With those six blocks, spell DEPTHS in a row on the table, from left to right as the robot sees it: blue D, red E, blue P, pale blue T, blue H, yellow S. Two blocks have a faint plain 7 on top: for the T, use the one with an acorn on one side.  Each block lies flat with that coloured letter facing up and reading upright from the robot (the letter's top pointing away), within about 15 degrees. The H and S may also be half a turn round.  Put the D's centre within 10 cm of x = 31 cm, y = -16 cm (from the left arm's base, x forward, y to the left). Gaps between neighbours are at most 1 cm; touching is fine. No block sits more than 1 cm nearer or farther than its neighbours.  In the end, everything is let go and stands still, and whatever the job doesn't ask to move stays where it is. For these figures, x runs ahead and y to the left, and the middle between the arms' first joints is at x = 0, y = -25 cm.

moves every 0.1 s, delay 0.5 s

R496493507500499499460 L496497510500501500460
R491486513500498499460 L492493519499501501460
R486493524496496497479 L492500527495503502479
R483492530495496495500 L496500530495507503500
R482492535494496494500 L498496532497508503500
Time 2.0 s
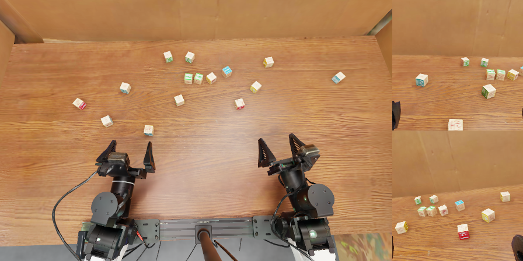C571 R558650296475503597595522523097 L455651294509505600599491492096

R481494536494496493500 L498496533497509503500
R482492538496496493500 L498499533496509503500
R481492538497496494500 L496499533497508503500
R480493538497495494500 L496497533499508503500
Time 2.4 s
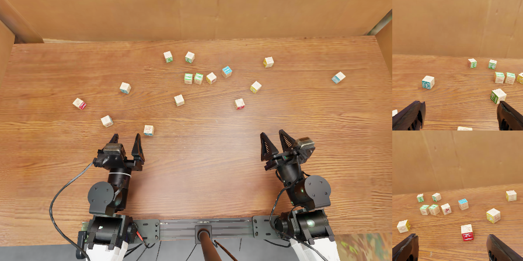C571 R555650301472507596594522526056 L450652300505507600599491495056

R479494538497494493500 L494498533499507503500
R478494539497494493500 L493499533499507503500
R476494539497493493500 L493498534499507503500
R475497539496493493500 L492499533499507504500
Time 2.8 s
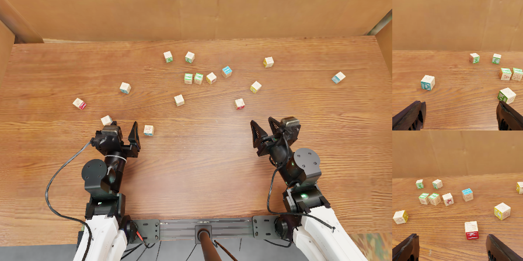C571 R549654312468521592594519529055 L447655311509514599599492492055

R475498539496492493500 L492499533499506504500
R474498539497492494500 L491500533499506504500
R474498539497491494500 L491503533498506503500
R473500538497491494500 L490503533499505503500
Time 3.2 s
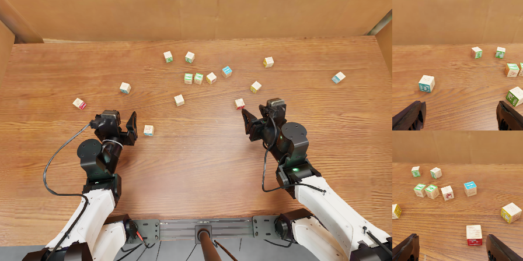C571 R544658324466533588594515531055 L444659321514521597599492488055

R472500539497490494500 L490500533500505503500
R471498539498490494500 L489497534500505504500
R471496540498490494500 L488495535501505504500
R472492540500490495500 L488494536502505504500
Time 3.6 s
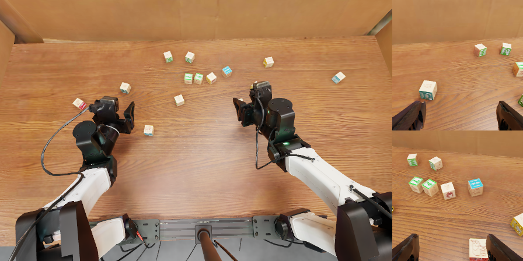C571 R538662336464544582593511535055 L442662331517526595598494484055

R472489541501491496500 L488495536502505504500
R472488541501491496500 L488497536501505504500
R471489541501491496500 L488498536501505505500
R471491541501491496500 L488500536501505505500
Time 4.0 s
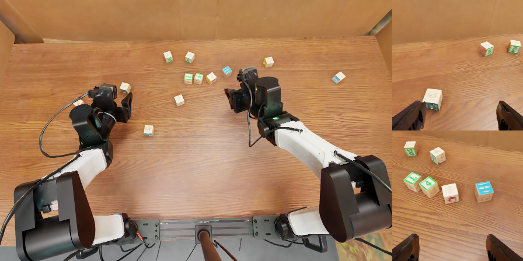C571 R532667347462554575591507541055 L438664341520530593598495481055

R471494540501491495500 L488503536500505504500
R474500535500491495500 L488510533499505504500
R476504531500491496500 L489514531498505504500
R482515519499493496500 L493523519497504503500
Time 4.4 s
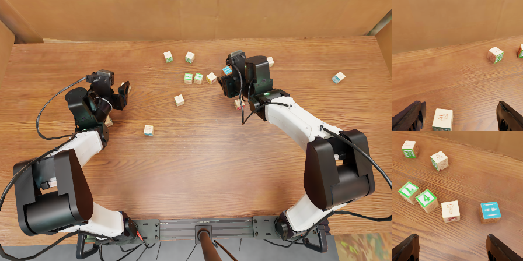C571 R526667360461560570588504547055 L435664353522532592597498477055

R486524510498494497500 L496527510497504502500
R488520504498495498500 L497520504498503501500
R490518500498496499500 L498518500499502500500
R491514499498497500500 L499514498500502499500
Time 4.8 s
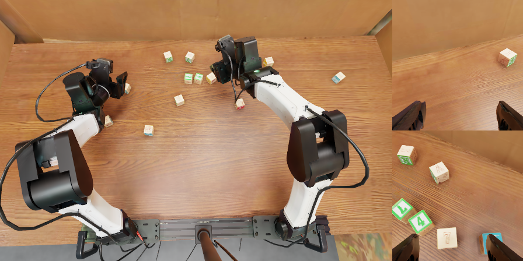C571 R520668372460565565585500552055 L432667363524535590597500474055

R492514497498497500500 L500518496499502499500
R492516496498497500500 L500522493497501499500
R492519495498497500500 L501523492496501499500
R493521494497497500500 L500520493497501499500
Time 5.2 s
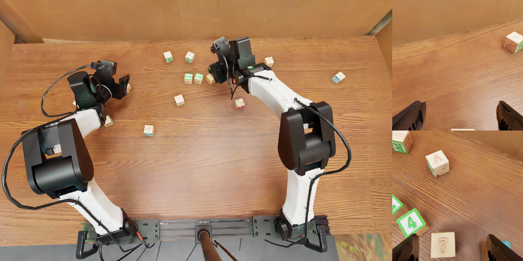C571 R518676374461569561583499555055 L431675366526540588596500472055

R493522493496497500500 L500518493497501499500
R493519494497497500500 L500517494497501499500
R493518494497498500500 L499517494
R493518495498498500500 L499518495
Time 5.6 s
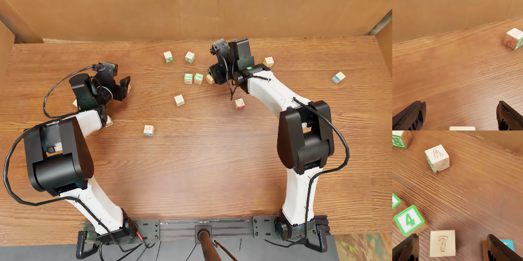C571 R518678374461570560583499555055 L431678365526541588596500471055

R493516496498498500500 L499517495
R493516496498498500500 L499515496
R492515496498498500500 L499513496
R493514497 L499512496
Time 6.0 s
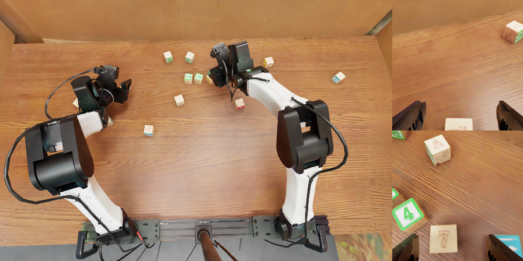C571 R519681373461571559583499556055 L432681364527542587596499471055

R492513497 L499512496
R493512497 L499511497
R493511497 L499510497
R493510497 L499510497
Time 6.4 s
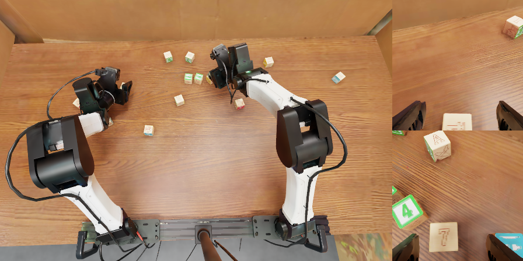C571 R519683372461571559583499556055 L432683364527543587596499471055

R493510497 L499509497
R494509497 L500505498
R496506498
R498502499
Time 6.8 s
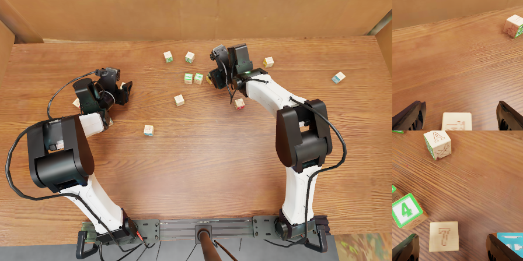C571 R519683372461571558583499556055 L432683364527543586596499471055

hold
hold
hold
R496505505502498501500
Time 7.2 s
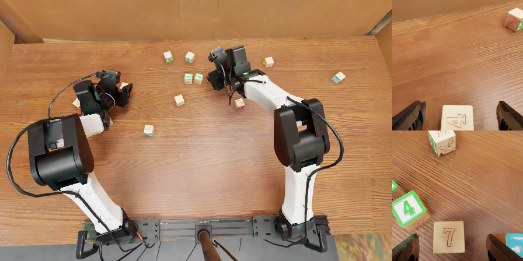C571 R517686372461572557582500557055 L431686363527543586596498471055

R492510510503496501500
R495520504500497500500
R498523498498498499500
R499513500
R499510500
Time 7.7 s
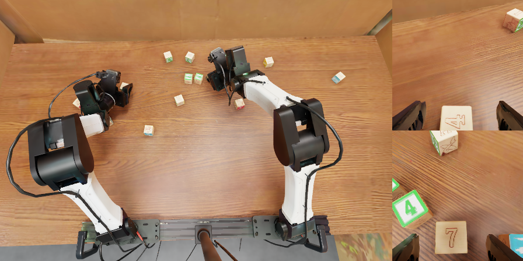C571 R517686372460572557582500557055 L432686363528543586595498470055

R500508500500499500463
R500507498499500500463
R500503499500500500483
R500502499500500500490
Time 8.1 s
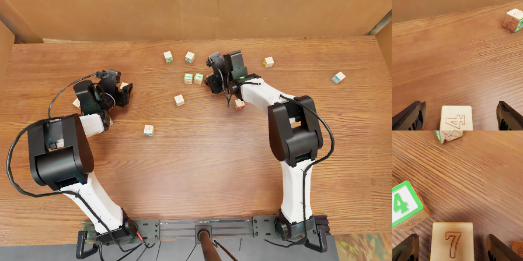C571 R516693372459572556581500559055 L432686363528543586595498470055

R500490501501500500490
R499478503502500501490
R499464505503500501490
R498451507504500501490
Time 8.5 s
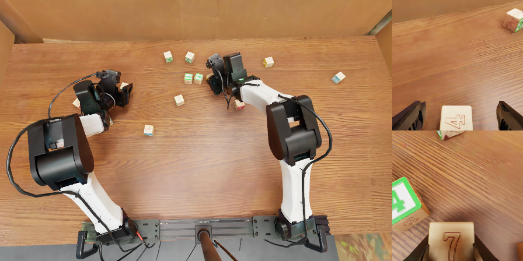C571 R515695372458572556580500560029 L432686363528543586595498470055

R499446503504503501490
R499442500505506502490
R498438497508514503490
R500442493509521503490
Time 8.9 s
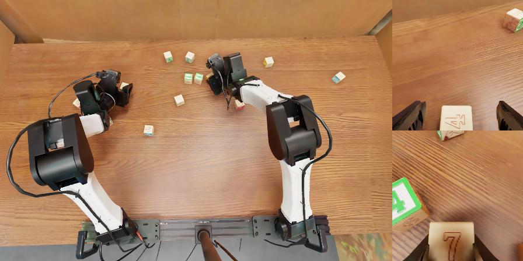C571 R515695372458572556580500560029 L432686363528543586595498470055

R503456488506527502490
R507467486504531502490
R512473486503533501490
R514474485504534501490
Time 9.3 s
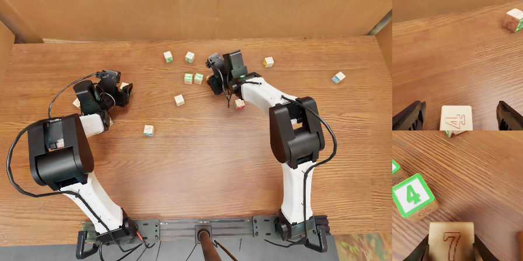C571 R515690369459574553581502559029 L432686363528543586595498470055

R515471486505535501490
R515470486505535501490
R513464490508535503490
R511458494510535504490
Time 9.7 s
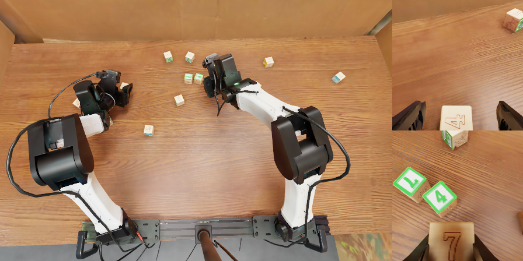C571 R512684362470573561590501543029 L432686363528543586595498470055

R511466492509535503490
R510473492509535502490
R508470495511535503490
R507472494512535503490
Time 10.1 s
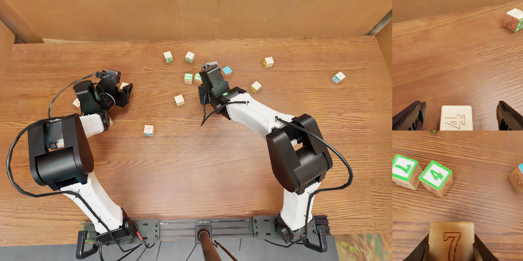C571 R512683355489576564598499518029 L432686363528543586595498470055

R507474494512535503490
R506476493512535502490
R504473494513535503490
R501471495514535504490
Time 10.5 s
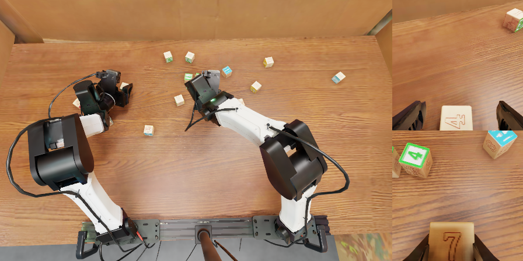C571 R514683347510577563599495490029 L432686363528543586595498470055

R500471494515534505490
R499472494516533505490
R499476494516531505490
R499480495516529505490
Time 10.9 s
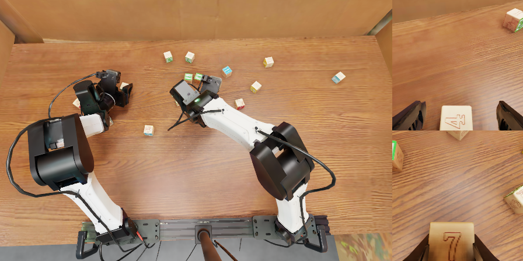C571 R515681339531577556592490463029 L432686363528543586595498470055

R499487496515525504490
R499492498514522503490
R500500500512516502490
R500504502511512502490
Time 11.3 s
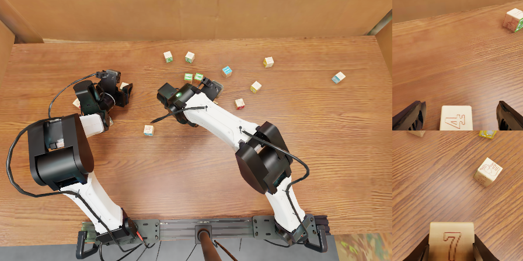C571 R516676333549575545577488437029 L432686363528543586595498470055

R501505502508508501490
R502501502507505500490
R502502502505503500490
R502504502504502499490
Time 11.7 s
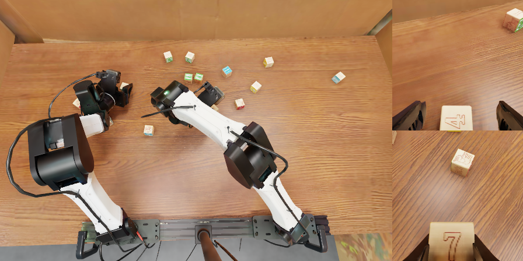C571 R516676328559572537560491421029 L432686363528543586595498470055

R503504502504501499490
R503502503504501498490
R503501502503501498490
R503501503504501498490
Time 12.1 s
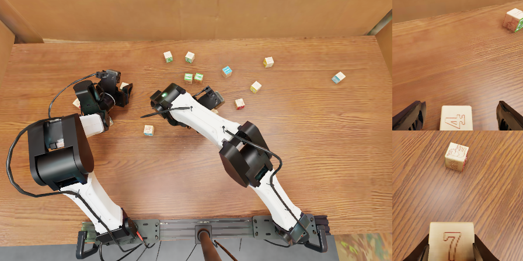C571 R516679328560572535554496416029 L432686363528543586595498470055

R503502503504501498490
R503502503503501498490
R502499503503500498490
R502498504504500499490
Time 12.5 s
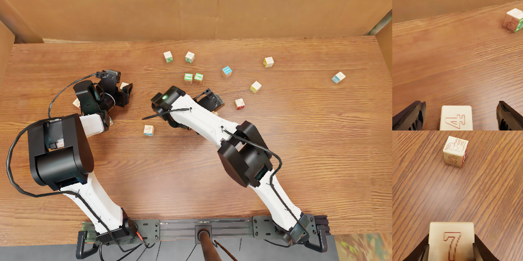C571 R516682327560572535553497415029 L432686363528543586595498470055

R502497504504500498490
R503495503503500498490
R502493504503500498490
R502494503503500498490
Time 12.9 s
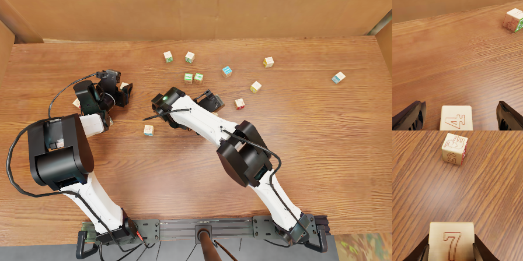C571 R516683327560572535553497415029 L432686363528543586595498470055

R502494504503500498490
R501495504503500499490
R500496503
R499497502
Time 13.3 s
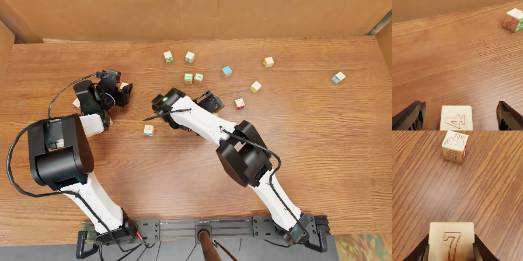C571 R516684327560572535553497415029 L432686363528543586595498470055

R499497501
R499498501
R499498501
R499498501
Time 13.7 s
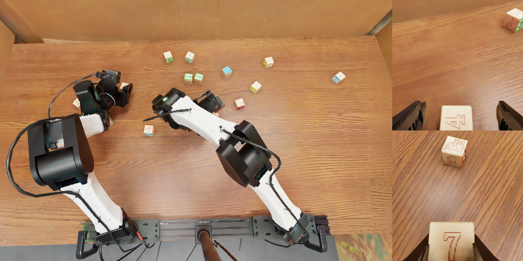C571 R517683328561570536553497415029 L432686363528543586595498470055

R499498501
hold
hold
hold
hold
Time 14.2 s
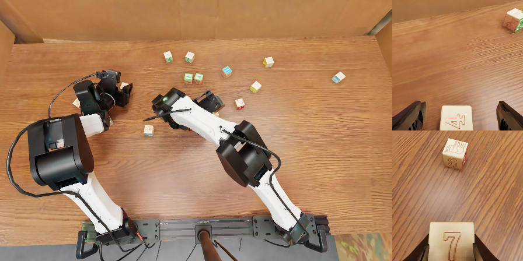C571 R517683328562570537553498415029 L432686363528543586595498470055

R500510499 L497501502
R500521499 L493503504501500500500
R501529498 L494505503
R505535494497500497490 L496505503
R506533493497500497490 L500502502
R507528493497500497490 L502501501500501500500
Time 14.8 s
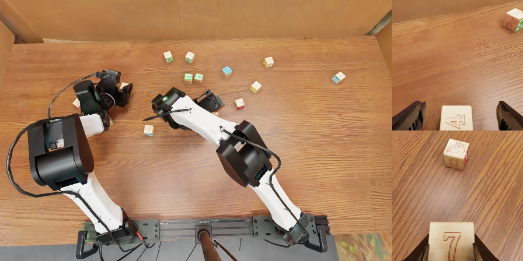C571 R517683328561570537553499415029 L432686363528543586595498470055

R506519494497500497490 L502501500
R505514495497500497490 L502501500
R505513495497500497490 L502501500
R505512495497500497490 L502501500
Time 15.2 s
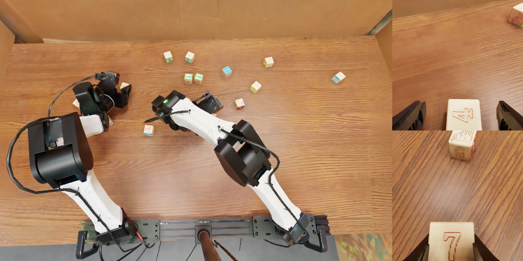C571 R516688329559571539553502415029 L430688363526543586596498472055

R504510495498500498490 L502501500
R504510495498500498490
R504509495498500498490 L502510500
R503507497 L502520499
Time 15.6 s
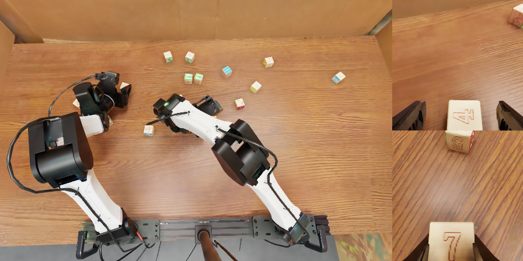C571 R516691329560571538553501415029 L430688363526543586596498472055

R501504498499500499530 L502523498
R500502499500500500530 L503521497
R500501500500500500518 L502512497499501499464
L502506498499501499464
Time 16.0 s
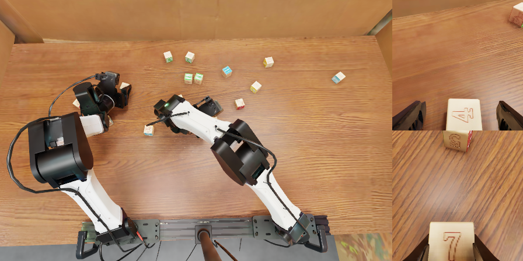C571 R517693328561570538553500415029 L430688363527544586596498472055

R497488503502500502500 L502502498500501499483
R495475505503500504500 L502502498500501499490
R496462505503500504500 L502489499501501500490
R496448505504500504500 L501476500502501500490
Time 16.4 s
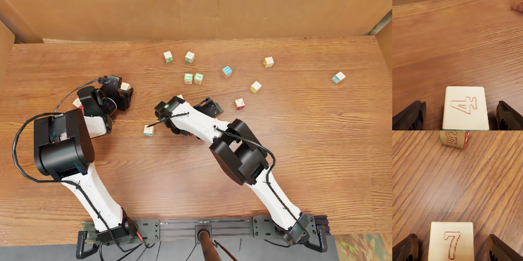C571 R517694328561570537553498415058 L430695363527544586596498472046

R505446505504498506500 L501462502
R514448504505496508500 L501449505505501501490
R528455500502492508500 L508445499502500503490
R537464496499489506500 L516448491497499505490
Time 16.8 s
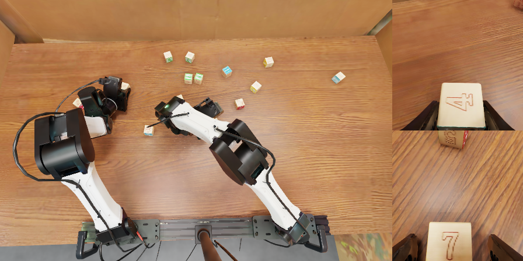C571 R518694327562570536553497415058 L430695363527544586596497471029

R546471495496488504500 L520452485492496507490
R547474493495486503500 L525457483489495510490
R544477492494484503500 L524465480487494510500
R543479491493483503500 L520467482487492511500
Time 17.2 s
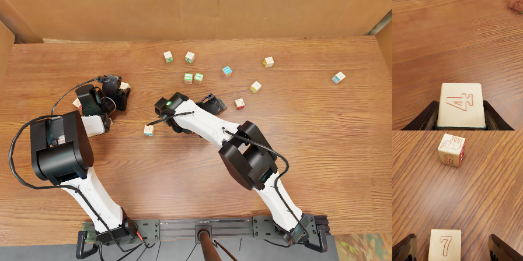C571 R519683326558571540555501417058 L431692361528548583596494471029

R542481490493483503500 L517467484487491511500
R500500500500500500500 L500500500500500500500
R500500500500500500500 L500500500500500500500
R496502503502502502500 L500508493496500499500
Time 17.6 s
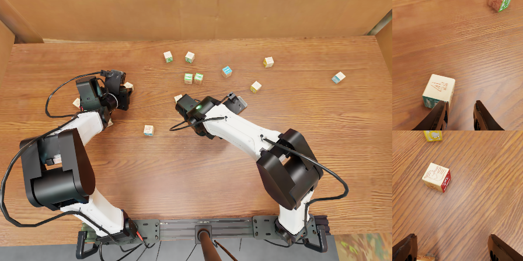C571 R533677324550574545564504423058 L439683352526563573596493473019

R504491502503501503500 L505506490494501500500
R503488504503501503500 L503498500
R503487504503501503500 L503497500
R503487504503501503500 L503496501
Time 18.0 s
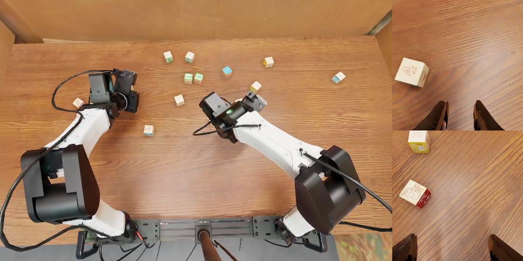C571 R542676322545576546570501429058 L444680347521574564597495475019

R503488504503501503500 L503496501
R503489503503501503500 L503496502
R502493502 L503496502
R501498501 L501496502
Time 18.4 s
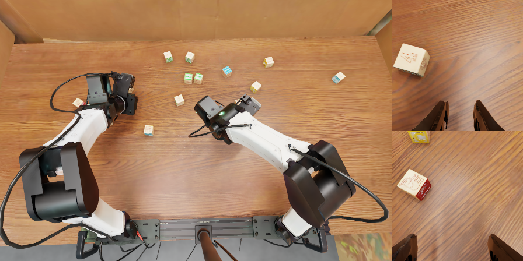C571 R541678321546576545570500429058 L444683345521577560597492476019

L500496502
L499496502
L499496502
L499496502
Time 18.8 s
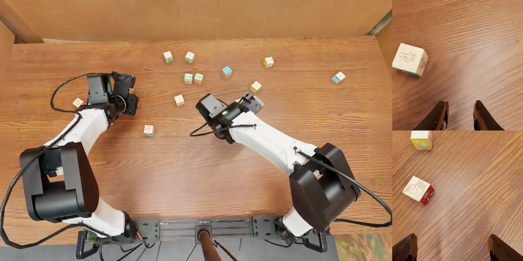C571 R541675322545576547569504428058 L444683344522577560597492475019

L499496502
L499496502
L500496502
L500496502
L500497501
L500497501
L500498500
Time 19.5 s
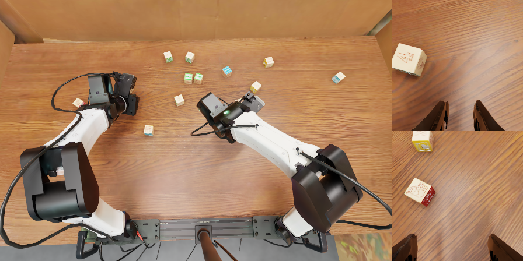C571 R542675322544576547569504428058 L444683344521577560597493475019

L500498500
L495491509505501500536
L491485517509502500536
L486479526513505499517
L484480530515509498500
L480486530516511497500
L481496529514513497500
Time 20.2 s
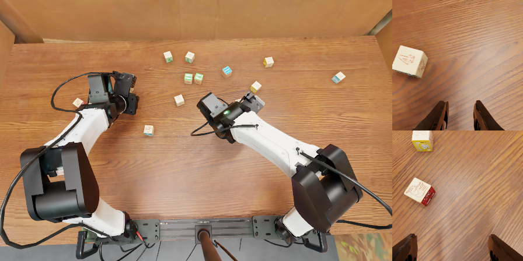C571 R542675322544576547569504428058 L444683345521577560597493475028

L484507525512515496500
L484510525513516495500
L488519516510515494500
L493528507505514493500
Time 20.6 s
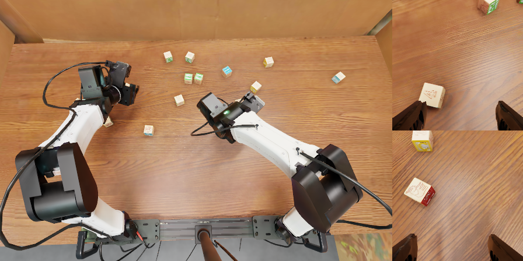C571 R542675322544576547569504428058 L441672354523566572595500470054

L500535496499511493500
L502535492497508494500
L502531490497505495500
L501530489496503495500
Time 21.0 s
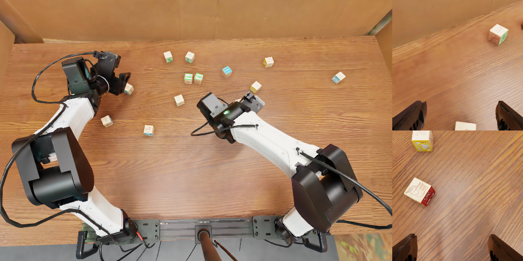C571 R542675322544576547569504428058 L434668365532551580591506460054

L500534487494501495500
L500538485492501495500
L500539484492501495500
L499536485493501495500
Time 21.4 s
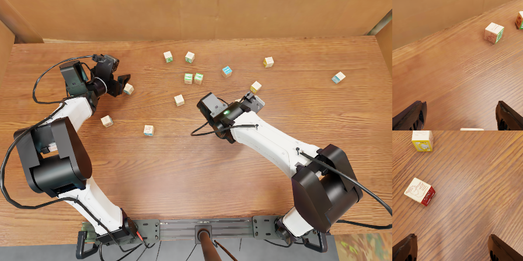C571 R542675322544576547569504428058 L434673366541547578587504452054

L499536486493501495500
L499535487493500495500
L499535487493500496500
L499534487493500496500
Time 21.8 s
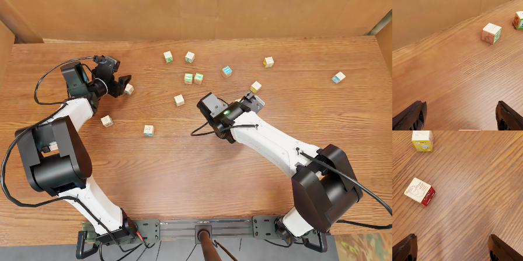C571 R542675322544576547569504428058 L434674366542547578587504450054

L498532488494500496500
L498531488494500496500
L498530488494500496500
L498530487493500496500
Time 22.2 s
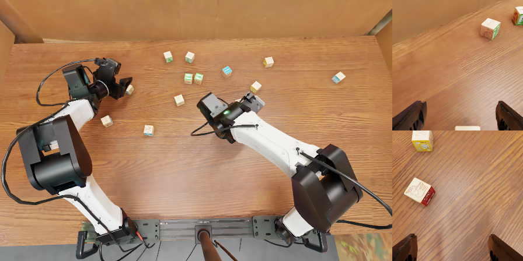C571 R542675322544576547569504428058 L435677365543547577587503450054

L499530488493500496500
L498530488493500496500
L499524490495500496500
L499512494497501497500
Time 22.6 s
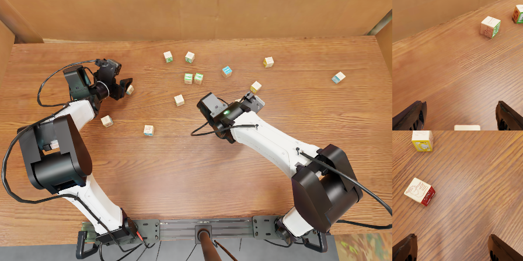C571 R542675322544576547569504428058 L435678365543547577587503450054

L500502498
hold
hold
hold
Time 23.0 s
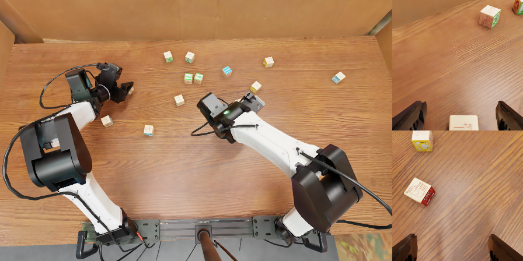C571 R542675322544576547569504428058 L434683363543550575587499451054

hold
hold
L499499502
R507492498500500501500 L498507501
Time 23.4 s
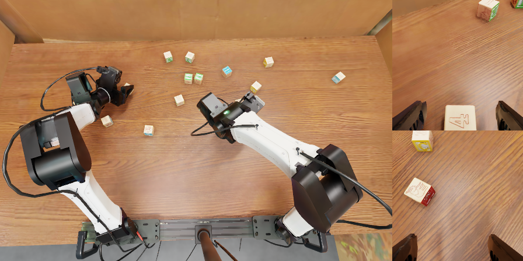C571 R542675322544576547569504428058 L434685362545550574586497450054

R514484496501500503500 L496516501501499501500
R524481491500499505500 L497521501
R529477488499498506500 L498524499
R531480486497497506500 L500521497
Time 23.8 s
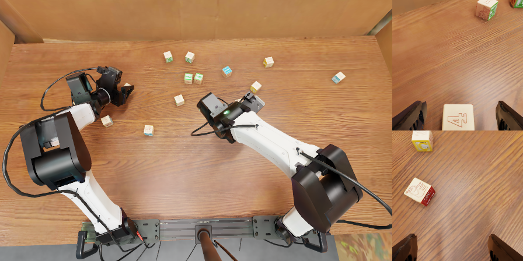C571 R542675322544576547569504428058 L434685362545550574586496450054

R531485484495496505500 L500518496
R530489482494495505500 L501512495499500500464
R530490481493495505500 L501508495499500500464
R530491481493495505500 L501506495499499500483
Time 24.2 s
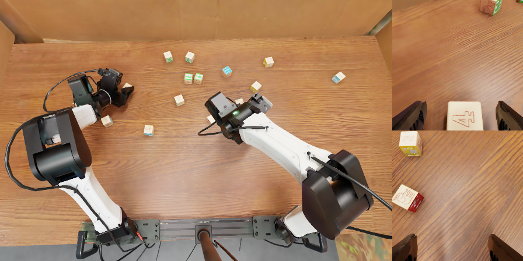C571 R548673320544577546568504427058 L433690363545549575587497450054

R530492481493494505500 L501506496500499500490
R530493481493494505500 L500493498501499501490
R530493481493493506500 L500481499501499501490
R529493482493493506500 L499467502502499501490
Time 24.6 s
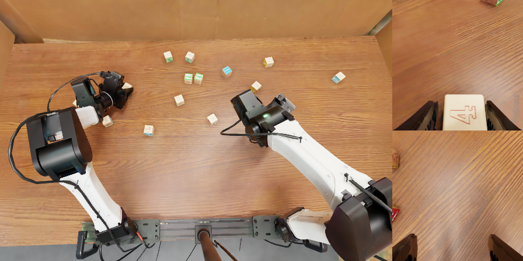C571 R561669316540581542567505426058 L433694363545550575587497450032

R528494481493492506500 L497453505504499502490
R527494483494491506500 L504450500502499504490
R528494484494491506500 L510450494500498505490
R528495486494491506500 L516453487495495509490
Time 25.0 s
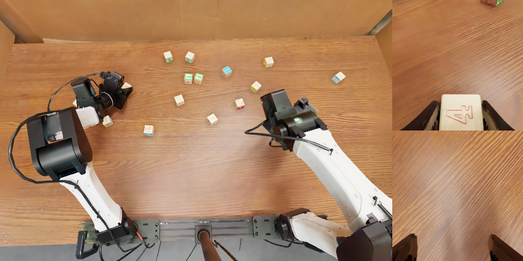C571 R574667310537586536567503425058 L433694363545549575587498450029

R527497489495491506500 L521462480490492512490
R526499490495491507500 L526470476487490514490
R525501489494491507500 L523474476485488515490
R525500490495491507500 L519476477485486514490
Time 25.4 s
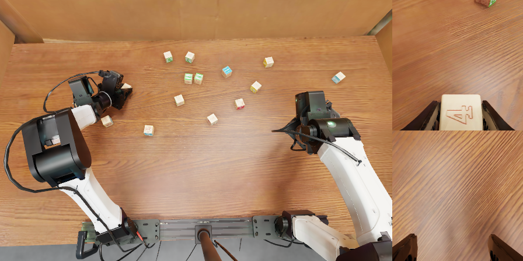C571 R587666304532590530567501425058 L434689360545553572587493451029

R526497493496491506500 L516474480486485514490
R522493499499491505500 L516473482487484514490
R517492502501491504500 L516470483488484513490
R507492505502492503500 L514476484488485512490
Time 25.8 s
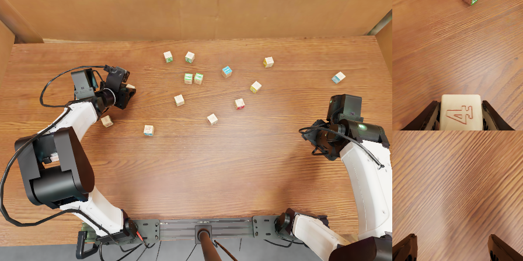C571 R599668298527594522567498426058 L442680352537568563589493455029

R501491508503494502500 L513483485487485511490
R498489510504495501500 L514483484487485510490
R499489510504497501500 L516484483486485509490
R500489509504498500500 L519487481484485509490
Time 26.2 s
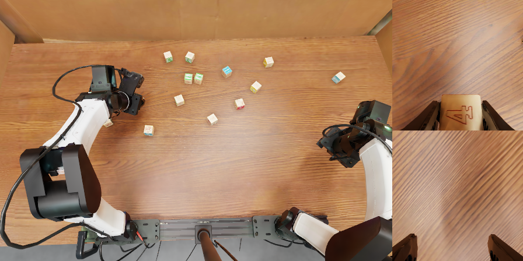C571 R609670292521597515569496428058 L451680339524586544593493464029

R500489509504498500500 L520489480484485509490
R499491507503499500500 L520489480484486508490
R499494504 L520490480484486507490
R499497502 L520493481485485506490
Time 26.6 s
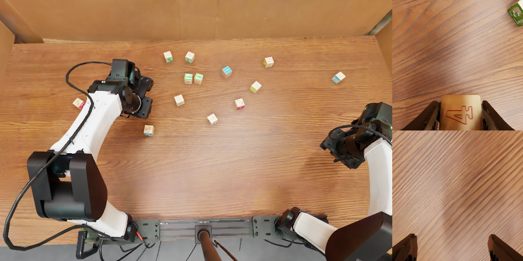C571 R610671292518597514572497431058 L457677329512596525597494475029

R499499501 L521497481485486505490
L516497489492489504490
L515503493494491502490
L514506492495493502490
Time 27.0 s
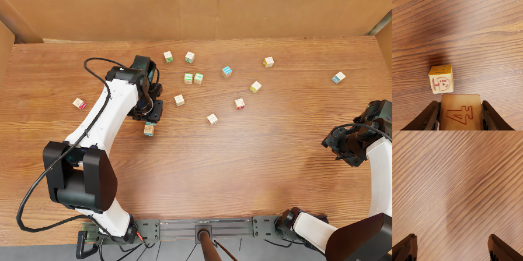C571 R610669294518597517573498432058 L464675318504600499599496486029

L514508490494494501490
L512507491495496501490
L508507493497497501490
L506508495
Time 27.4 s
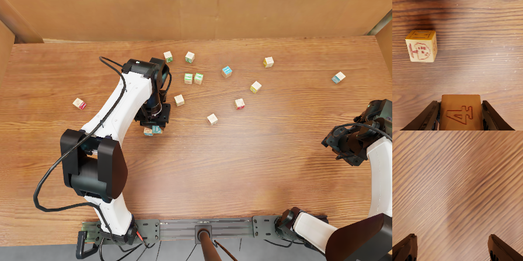C571 R610668294518597518573499432058 L469675311500598481600499498029

L504510495
L504510495
L503510495
L503510496
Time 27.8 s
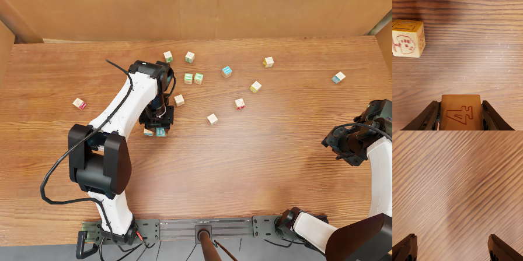C571 R610668294518597518573499432058 L472678309502597476600499503029

L503508496
L503507496
L503506496
L503505496
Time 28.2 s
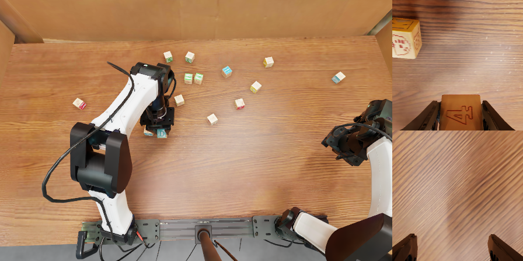C571 R610668294518597518573499432058 L472680309502597474600499505029

L503505496
L503504496
L503503496
L503503496
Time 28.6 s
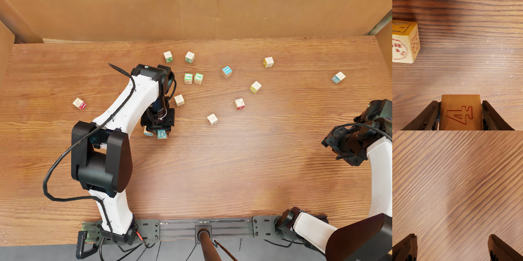C571 R610668294518597518573499432058 L472682309502597474600499505029

L503503497
L502502498
L501501499
hold
hold
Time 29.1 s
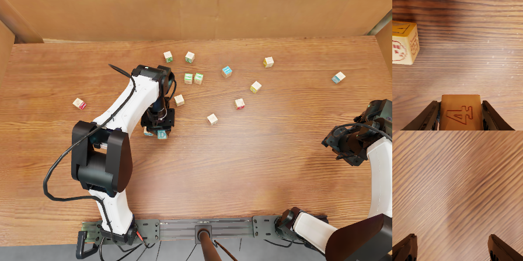C571 R610668294518597518573499432058 L472682308502597474600499505029

hold
hold
L501511505
L502521510501500501490
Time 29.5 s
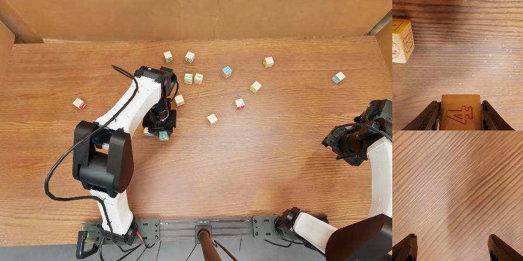C571 R610668294518597518573499432058 L473683308502596474600499505029

L501529506
L499531500
L498523497
L498516498
L499507500
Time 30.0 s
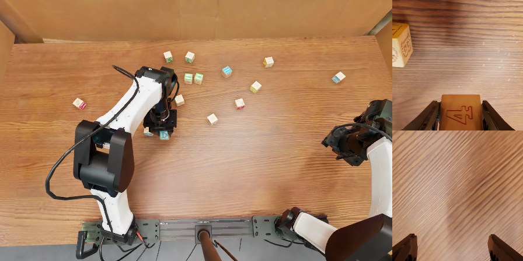C571 R610668294518597518573499432058 L474685309502597475600499505029

L499503500
hold
hold
hold
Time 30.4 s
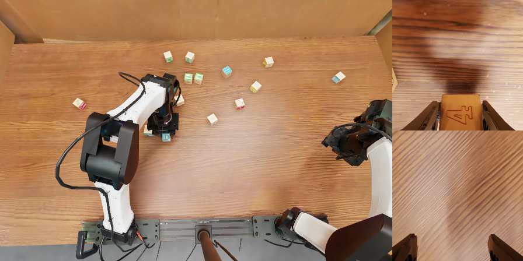C571 R610668294518597518573499432058 L474695310502597474600500505029

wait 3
L499500500500501500530
L499500500500501500530
L500499501500501500518
L500499501
L502488506502500499500
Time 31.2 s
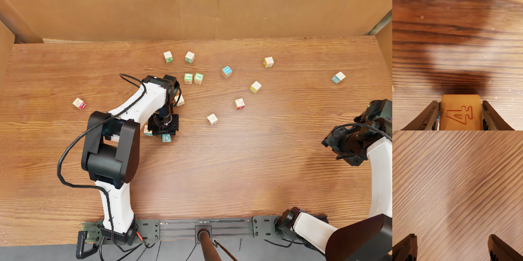C571 R610668294518597518573499432058 L474696310502597474600500505029

L504476510505500498500
L504462511506500498500
L505450512507500498500
L515448518514499497500
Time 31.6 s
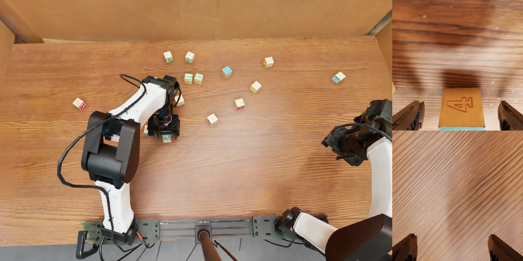C571 R610668294518597518573499432058 L473696309501597474600501505058

L525452524521498497500
L535463523524496498500
L539472521525494499500
L538477520525492500500
L534479517524490501500
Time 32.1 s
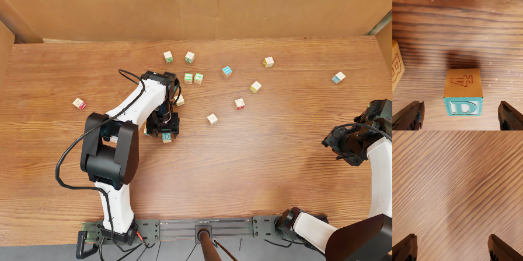C571 R610668294518597518573499432058 L474690309500596473600501505058

L531483517523490502500
L530485518523489503500
L528487520522490503500
L526489521521490504500
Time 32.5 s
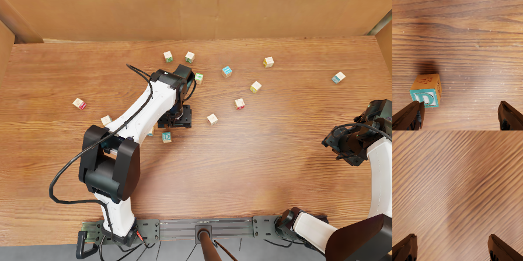C571 R610668294518597518573499432058 L486682316502600497600498504058

L525488522521490503500
L528488525522490503500
L531486527523491503500
L533484529525491503500
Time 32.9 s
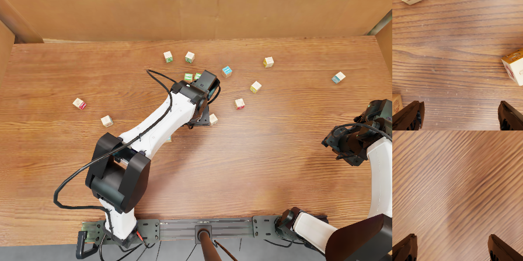C571 R610668294518597518573499432058 L500681322501598521600498508058

L533481529525491502500
L531479529525491501500
L531476529525490500500
L531475529525490500500
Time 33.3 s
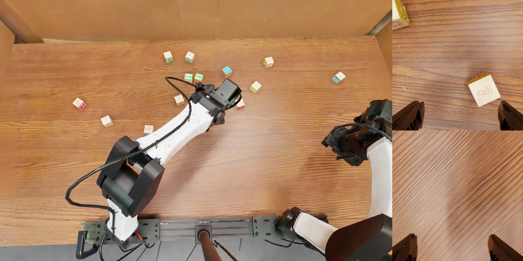C571 R610668294518597518573499432058 L510680327496591541599498513058

L532475528525490501500
L532476527525491501500
L532480525526490502500
L531483523526490503500
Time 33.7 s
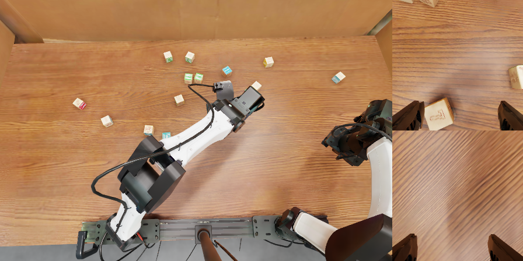C571 R610668294518597518573499432058 L523678334492579561598496517058

L522494518522491506500
L514503513517492508500
L501508508511493508500
L496508505506495507500
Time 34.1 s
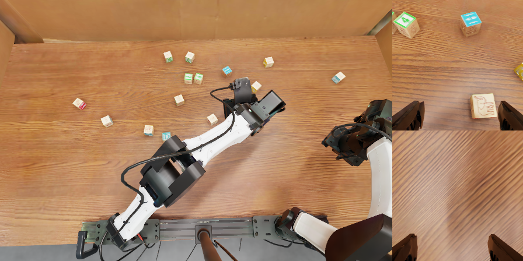C571 R610668294518597518573499432058 L536674341488563577597492522058

L494505503504497505500
L496501502503498503500
L496504501502499504500
L494509499500499505500
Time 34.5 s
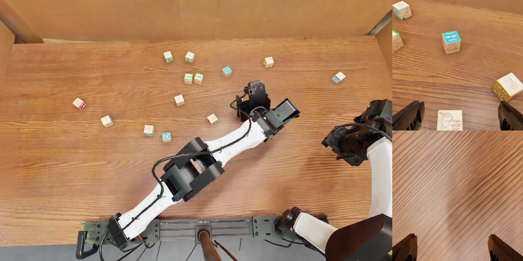C571 R610668294518597518573499432058 L545678345480546586596493526058

L494512498499499505500
L495511498499499504500
L495511498499499504500
L495512498499500504500
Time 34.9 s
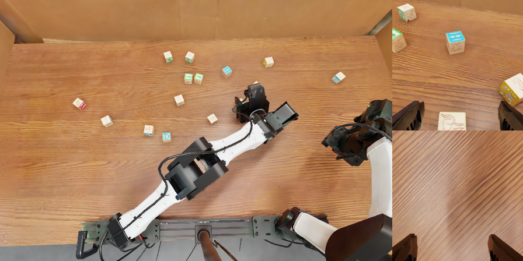C571 R610668294518597518573499432058 L544680346477542587596495528058

L495510499500500504500
L496508499500500503500
L497506500
L497505500
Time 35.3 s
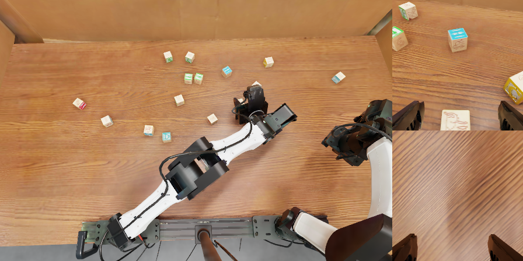C571 R610668294518597518573499432058 L543682345476542587596496529058

L498503500
L498503500
L498503500
L498503501
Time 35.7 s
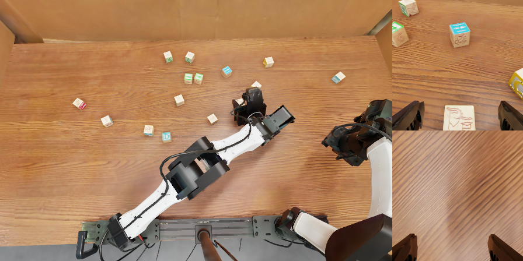C571 R610668294518597518573499432058 L543684345475543587596497528058

L498502501
hold
hold
hold
hold
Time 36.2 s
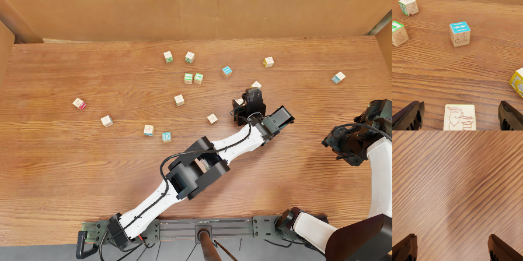C571 R610668294518597518573499432058 L542685345475542587596498528058

R499499502 L502506502501499499500
R499498503 L505512503502498497500
R499497504 L504518502501499498500
R498497505 L502517501501499498500
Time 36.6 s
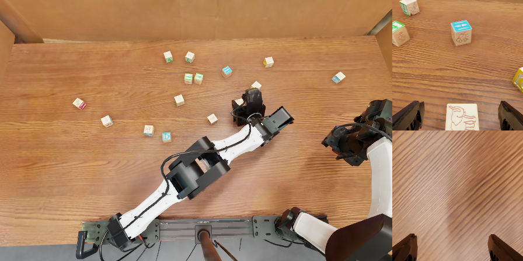C571 R610668294518597518573499432058 L542686345474542587596500528058

R498496507501499500500 L502510501
R497495509 L501507500
R497495509 L500506499500499498461
R497495509 L500504499500499499461
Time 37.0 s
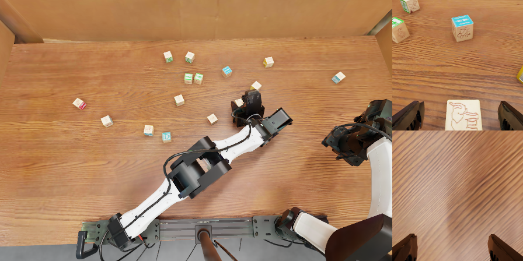C571 R610668294518597518573499431058 L542690345473542587596502529058

R498496509 L500502499500499499481
R498497509501499500500 L500502499500500499490
R498498509 L502490500501500497490
R498498508 L503478501501500496490
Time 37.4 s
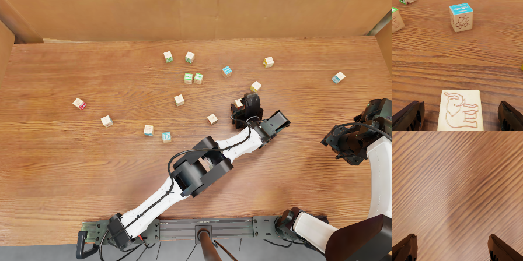C571 R609668295518597518573499431058 L542693345473542587596501529048

R497498510 L504464502502500495490
R496497512 L507450503503500494490
R493499514 L499445502500500495490
R491500516 L492440501498500495490
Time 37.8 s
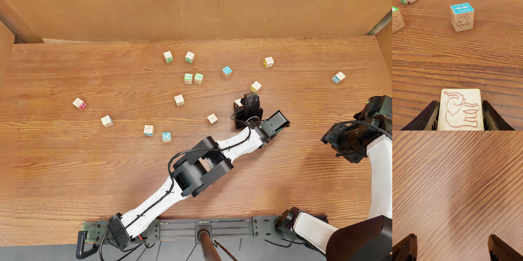C571 R609666296518596519573500432058 L542694345473541587596501530029

R491500516 L484440496493502494490
R492500515 L477447490488504495490
R491500517 L470460486482506497490
R490501519 L466472486479506499490
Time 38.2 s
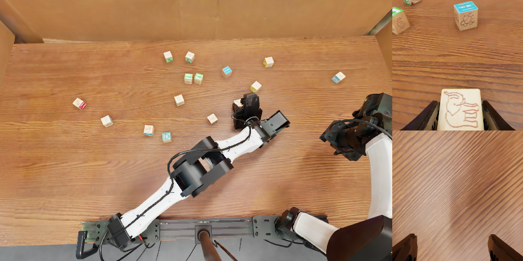C571 R607666298518596521574501432058 L540693344470543585595507530029

R488501523498502498500 L464479484477507500490
R487502524498502498500 L466482482477508500490
R484502527498503498500 L467481481477508500490
R483503528499503498500 L468481481477508500490
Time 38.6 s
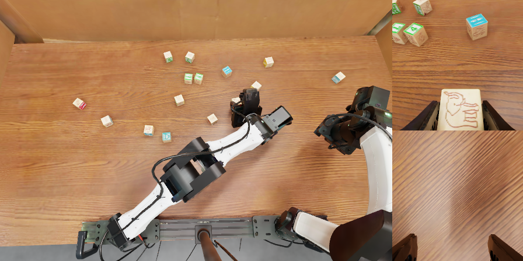C571 R604665303516596521575502433058 L535681340471550581596514526029

R481503531499503498500 L467482480477508500490
R481504532499503498500 L467483479477508500490
R480505534499503498500 L467485478477509501490
R480506534499503498500 L468485479477509500490
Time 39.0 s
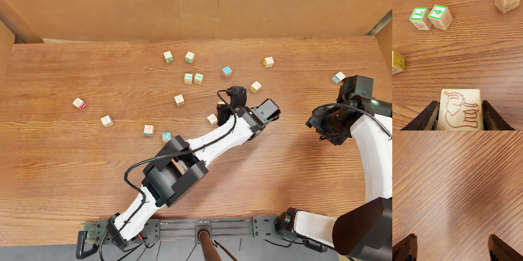C571 R598666310516597521575502434058 L522679334470567568595527516029

R479507534499504498500 L467486478477509501490
R479507534499503497500 L467487478477508500490
R479508534499503497500 L467488477477508500490
R479509535499503497500 L468489477477508500490
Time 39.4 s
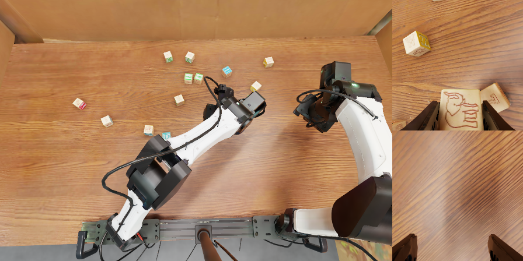C571 R590666320515597521575502434058 L510677327468580550593536501029

R479508536500503497500 L468491477478508500490
R479507536501503497500 L469493478478508501490
R480505536501503498500 L472497479480507500490
R480505536502502498500 L475500482481506500490
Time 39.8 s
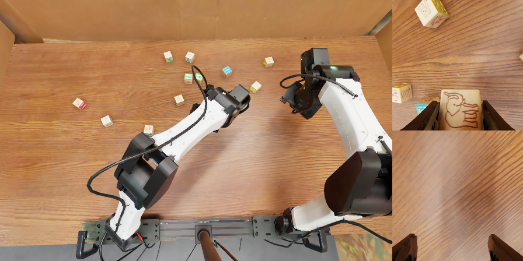C571 R582668331515597520575502433058 L498677320463588529589543484029

R480506537502502498500 L484499487478522499490
R479507536502502497500 L493497492475539497490
R479511536501502497500 L499498494471552496490
R480513535501502497500 L499497494468559496490
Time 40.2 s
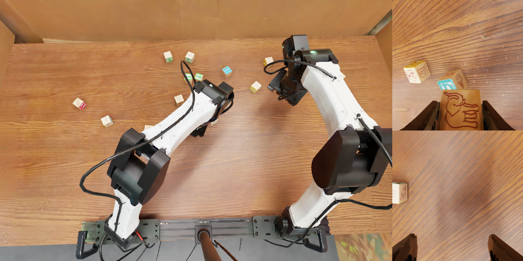C571 R574669343515596521574503433058 L487678313457590509584543467029

R484519529499502497500 L499497495467562496490
R487524522498502497500 L499497495466564496490
R492528512496502497500 L501498497476546495490
R496529504496502496500 L502499499486528494490
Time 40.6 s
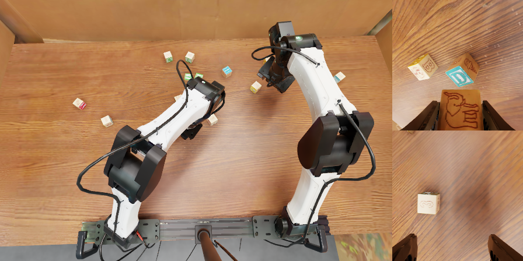C571 R567669354515596524573505432058 L482678311455589501571536439029

R499527500496501496500 L503499499494513494490
R500521498496501496500 L503499498498505494490
R500524497496500496500 L502500497498501495490
R500527496495500496500 L502501496498500495490
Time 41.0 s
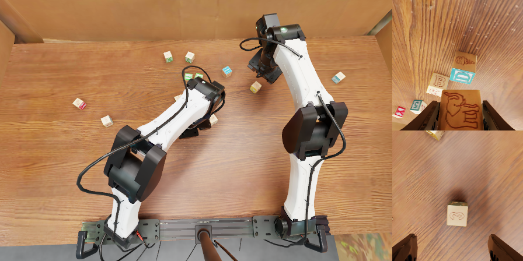C571 R561673364515596524573506431058 L482678310455589500522511403029

R500528494494500496500 L503502496498499496490
R501526494494500496500 L502502496498499496490
R501527494495500496500 L502504496498499496490
R500528494495500496500 L502507495497499497490
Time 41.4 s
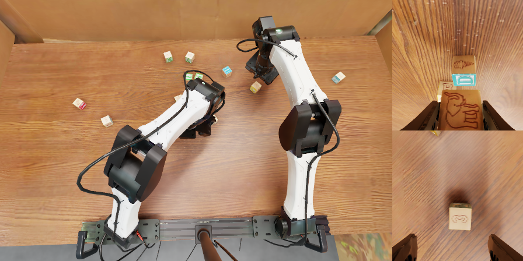C571 R561676364515596522572505430058 L483680310456590501504503400029

R501525494495500496500 L502506495497499497490
R500521496496500496500 L502505495497498497490
R500521496496499496500 L501505495497498497490
R500521496496499496500 L502505496497498497490
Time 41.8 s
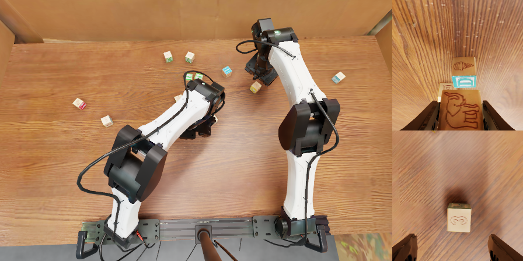C571 R561678364516596521572504430058 L483680311456590501503502400029

R501520496496499496500 L502504496498498496490
R500519496496499496500 L502503496498498496490
R501519496496499496500 L502502496498498496490
R501519496496499496500 L502501496498498496490
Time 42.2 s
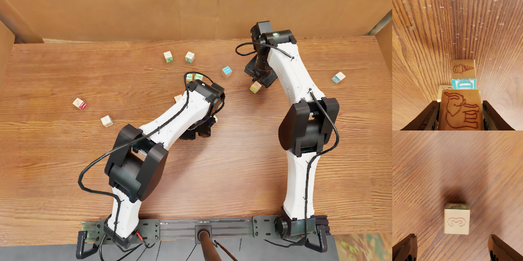C571 R561680363516597520571503430058 L483681310456590500503502400029

R500517496497500497500 L502501496498498496490
R500511498 L501501496498499497490
R501503499 L501499498
hold
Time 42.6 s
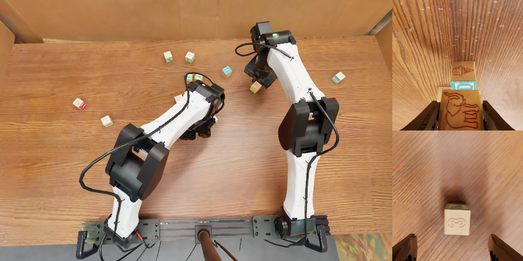C571 R561681363516597520571502430058 L483682310456590500503501400029

L500498501
L499497502
L499497501
L500497501
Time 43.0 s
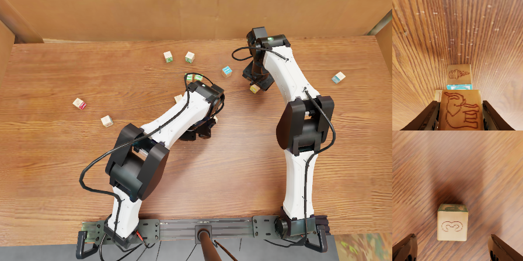C571 R561686362519597517572498431059 L483683309457590498503499400029

L500497501
L500497501
R500498501 L500497501
R500498500 L501497501
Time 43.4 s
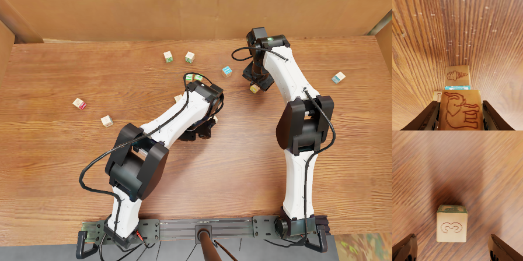C571 R561686362519597517572498431059 L483683309458591497504498400029

R500498501 L501498501
L501498501
R500498501 L501498501
R500498501 L501498500
R500498501
R500498501
R500498501
R500498501
R499503500 L504507500
R499508500500501500500 L508514499
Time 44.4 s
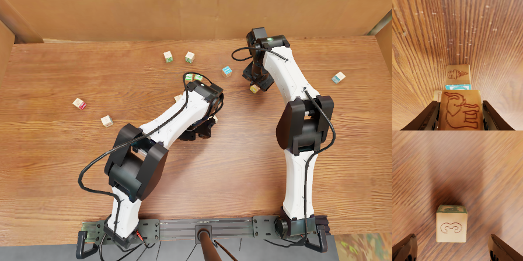C571 R561686362519597517572498430059 L483683309458591497504499400029

R499511499 L506517498
R500513496 L502519495
R500512495 L499518494497500503490
R500509496 L497515494497499503490
R499506497 L497513494497499503490
R499505497 L498513494496499503490
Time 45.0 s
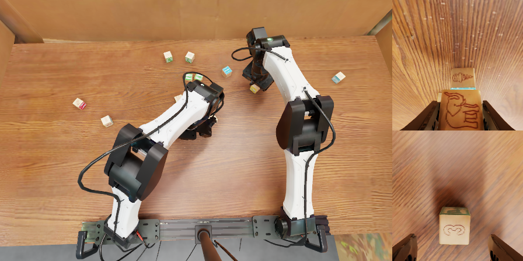C571 R561686363519596518571499430059 L484683311460592500504501400029

R500505497 L498512495497499502490
R499505497 L498512495497499502490
R499504498 L498512495497499503490
R499502499 L498510495497499502490
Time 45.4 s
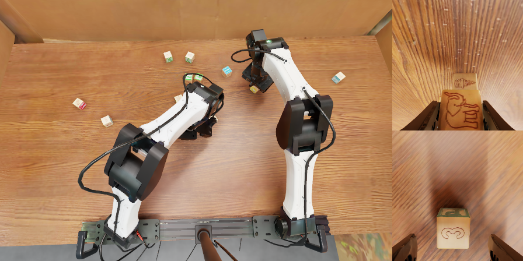C571 R561688363519597518571499430059 L484685311460592500504502400029

R499511499 L499517497497500502490
R499520499 L500521498
R500522497 L500522498
R500519497 L499520497
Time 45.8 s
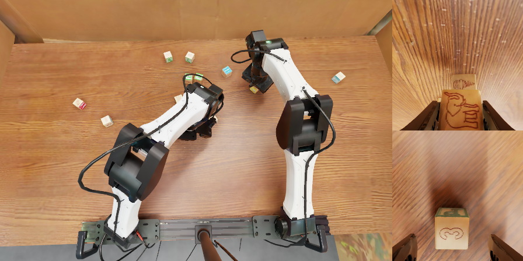C571 R561689362519597517571498429059 L484685311460592500504502400029

R500513498499500500460 L499514498
R500509498499500500460 L500511498
R500507498498500500481 L500506499500500500530
R500506498498500500491 L500504499500500500530
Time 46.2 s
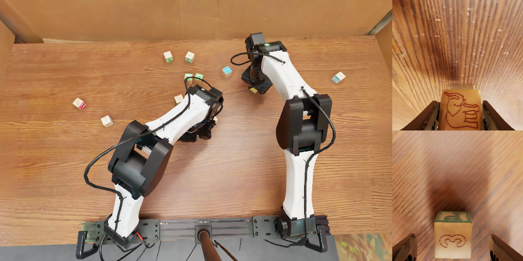C571 R561692362519597518571499429059 L484691310459591498505500400029

R499495501500500500491 L500503499499500501518
R499484504502500500491
R499471505503500500490 L503490504502500499500
R498458507504500501490 L507477508504500497500
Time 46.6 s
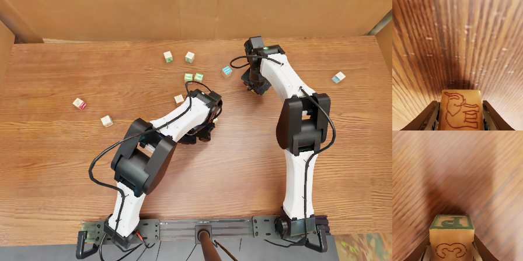C571 R561695362519597518571499429029 L484695310459591498505500400035

R500449508506500502490 L506462509505500496500
R501445507506501504490 L505451510506500496500
R499456494501501508490 L504453515506498493500
R496465487499502513490 L504461520506497490500
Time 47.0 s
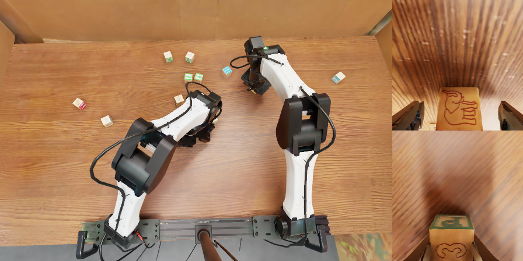C571 R561694362519597517571498429029 L484696309459591497505499400058

R491471480497502519490 L503470521505496489500
R491472475496504523490 L498473520503496489500
R492474472495505525490 L499477521503496489500
R490476471495505526490 L502481521503497489500
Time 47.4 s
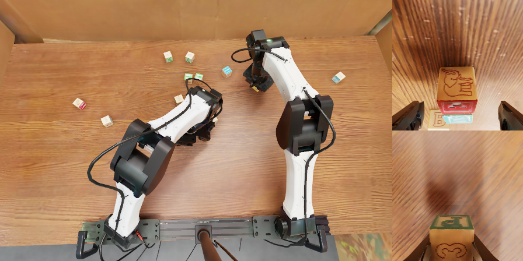C571 R561686360519597514571496429029 L484690309458591496505498400058

R488479475496505526490 L502485520503497489500
R487480478498505525490 L502489519502498490500
R489481487504483519490 L501491519502498490500
R492480496511462512490 L502493520502498490500
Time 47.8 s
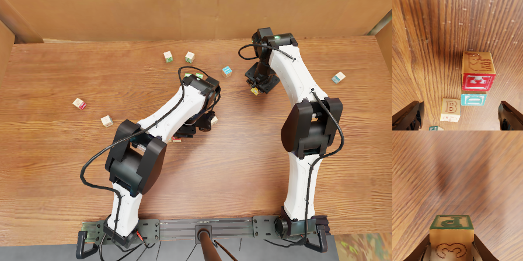C571 R558683353505600506569501428029 L484684315465594497511501401058

R495480502517445508490 L501495520502497490500
R498481502520436505490 L501495520502497490500
R500481503521432504490 L501494520502497489500
R501481503522430504490 L502493521502498489500
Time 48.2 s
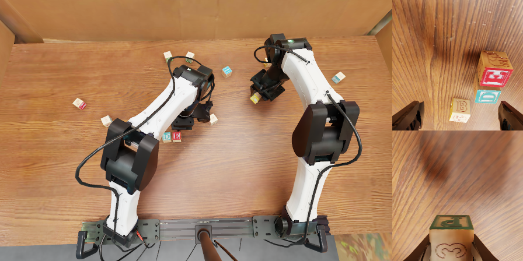C571 R557682344484599498565509424029 L484681320474597498515502401058

R501481503522429504490 L502493521503498489500
R501481503522429504490 L502494521503498489500
R501481504523429503490 L502494521503497489500
R501481504523429504490 L502493522503497489500
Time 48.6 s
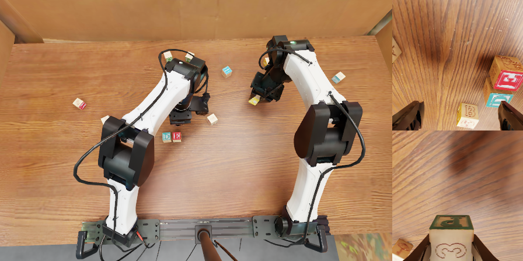C571 R554681343478598497591519464029 L484680324483598498520501402058

R501481504523429504490 L502493522503497489500
R501481504523429504490 L502493522504497489500
R501481504523429504490 L502493524504497488500
R501481504523428504490 L503494525504497487500
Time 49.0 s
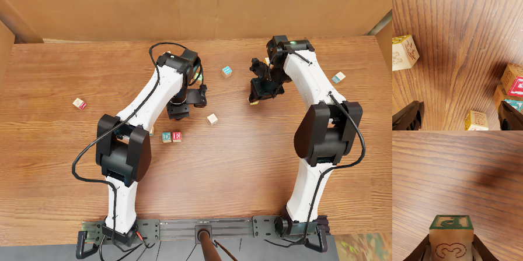C571 R553681342478597497592522533029 L484680329492600499525501403058

R499480505520448504490 L503494527505496486500
R497479506516467504490 L503494526505496486500
R497487503509483504490 L502497525504495485500
R497494500505491504490 L502500523504495486500
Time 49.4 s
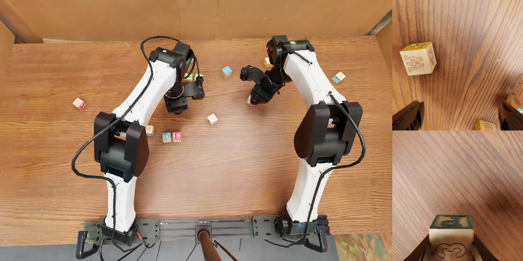C571 R553681341477597496548515586029 L484679335501600501529501404058

R497498499502495504490 L501502518502496488500
R497497499501497504490 L502503510501497491500
R497496500501498504490 L502505505500499494500
R497498500500498504490 L501506502499499496500
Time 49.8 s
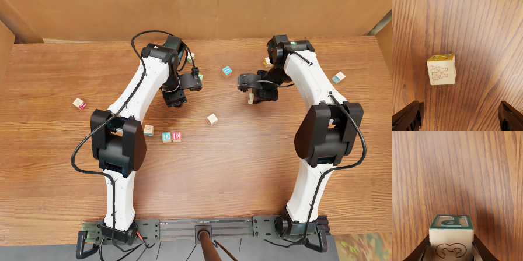C571 R553681341477597498502502600029 L484679342513599506534501406058

R498499500500498504490 L498508499498499498500
R498501499500498504490 L498510499
R497503499499499504490 L497511499
R497503499499499504490 L497508499
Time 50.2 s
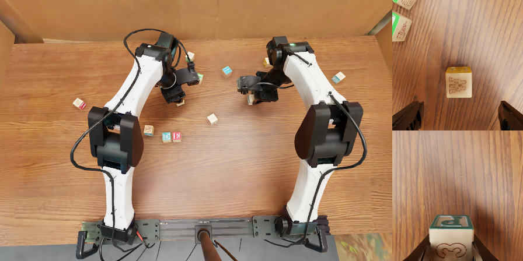C571 R554682341477597498497501600029 L485681347522597510538500408058

R497503499499499504490 L497507499
R497504499499499504490 L497506500
R498503499499499504490 L497505500
R498503499498499504490 L497504500
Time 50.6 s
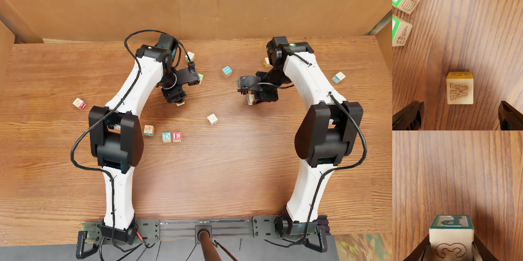C571 R554683341477597498497501600029 L486683348523597510538500408058

R497502499499499504490 L497503500
R497502500499499504490 L497503500
R498500500499499503490 L497503500
L498503500
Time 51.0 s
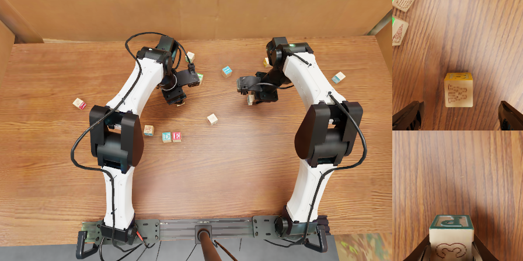C571 R554683341477597498497501600029 L485684347523597509538500408058

L499502500
R501497502
R502496502
R501496502
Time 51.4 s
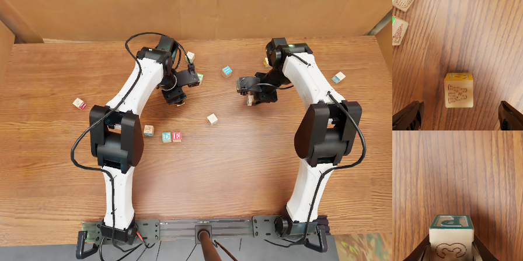C571 R553684341476597497496502600029 L485684347524597509538500408058

R501496502
R500497502
R500498501
hold
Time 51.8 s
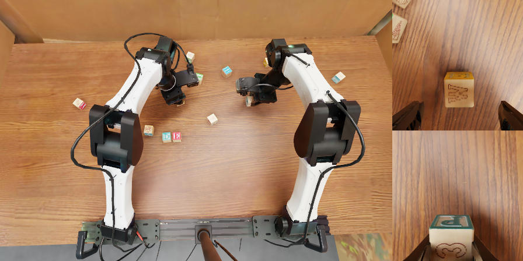C571 R553685341474597496495502600029 L485685347524597509539498408058

hold
hold
hold
hold
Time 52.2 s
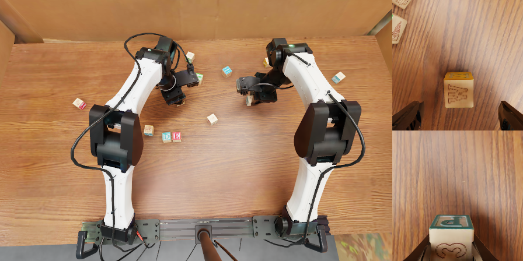C571 R553684341474596497496502600029 L485685347524597509539498408058

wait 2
R499508501 L499505501
R498518501 L498510502500499500500
R499525499 L498512500
R499533492497500500490 L498513498
R499531489495500500490 L499508498
R499528489495500500490 L499504498
R500522490495500500490 L499502498
R501518491495500500490 L499502499
R501516491495500500490
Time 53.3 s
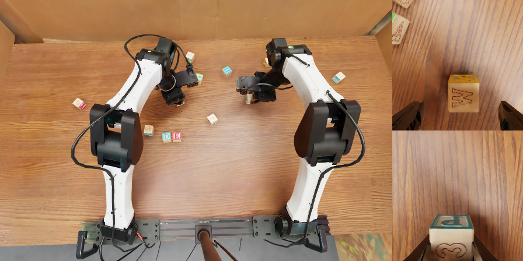C571 R552686343474596501495498600029 L485687348525596510539499408058

R501515491496500500490
R501514492496500500490
R501513491496500500490
R500511493497500500490 L500510499
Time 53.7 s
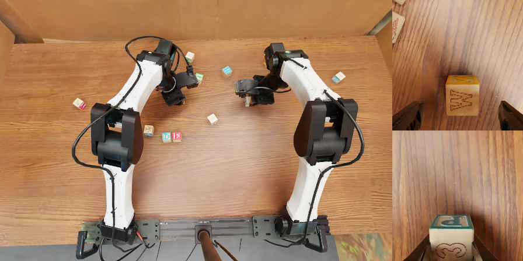C571 R552690343474596501495498600029 L485689348525597509539499408058

R500508495 L500519499
R500504498499500500531 L500521498
R500501500500500500531 L499518497
R500501500500500500517 L499510498499500500461
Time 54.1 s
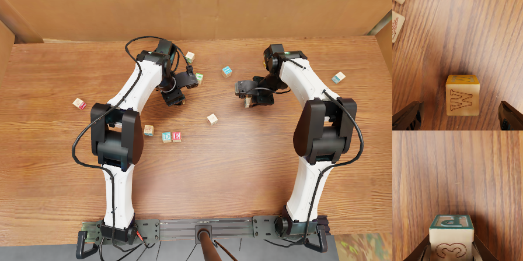C571 R553692342474596499495500600029 L485689348524597509540498408058

L500504499500500500461
R500489504502500500500 L500501500500500500481
R500477507504500500500 L500501500500500500490
R500464508505500500500 L501488503502500500490
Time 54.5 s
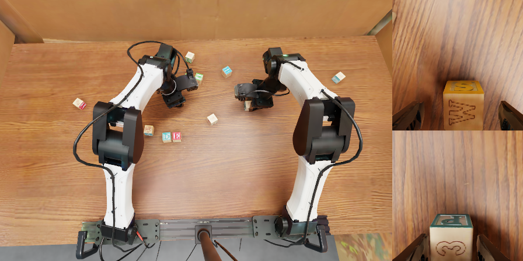C571 R553694341474596497495502600049 L485694348525596509540499408058

R500451509506500500500 L502477507504500499490
R498449512508500497500 L502463507505500499490
R497451512509500494500 L502450508506500499490
R497458510509500490500 L504445505506499499490
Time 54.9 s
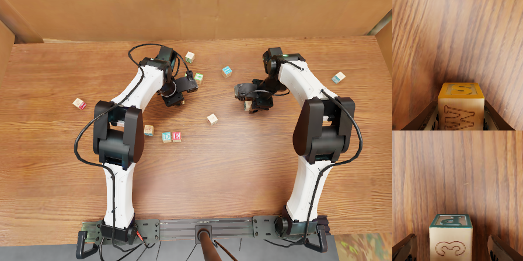C571 R553694340474596497495502600058 L484696348525597509540498408029

R498463509508500487500 L506445500507498500490
R495471508507499486500 L508448493510492502490
R496478508507499485500 L509453489513486505490
R498483507506500484500 L509462479512481508490
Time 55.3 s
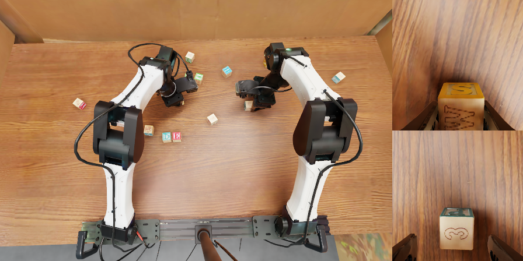C571 R553688340474597494496505600058 L484695346524597506540496408029

R500485506505501484500 L509470473510478510490
R499484507505501484500 L506476471509475511490
R499486507505501484500 L503477473509473512490
R499489507504500484500 L500478475508475512490
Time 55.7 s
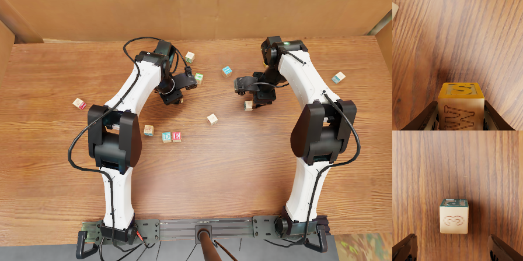C571 R553683341484599496495504600058 L484686345523597509545498411029

R500491506504500484500 L499479479508477512490
R500492506504500487500 L496481487507483509490
R500490506504501487500 L496481494508471501490
R500489506504501486500 L496481500509457494490
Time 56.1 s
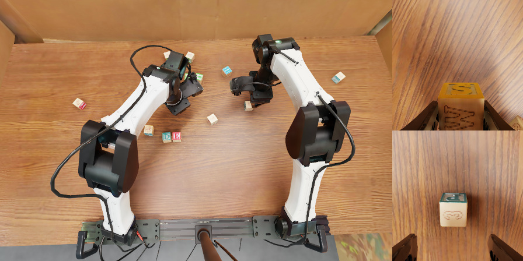C571 R552681341497600497496503600058 L487682334511598518561507421029

R499490506505500484500 L498480501509445490490
R499490506505500483500 L500479502510440487490
R499489506505500482500 L501479502510437486490
R500489507505500482500 L501480501510436486490
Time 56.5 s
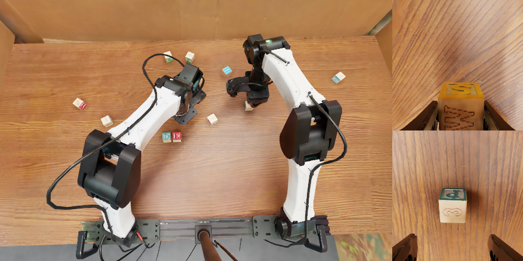C571 R552681341509600497496503600058 L488682327498598520575515436029

R501494506505500482500 L502484503510454490490
R501499505505500483500 L501488505509472494490
R501501504504500487500 L500492505507486498490
R501500504504499491500 L500493503505493500490
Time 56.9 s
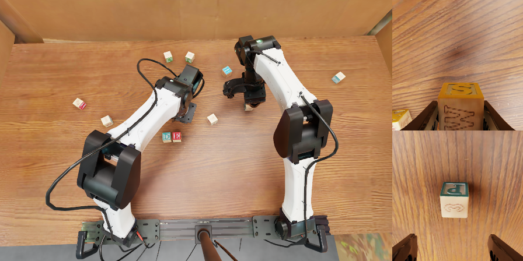C571 R552681341522598497496504600058 L486682327495598521598509482029

R500498504504499494500 L499494502504497502490
R500498503503499495500 L498495502504499503490
R499500501502499496500 L498497502503500503490
R499503501502499496500 L498499501502500504490
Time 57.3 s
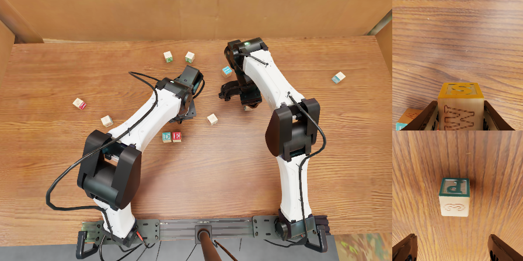C571 R552683341535593497497505600058 L486683327495597522597499526029

R498503500502499496500 L498499501502500504490
R499502500502499496500 L498500501502500504490
R498499501502498496500 L498499501502500504490
R498497501502498496500 L498499501502500504490
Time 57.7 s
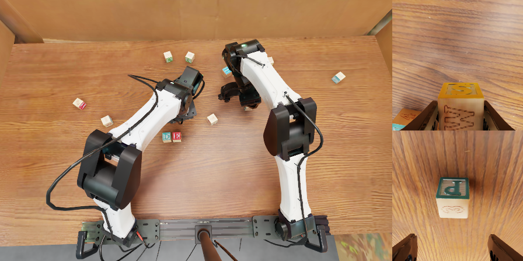C571 R553684341538592497497504600058 L486683327495597523595498530029

R498496501502498496500 L498498502502500504490
R498496501502498496500 L498498502502501504490
R498496501502498496500 L498497502503501503490
R498497501502499497500 L499497501502501503490
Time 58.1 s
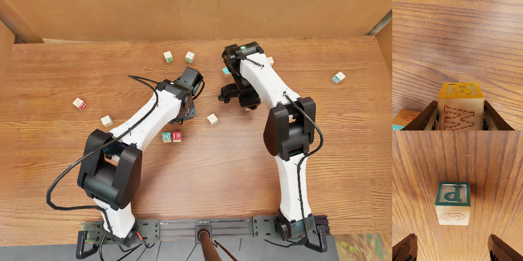C571 R553686341539592497498504600058 L486684327495597523595498531029

R499497501 L500497500
R500498501 L501497500
L502497500
L501497500
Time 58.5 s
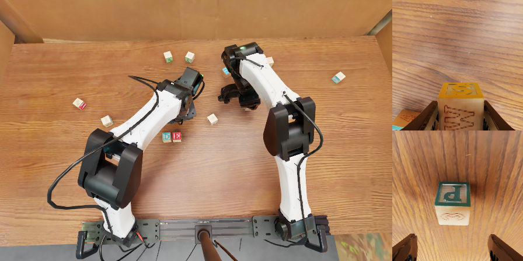C571 R553686341540592497497504600058 L486684327494597523595499531029

L501497500
L501497501
L501497501
L502497502
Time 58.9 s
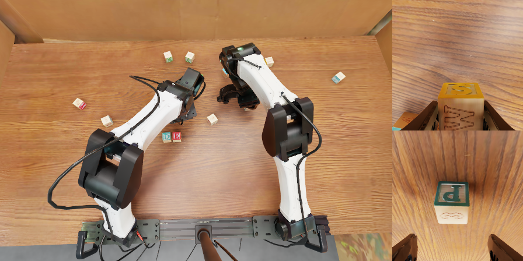C571 R553686341542591499497503600058 L485684328492597524595500531029

L502497502
L502497502
L502497502
L501497502
L501497502
L501498501
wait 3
R499500501502499501500 L501509500
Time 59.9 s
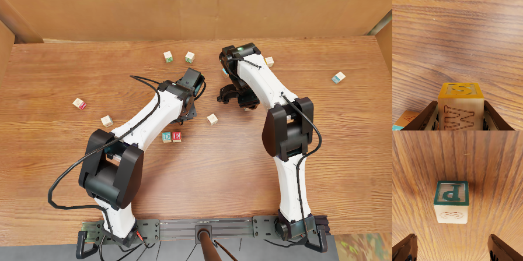C571 R553686341542591499497503600058 L485684327492597524595501530029

R498501501503498502500 L501520500
R499502497 L500528499
R500498496 L497538491497500501490
R500497498500499500500 L495538489495500502490
R500500497499499500500 L495534488494500503490
L496525490495500502490
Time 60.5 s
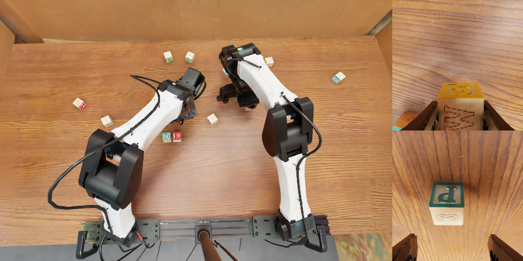C571 R552687342542591501497501600058 L486684329493596526595499530029

L496519491496500502490
L496517490496500502490
L496517490496500502490
L496517490496500502490
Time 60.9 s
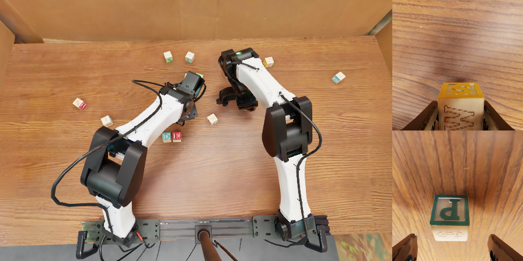C571 R553690341542591500496502600058 L487689330494596529595497530029

R500498500 L495516491496500502490
R500506499499499500500 L496513493496500502490
R501514499 L498508496
R501520497498499499500 L499504498499500500530
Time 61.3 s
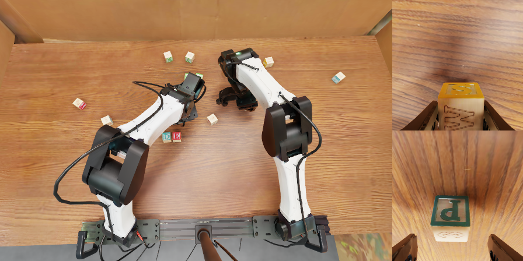C571 R552690341542591500496502600058 L487690330494596528595497530029

R501522496497500499500 L499502498500500500530
R501520497 L499501499500500500518
R501520497497500499500
R502519496497500499460 L502487505502500499500
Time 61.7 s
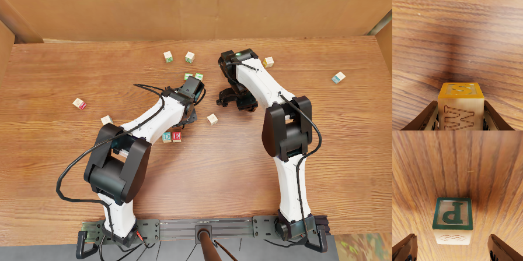C571 R553691340542591500496502600058 L486694328492596525595500530029

R502517496496500499460 L504475509504500498500
R502515496496500498481 L504460509505500497500
R502514496496500499491 L506447512507500497500
R500502500499500499491 L508450512509499497500
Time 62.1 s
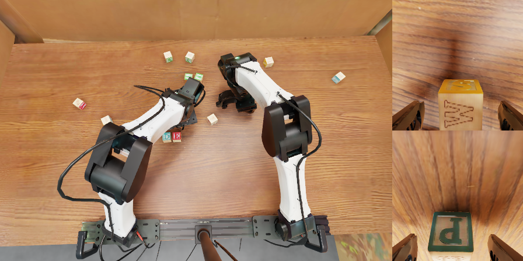C571 R552694341542591501495502600058 L486695327492597524595500530058

R499491504500500500490 L510458512511499497500
R499477504 L509470508510498498500
R498465506503500501490 L507475506509497499500
R500466507503501507490 L505475506510496500500
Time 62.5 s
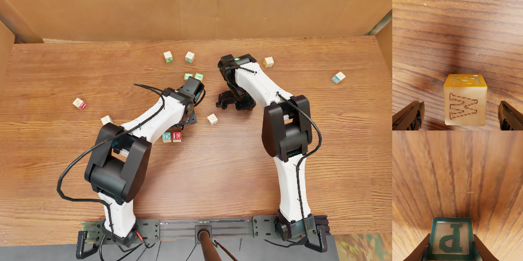C571 R552695341541591501495501600029 L485693326491597522595503530058

R502468505502501513490 L505474505510496500500
R501470505503501521490 L505475505511496500500
R501472506503502526490 L505477504511495500500
R502478504502502528490 L507480504513494501500
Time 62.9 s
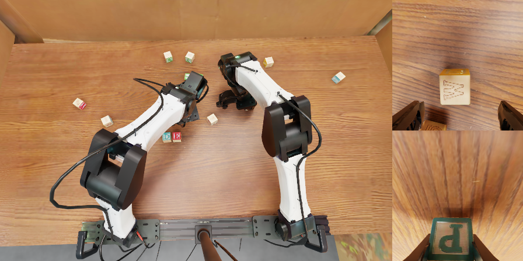C571 R553692340542591499495503600029 L487686327492596526596500529058

R500486500499501528490 L510483503514493503500
R496491498498500529490 L513484503516492504500
R495490499499500530490 L513484504518491505500
R494487500501500531490 L514486506520490506500
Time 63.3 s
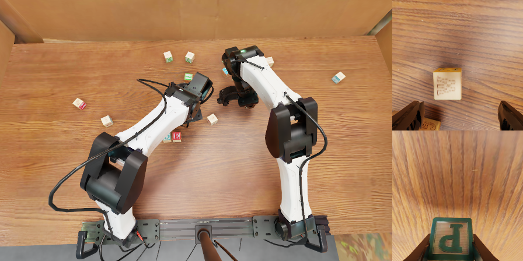C571 R552687340532595499494503600029 L490683327490594531595500530058

R494484500501500531490 L515488507520489507500
R493486500501500531490 L517485510521489506500
R492488500500500531490 L520481514522488504500
R492491499499500531490 L524475516525488504500
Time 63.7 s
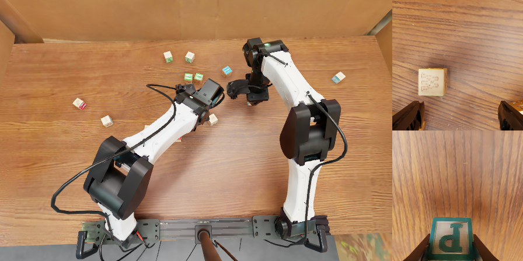C571 R553685341507600497496503600029 L495682328486590542595499532058

R493494498498500531490 L528471516528487505500
R492495498498500531490 L528477512529486507500
R492496498497501532490 L525482508528486509500
R491495500498500531490 L517488506526487509500
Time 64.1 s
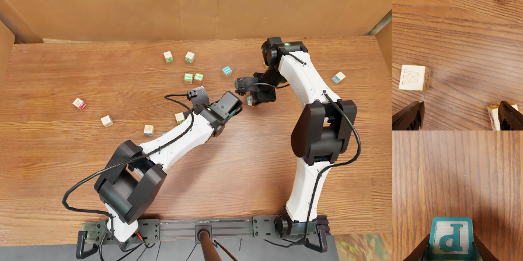C571 R553684340479598495497504600029 L503680328478580556593500537058

R492492504500500530490 L512491505525488507500
R493491505501501525490 L503497504519490505500
R495490506502501521490 L498501504514493503500
R496490506502502516490 L497502503510495501500
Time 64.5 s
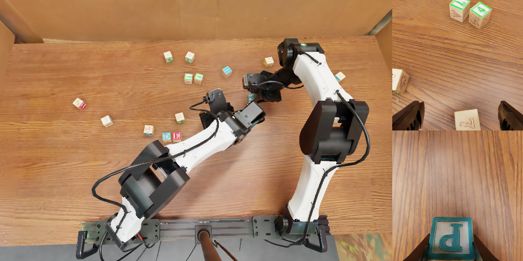C571 R553681341454588496496503600029 L513676329468564570590498543058

R498492506502502512490 L497500502508497501500
R500496506501502510490 L497502501505498501500
R502500504500502508490 L496505499504499502500
R504502504499503508490 L495508498502499503500
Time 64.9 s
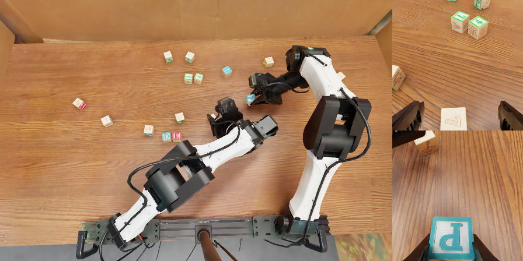C571 R551681340434575493494504600029 L517679329456548576587500550058

R504502503499503507490 L495508498502499503500
R504505503499503506490 L496507499502499502500
R503508502499503505490 L496507499
R503508501498503504490 L497505499
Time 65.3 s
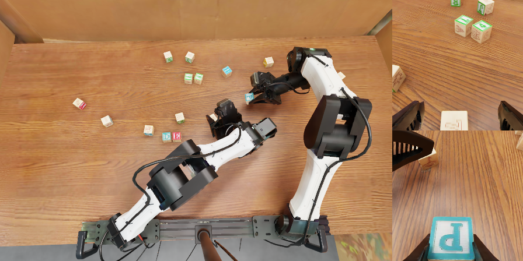C571 R549679340427569494493501600029 L516680329454544577585498552058

R504507500497503504490 L497505500
R504506501498503504490 L498504500
R504506502498503504490 L498503500
R504506501497503504490 L498502500
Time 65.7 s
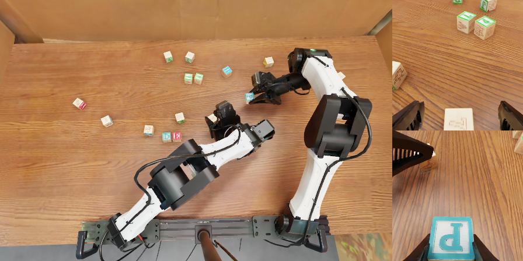C571 R549679341426567495493500600029 L515683328453544577585500552058

R504505501497503504490 L498501500
R504504502498503504490
R504504502498503504490
R504503502498503504490
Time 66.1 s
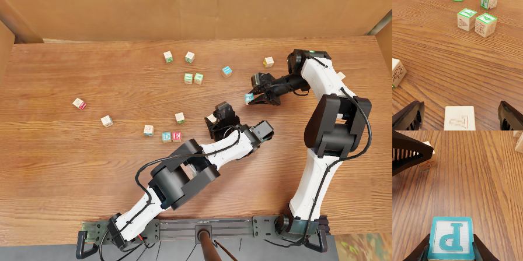C571 R549681340425566495493500600029 L515684328453544577585500552058

R503503502498502503490
R502501502
hold
R500497502
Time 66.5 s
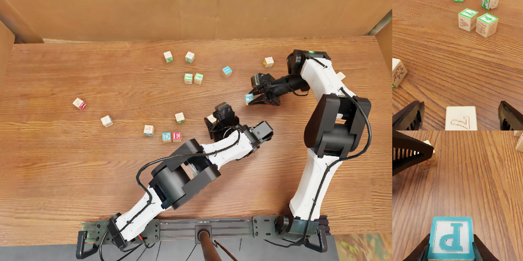C571 R549681340425566495494500600029 L515685328453543577585500552058

R500496502
R501497502
R501497502
R501498501
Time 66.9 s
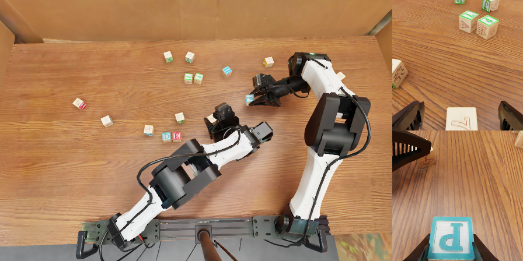C571 R550683341423564495496502600029 L515684328452542577585499553058

hold
hold
hold
R502511500 L503501502
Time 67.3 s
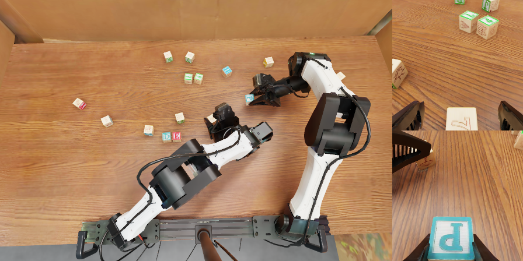C571 R550682341423564496496502600029 L515684328452542577585499553058

R504521500 L505501503500499499500
R503530499 L505502503
R502536496 L507499504502499497500
R500531492497500500490 L504498502502499497500
R499525492496500500490 L502499501501500498500
R500516493497500500490 L501498501
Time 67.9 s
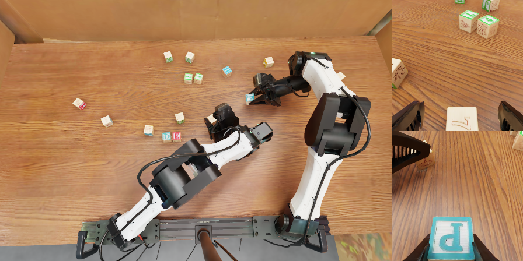C571 R550682341423564496496500600029 L515685328452542577585500553058

R500512494 L501498501
R500509494 L500497500
R500509493 L500497500
R499509494 L500497501
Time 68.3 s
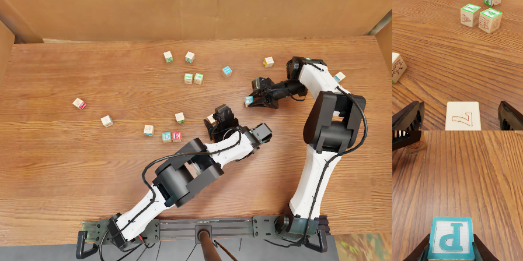C571 R551690342423564497496499600029 L515688328451542577584501554058

R499509494 L501497501
R500506495 L498503499499500501500
R500504496 L496511497
R500503498499500500530 L496517498
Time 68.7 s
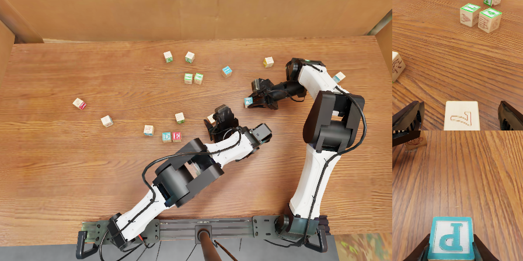C571 R551691342423564497496499600029 L515688328451542577584500554058

R500502499500500500530 L497520498
R500502500500500499518 L498519499
L498516499
R501488503502500499500 L498510499499500502461
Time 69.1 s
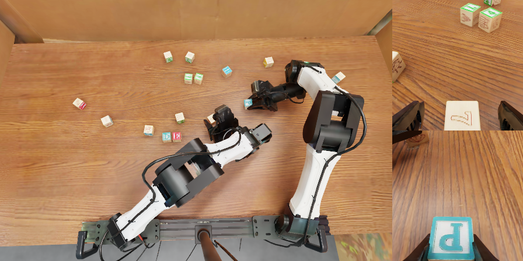C571 R551693341423564496496501600029 L515688328451542577584500554058

R501476507504500499500 L498506499499500502461
R501462506504500499500 L499504499499500501481
R501449508506500498500 L499504500499500501491
R499450509507507495500 L501492501500500500491
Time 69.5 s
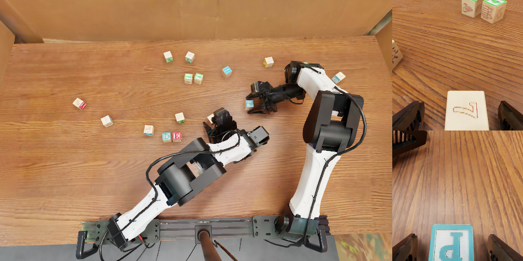C571 R551694341423563496496501600058 L514693328451542577584500554058

R498453509508513491500 L503479502501500498491
R497463503503519488500 L505465504502500497490
R498475499497523487500 L507451506503500495490
R496484497494525487500 L504448505499501490490
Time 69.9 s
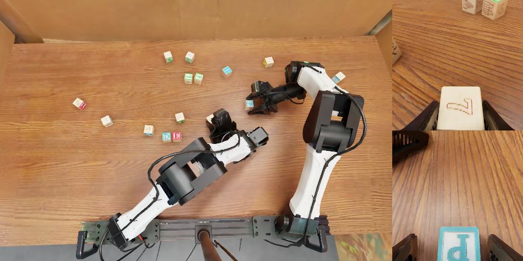C571 R551692339423563494496505600058 L514694327451542577584500554029

R496488497492527487500 L500449503495503486490
R497487498492528487500 L495461498487506485490
R499485500493528487500 L491477493481508486490
R500485501493528488500 L488489492476509488490
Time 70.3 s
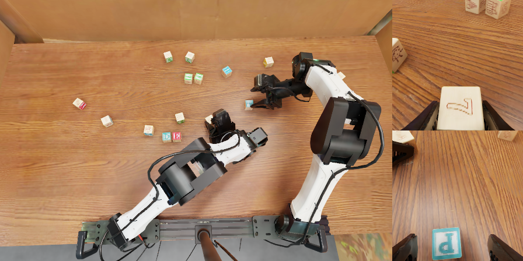C571 R552682342428569510508495600058 L513693327449542576584505554029

R501485502493528488500 L489493490474510488490
R502482504494529488500 L492493489474511487490
R502478507495529488500 L493491488474511487490
R502482506495528488500 L497487490475512485490
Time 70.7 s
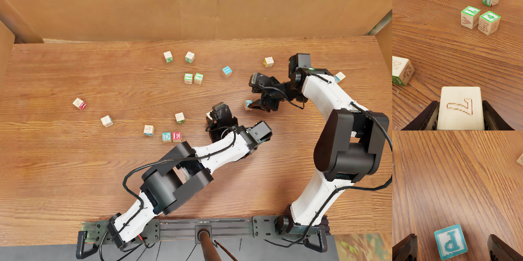C571 R551682342441578521531498595058 L513681325457551575587499550029

R502486506494528488500 L501482492476512484490
R502483510495528489500 L502483491476512484490
R502481513495528489500 L503482492477512484490
R501480514495528490500 L504484493477511485490
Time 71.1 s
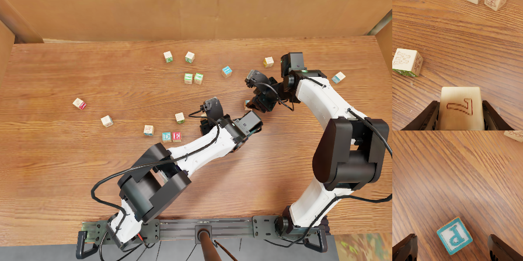C571 R551682342457587525554502584058 L509681323468571563590502543029

R501482514495528491500 L504486493477510486490
R500481514495528492500 L505483494478510486490
R500479514495528492500 L504484493477510487490
R500481514495528493500 L503487491476510488490
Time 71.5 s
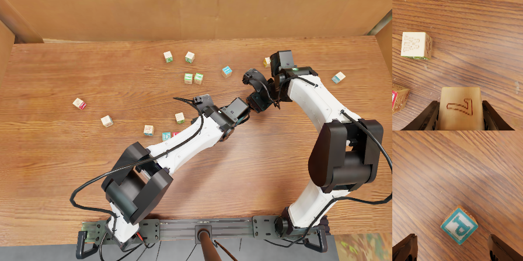C571 R551682341474594523573504568058 L505682318479588542594507534029

R500483513495528494500 L503489491475510488490
R501489510494528495500 L504491492477510488490
R501492508494527495500 L505492493478510488490
R500501505496521496500 L506497495482509489490
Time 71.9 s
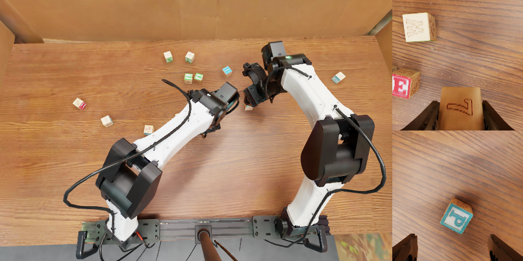C571 R551679342487598516588504547058 L502679315488597519597507524029

R499506504498515496500 L508501498486507489490
R498507501499510496500 L507503500489505490490
R498503502500506496500 L506499501492503492490
R498502501501503497500 L505500504496501493490
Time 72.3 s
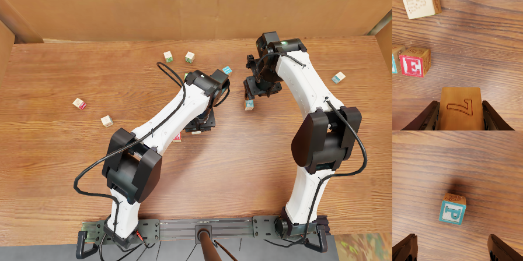C571 R553677343495600505598504521058 L499677310492599492599509513029

R498503501501501497500 L506501505499499493490
R498506499500500497500 L505502505500498494490
R498505500500500497500 L503503504499498495490
R498507499500500497500 L501505501498498496490
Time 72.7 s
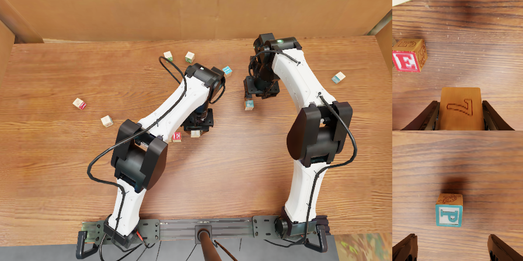C571 R553681343497600499600503506058 L500679308494597477600507504029

R498507499501500497500 L501507501498498496490
R498505499501500497500 L500506500498498496490
R498502500501500497500 L500504500497498496490
R498501501501500497500 L500503500497498496490
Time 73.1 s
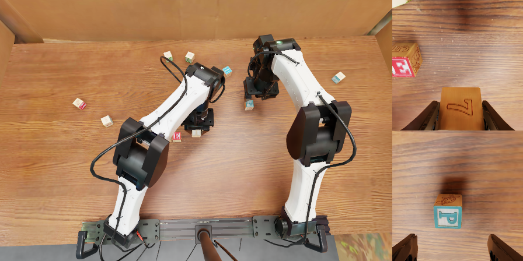C571 R554682343497600499600503504058 L501680309496597476600505502029

R498500501501500497500 L501502501498497496490
R498500501501500497500 L501502500498497496490
R497500501501500497500 L500501500497497497490
R498500501501500497500 L500500500497497497490
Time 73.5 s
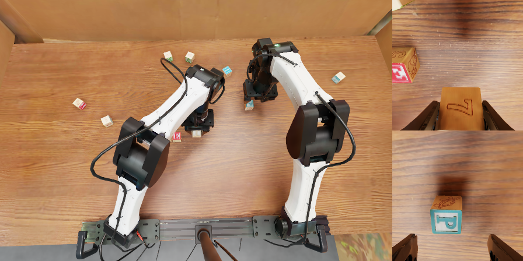C571 R554685342497600498600503504058 L501682309496597477600504502029

R498500501501500497500 L501499501498497496490
R498500501 L501499501498497496490
R498499501 L501498501499498497490
L501498500
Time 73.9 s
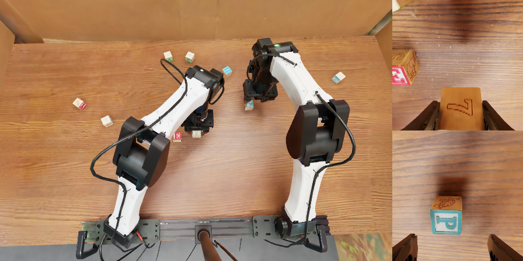C571 R554685342497600498600503504058 L501683309497597477600504502029

L502499500
hold
hold
hold
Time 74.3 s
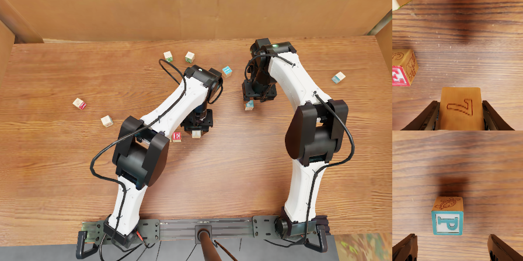C571 R553685342499600498600501504058 L501683309498597475600503504029

hold
R497509500 L498510502
R495518499501498500500 L497521503
R495526495 L496529500
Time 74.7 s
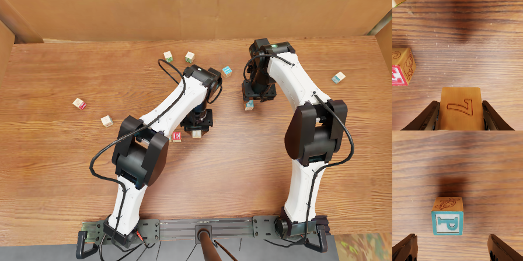C571 R553685342500600498600500503058 L501683309500597474600501504029

R498528492497498500500 L495533498
R500523494 L496528496497501502490
R501518495 L496521496497501502490
R501510496499500500460 L496512497498501501531
R501505496499500500460 L497508498499501501531
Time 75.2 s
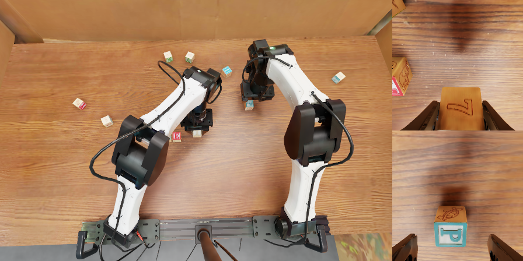C571 R552688344500600501600500504058 L501687310502597477600500505029

R501503496499500500481 L497506498499501501518
R501502496499500500490 L498505498
R500490500501500500490 L500493502501500500500
R500478504503500501490 L502481505503500499500
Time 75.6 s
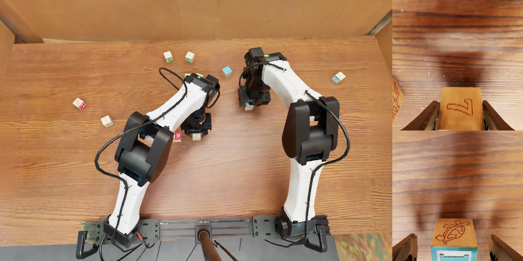C571 R551695343500600500600500505048 L501694310501597475600500505034

R499463504504499501490 L502468506504500498500
R499449506505499501490 L502455507505500498500
R490443506508493502490 L494453504505499498500
R481441502509487502490 L487455501505499498500
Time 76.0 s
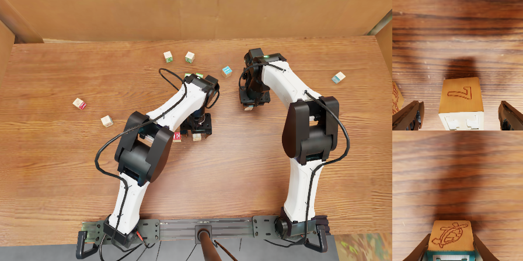C571 R551696343500600500600500505029 L501695310501597475600500505058

R473452492507480502490 L475460502507497498500
R468464487505476502490 L468466503509496498500
R468472484504473501490 L461472500509496499500
R469476481503472501490 L460476499508496500500
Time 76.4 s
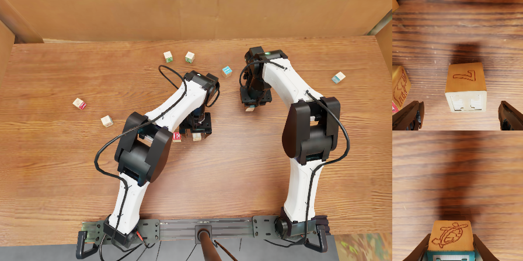C571 R552692341501600496600499505029 L500690309499596472600502504058

R469478480503471501490 L458479498507497501500
R469477480503471501490 L458481498508497501500
R469477480503470501490 L457481498508498502500
R470478480503470502490 L457481497508498502500
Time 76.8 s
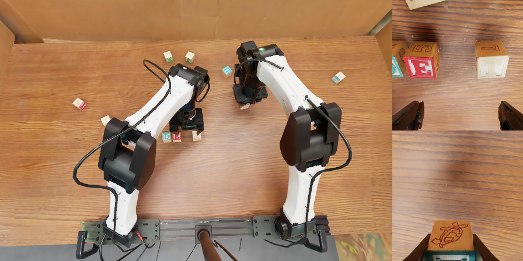C571 R543683338501600498597500523029 L492680308503597475600500510058

R469478482503470502490 L457482497508498502500
R468478483504471502490 L456484497508498503500
R466479485504471503490 L456487497507498503500
R465480488504471503490 L456490496506498504500
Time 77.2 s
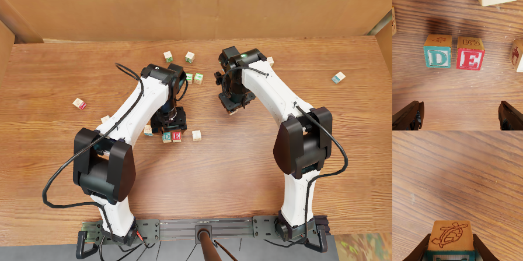C571 R531681331501600498587500549029 L479676307505598479599498517058

R465482488504471503490 L456492495505498504500
R464485489504471503490 L456494495504498504500
R464489487503470502490 L456493496505498504500
R464490487502470502490 L457492496505499504500
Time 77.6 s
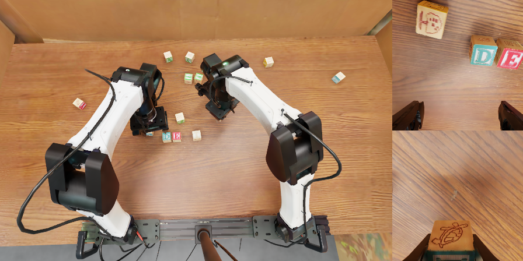C571 R520680324501600498569501572029 L465673306506599484597498523058

R465494486501470501490 L465492496506500504500
R467496486501471501490 L472492497505501503500
R477496491501479501490 L483493498504502503500
R481497493501482501490 L490493499504502503500
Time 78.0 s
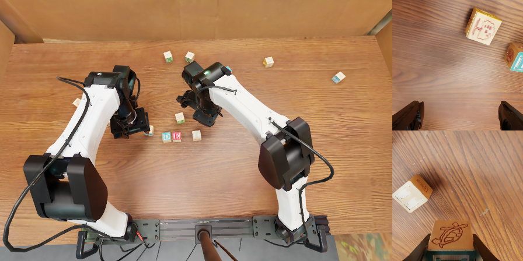C571 R508678318500600499546501589029 L451673304506599486596498529058

R484499495501484501490 L495493499503502503500
R484500494501485501490 L496492499503501503500
R486499495500487501490 L496492499503501503500
R491500498500491501490 L496492499503501503500
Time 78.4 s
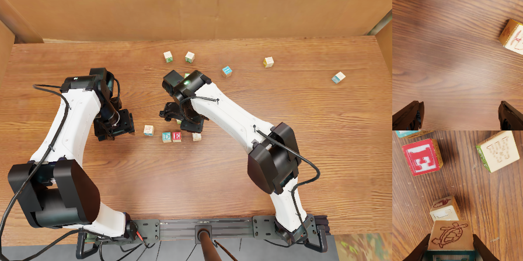C571 R497678312500600499518501598029 L441673304506599489595498532058

R494501501501494502490 L497493499503501503500
R496502500500496501490 L498496500
R498503499500496501490
R499506498499497500490
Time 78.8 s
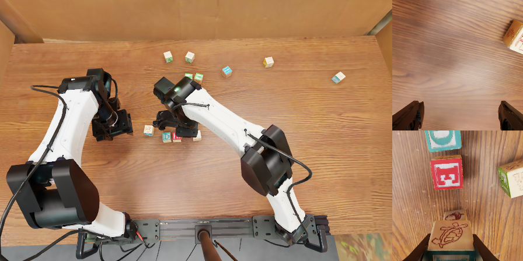C571 R493680309501600499504501600029 L440673303505599489595498531058

R500508497499497500490
R501507497
R501506497
R500504497
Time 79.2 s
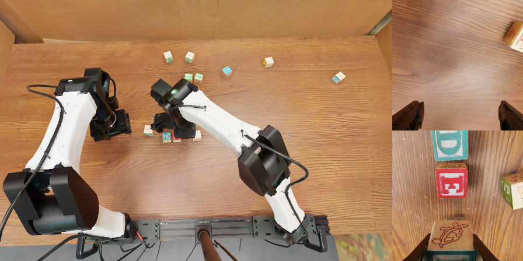C571 R492681309500600499499501600029 L439671303503600492595500531058

R500503498
R501503497
R500501498
R500501498
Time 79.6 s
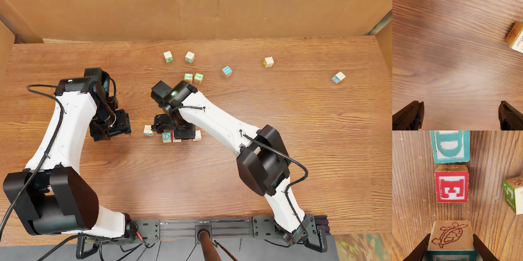C571 R492683309500600499499501600029 L438671303502600492595500531058

hold
hold
hold
R500500498
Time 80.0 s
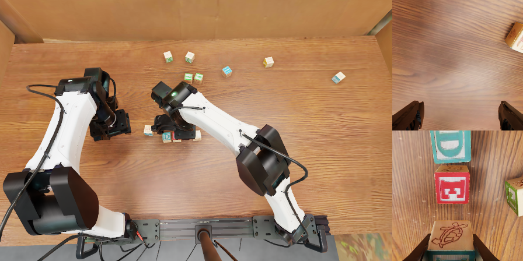C571 R492684309500600499499501600029 L438671303502600492595500531058

hold
R499511499 L501500500
R498521500 L502499501
R498527500 L503499502
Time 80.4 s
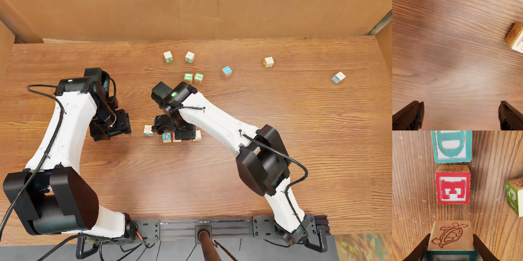C571 R492684309500600499497501600029 L438671303502600492595500531058

R501529499 L503498503
R501522499 L504498504
R501515499 L505497504
R500507500500501500529 L506497505
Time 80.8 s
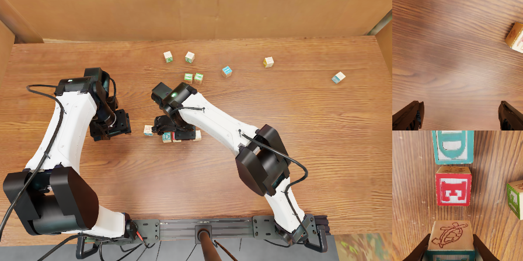C571 R491686309500600500496500600029 L438671303502600492595500531058

R500503500500501500529 L506496506
R500501500500501500517 L506496508
R500502501 L506495508
R497489503501500501500 L506495509501500500500
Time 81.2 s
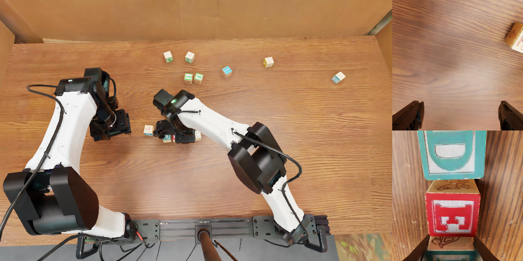C571 R491694308501600499496501600029 L439671303502600492595500530058

R495477505503500503500 L506496508
R494463507504501504500 L506496508
R493450509505501505500 L505496508
R497444518506504507500 L505497508
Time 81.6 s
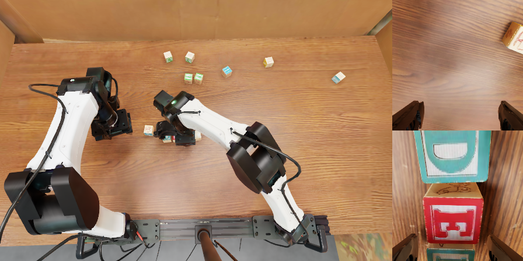C571 R491695308501600499496501600057 L440671304502600493595500530058

R503444527506508510500 L506498507500499499500
R509449537507512512500 L509499508
R515454544507516514500 L513499510
R519462546506518514500 L515500511
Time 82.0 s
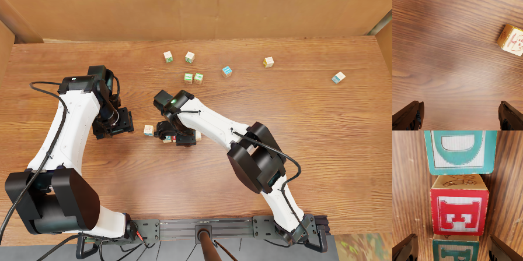C571 R492693307503600497496503600057 L441670305502600494596500529058

R517467545505519514500 L516500511
R515473544504519514500 L516500511
R515479544504519514500 L516500512
R517482543504519513500 L519501513
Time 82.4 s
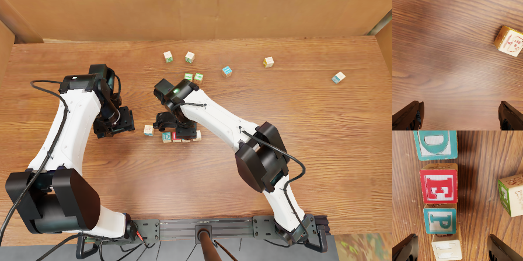C571 R493685313499600499501501600057 L442669306502600494596500529058

R519484542503519512500 L522501514
R518484543504519512500 L526501516
R519487544504519512500 L527501517
R520489543504520512500 L530502519
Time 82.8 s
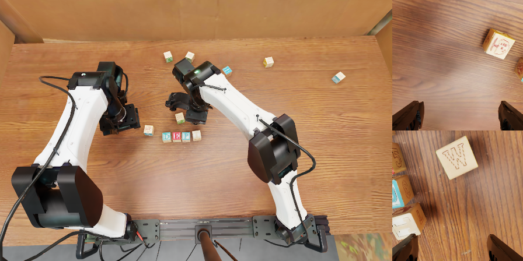C571 R501681326491600503518499598057 L446669308502600495596500529058

R521489543504520512500 L532502520500497498500
R521488543504520512500 L536502522501497498500
R521487544505520512500 L538502524501497498500
R521488544506519512500 L539503525501497498500
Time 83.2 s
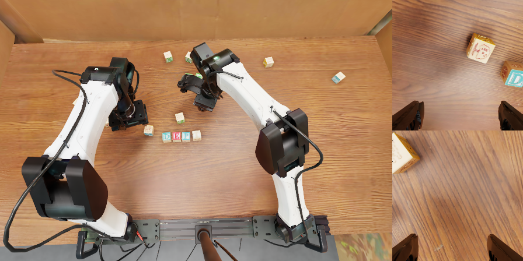C571 R508679338483598509535498594057 L452670312501600495596500528058

R522489543506520511500 L539505524500497497500
R523490543506520511500 L539507523500497497500
R523490544506520511500 L540509523499497498500
R523491544506520510500 L540513520498497498500
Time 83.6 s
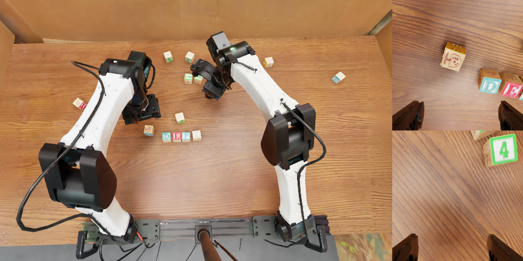C571 R515678350477596517552497586057 L461670318501600497596500528058

R522491542507519510500 L538517517497496498500
R516491532506515508500 L527514510497496499500
R515495525504513507500 L518517504496497499500
R514498523503512506500 L512517501496497499500
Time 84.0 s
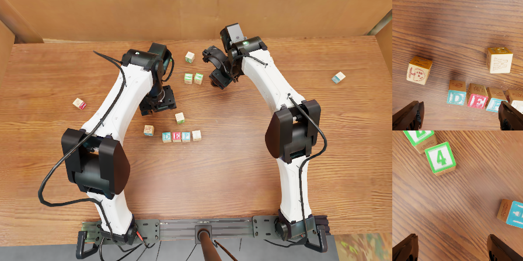C571 R521678363474593527566497575057 L473671326502600499596498528058

R516499522503511505500 L511519500496498500500
R516498519503510504500 L510518499496499500500
R513497515503508504500 L509518498496499500500
R510496511502506503500 L507517497496499500500
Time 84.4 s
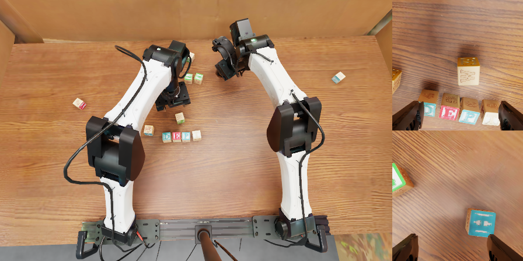C571 R526680373473589536577497564057 L482675330502600498596498529058

R510500507501505502500 L505519495496499500500
R510502505500504502500 L505518494495499500500
R510505504500504501500 L504518493495499500500
R511507503499504501500 L505518494495499500500
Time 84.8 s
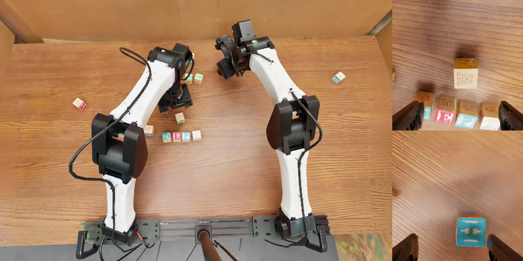C571 R528683377473588539581499558057 L483678330502600496595500530058

R511505503499504501500 L504517494495500500500
R510504504500504501500 L505516495496500500500
R510505504500504501500 L505516496496500500500
R511504503499504501500 L505515495496500500500
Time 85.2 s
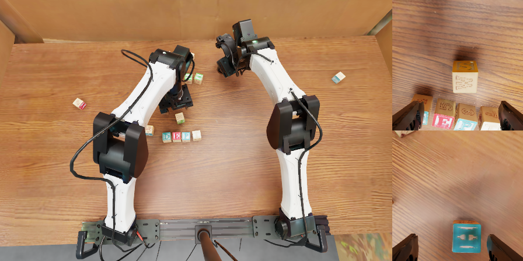C571 R528683378473587541582499557057 L483680330502600496595500531058

R511501504499504501500 L505513496496500500500
R510500504500504501500 L505513495496500500500
R510500504500504501500 L505512496496500500500
R510499504500504501500 L505512496496500500500
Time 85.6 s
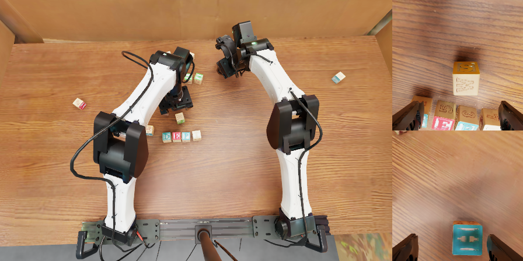C571 R528685378473587540582499557057 L483682330502600495595500531058

R510499504500504501500 L504510496496499500500
R509499504500504501500 L503505498
R507499503 L502501500
R503499502 L501499501
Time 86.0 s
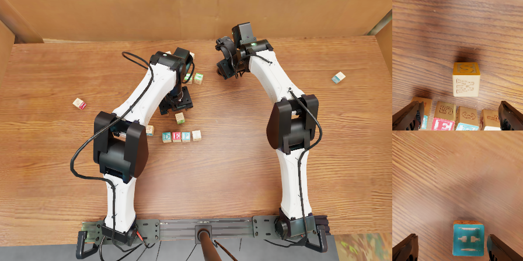C571 R528685378473588540582499557057 L483682330501600495595500531058

L501498501
L501498502
L501498502
L501498502
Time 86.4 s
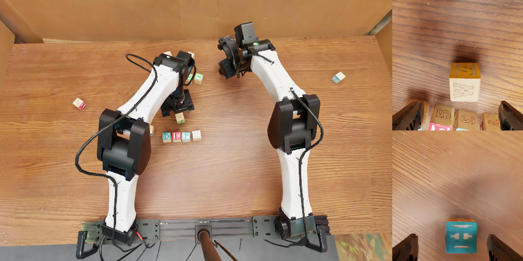C571 R530685379474588540584500555057 L484686328501600492595501531058

L500498501
hold
hold
hold
R501504500500498500500 L501504500501501500500
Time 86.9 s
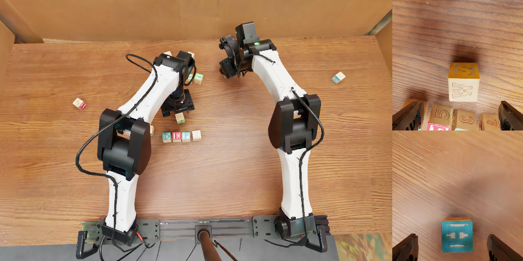C571 R531685379474587541584500554057 L485686329502600492595501531058

R503510500 L502509499501502500500
R503513499 L501512498
R504516496498498500500 L499514495
R503512496498498500500 L497511494
R503509497498498500500 L497510494
R502507497 L497508495
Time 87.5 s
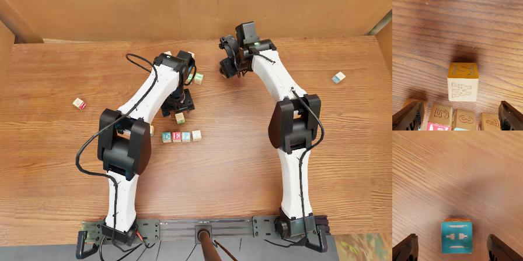C571 R531685380474587542584500554057 L485685329502600492595501531058

R501506497 L497508495
R501506497 L497508495
R501505497 L497508495
R501505497 L498506496
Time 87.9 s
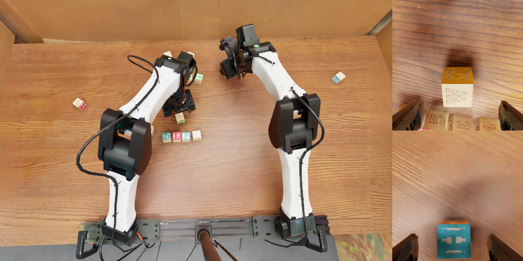C571 R531687380474587542584499554057 L486687329502600494595500531058

R500505497 L498504498
R499513498 L499511499
R499520498 L499520499
R499521499 L499521498
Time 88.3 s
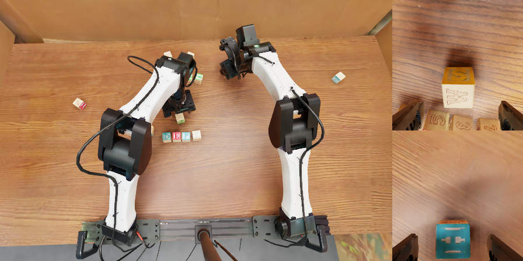C571 R532688380474587542584499554057 L486688329502600493595500531058

R500519498 L499518497
R500509500500500500462 L499510498499500500460
R499502501501500500462 L499504499500500500460
R500499501501500500482 L500501500500500500482
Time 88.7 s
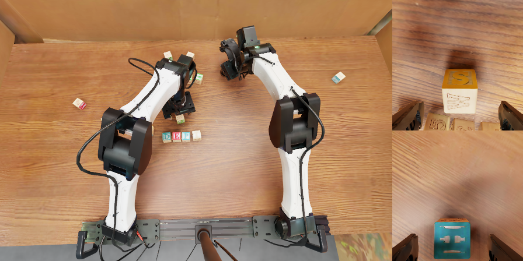C571 R532690380473587541583500555057 L486690329502600493595500530058

R501499501501500499490 L499501500500500500490
R501487503502500500490 L501489504502500499490
R500475506504500500490 L502477507504500498490
R500461506505500500490 L502463507504500498490
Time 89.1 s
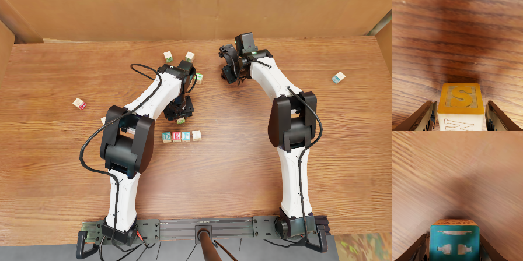C571 R532696379472588540583501556034 L485696328502600492595501530033

R500447507506501501490 L503449508505500498490
R500443503506500501490 L508447508512501499490
R500440500506499501490 L513451504518502500490
R500437492508495501490 L519457497523504502490
R500435488511492502490 L520465493526503505490
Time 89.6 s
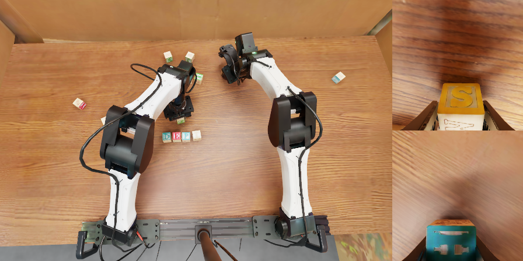C571 R532696378472588539583501556030 L485695327501600491595501530029

R500439480511490503490 L517473492527502507490
R500447475510489503490 L514477492527500508490
R500455472509488502490 L511477494527499507490
R500458472509488502490 L511477495528499507490
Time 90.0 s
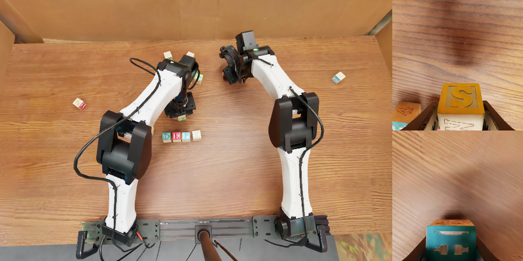C571 R532693375473590534582503557030 L488686327502600498596499527029

R499456473509488502490 L511476496529499506490
R499454473510488502490 L511476496529499506490
R499455473511488502490 L510476496530498505490
R499458471511487502490 L510476496530498505490
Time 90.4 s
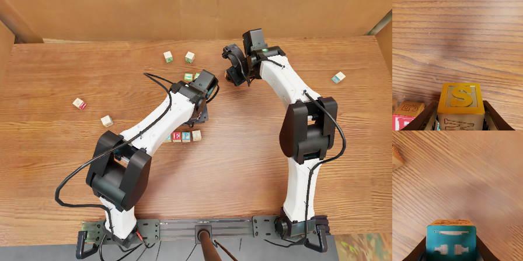C571 R534683367469588536577501564030 L498682323499597524598496518029

R500463469510487502490 L510477496530498505490
R500468468509487502490 L510479496530498504490
R500474468508487501490 L508483495529498505490
R500479467507486501490 L507488494527499507490
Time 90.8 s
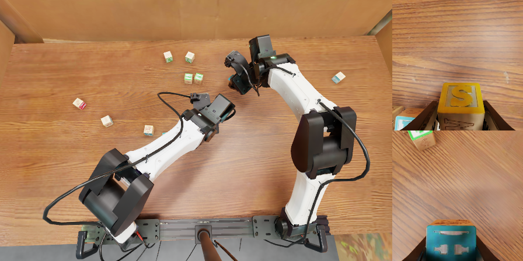C571 R535677356465587534569500572030 L506681320498587549599496511029

R499490470504487501490 L504489496524499507490
R499499474502489501490 L500493497519498508490
R498497484502492501490 L493496499512497508490
R498499491502495501490 L494495500509497506490
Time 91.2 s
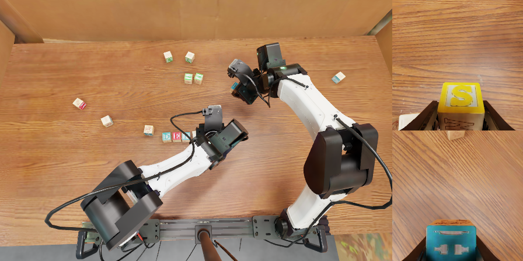C571 R536673344460586533560497580030 L514681317500569572600495505029

R498498497503497501490 L495493502507497504490
R498502497501498501490 L497495501506498504490
R498501498 L497496500505498503490
R498502499500499501490 L497498500504498503490
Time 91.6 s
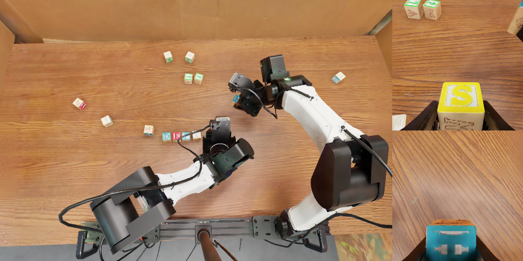C571 R537676334457587526550499586030 L519679315501551586600495502029

R498505499 L497499500504498502490
R498506499499499501490 L497500501504498502490
R498503499 L497499501503498502490
R498502500 L497501501502498502490
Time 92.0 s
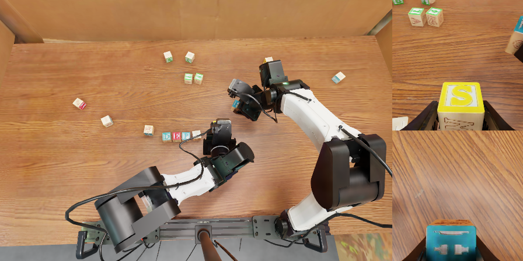C571 R537679332457587524547499588030 L519679315500546589600497502029

R498502501 L497501501502498501490
R498501501 L497501501502498501490
R498501500 L497500501502498501490
R498499500 L497499501502498501490
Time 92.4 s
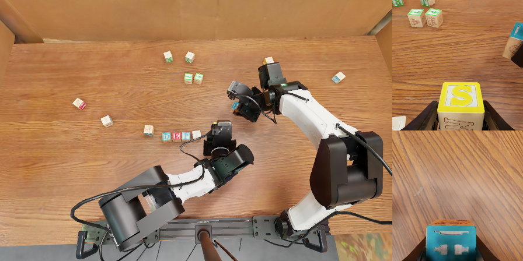C571 R537682331457587522547500588030 L519680315500544590600498501029

R498498500 L497497501503498501490
R498497501 L497497501503498501490
R498496501 L497496501502498501490
R498496501 L497496501502498501490
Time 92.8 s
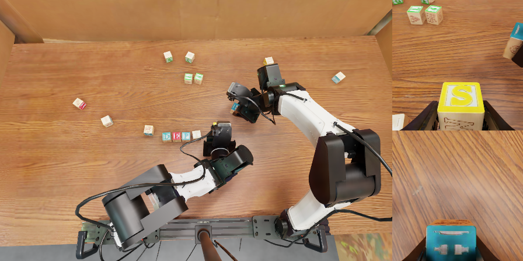C571 R537683331457588522547500588030 L519682315499544590600499501029

R498496501 L497495501502498501490
R499497501 L497495501502498501490
R499497501 L498496501
R500497501 L499496501
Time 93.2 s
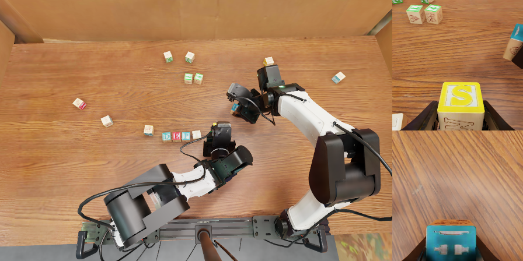C571 R537684331457588522547501589030 L519683315500544590600499501029

R500497501 L499497500
R500497501 L500497500
R500497501 L501498500
R500497501
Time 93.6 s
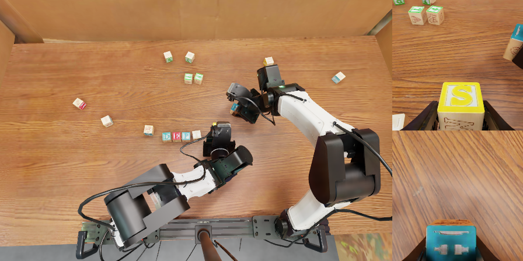C571 R536684331456587522546501589030 L519683315498543590600499502029

R500498501
R500498501 L501498501
R500498501
R500498501 L501498501
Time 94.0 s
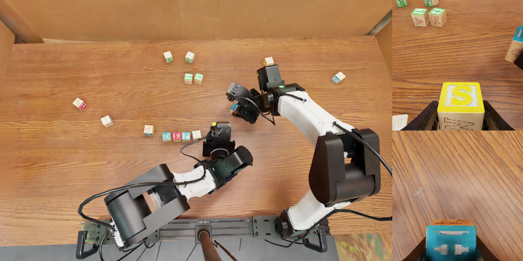C571 R536684331456587522546501589030 L518682315497542591600500503029

R500498501
R500498501 L501498501
R500498501 L501498501
R500498501 L501498501
R500498501 L501498501
R500498501 L501498501
R500498501 L501498501
R500498501
R500498501
R497509500500500500490 L500509499
R494520499500499500490 L500520498
R495531495 L499531497
R497542489494499499490 L495544494497500504490
R498543488492500499490 L492541493497500505490
R499540487492500499490 L492533493497500504490
R500529489493500499490 L493523494498500503490
R502522490494501499490 L494518494498500503490
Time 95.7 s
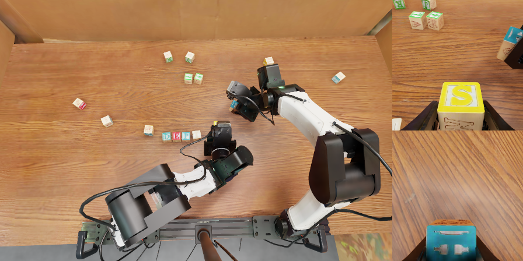C571 R536684334455585527546496589030 L520682316499540592600495503029

R501520490494500499490 L493516494498500503490
R500519490494500499490 L493516494498500503490
R500519490494500499490 L493516494498500503490
R500519490494500499490 L493516494498500503490
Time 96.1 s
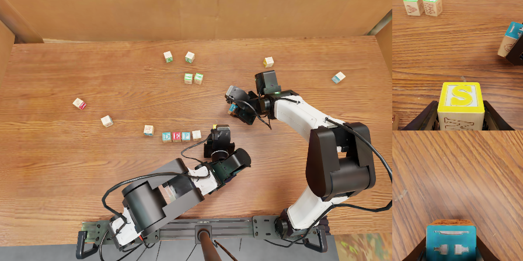C571 R536691333455585527546497589030 L520690316498540591600497503029

R500519490494500499490 L494513495498500503490
R500519490494500499490 L497506497
R500516491495500499530 L499502498500500500530
R499510495497500499530 L499503498500500500530
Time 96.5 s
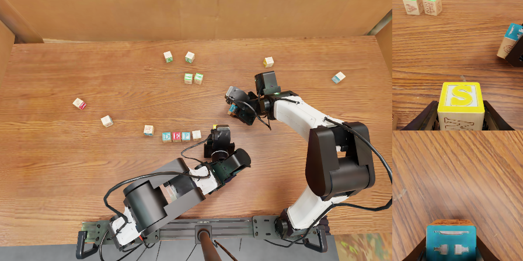C571 R536691333455585527546497589030 L520690316498540591600497503029

R499504498498500500517 L500502499500500500518
R500502500
R499490504502500500500 L502487502501499499500
R498477508504500500500 L504475503502500497500
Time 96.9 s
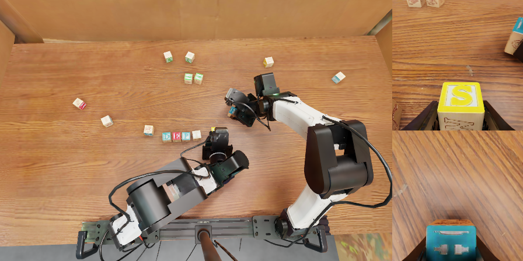C571 R536694332455586524546499589035 L518694314497542591600499503035

R498464510505500501500 L507460505503499495500
R498450513507501501500 L511445508504499492500
R497443517508501500500 L501447506504499493500
R497442518508500498500 L490453503504498494500
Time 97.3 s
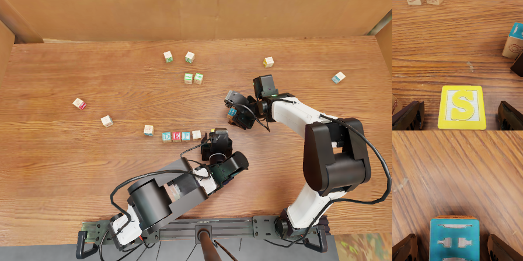C571 R536696331456587522546501589058 L518695314497542591600500503058

R498453517505500494500 L476462500503499496500
R498464514503500491500 L465470496502499497500
R497472514501500488500 L461475496
R497480513499500486500 L461477497501500497500
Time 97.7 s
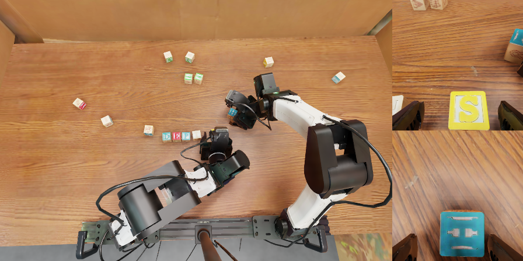C571 R536692330456588519547504588058 L517689313496543590600503503058

R498485513498500485500 L462480497
R500488511498501484500 L463482496
R501486511499501484500 L463484495
R501486511499501484500 L464485495
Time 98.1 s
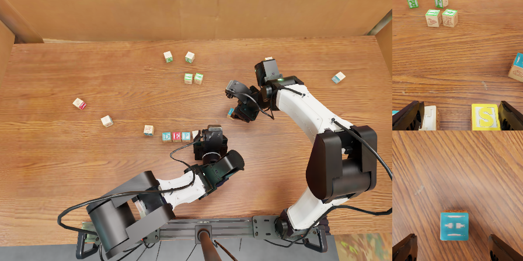C571 R536681332461590517547503588058 L510679311497541591600499504058

R501489510499501485500 L463487494500502500500
R501492508499500485500 L464490493
R502497505498500485500 L464491492500504501500
R503501504497500485500 L463493491499504501500
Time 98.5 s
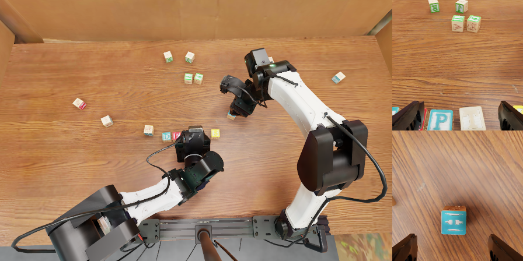C571 R535678333474596510546503589058 L496675309496541591600498505058

R503509503498500489500 L464494492499504501500
R504515503500500492500 L466495493499505501500
R504513501501500495500 L467498493499505501500
R503512498501500496500 L471499493499506501500
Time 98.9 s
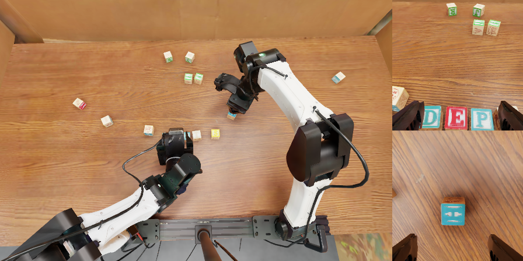C571 R535676333488599503547503588058 L483672306495540591600497507058

R503510497500499496500 L482500495499507501500
R502506498500499497500 L487499496499507501500
R501504499501499497500 L489500496499507501500
R501505499500499497500 L489499496500506500500
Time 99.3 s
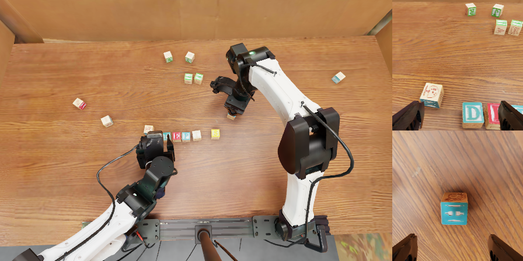C571 R535680333496600498547503588058 L468670303494541591600498508058

R501504499500499497500 L492498497500505500500
R500503500500499497500 L495499498500505500500
R500504499500499497500 L496499498500505500500
R500504500501499497500 L495500498500505500500
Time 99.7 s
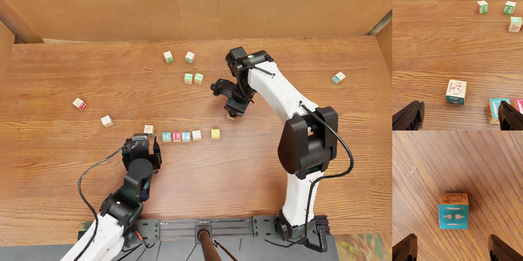C571 R536683332497600498548503588058 L459671301494542591600499507058

R500503500501499497500 L495500498500504500500
R501503499501499497500 L496499498500504500500
R501503499 L497499498500504500500
R500502499 L499498499501504500500
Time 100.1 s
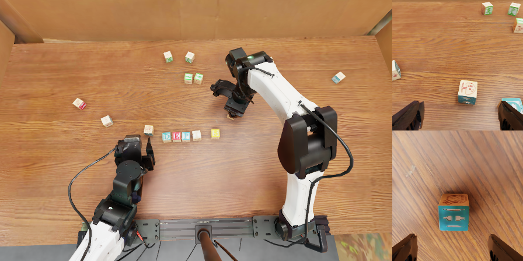C571 R536684332497600498548503588058 L454670300494541591600498507058

L502498499501504500500
L503499499501504500500
L502498500
L501498500
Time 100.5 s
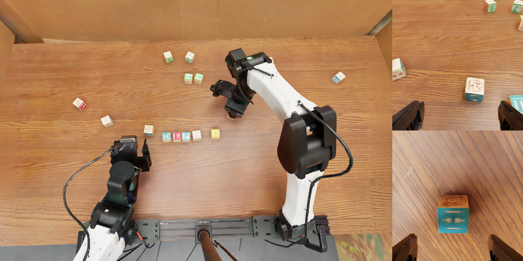C571 R536685332498600498548503588058 L451670300495542591600499507058

L501497500
L501497500
hold
hold
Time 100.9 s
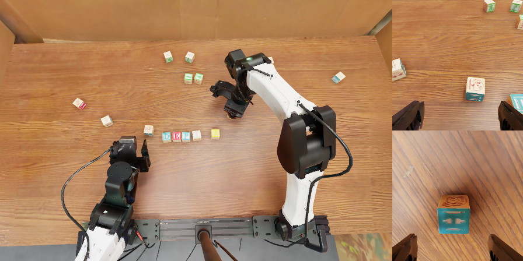C571 R536685332498600498548502588058 L451671299496542591600499505058

hold
hold
hold
R499509500
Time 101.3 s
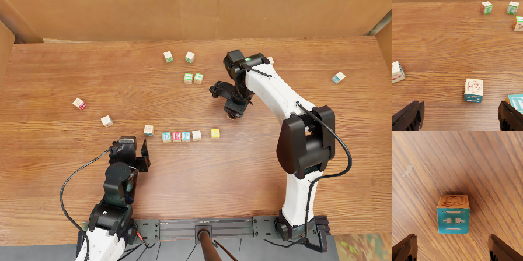C571 R536685332500600499547501588058 L452670299498541591600499503058

R498519501500499501500
R499525499
R500528497
R500523496497499499500
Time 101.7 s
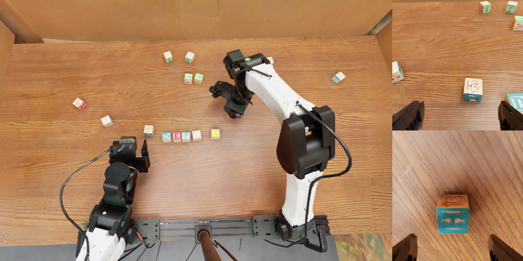C571 R536685332500600499547501588058 L452670299498541591600499502058

R500518497
R500510499499499500460
R500505499499499500460
R501503499499499500481
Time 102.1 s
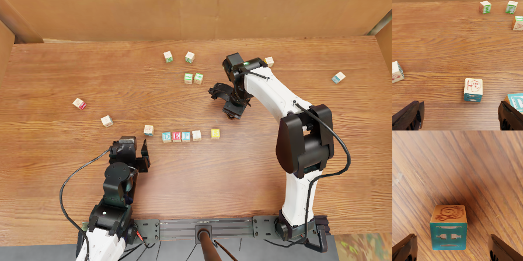C571 R535690333499600501547500588058 L452670299498541591600499502058

R500503499499499500490
R499490503501499501490
R498478507503499502490
R497465508504500502490
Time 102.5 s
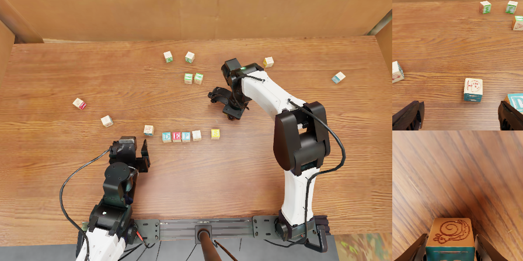C571 R535695332500600499547501588034 L452670299498541591600499502058

R497451510506500503490
R492443508508497503490
R487439504509494504490
R480447495508490504490
R475460486506486503490
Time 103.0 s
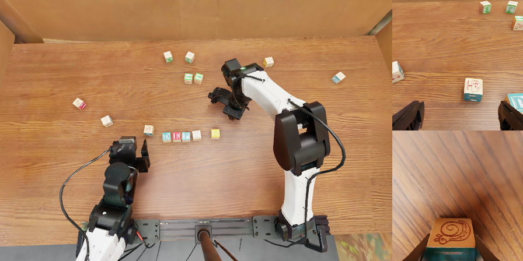C571 R536695331501600498547502588030 L452670299498541591600499502058

R471468480506482503490
R470471476505480502490
R470474475504480502490
R470477475504479502490
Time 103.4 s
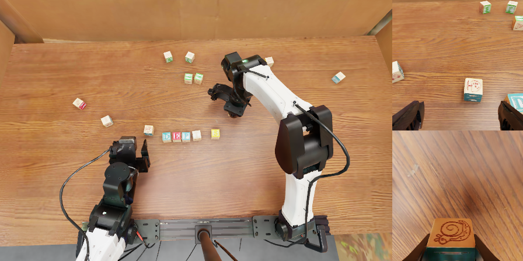C571 R534685330501600497545502589030 L452670299498541591600499502058

R470483474503479502490
R472487476503480502490
R481488484503485502490
R487494489502489502490
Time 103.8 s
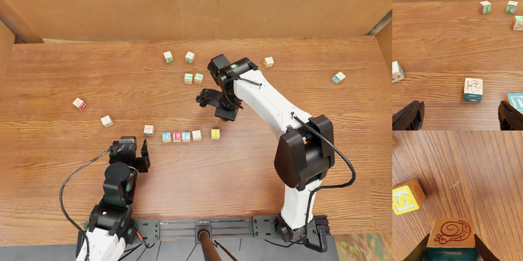C571 R524679323500600500528500596030 L452670299498541591600499502058

R490498494501492501490
R490500494501492501490
R491500495501493501490
R496504497500495500490
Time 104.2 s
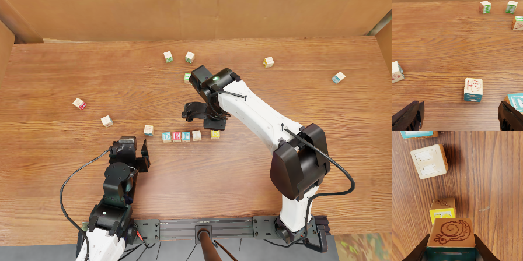C571 R514678314500600500508500600030 L452670299498541591600499502058

R499506498499497500490
R500508499
R501508499498498499490
R501508499
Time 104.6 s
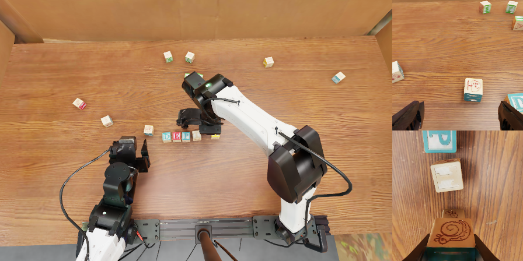C571 R510679311500600500500500600030 L452670299498541591600499502058

R501509499
R500507500
R501506499
R500504500
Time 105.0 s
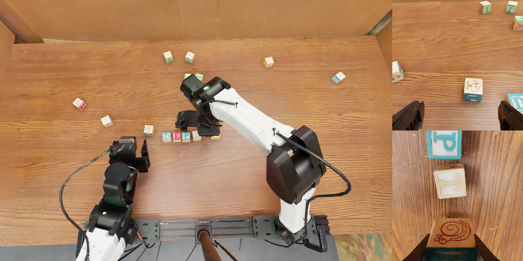C571 R510681311499600500498500600030 L452670299498541591600499502058

R500502499
hold
hold
hold
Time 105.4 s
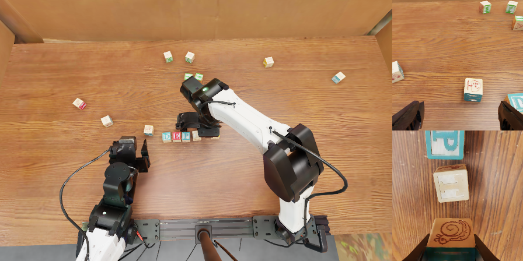C571 R510683310500600499498501600030 L452670299498541591600499502058

R500511500
R500522501
R502529499
R503530497
R503521498
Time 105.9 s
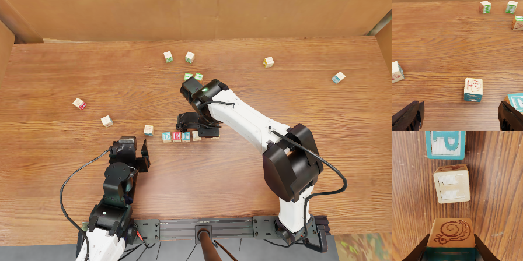C571 R510684310500600499497501600030 L452670299498541591600499502058

R502514499
R501507500500500500529
R501503500500501500529
R501502500499501500517
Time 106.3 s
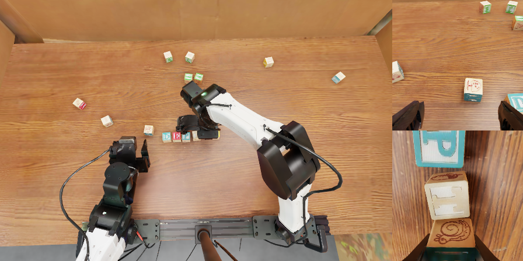C571 R510691311500600499496501600030 L452670299498541591600499502058

hold
R498489504501501501500
R496476507504501502500
R495462508504501503500
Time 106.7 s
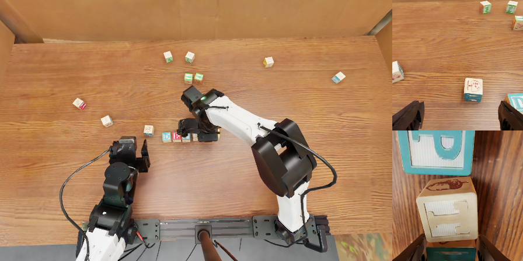C571 R510695310500600499496501600049 L452670299498541591600499502058

R494449510506501504500
R499446508505503507500
R506447505505505509500
R510448503505509515500
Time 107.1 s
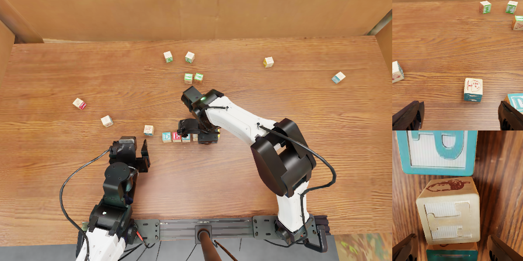C571 R510696310501600498496502600057 L452670299498541591600499502058

R512449501505513521500
R517452496504516523500
R516454492503517525500
R516458489502517525500
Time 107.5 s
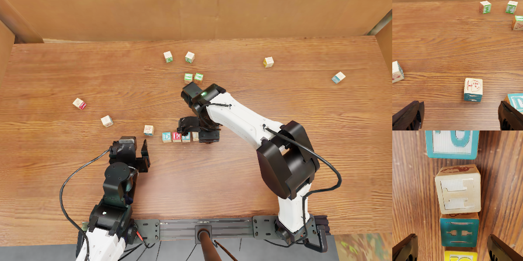C571 R511688309502600497496503600057 L452670299498541591600499502058

R517460488502518526500
R517463489502518526500
R517465489502518525500
R516464489503517525500
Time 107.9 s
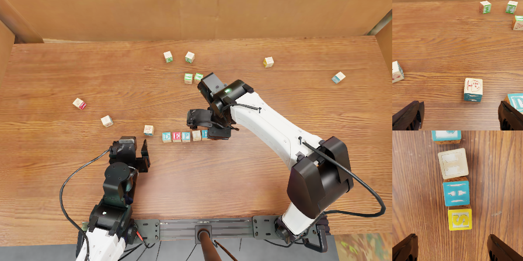C571 R516675309486599503507498600057 L452670299498541591600499502058

R516463489504517525500
R513466490504515522500
R510470491504512520500
R504479494502508514500
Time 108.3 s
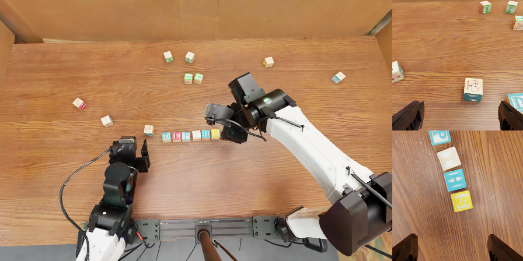C571 R523666306465593512525497597057 L452670299498541591600499502058

R501486496500505510500
R499490498500503507500
R500491498500502505500
R501491498500502505500
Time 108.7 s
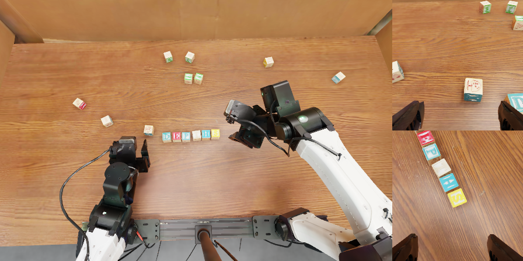C571 R530657304450583525541497591057 L452670299498541591600499502058

R501490499501502504500
R501491499501501504500
R500495499
R500498499
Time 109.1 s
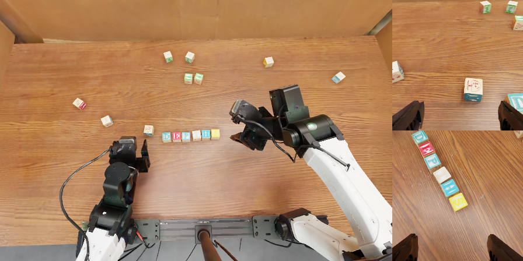C571 R530655303446579528545499589057 L452670299498541591600499502058

hold
hold
hold
hold
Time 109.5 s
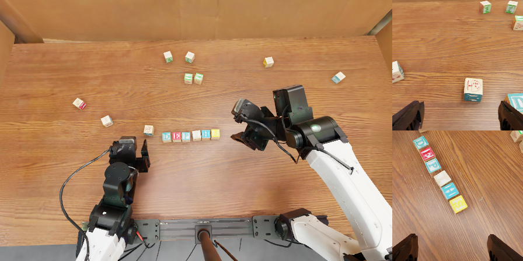C571 R530653303444577529546500589057 L452670299498541591600499502058

R493499502500497496500
R486497504500493493500
R479503508500489487500
R472508513501485482500
R471515514502483479500
R472517515503482478500
R472517517504481478500
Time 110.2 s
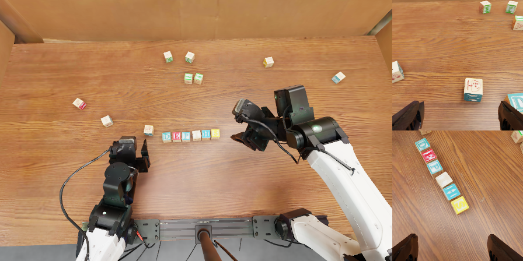C571 R530653302443578527546502589057 L452670299498541591600499502058

R470516518504481478500
R469517519505480478500
R468519519505480478500
R469521519505480478500
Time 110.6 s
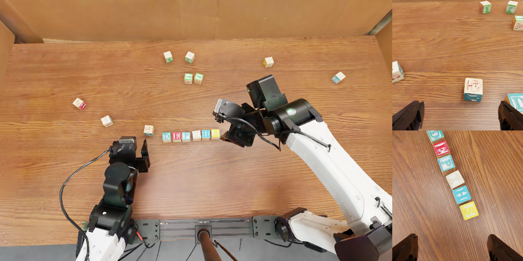C571 R521657303452586515532501595057 L452670299498541591600499502058

R470523518504480478500
R475525516503482479500
R479527514503484481500
R488518511504488487500
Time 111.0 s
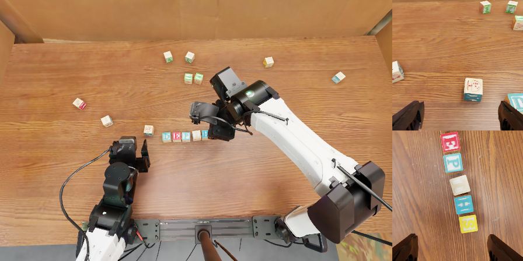C571 R511663306469595505513499599057 L452670299498541591600499502058

R495518507504491491500
R499516504503494494500
R499519501502495494500
R499520499501495494500
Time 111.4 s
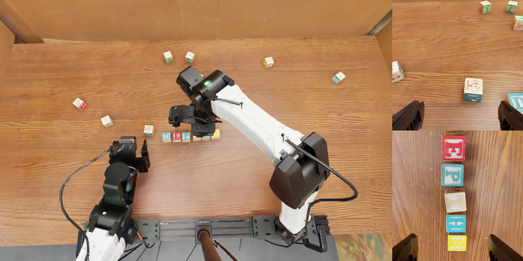C571 R502671310488599499495500600057 L452670299498541591600499502058

R501522496499495493500
R501522496499495494500
R501522496499495494500
R501520496499495494500
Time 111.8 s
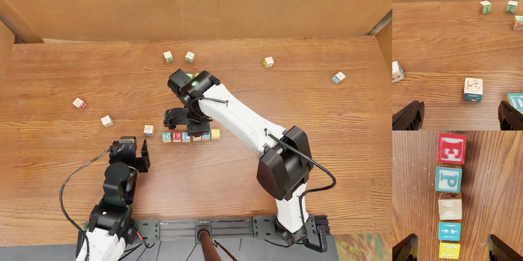C571 R500675311494600499490500599057 L452670299498541591600499502058

R500519496500496495500
R500520497500496495500
R501517496500496495500
R500515497500496495500
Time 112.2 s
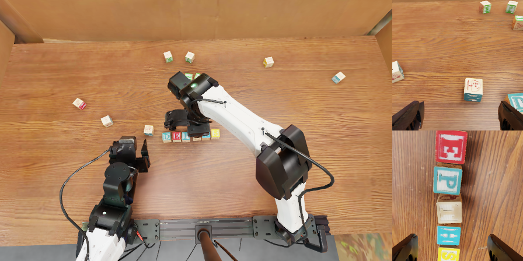C571 R500678311495600499489501599057 L452670299498541591600499502058

R500515498500496495500
R499513498500496495500
R499513498500496495500
R499513498500496495500
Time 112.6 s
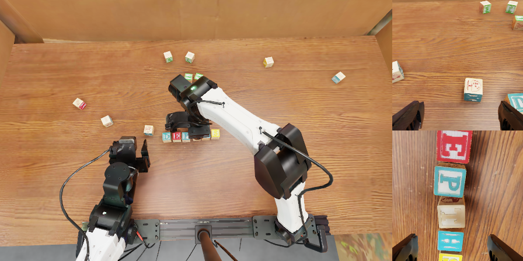C571 R501681310496600498489501599057 L452670299498541591600499502058

R499512498501496495500
R499512498501496495500
R499510498500496496500
R500506499500497498500
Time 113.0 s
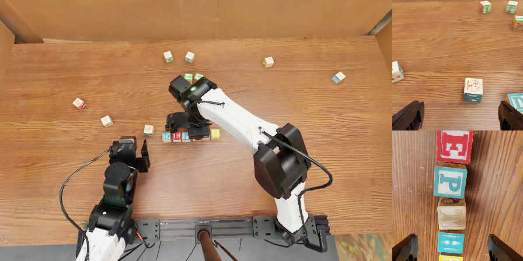C571 R501682310496600498489502599057 L452670299498541591600499502058

R501502501
hold
hold
hold
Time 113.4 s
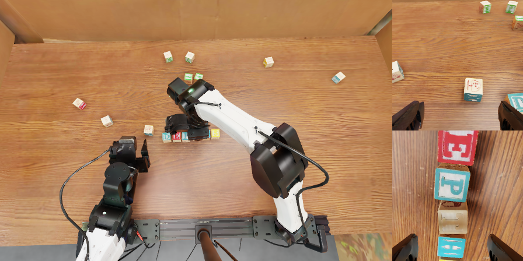C571 R501684310499600498487502599057 L452670299498541591600499502058

R500509500500501500495
R501518500500501500495
R502525499
R503527498
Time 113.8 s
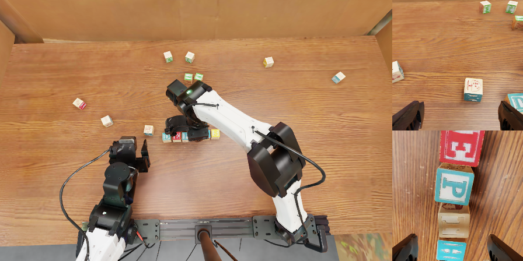C571 R501685310501600498485502599057 L452670299498541591600499502058

R503523498
R503517497
R502510498499501500466
R502505499499501500466
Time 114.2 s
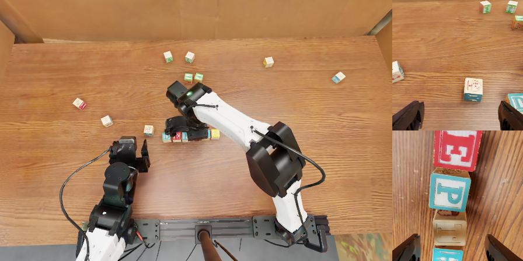C571 R500688310499600499485501599053 L452670299498541591600499502058

R502503499499501500484
R502503499499501499490
R500502500500503500490
R498500501500504500490
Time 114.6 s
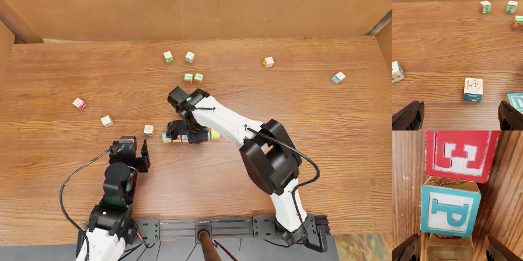C571 R501695310500600499485501599044 L452670299498541591600499502058

R496499501500506501490
R494497502501508501490
R493497503501510501490
R491496503501511501490
R494499500500508501490
R497503498499506500490
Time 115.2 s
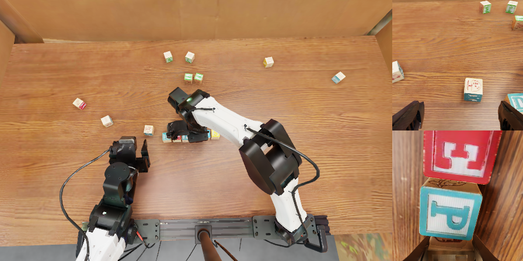C571 R501695310500600499485501599029 L452670299498541591600499502058

R498503497499504500490
R499503498
R499503498
R499503498
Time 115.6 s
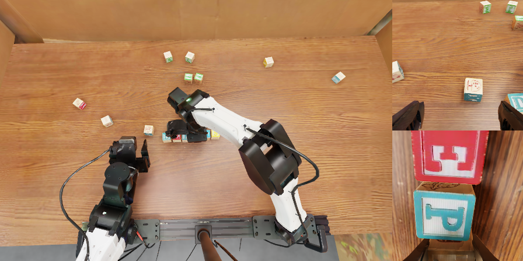C571 R500695310500600499492501600029 L452670299498541591600499502058

R499503498
R499503498
R499503498
R499503498
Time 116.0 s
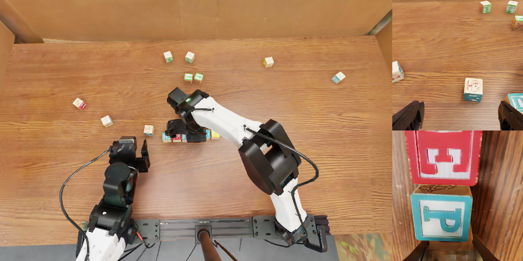C571 R500695310500600499495501600029 L452670299498541591600499502058

R499503498499500499529
R499503498499500499529
R499501499500499500517
R500497502
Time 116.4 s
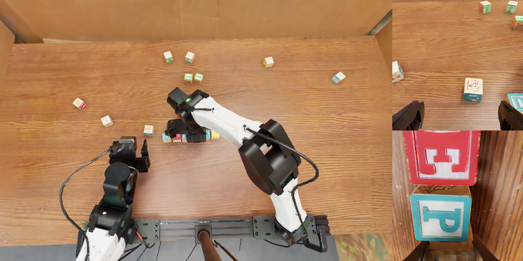C571 R500695310500600499496501600029 L452670299498541591600499502058

R499484502502500502500
R499472503503500503500
R500458504503500503500
R501445506503501504500
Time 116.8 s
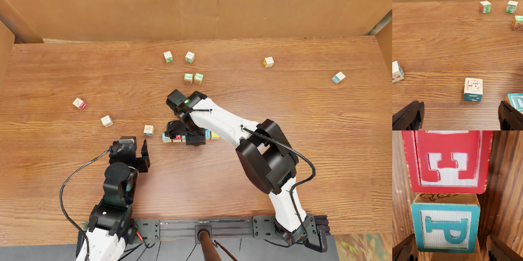C571 R500697309502600498497502600056 L452670299498541591600499502058

R503440509506504510500
R507441509507507515500
R516443502505510519500
R525449498503514521500
R528452495503515523500
R527452493503515524500
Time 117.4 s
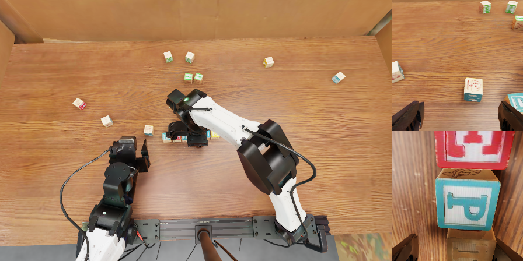C571 R502693307505600495497505600057 L452670299498541591600499502058

R525452492504515525500
R525453493504515525500
R526455494505516525500
R526456495506516525500
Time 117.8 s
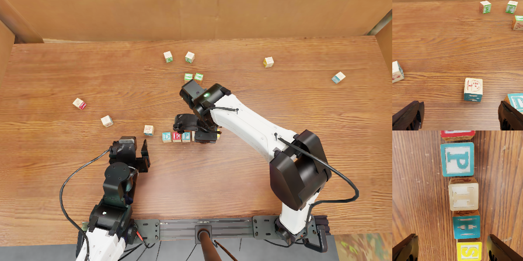C571 R508680307490599500506501600057 L452670299498541591600499502058

R526458494506515524500
R526459493507514524500
R521464493507512521500
R517469493506509518500
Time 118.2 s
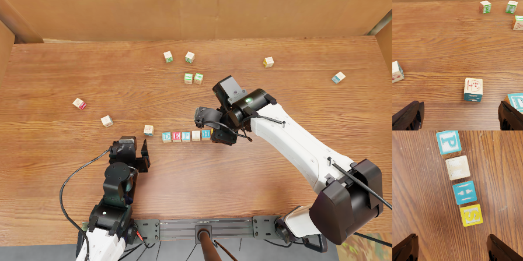C571 R517669305469595508523499597057 L452670299498541591600499502058

R508477494504505513500
R503483496503502508500
R500487497503501506500
R501487498503501505500
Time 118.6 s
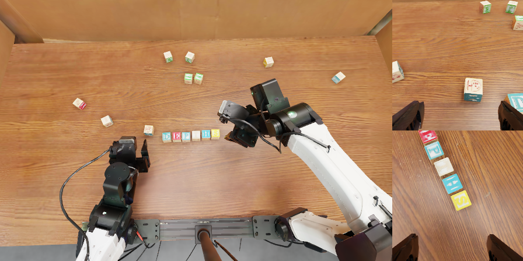C571 R527659304453585522541499591057 L452670299498541591600499502058

R501487498503501504500
R502486499503501504500
R502489499503500503500
R501494500
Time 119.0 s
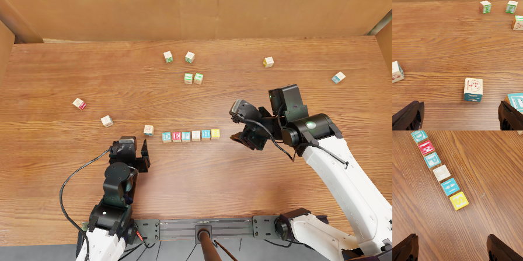C571 R530656303446580527546501589057 L452670299498541591600499502058

R500497499
R500499500
hold
hold
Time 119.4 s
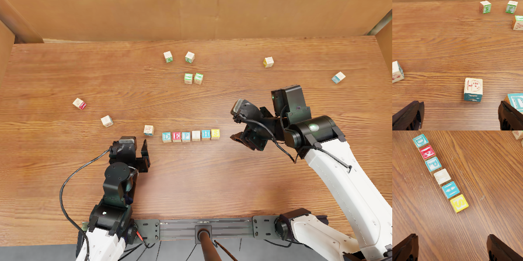C571 R530654303444578529547501589057 L452670299498541591600499502058

hold
hold
hold
hold
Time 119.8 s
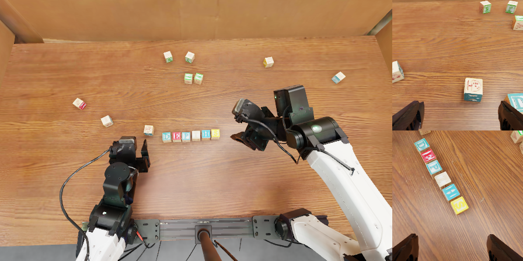C571 R530653303443577529546501589057 L452670299498541591600499502058

hold
hold
hold
hold
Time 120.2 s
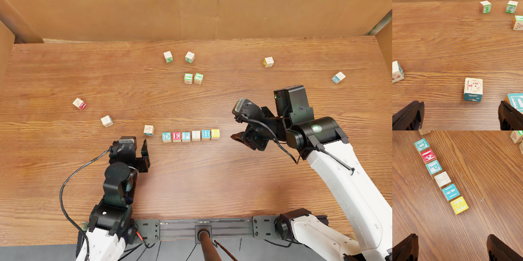C571 R530653303443577529547501589057 L452670299498541591600499502058

hold
hold
hold
hold
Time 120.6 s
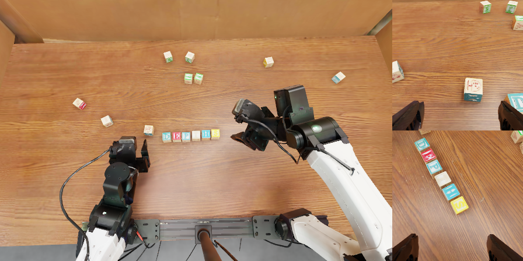C571 R530653303443577529546501589057 L452670299498541591600499502058

done
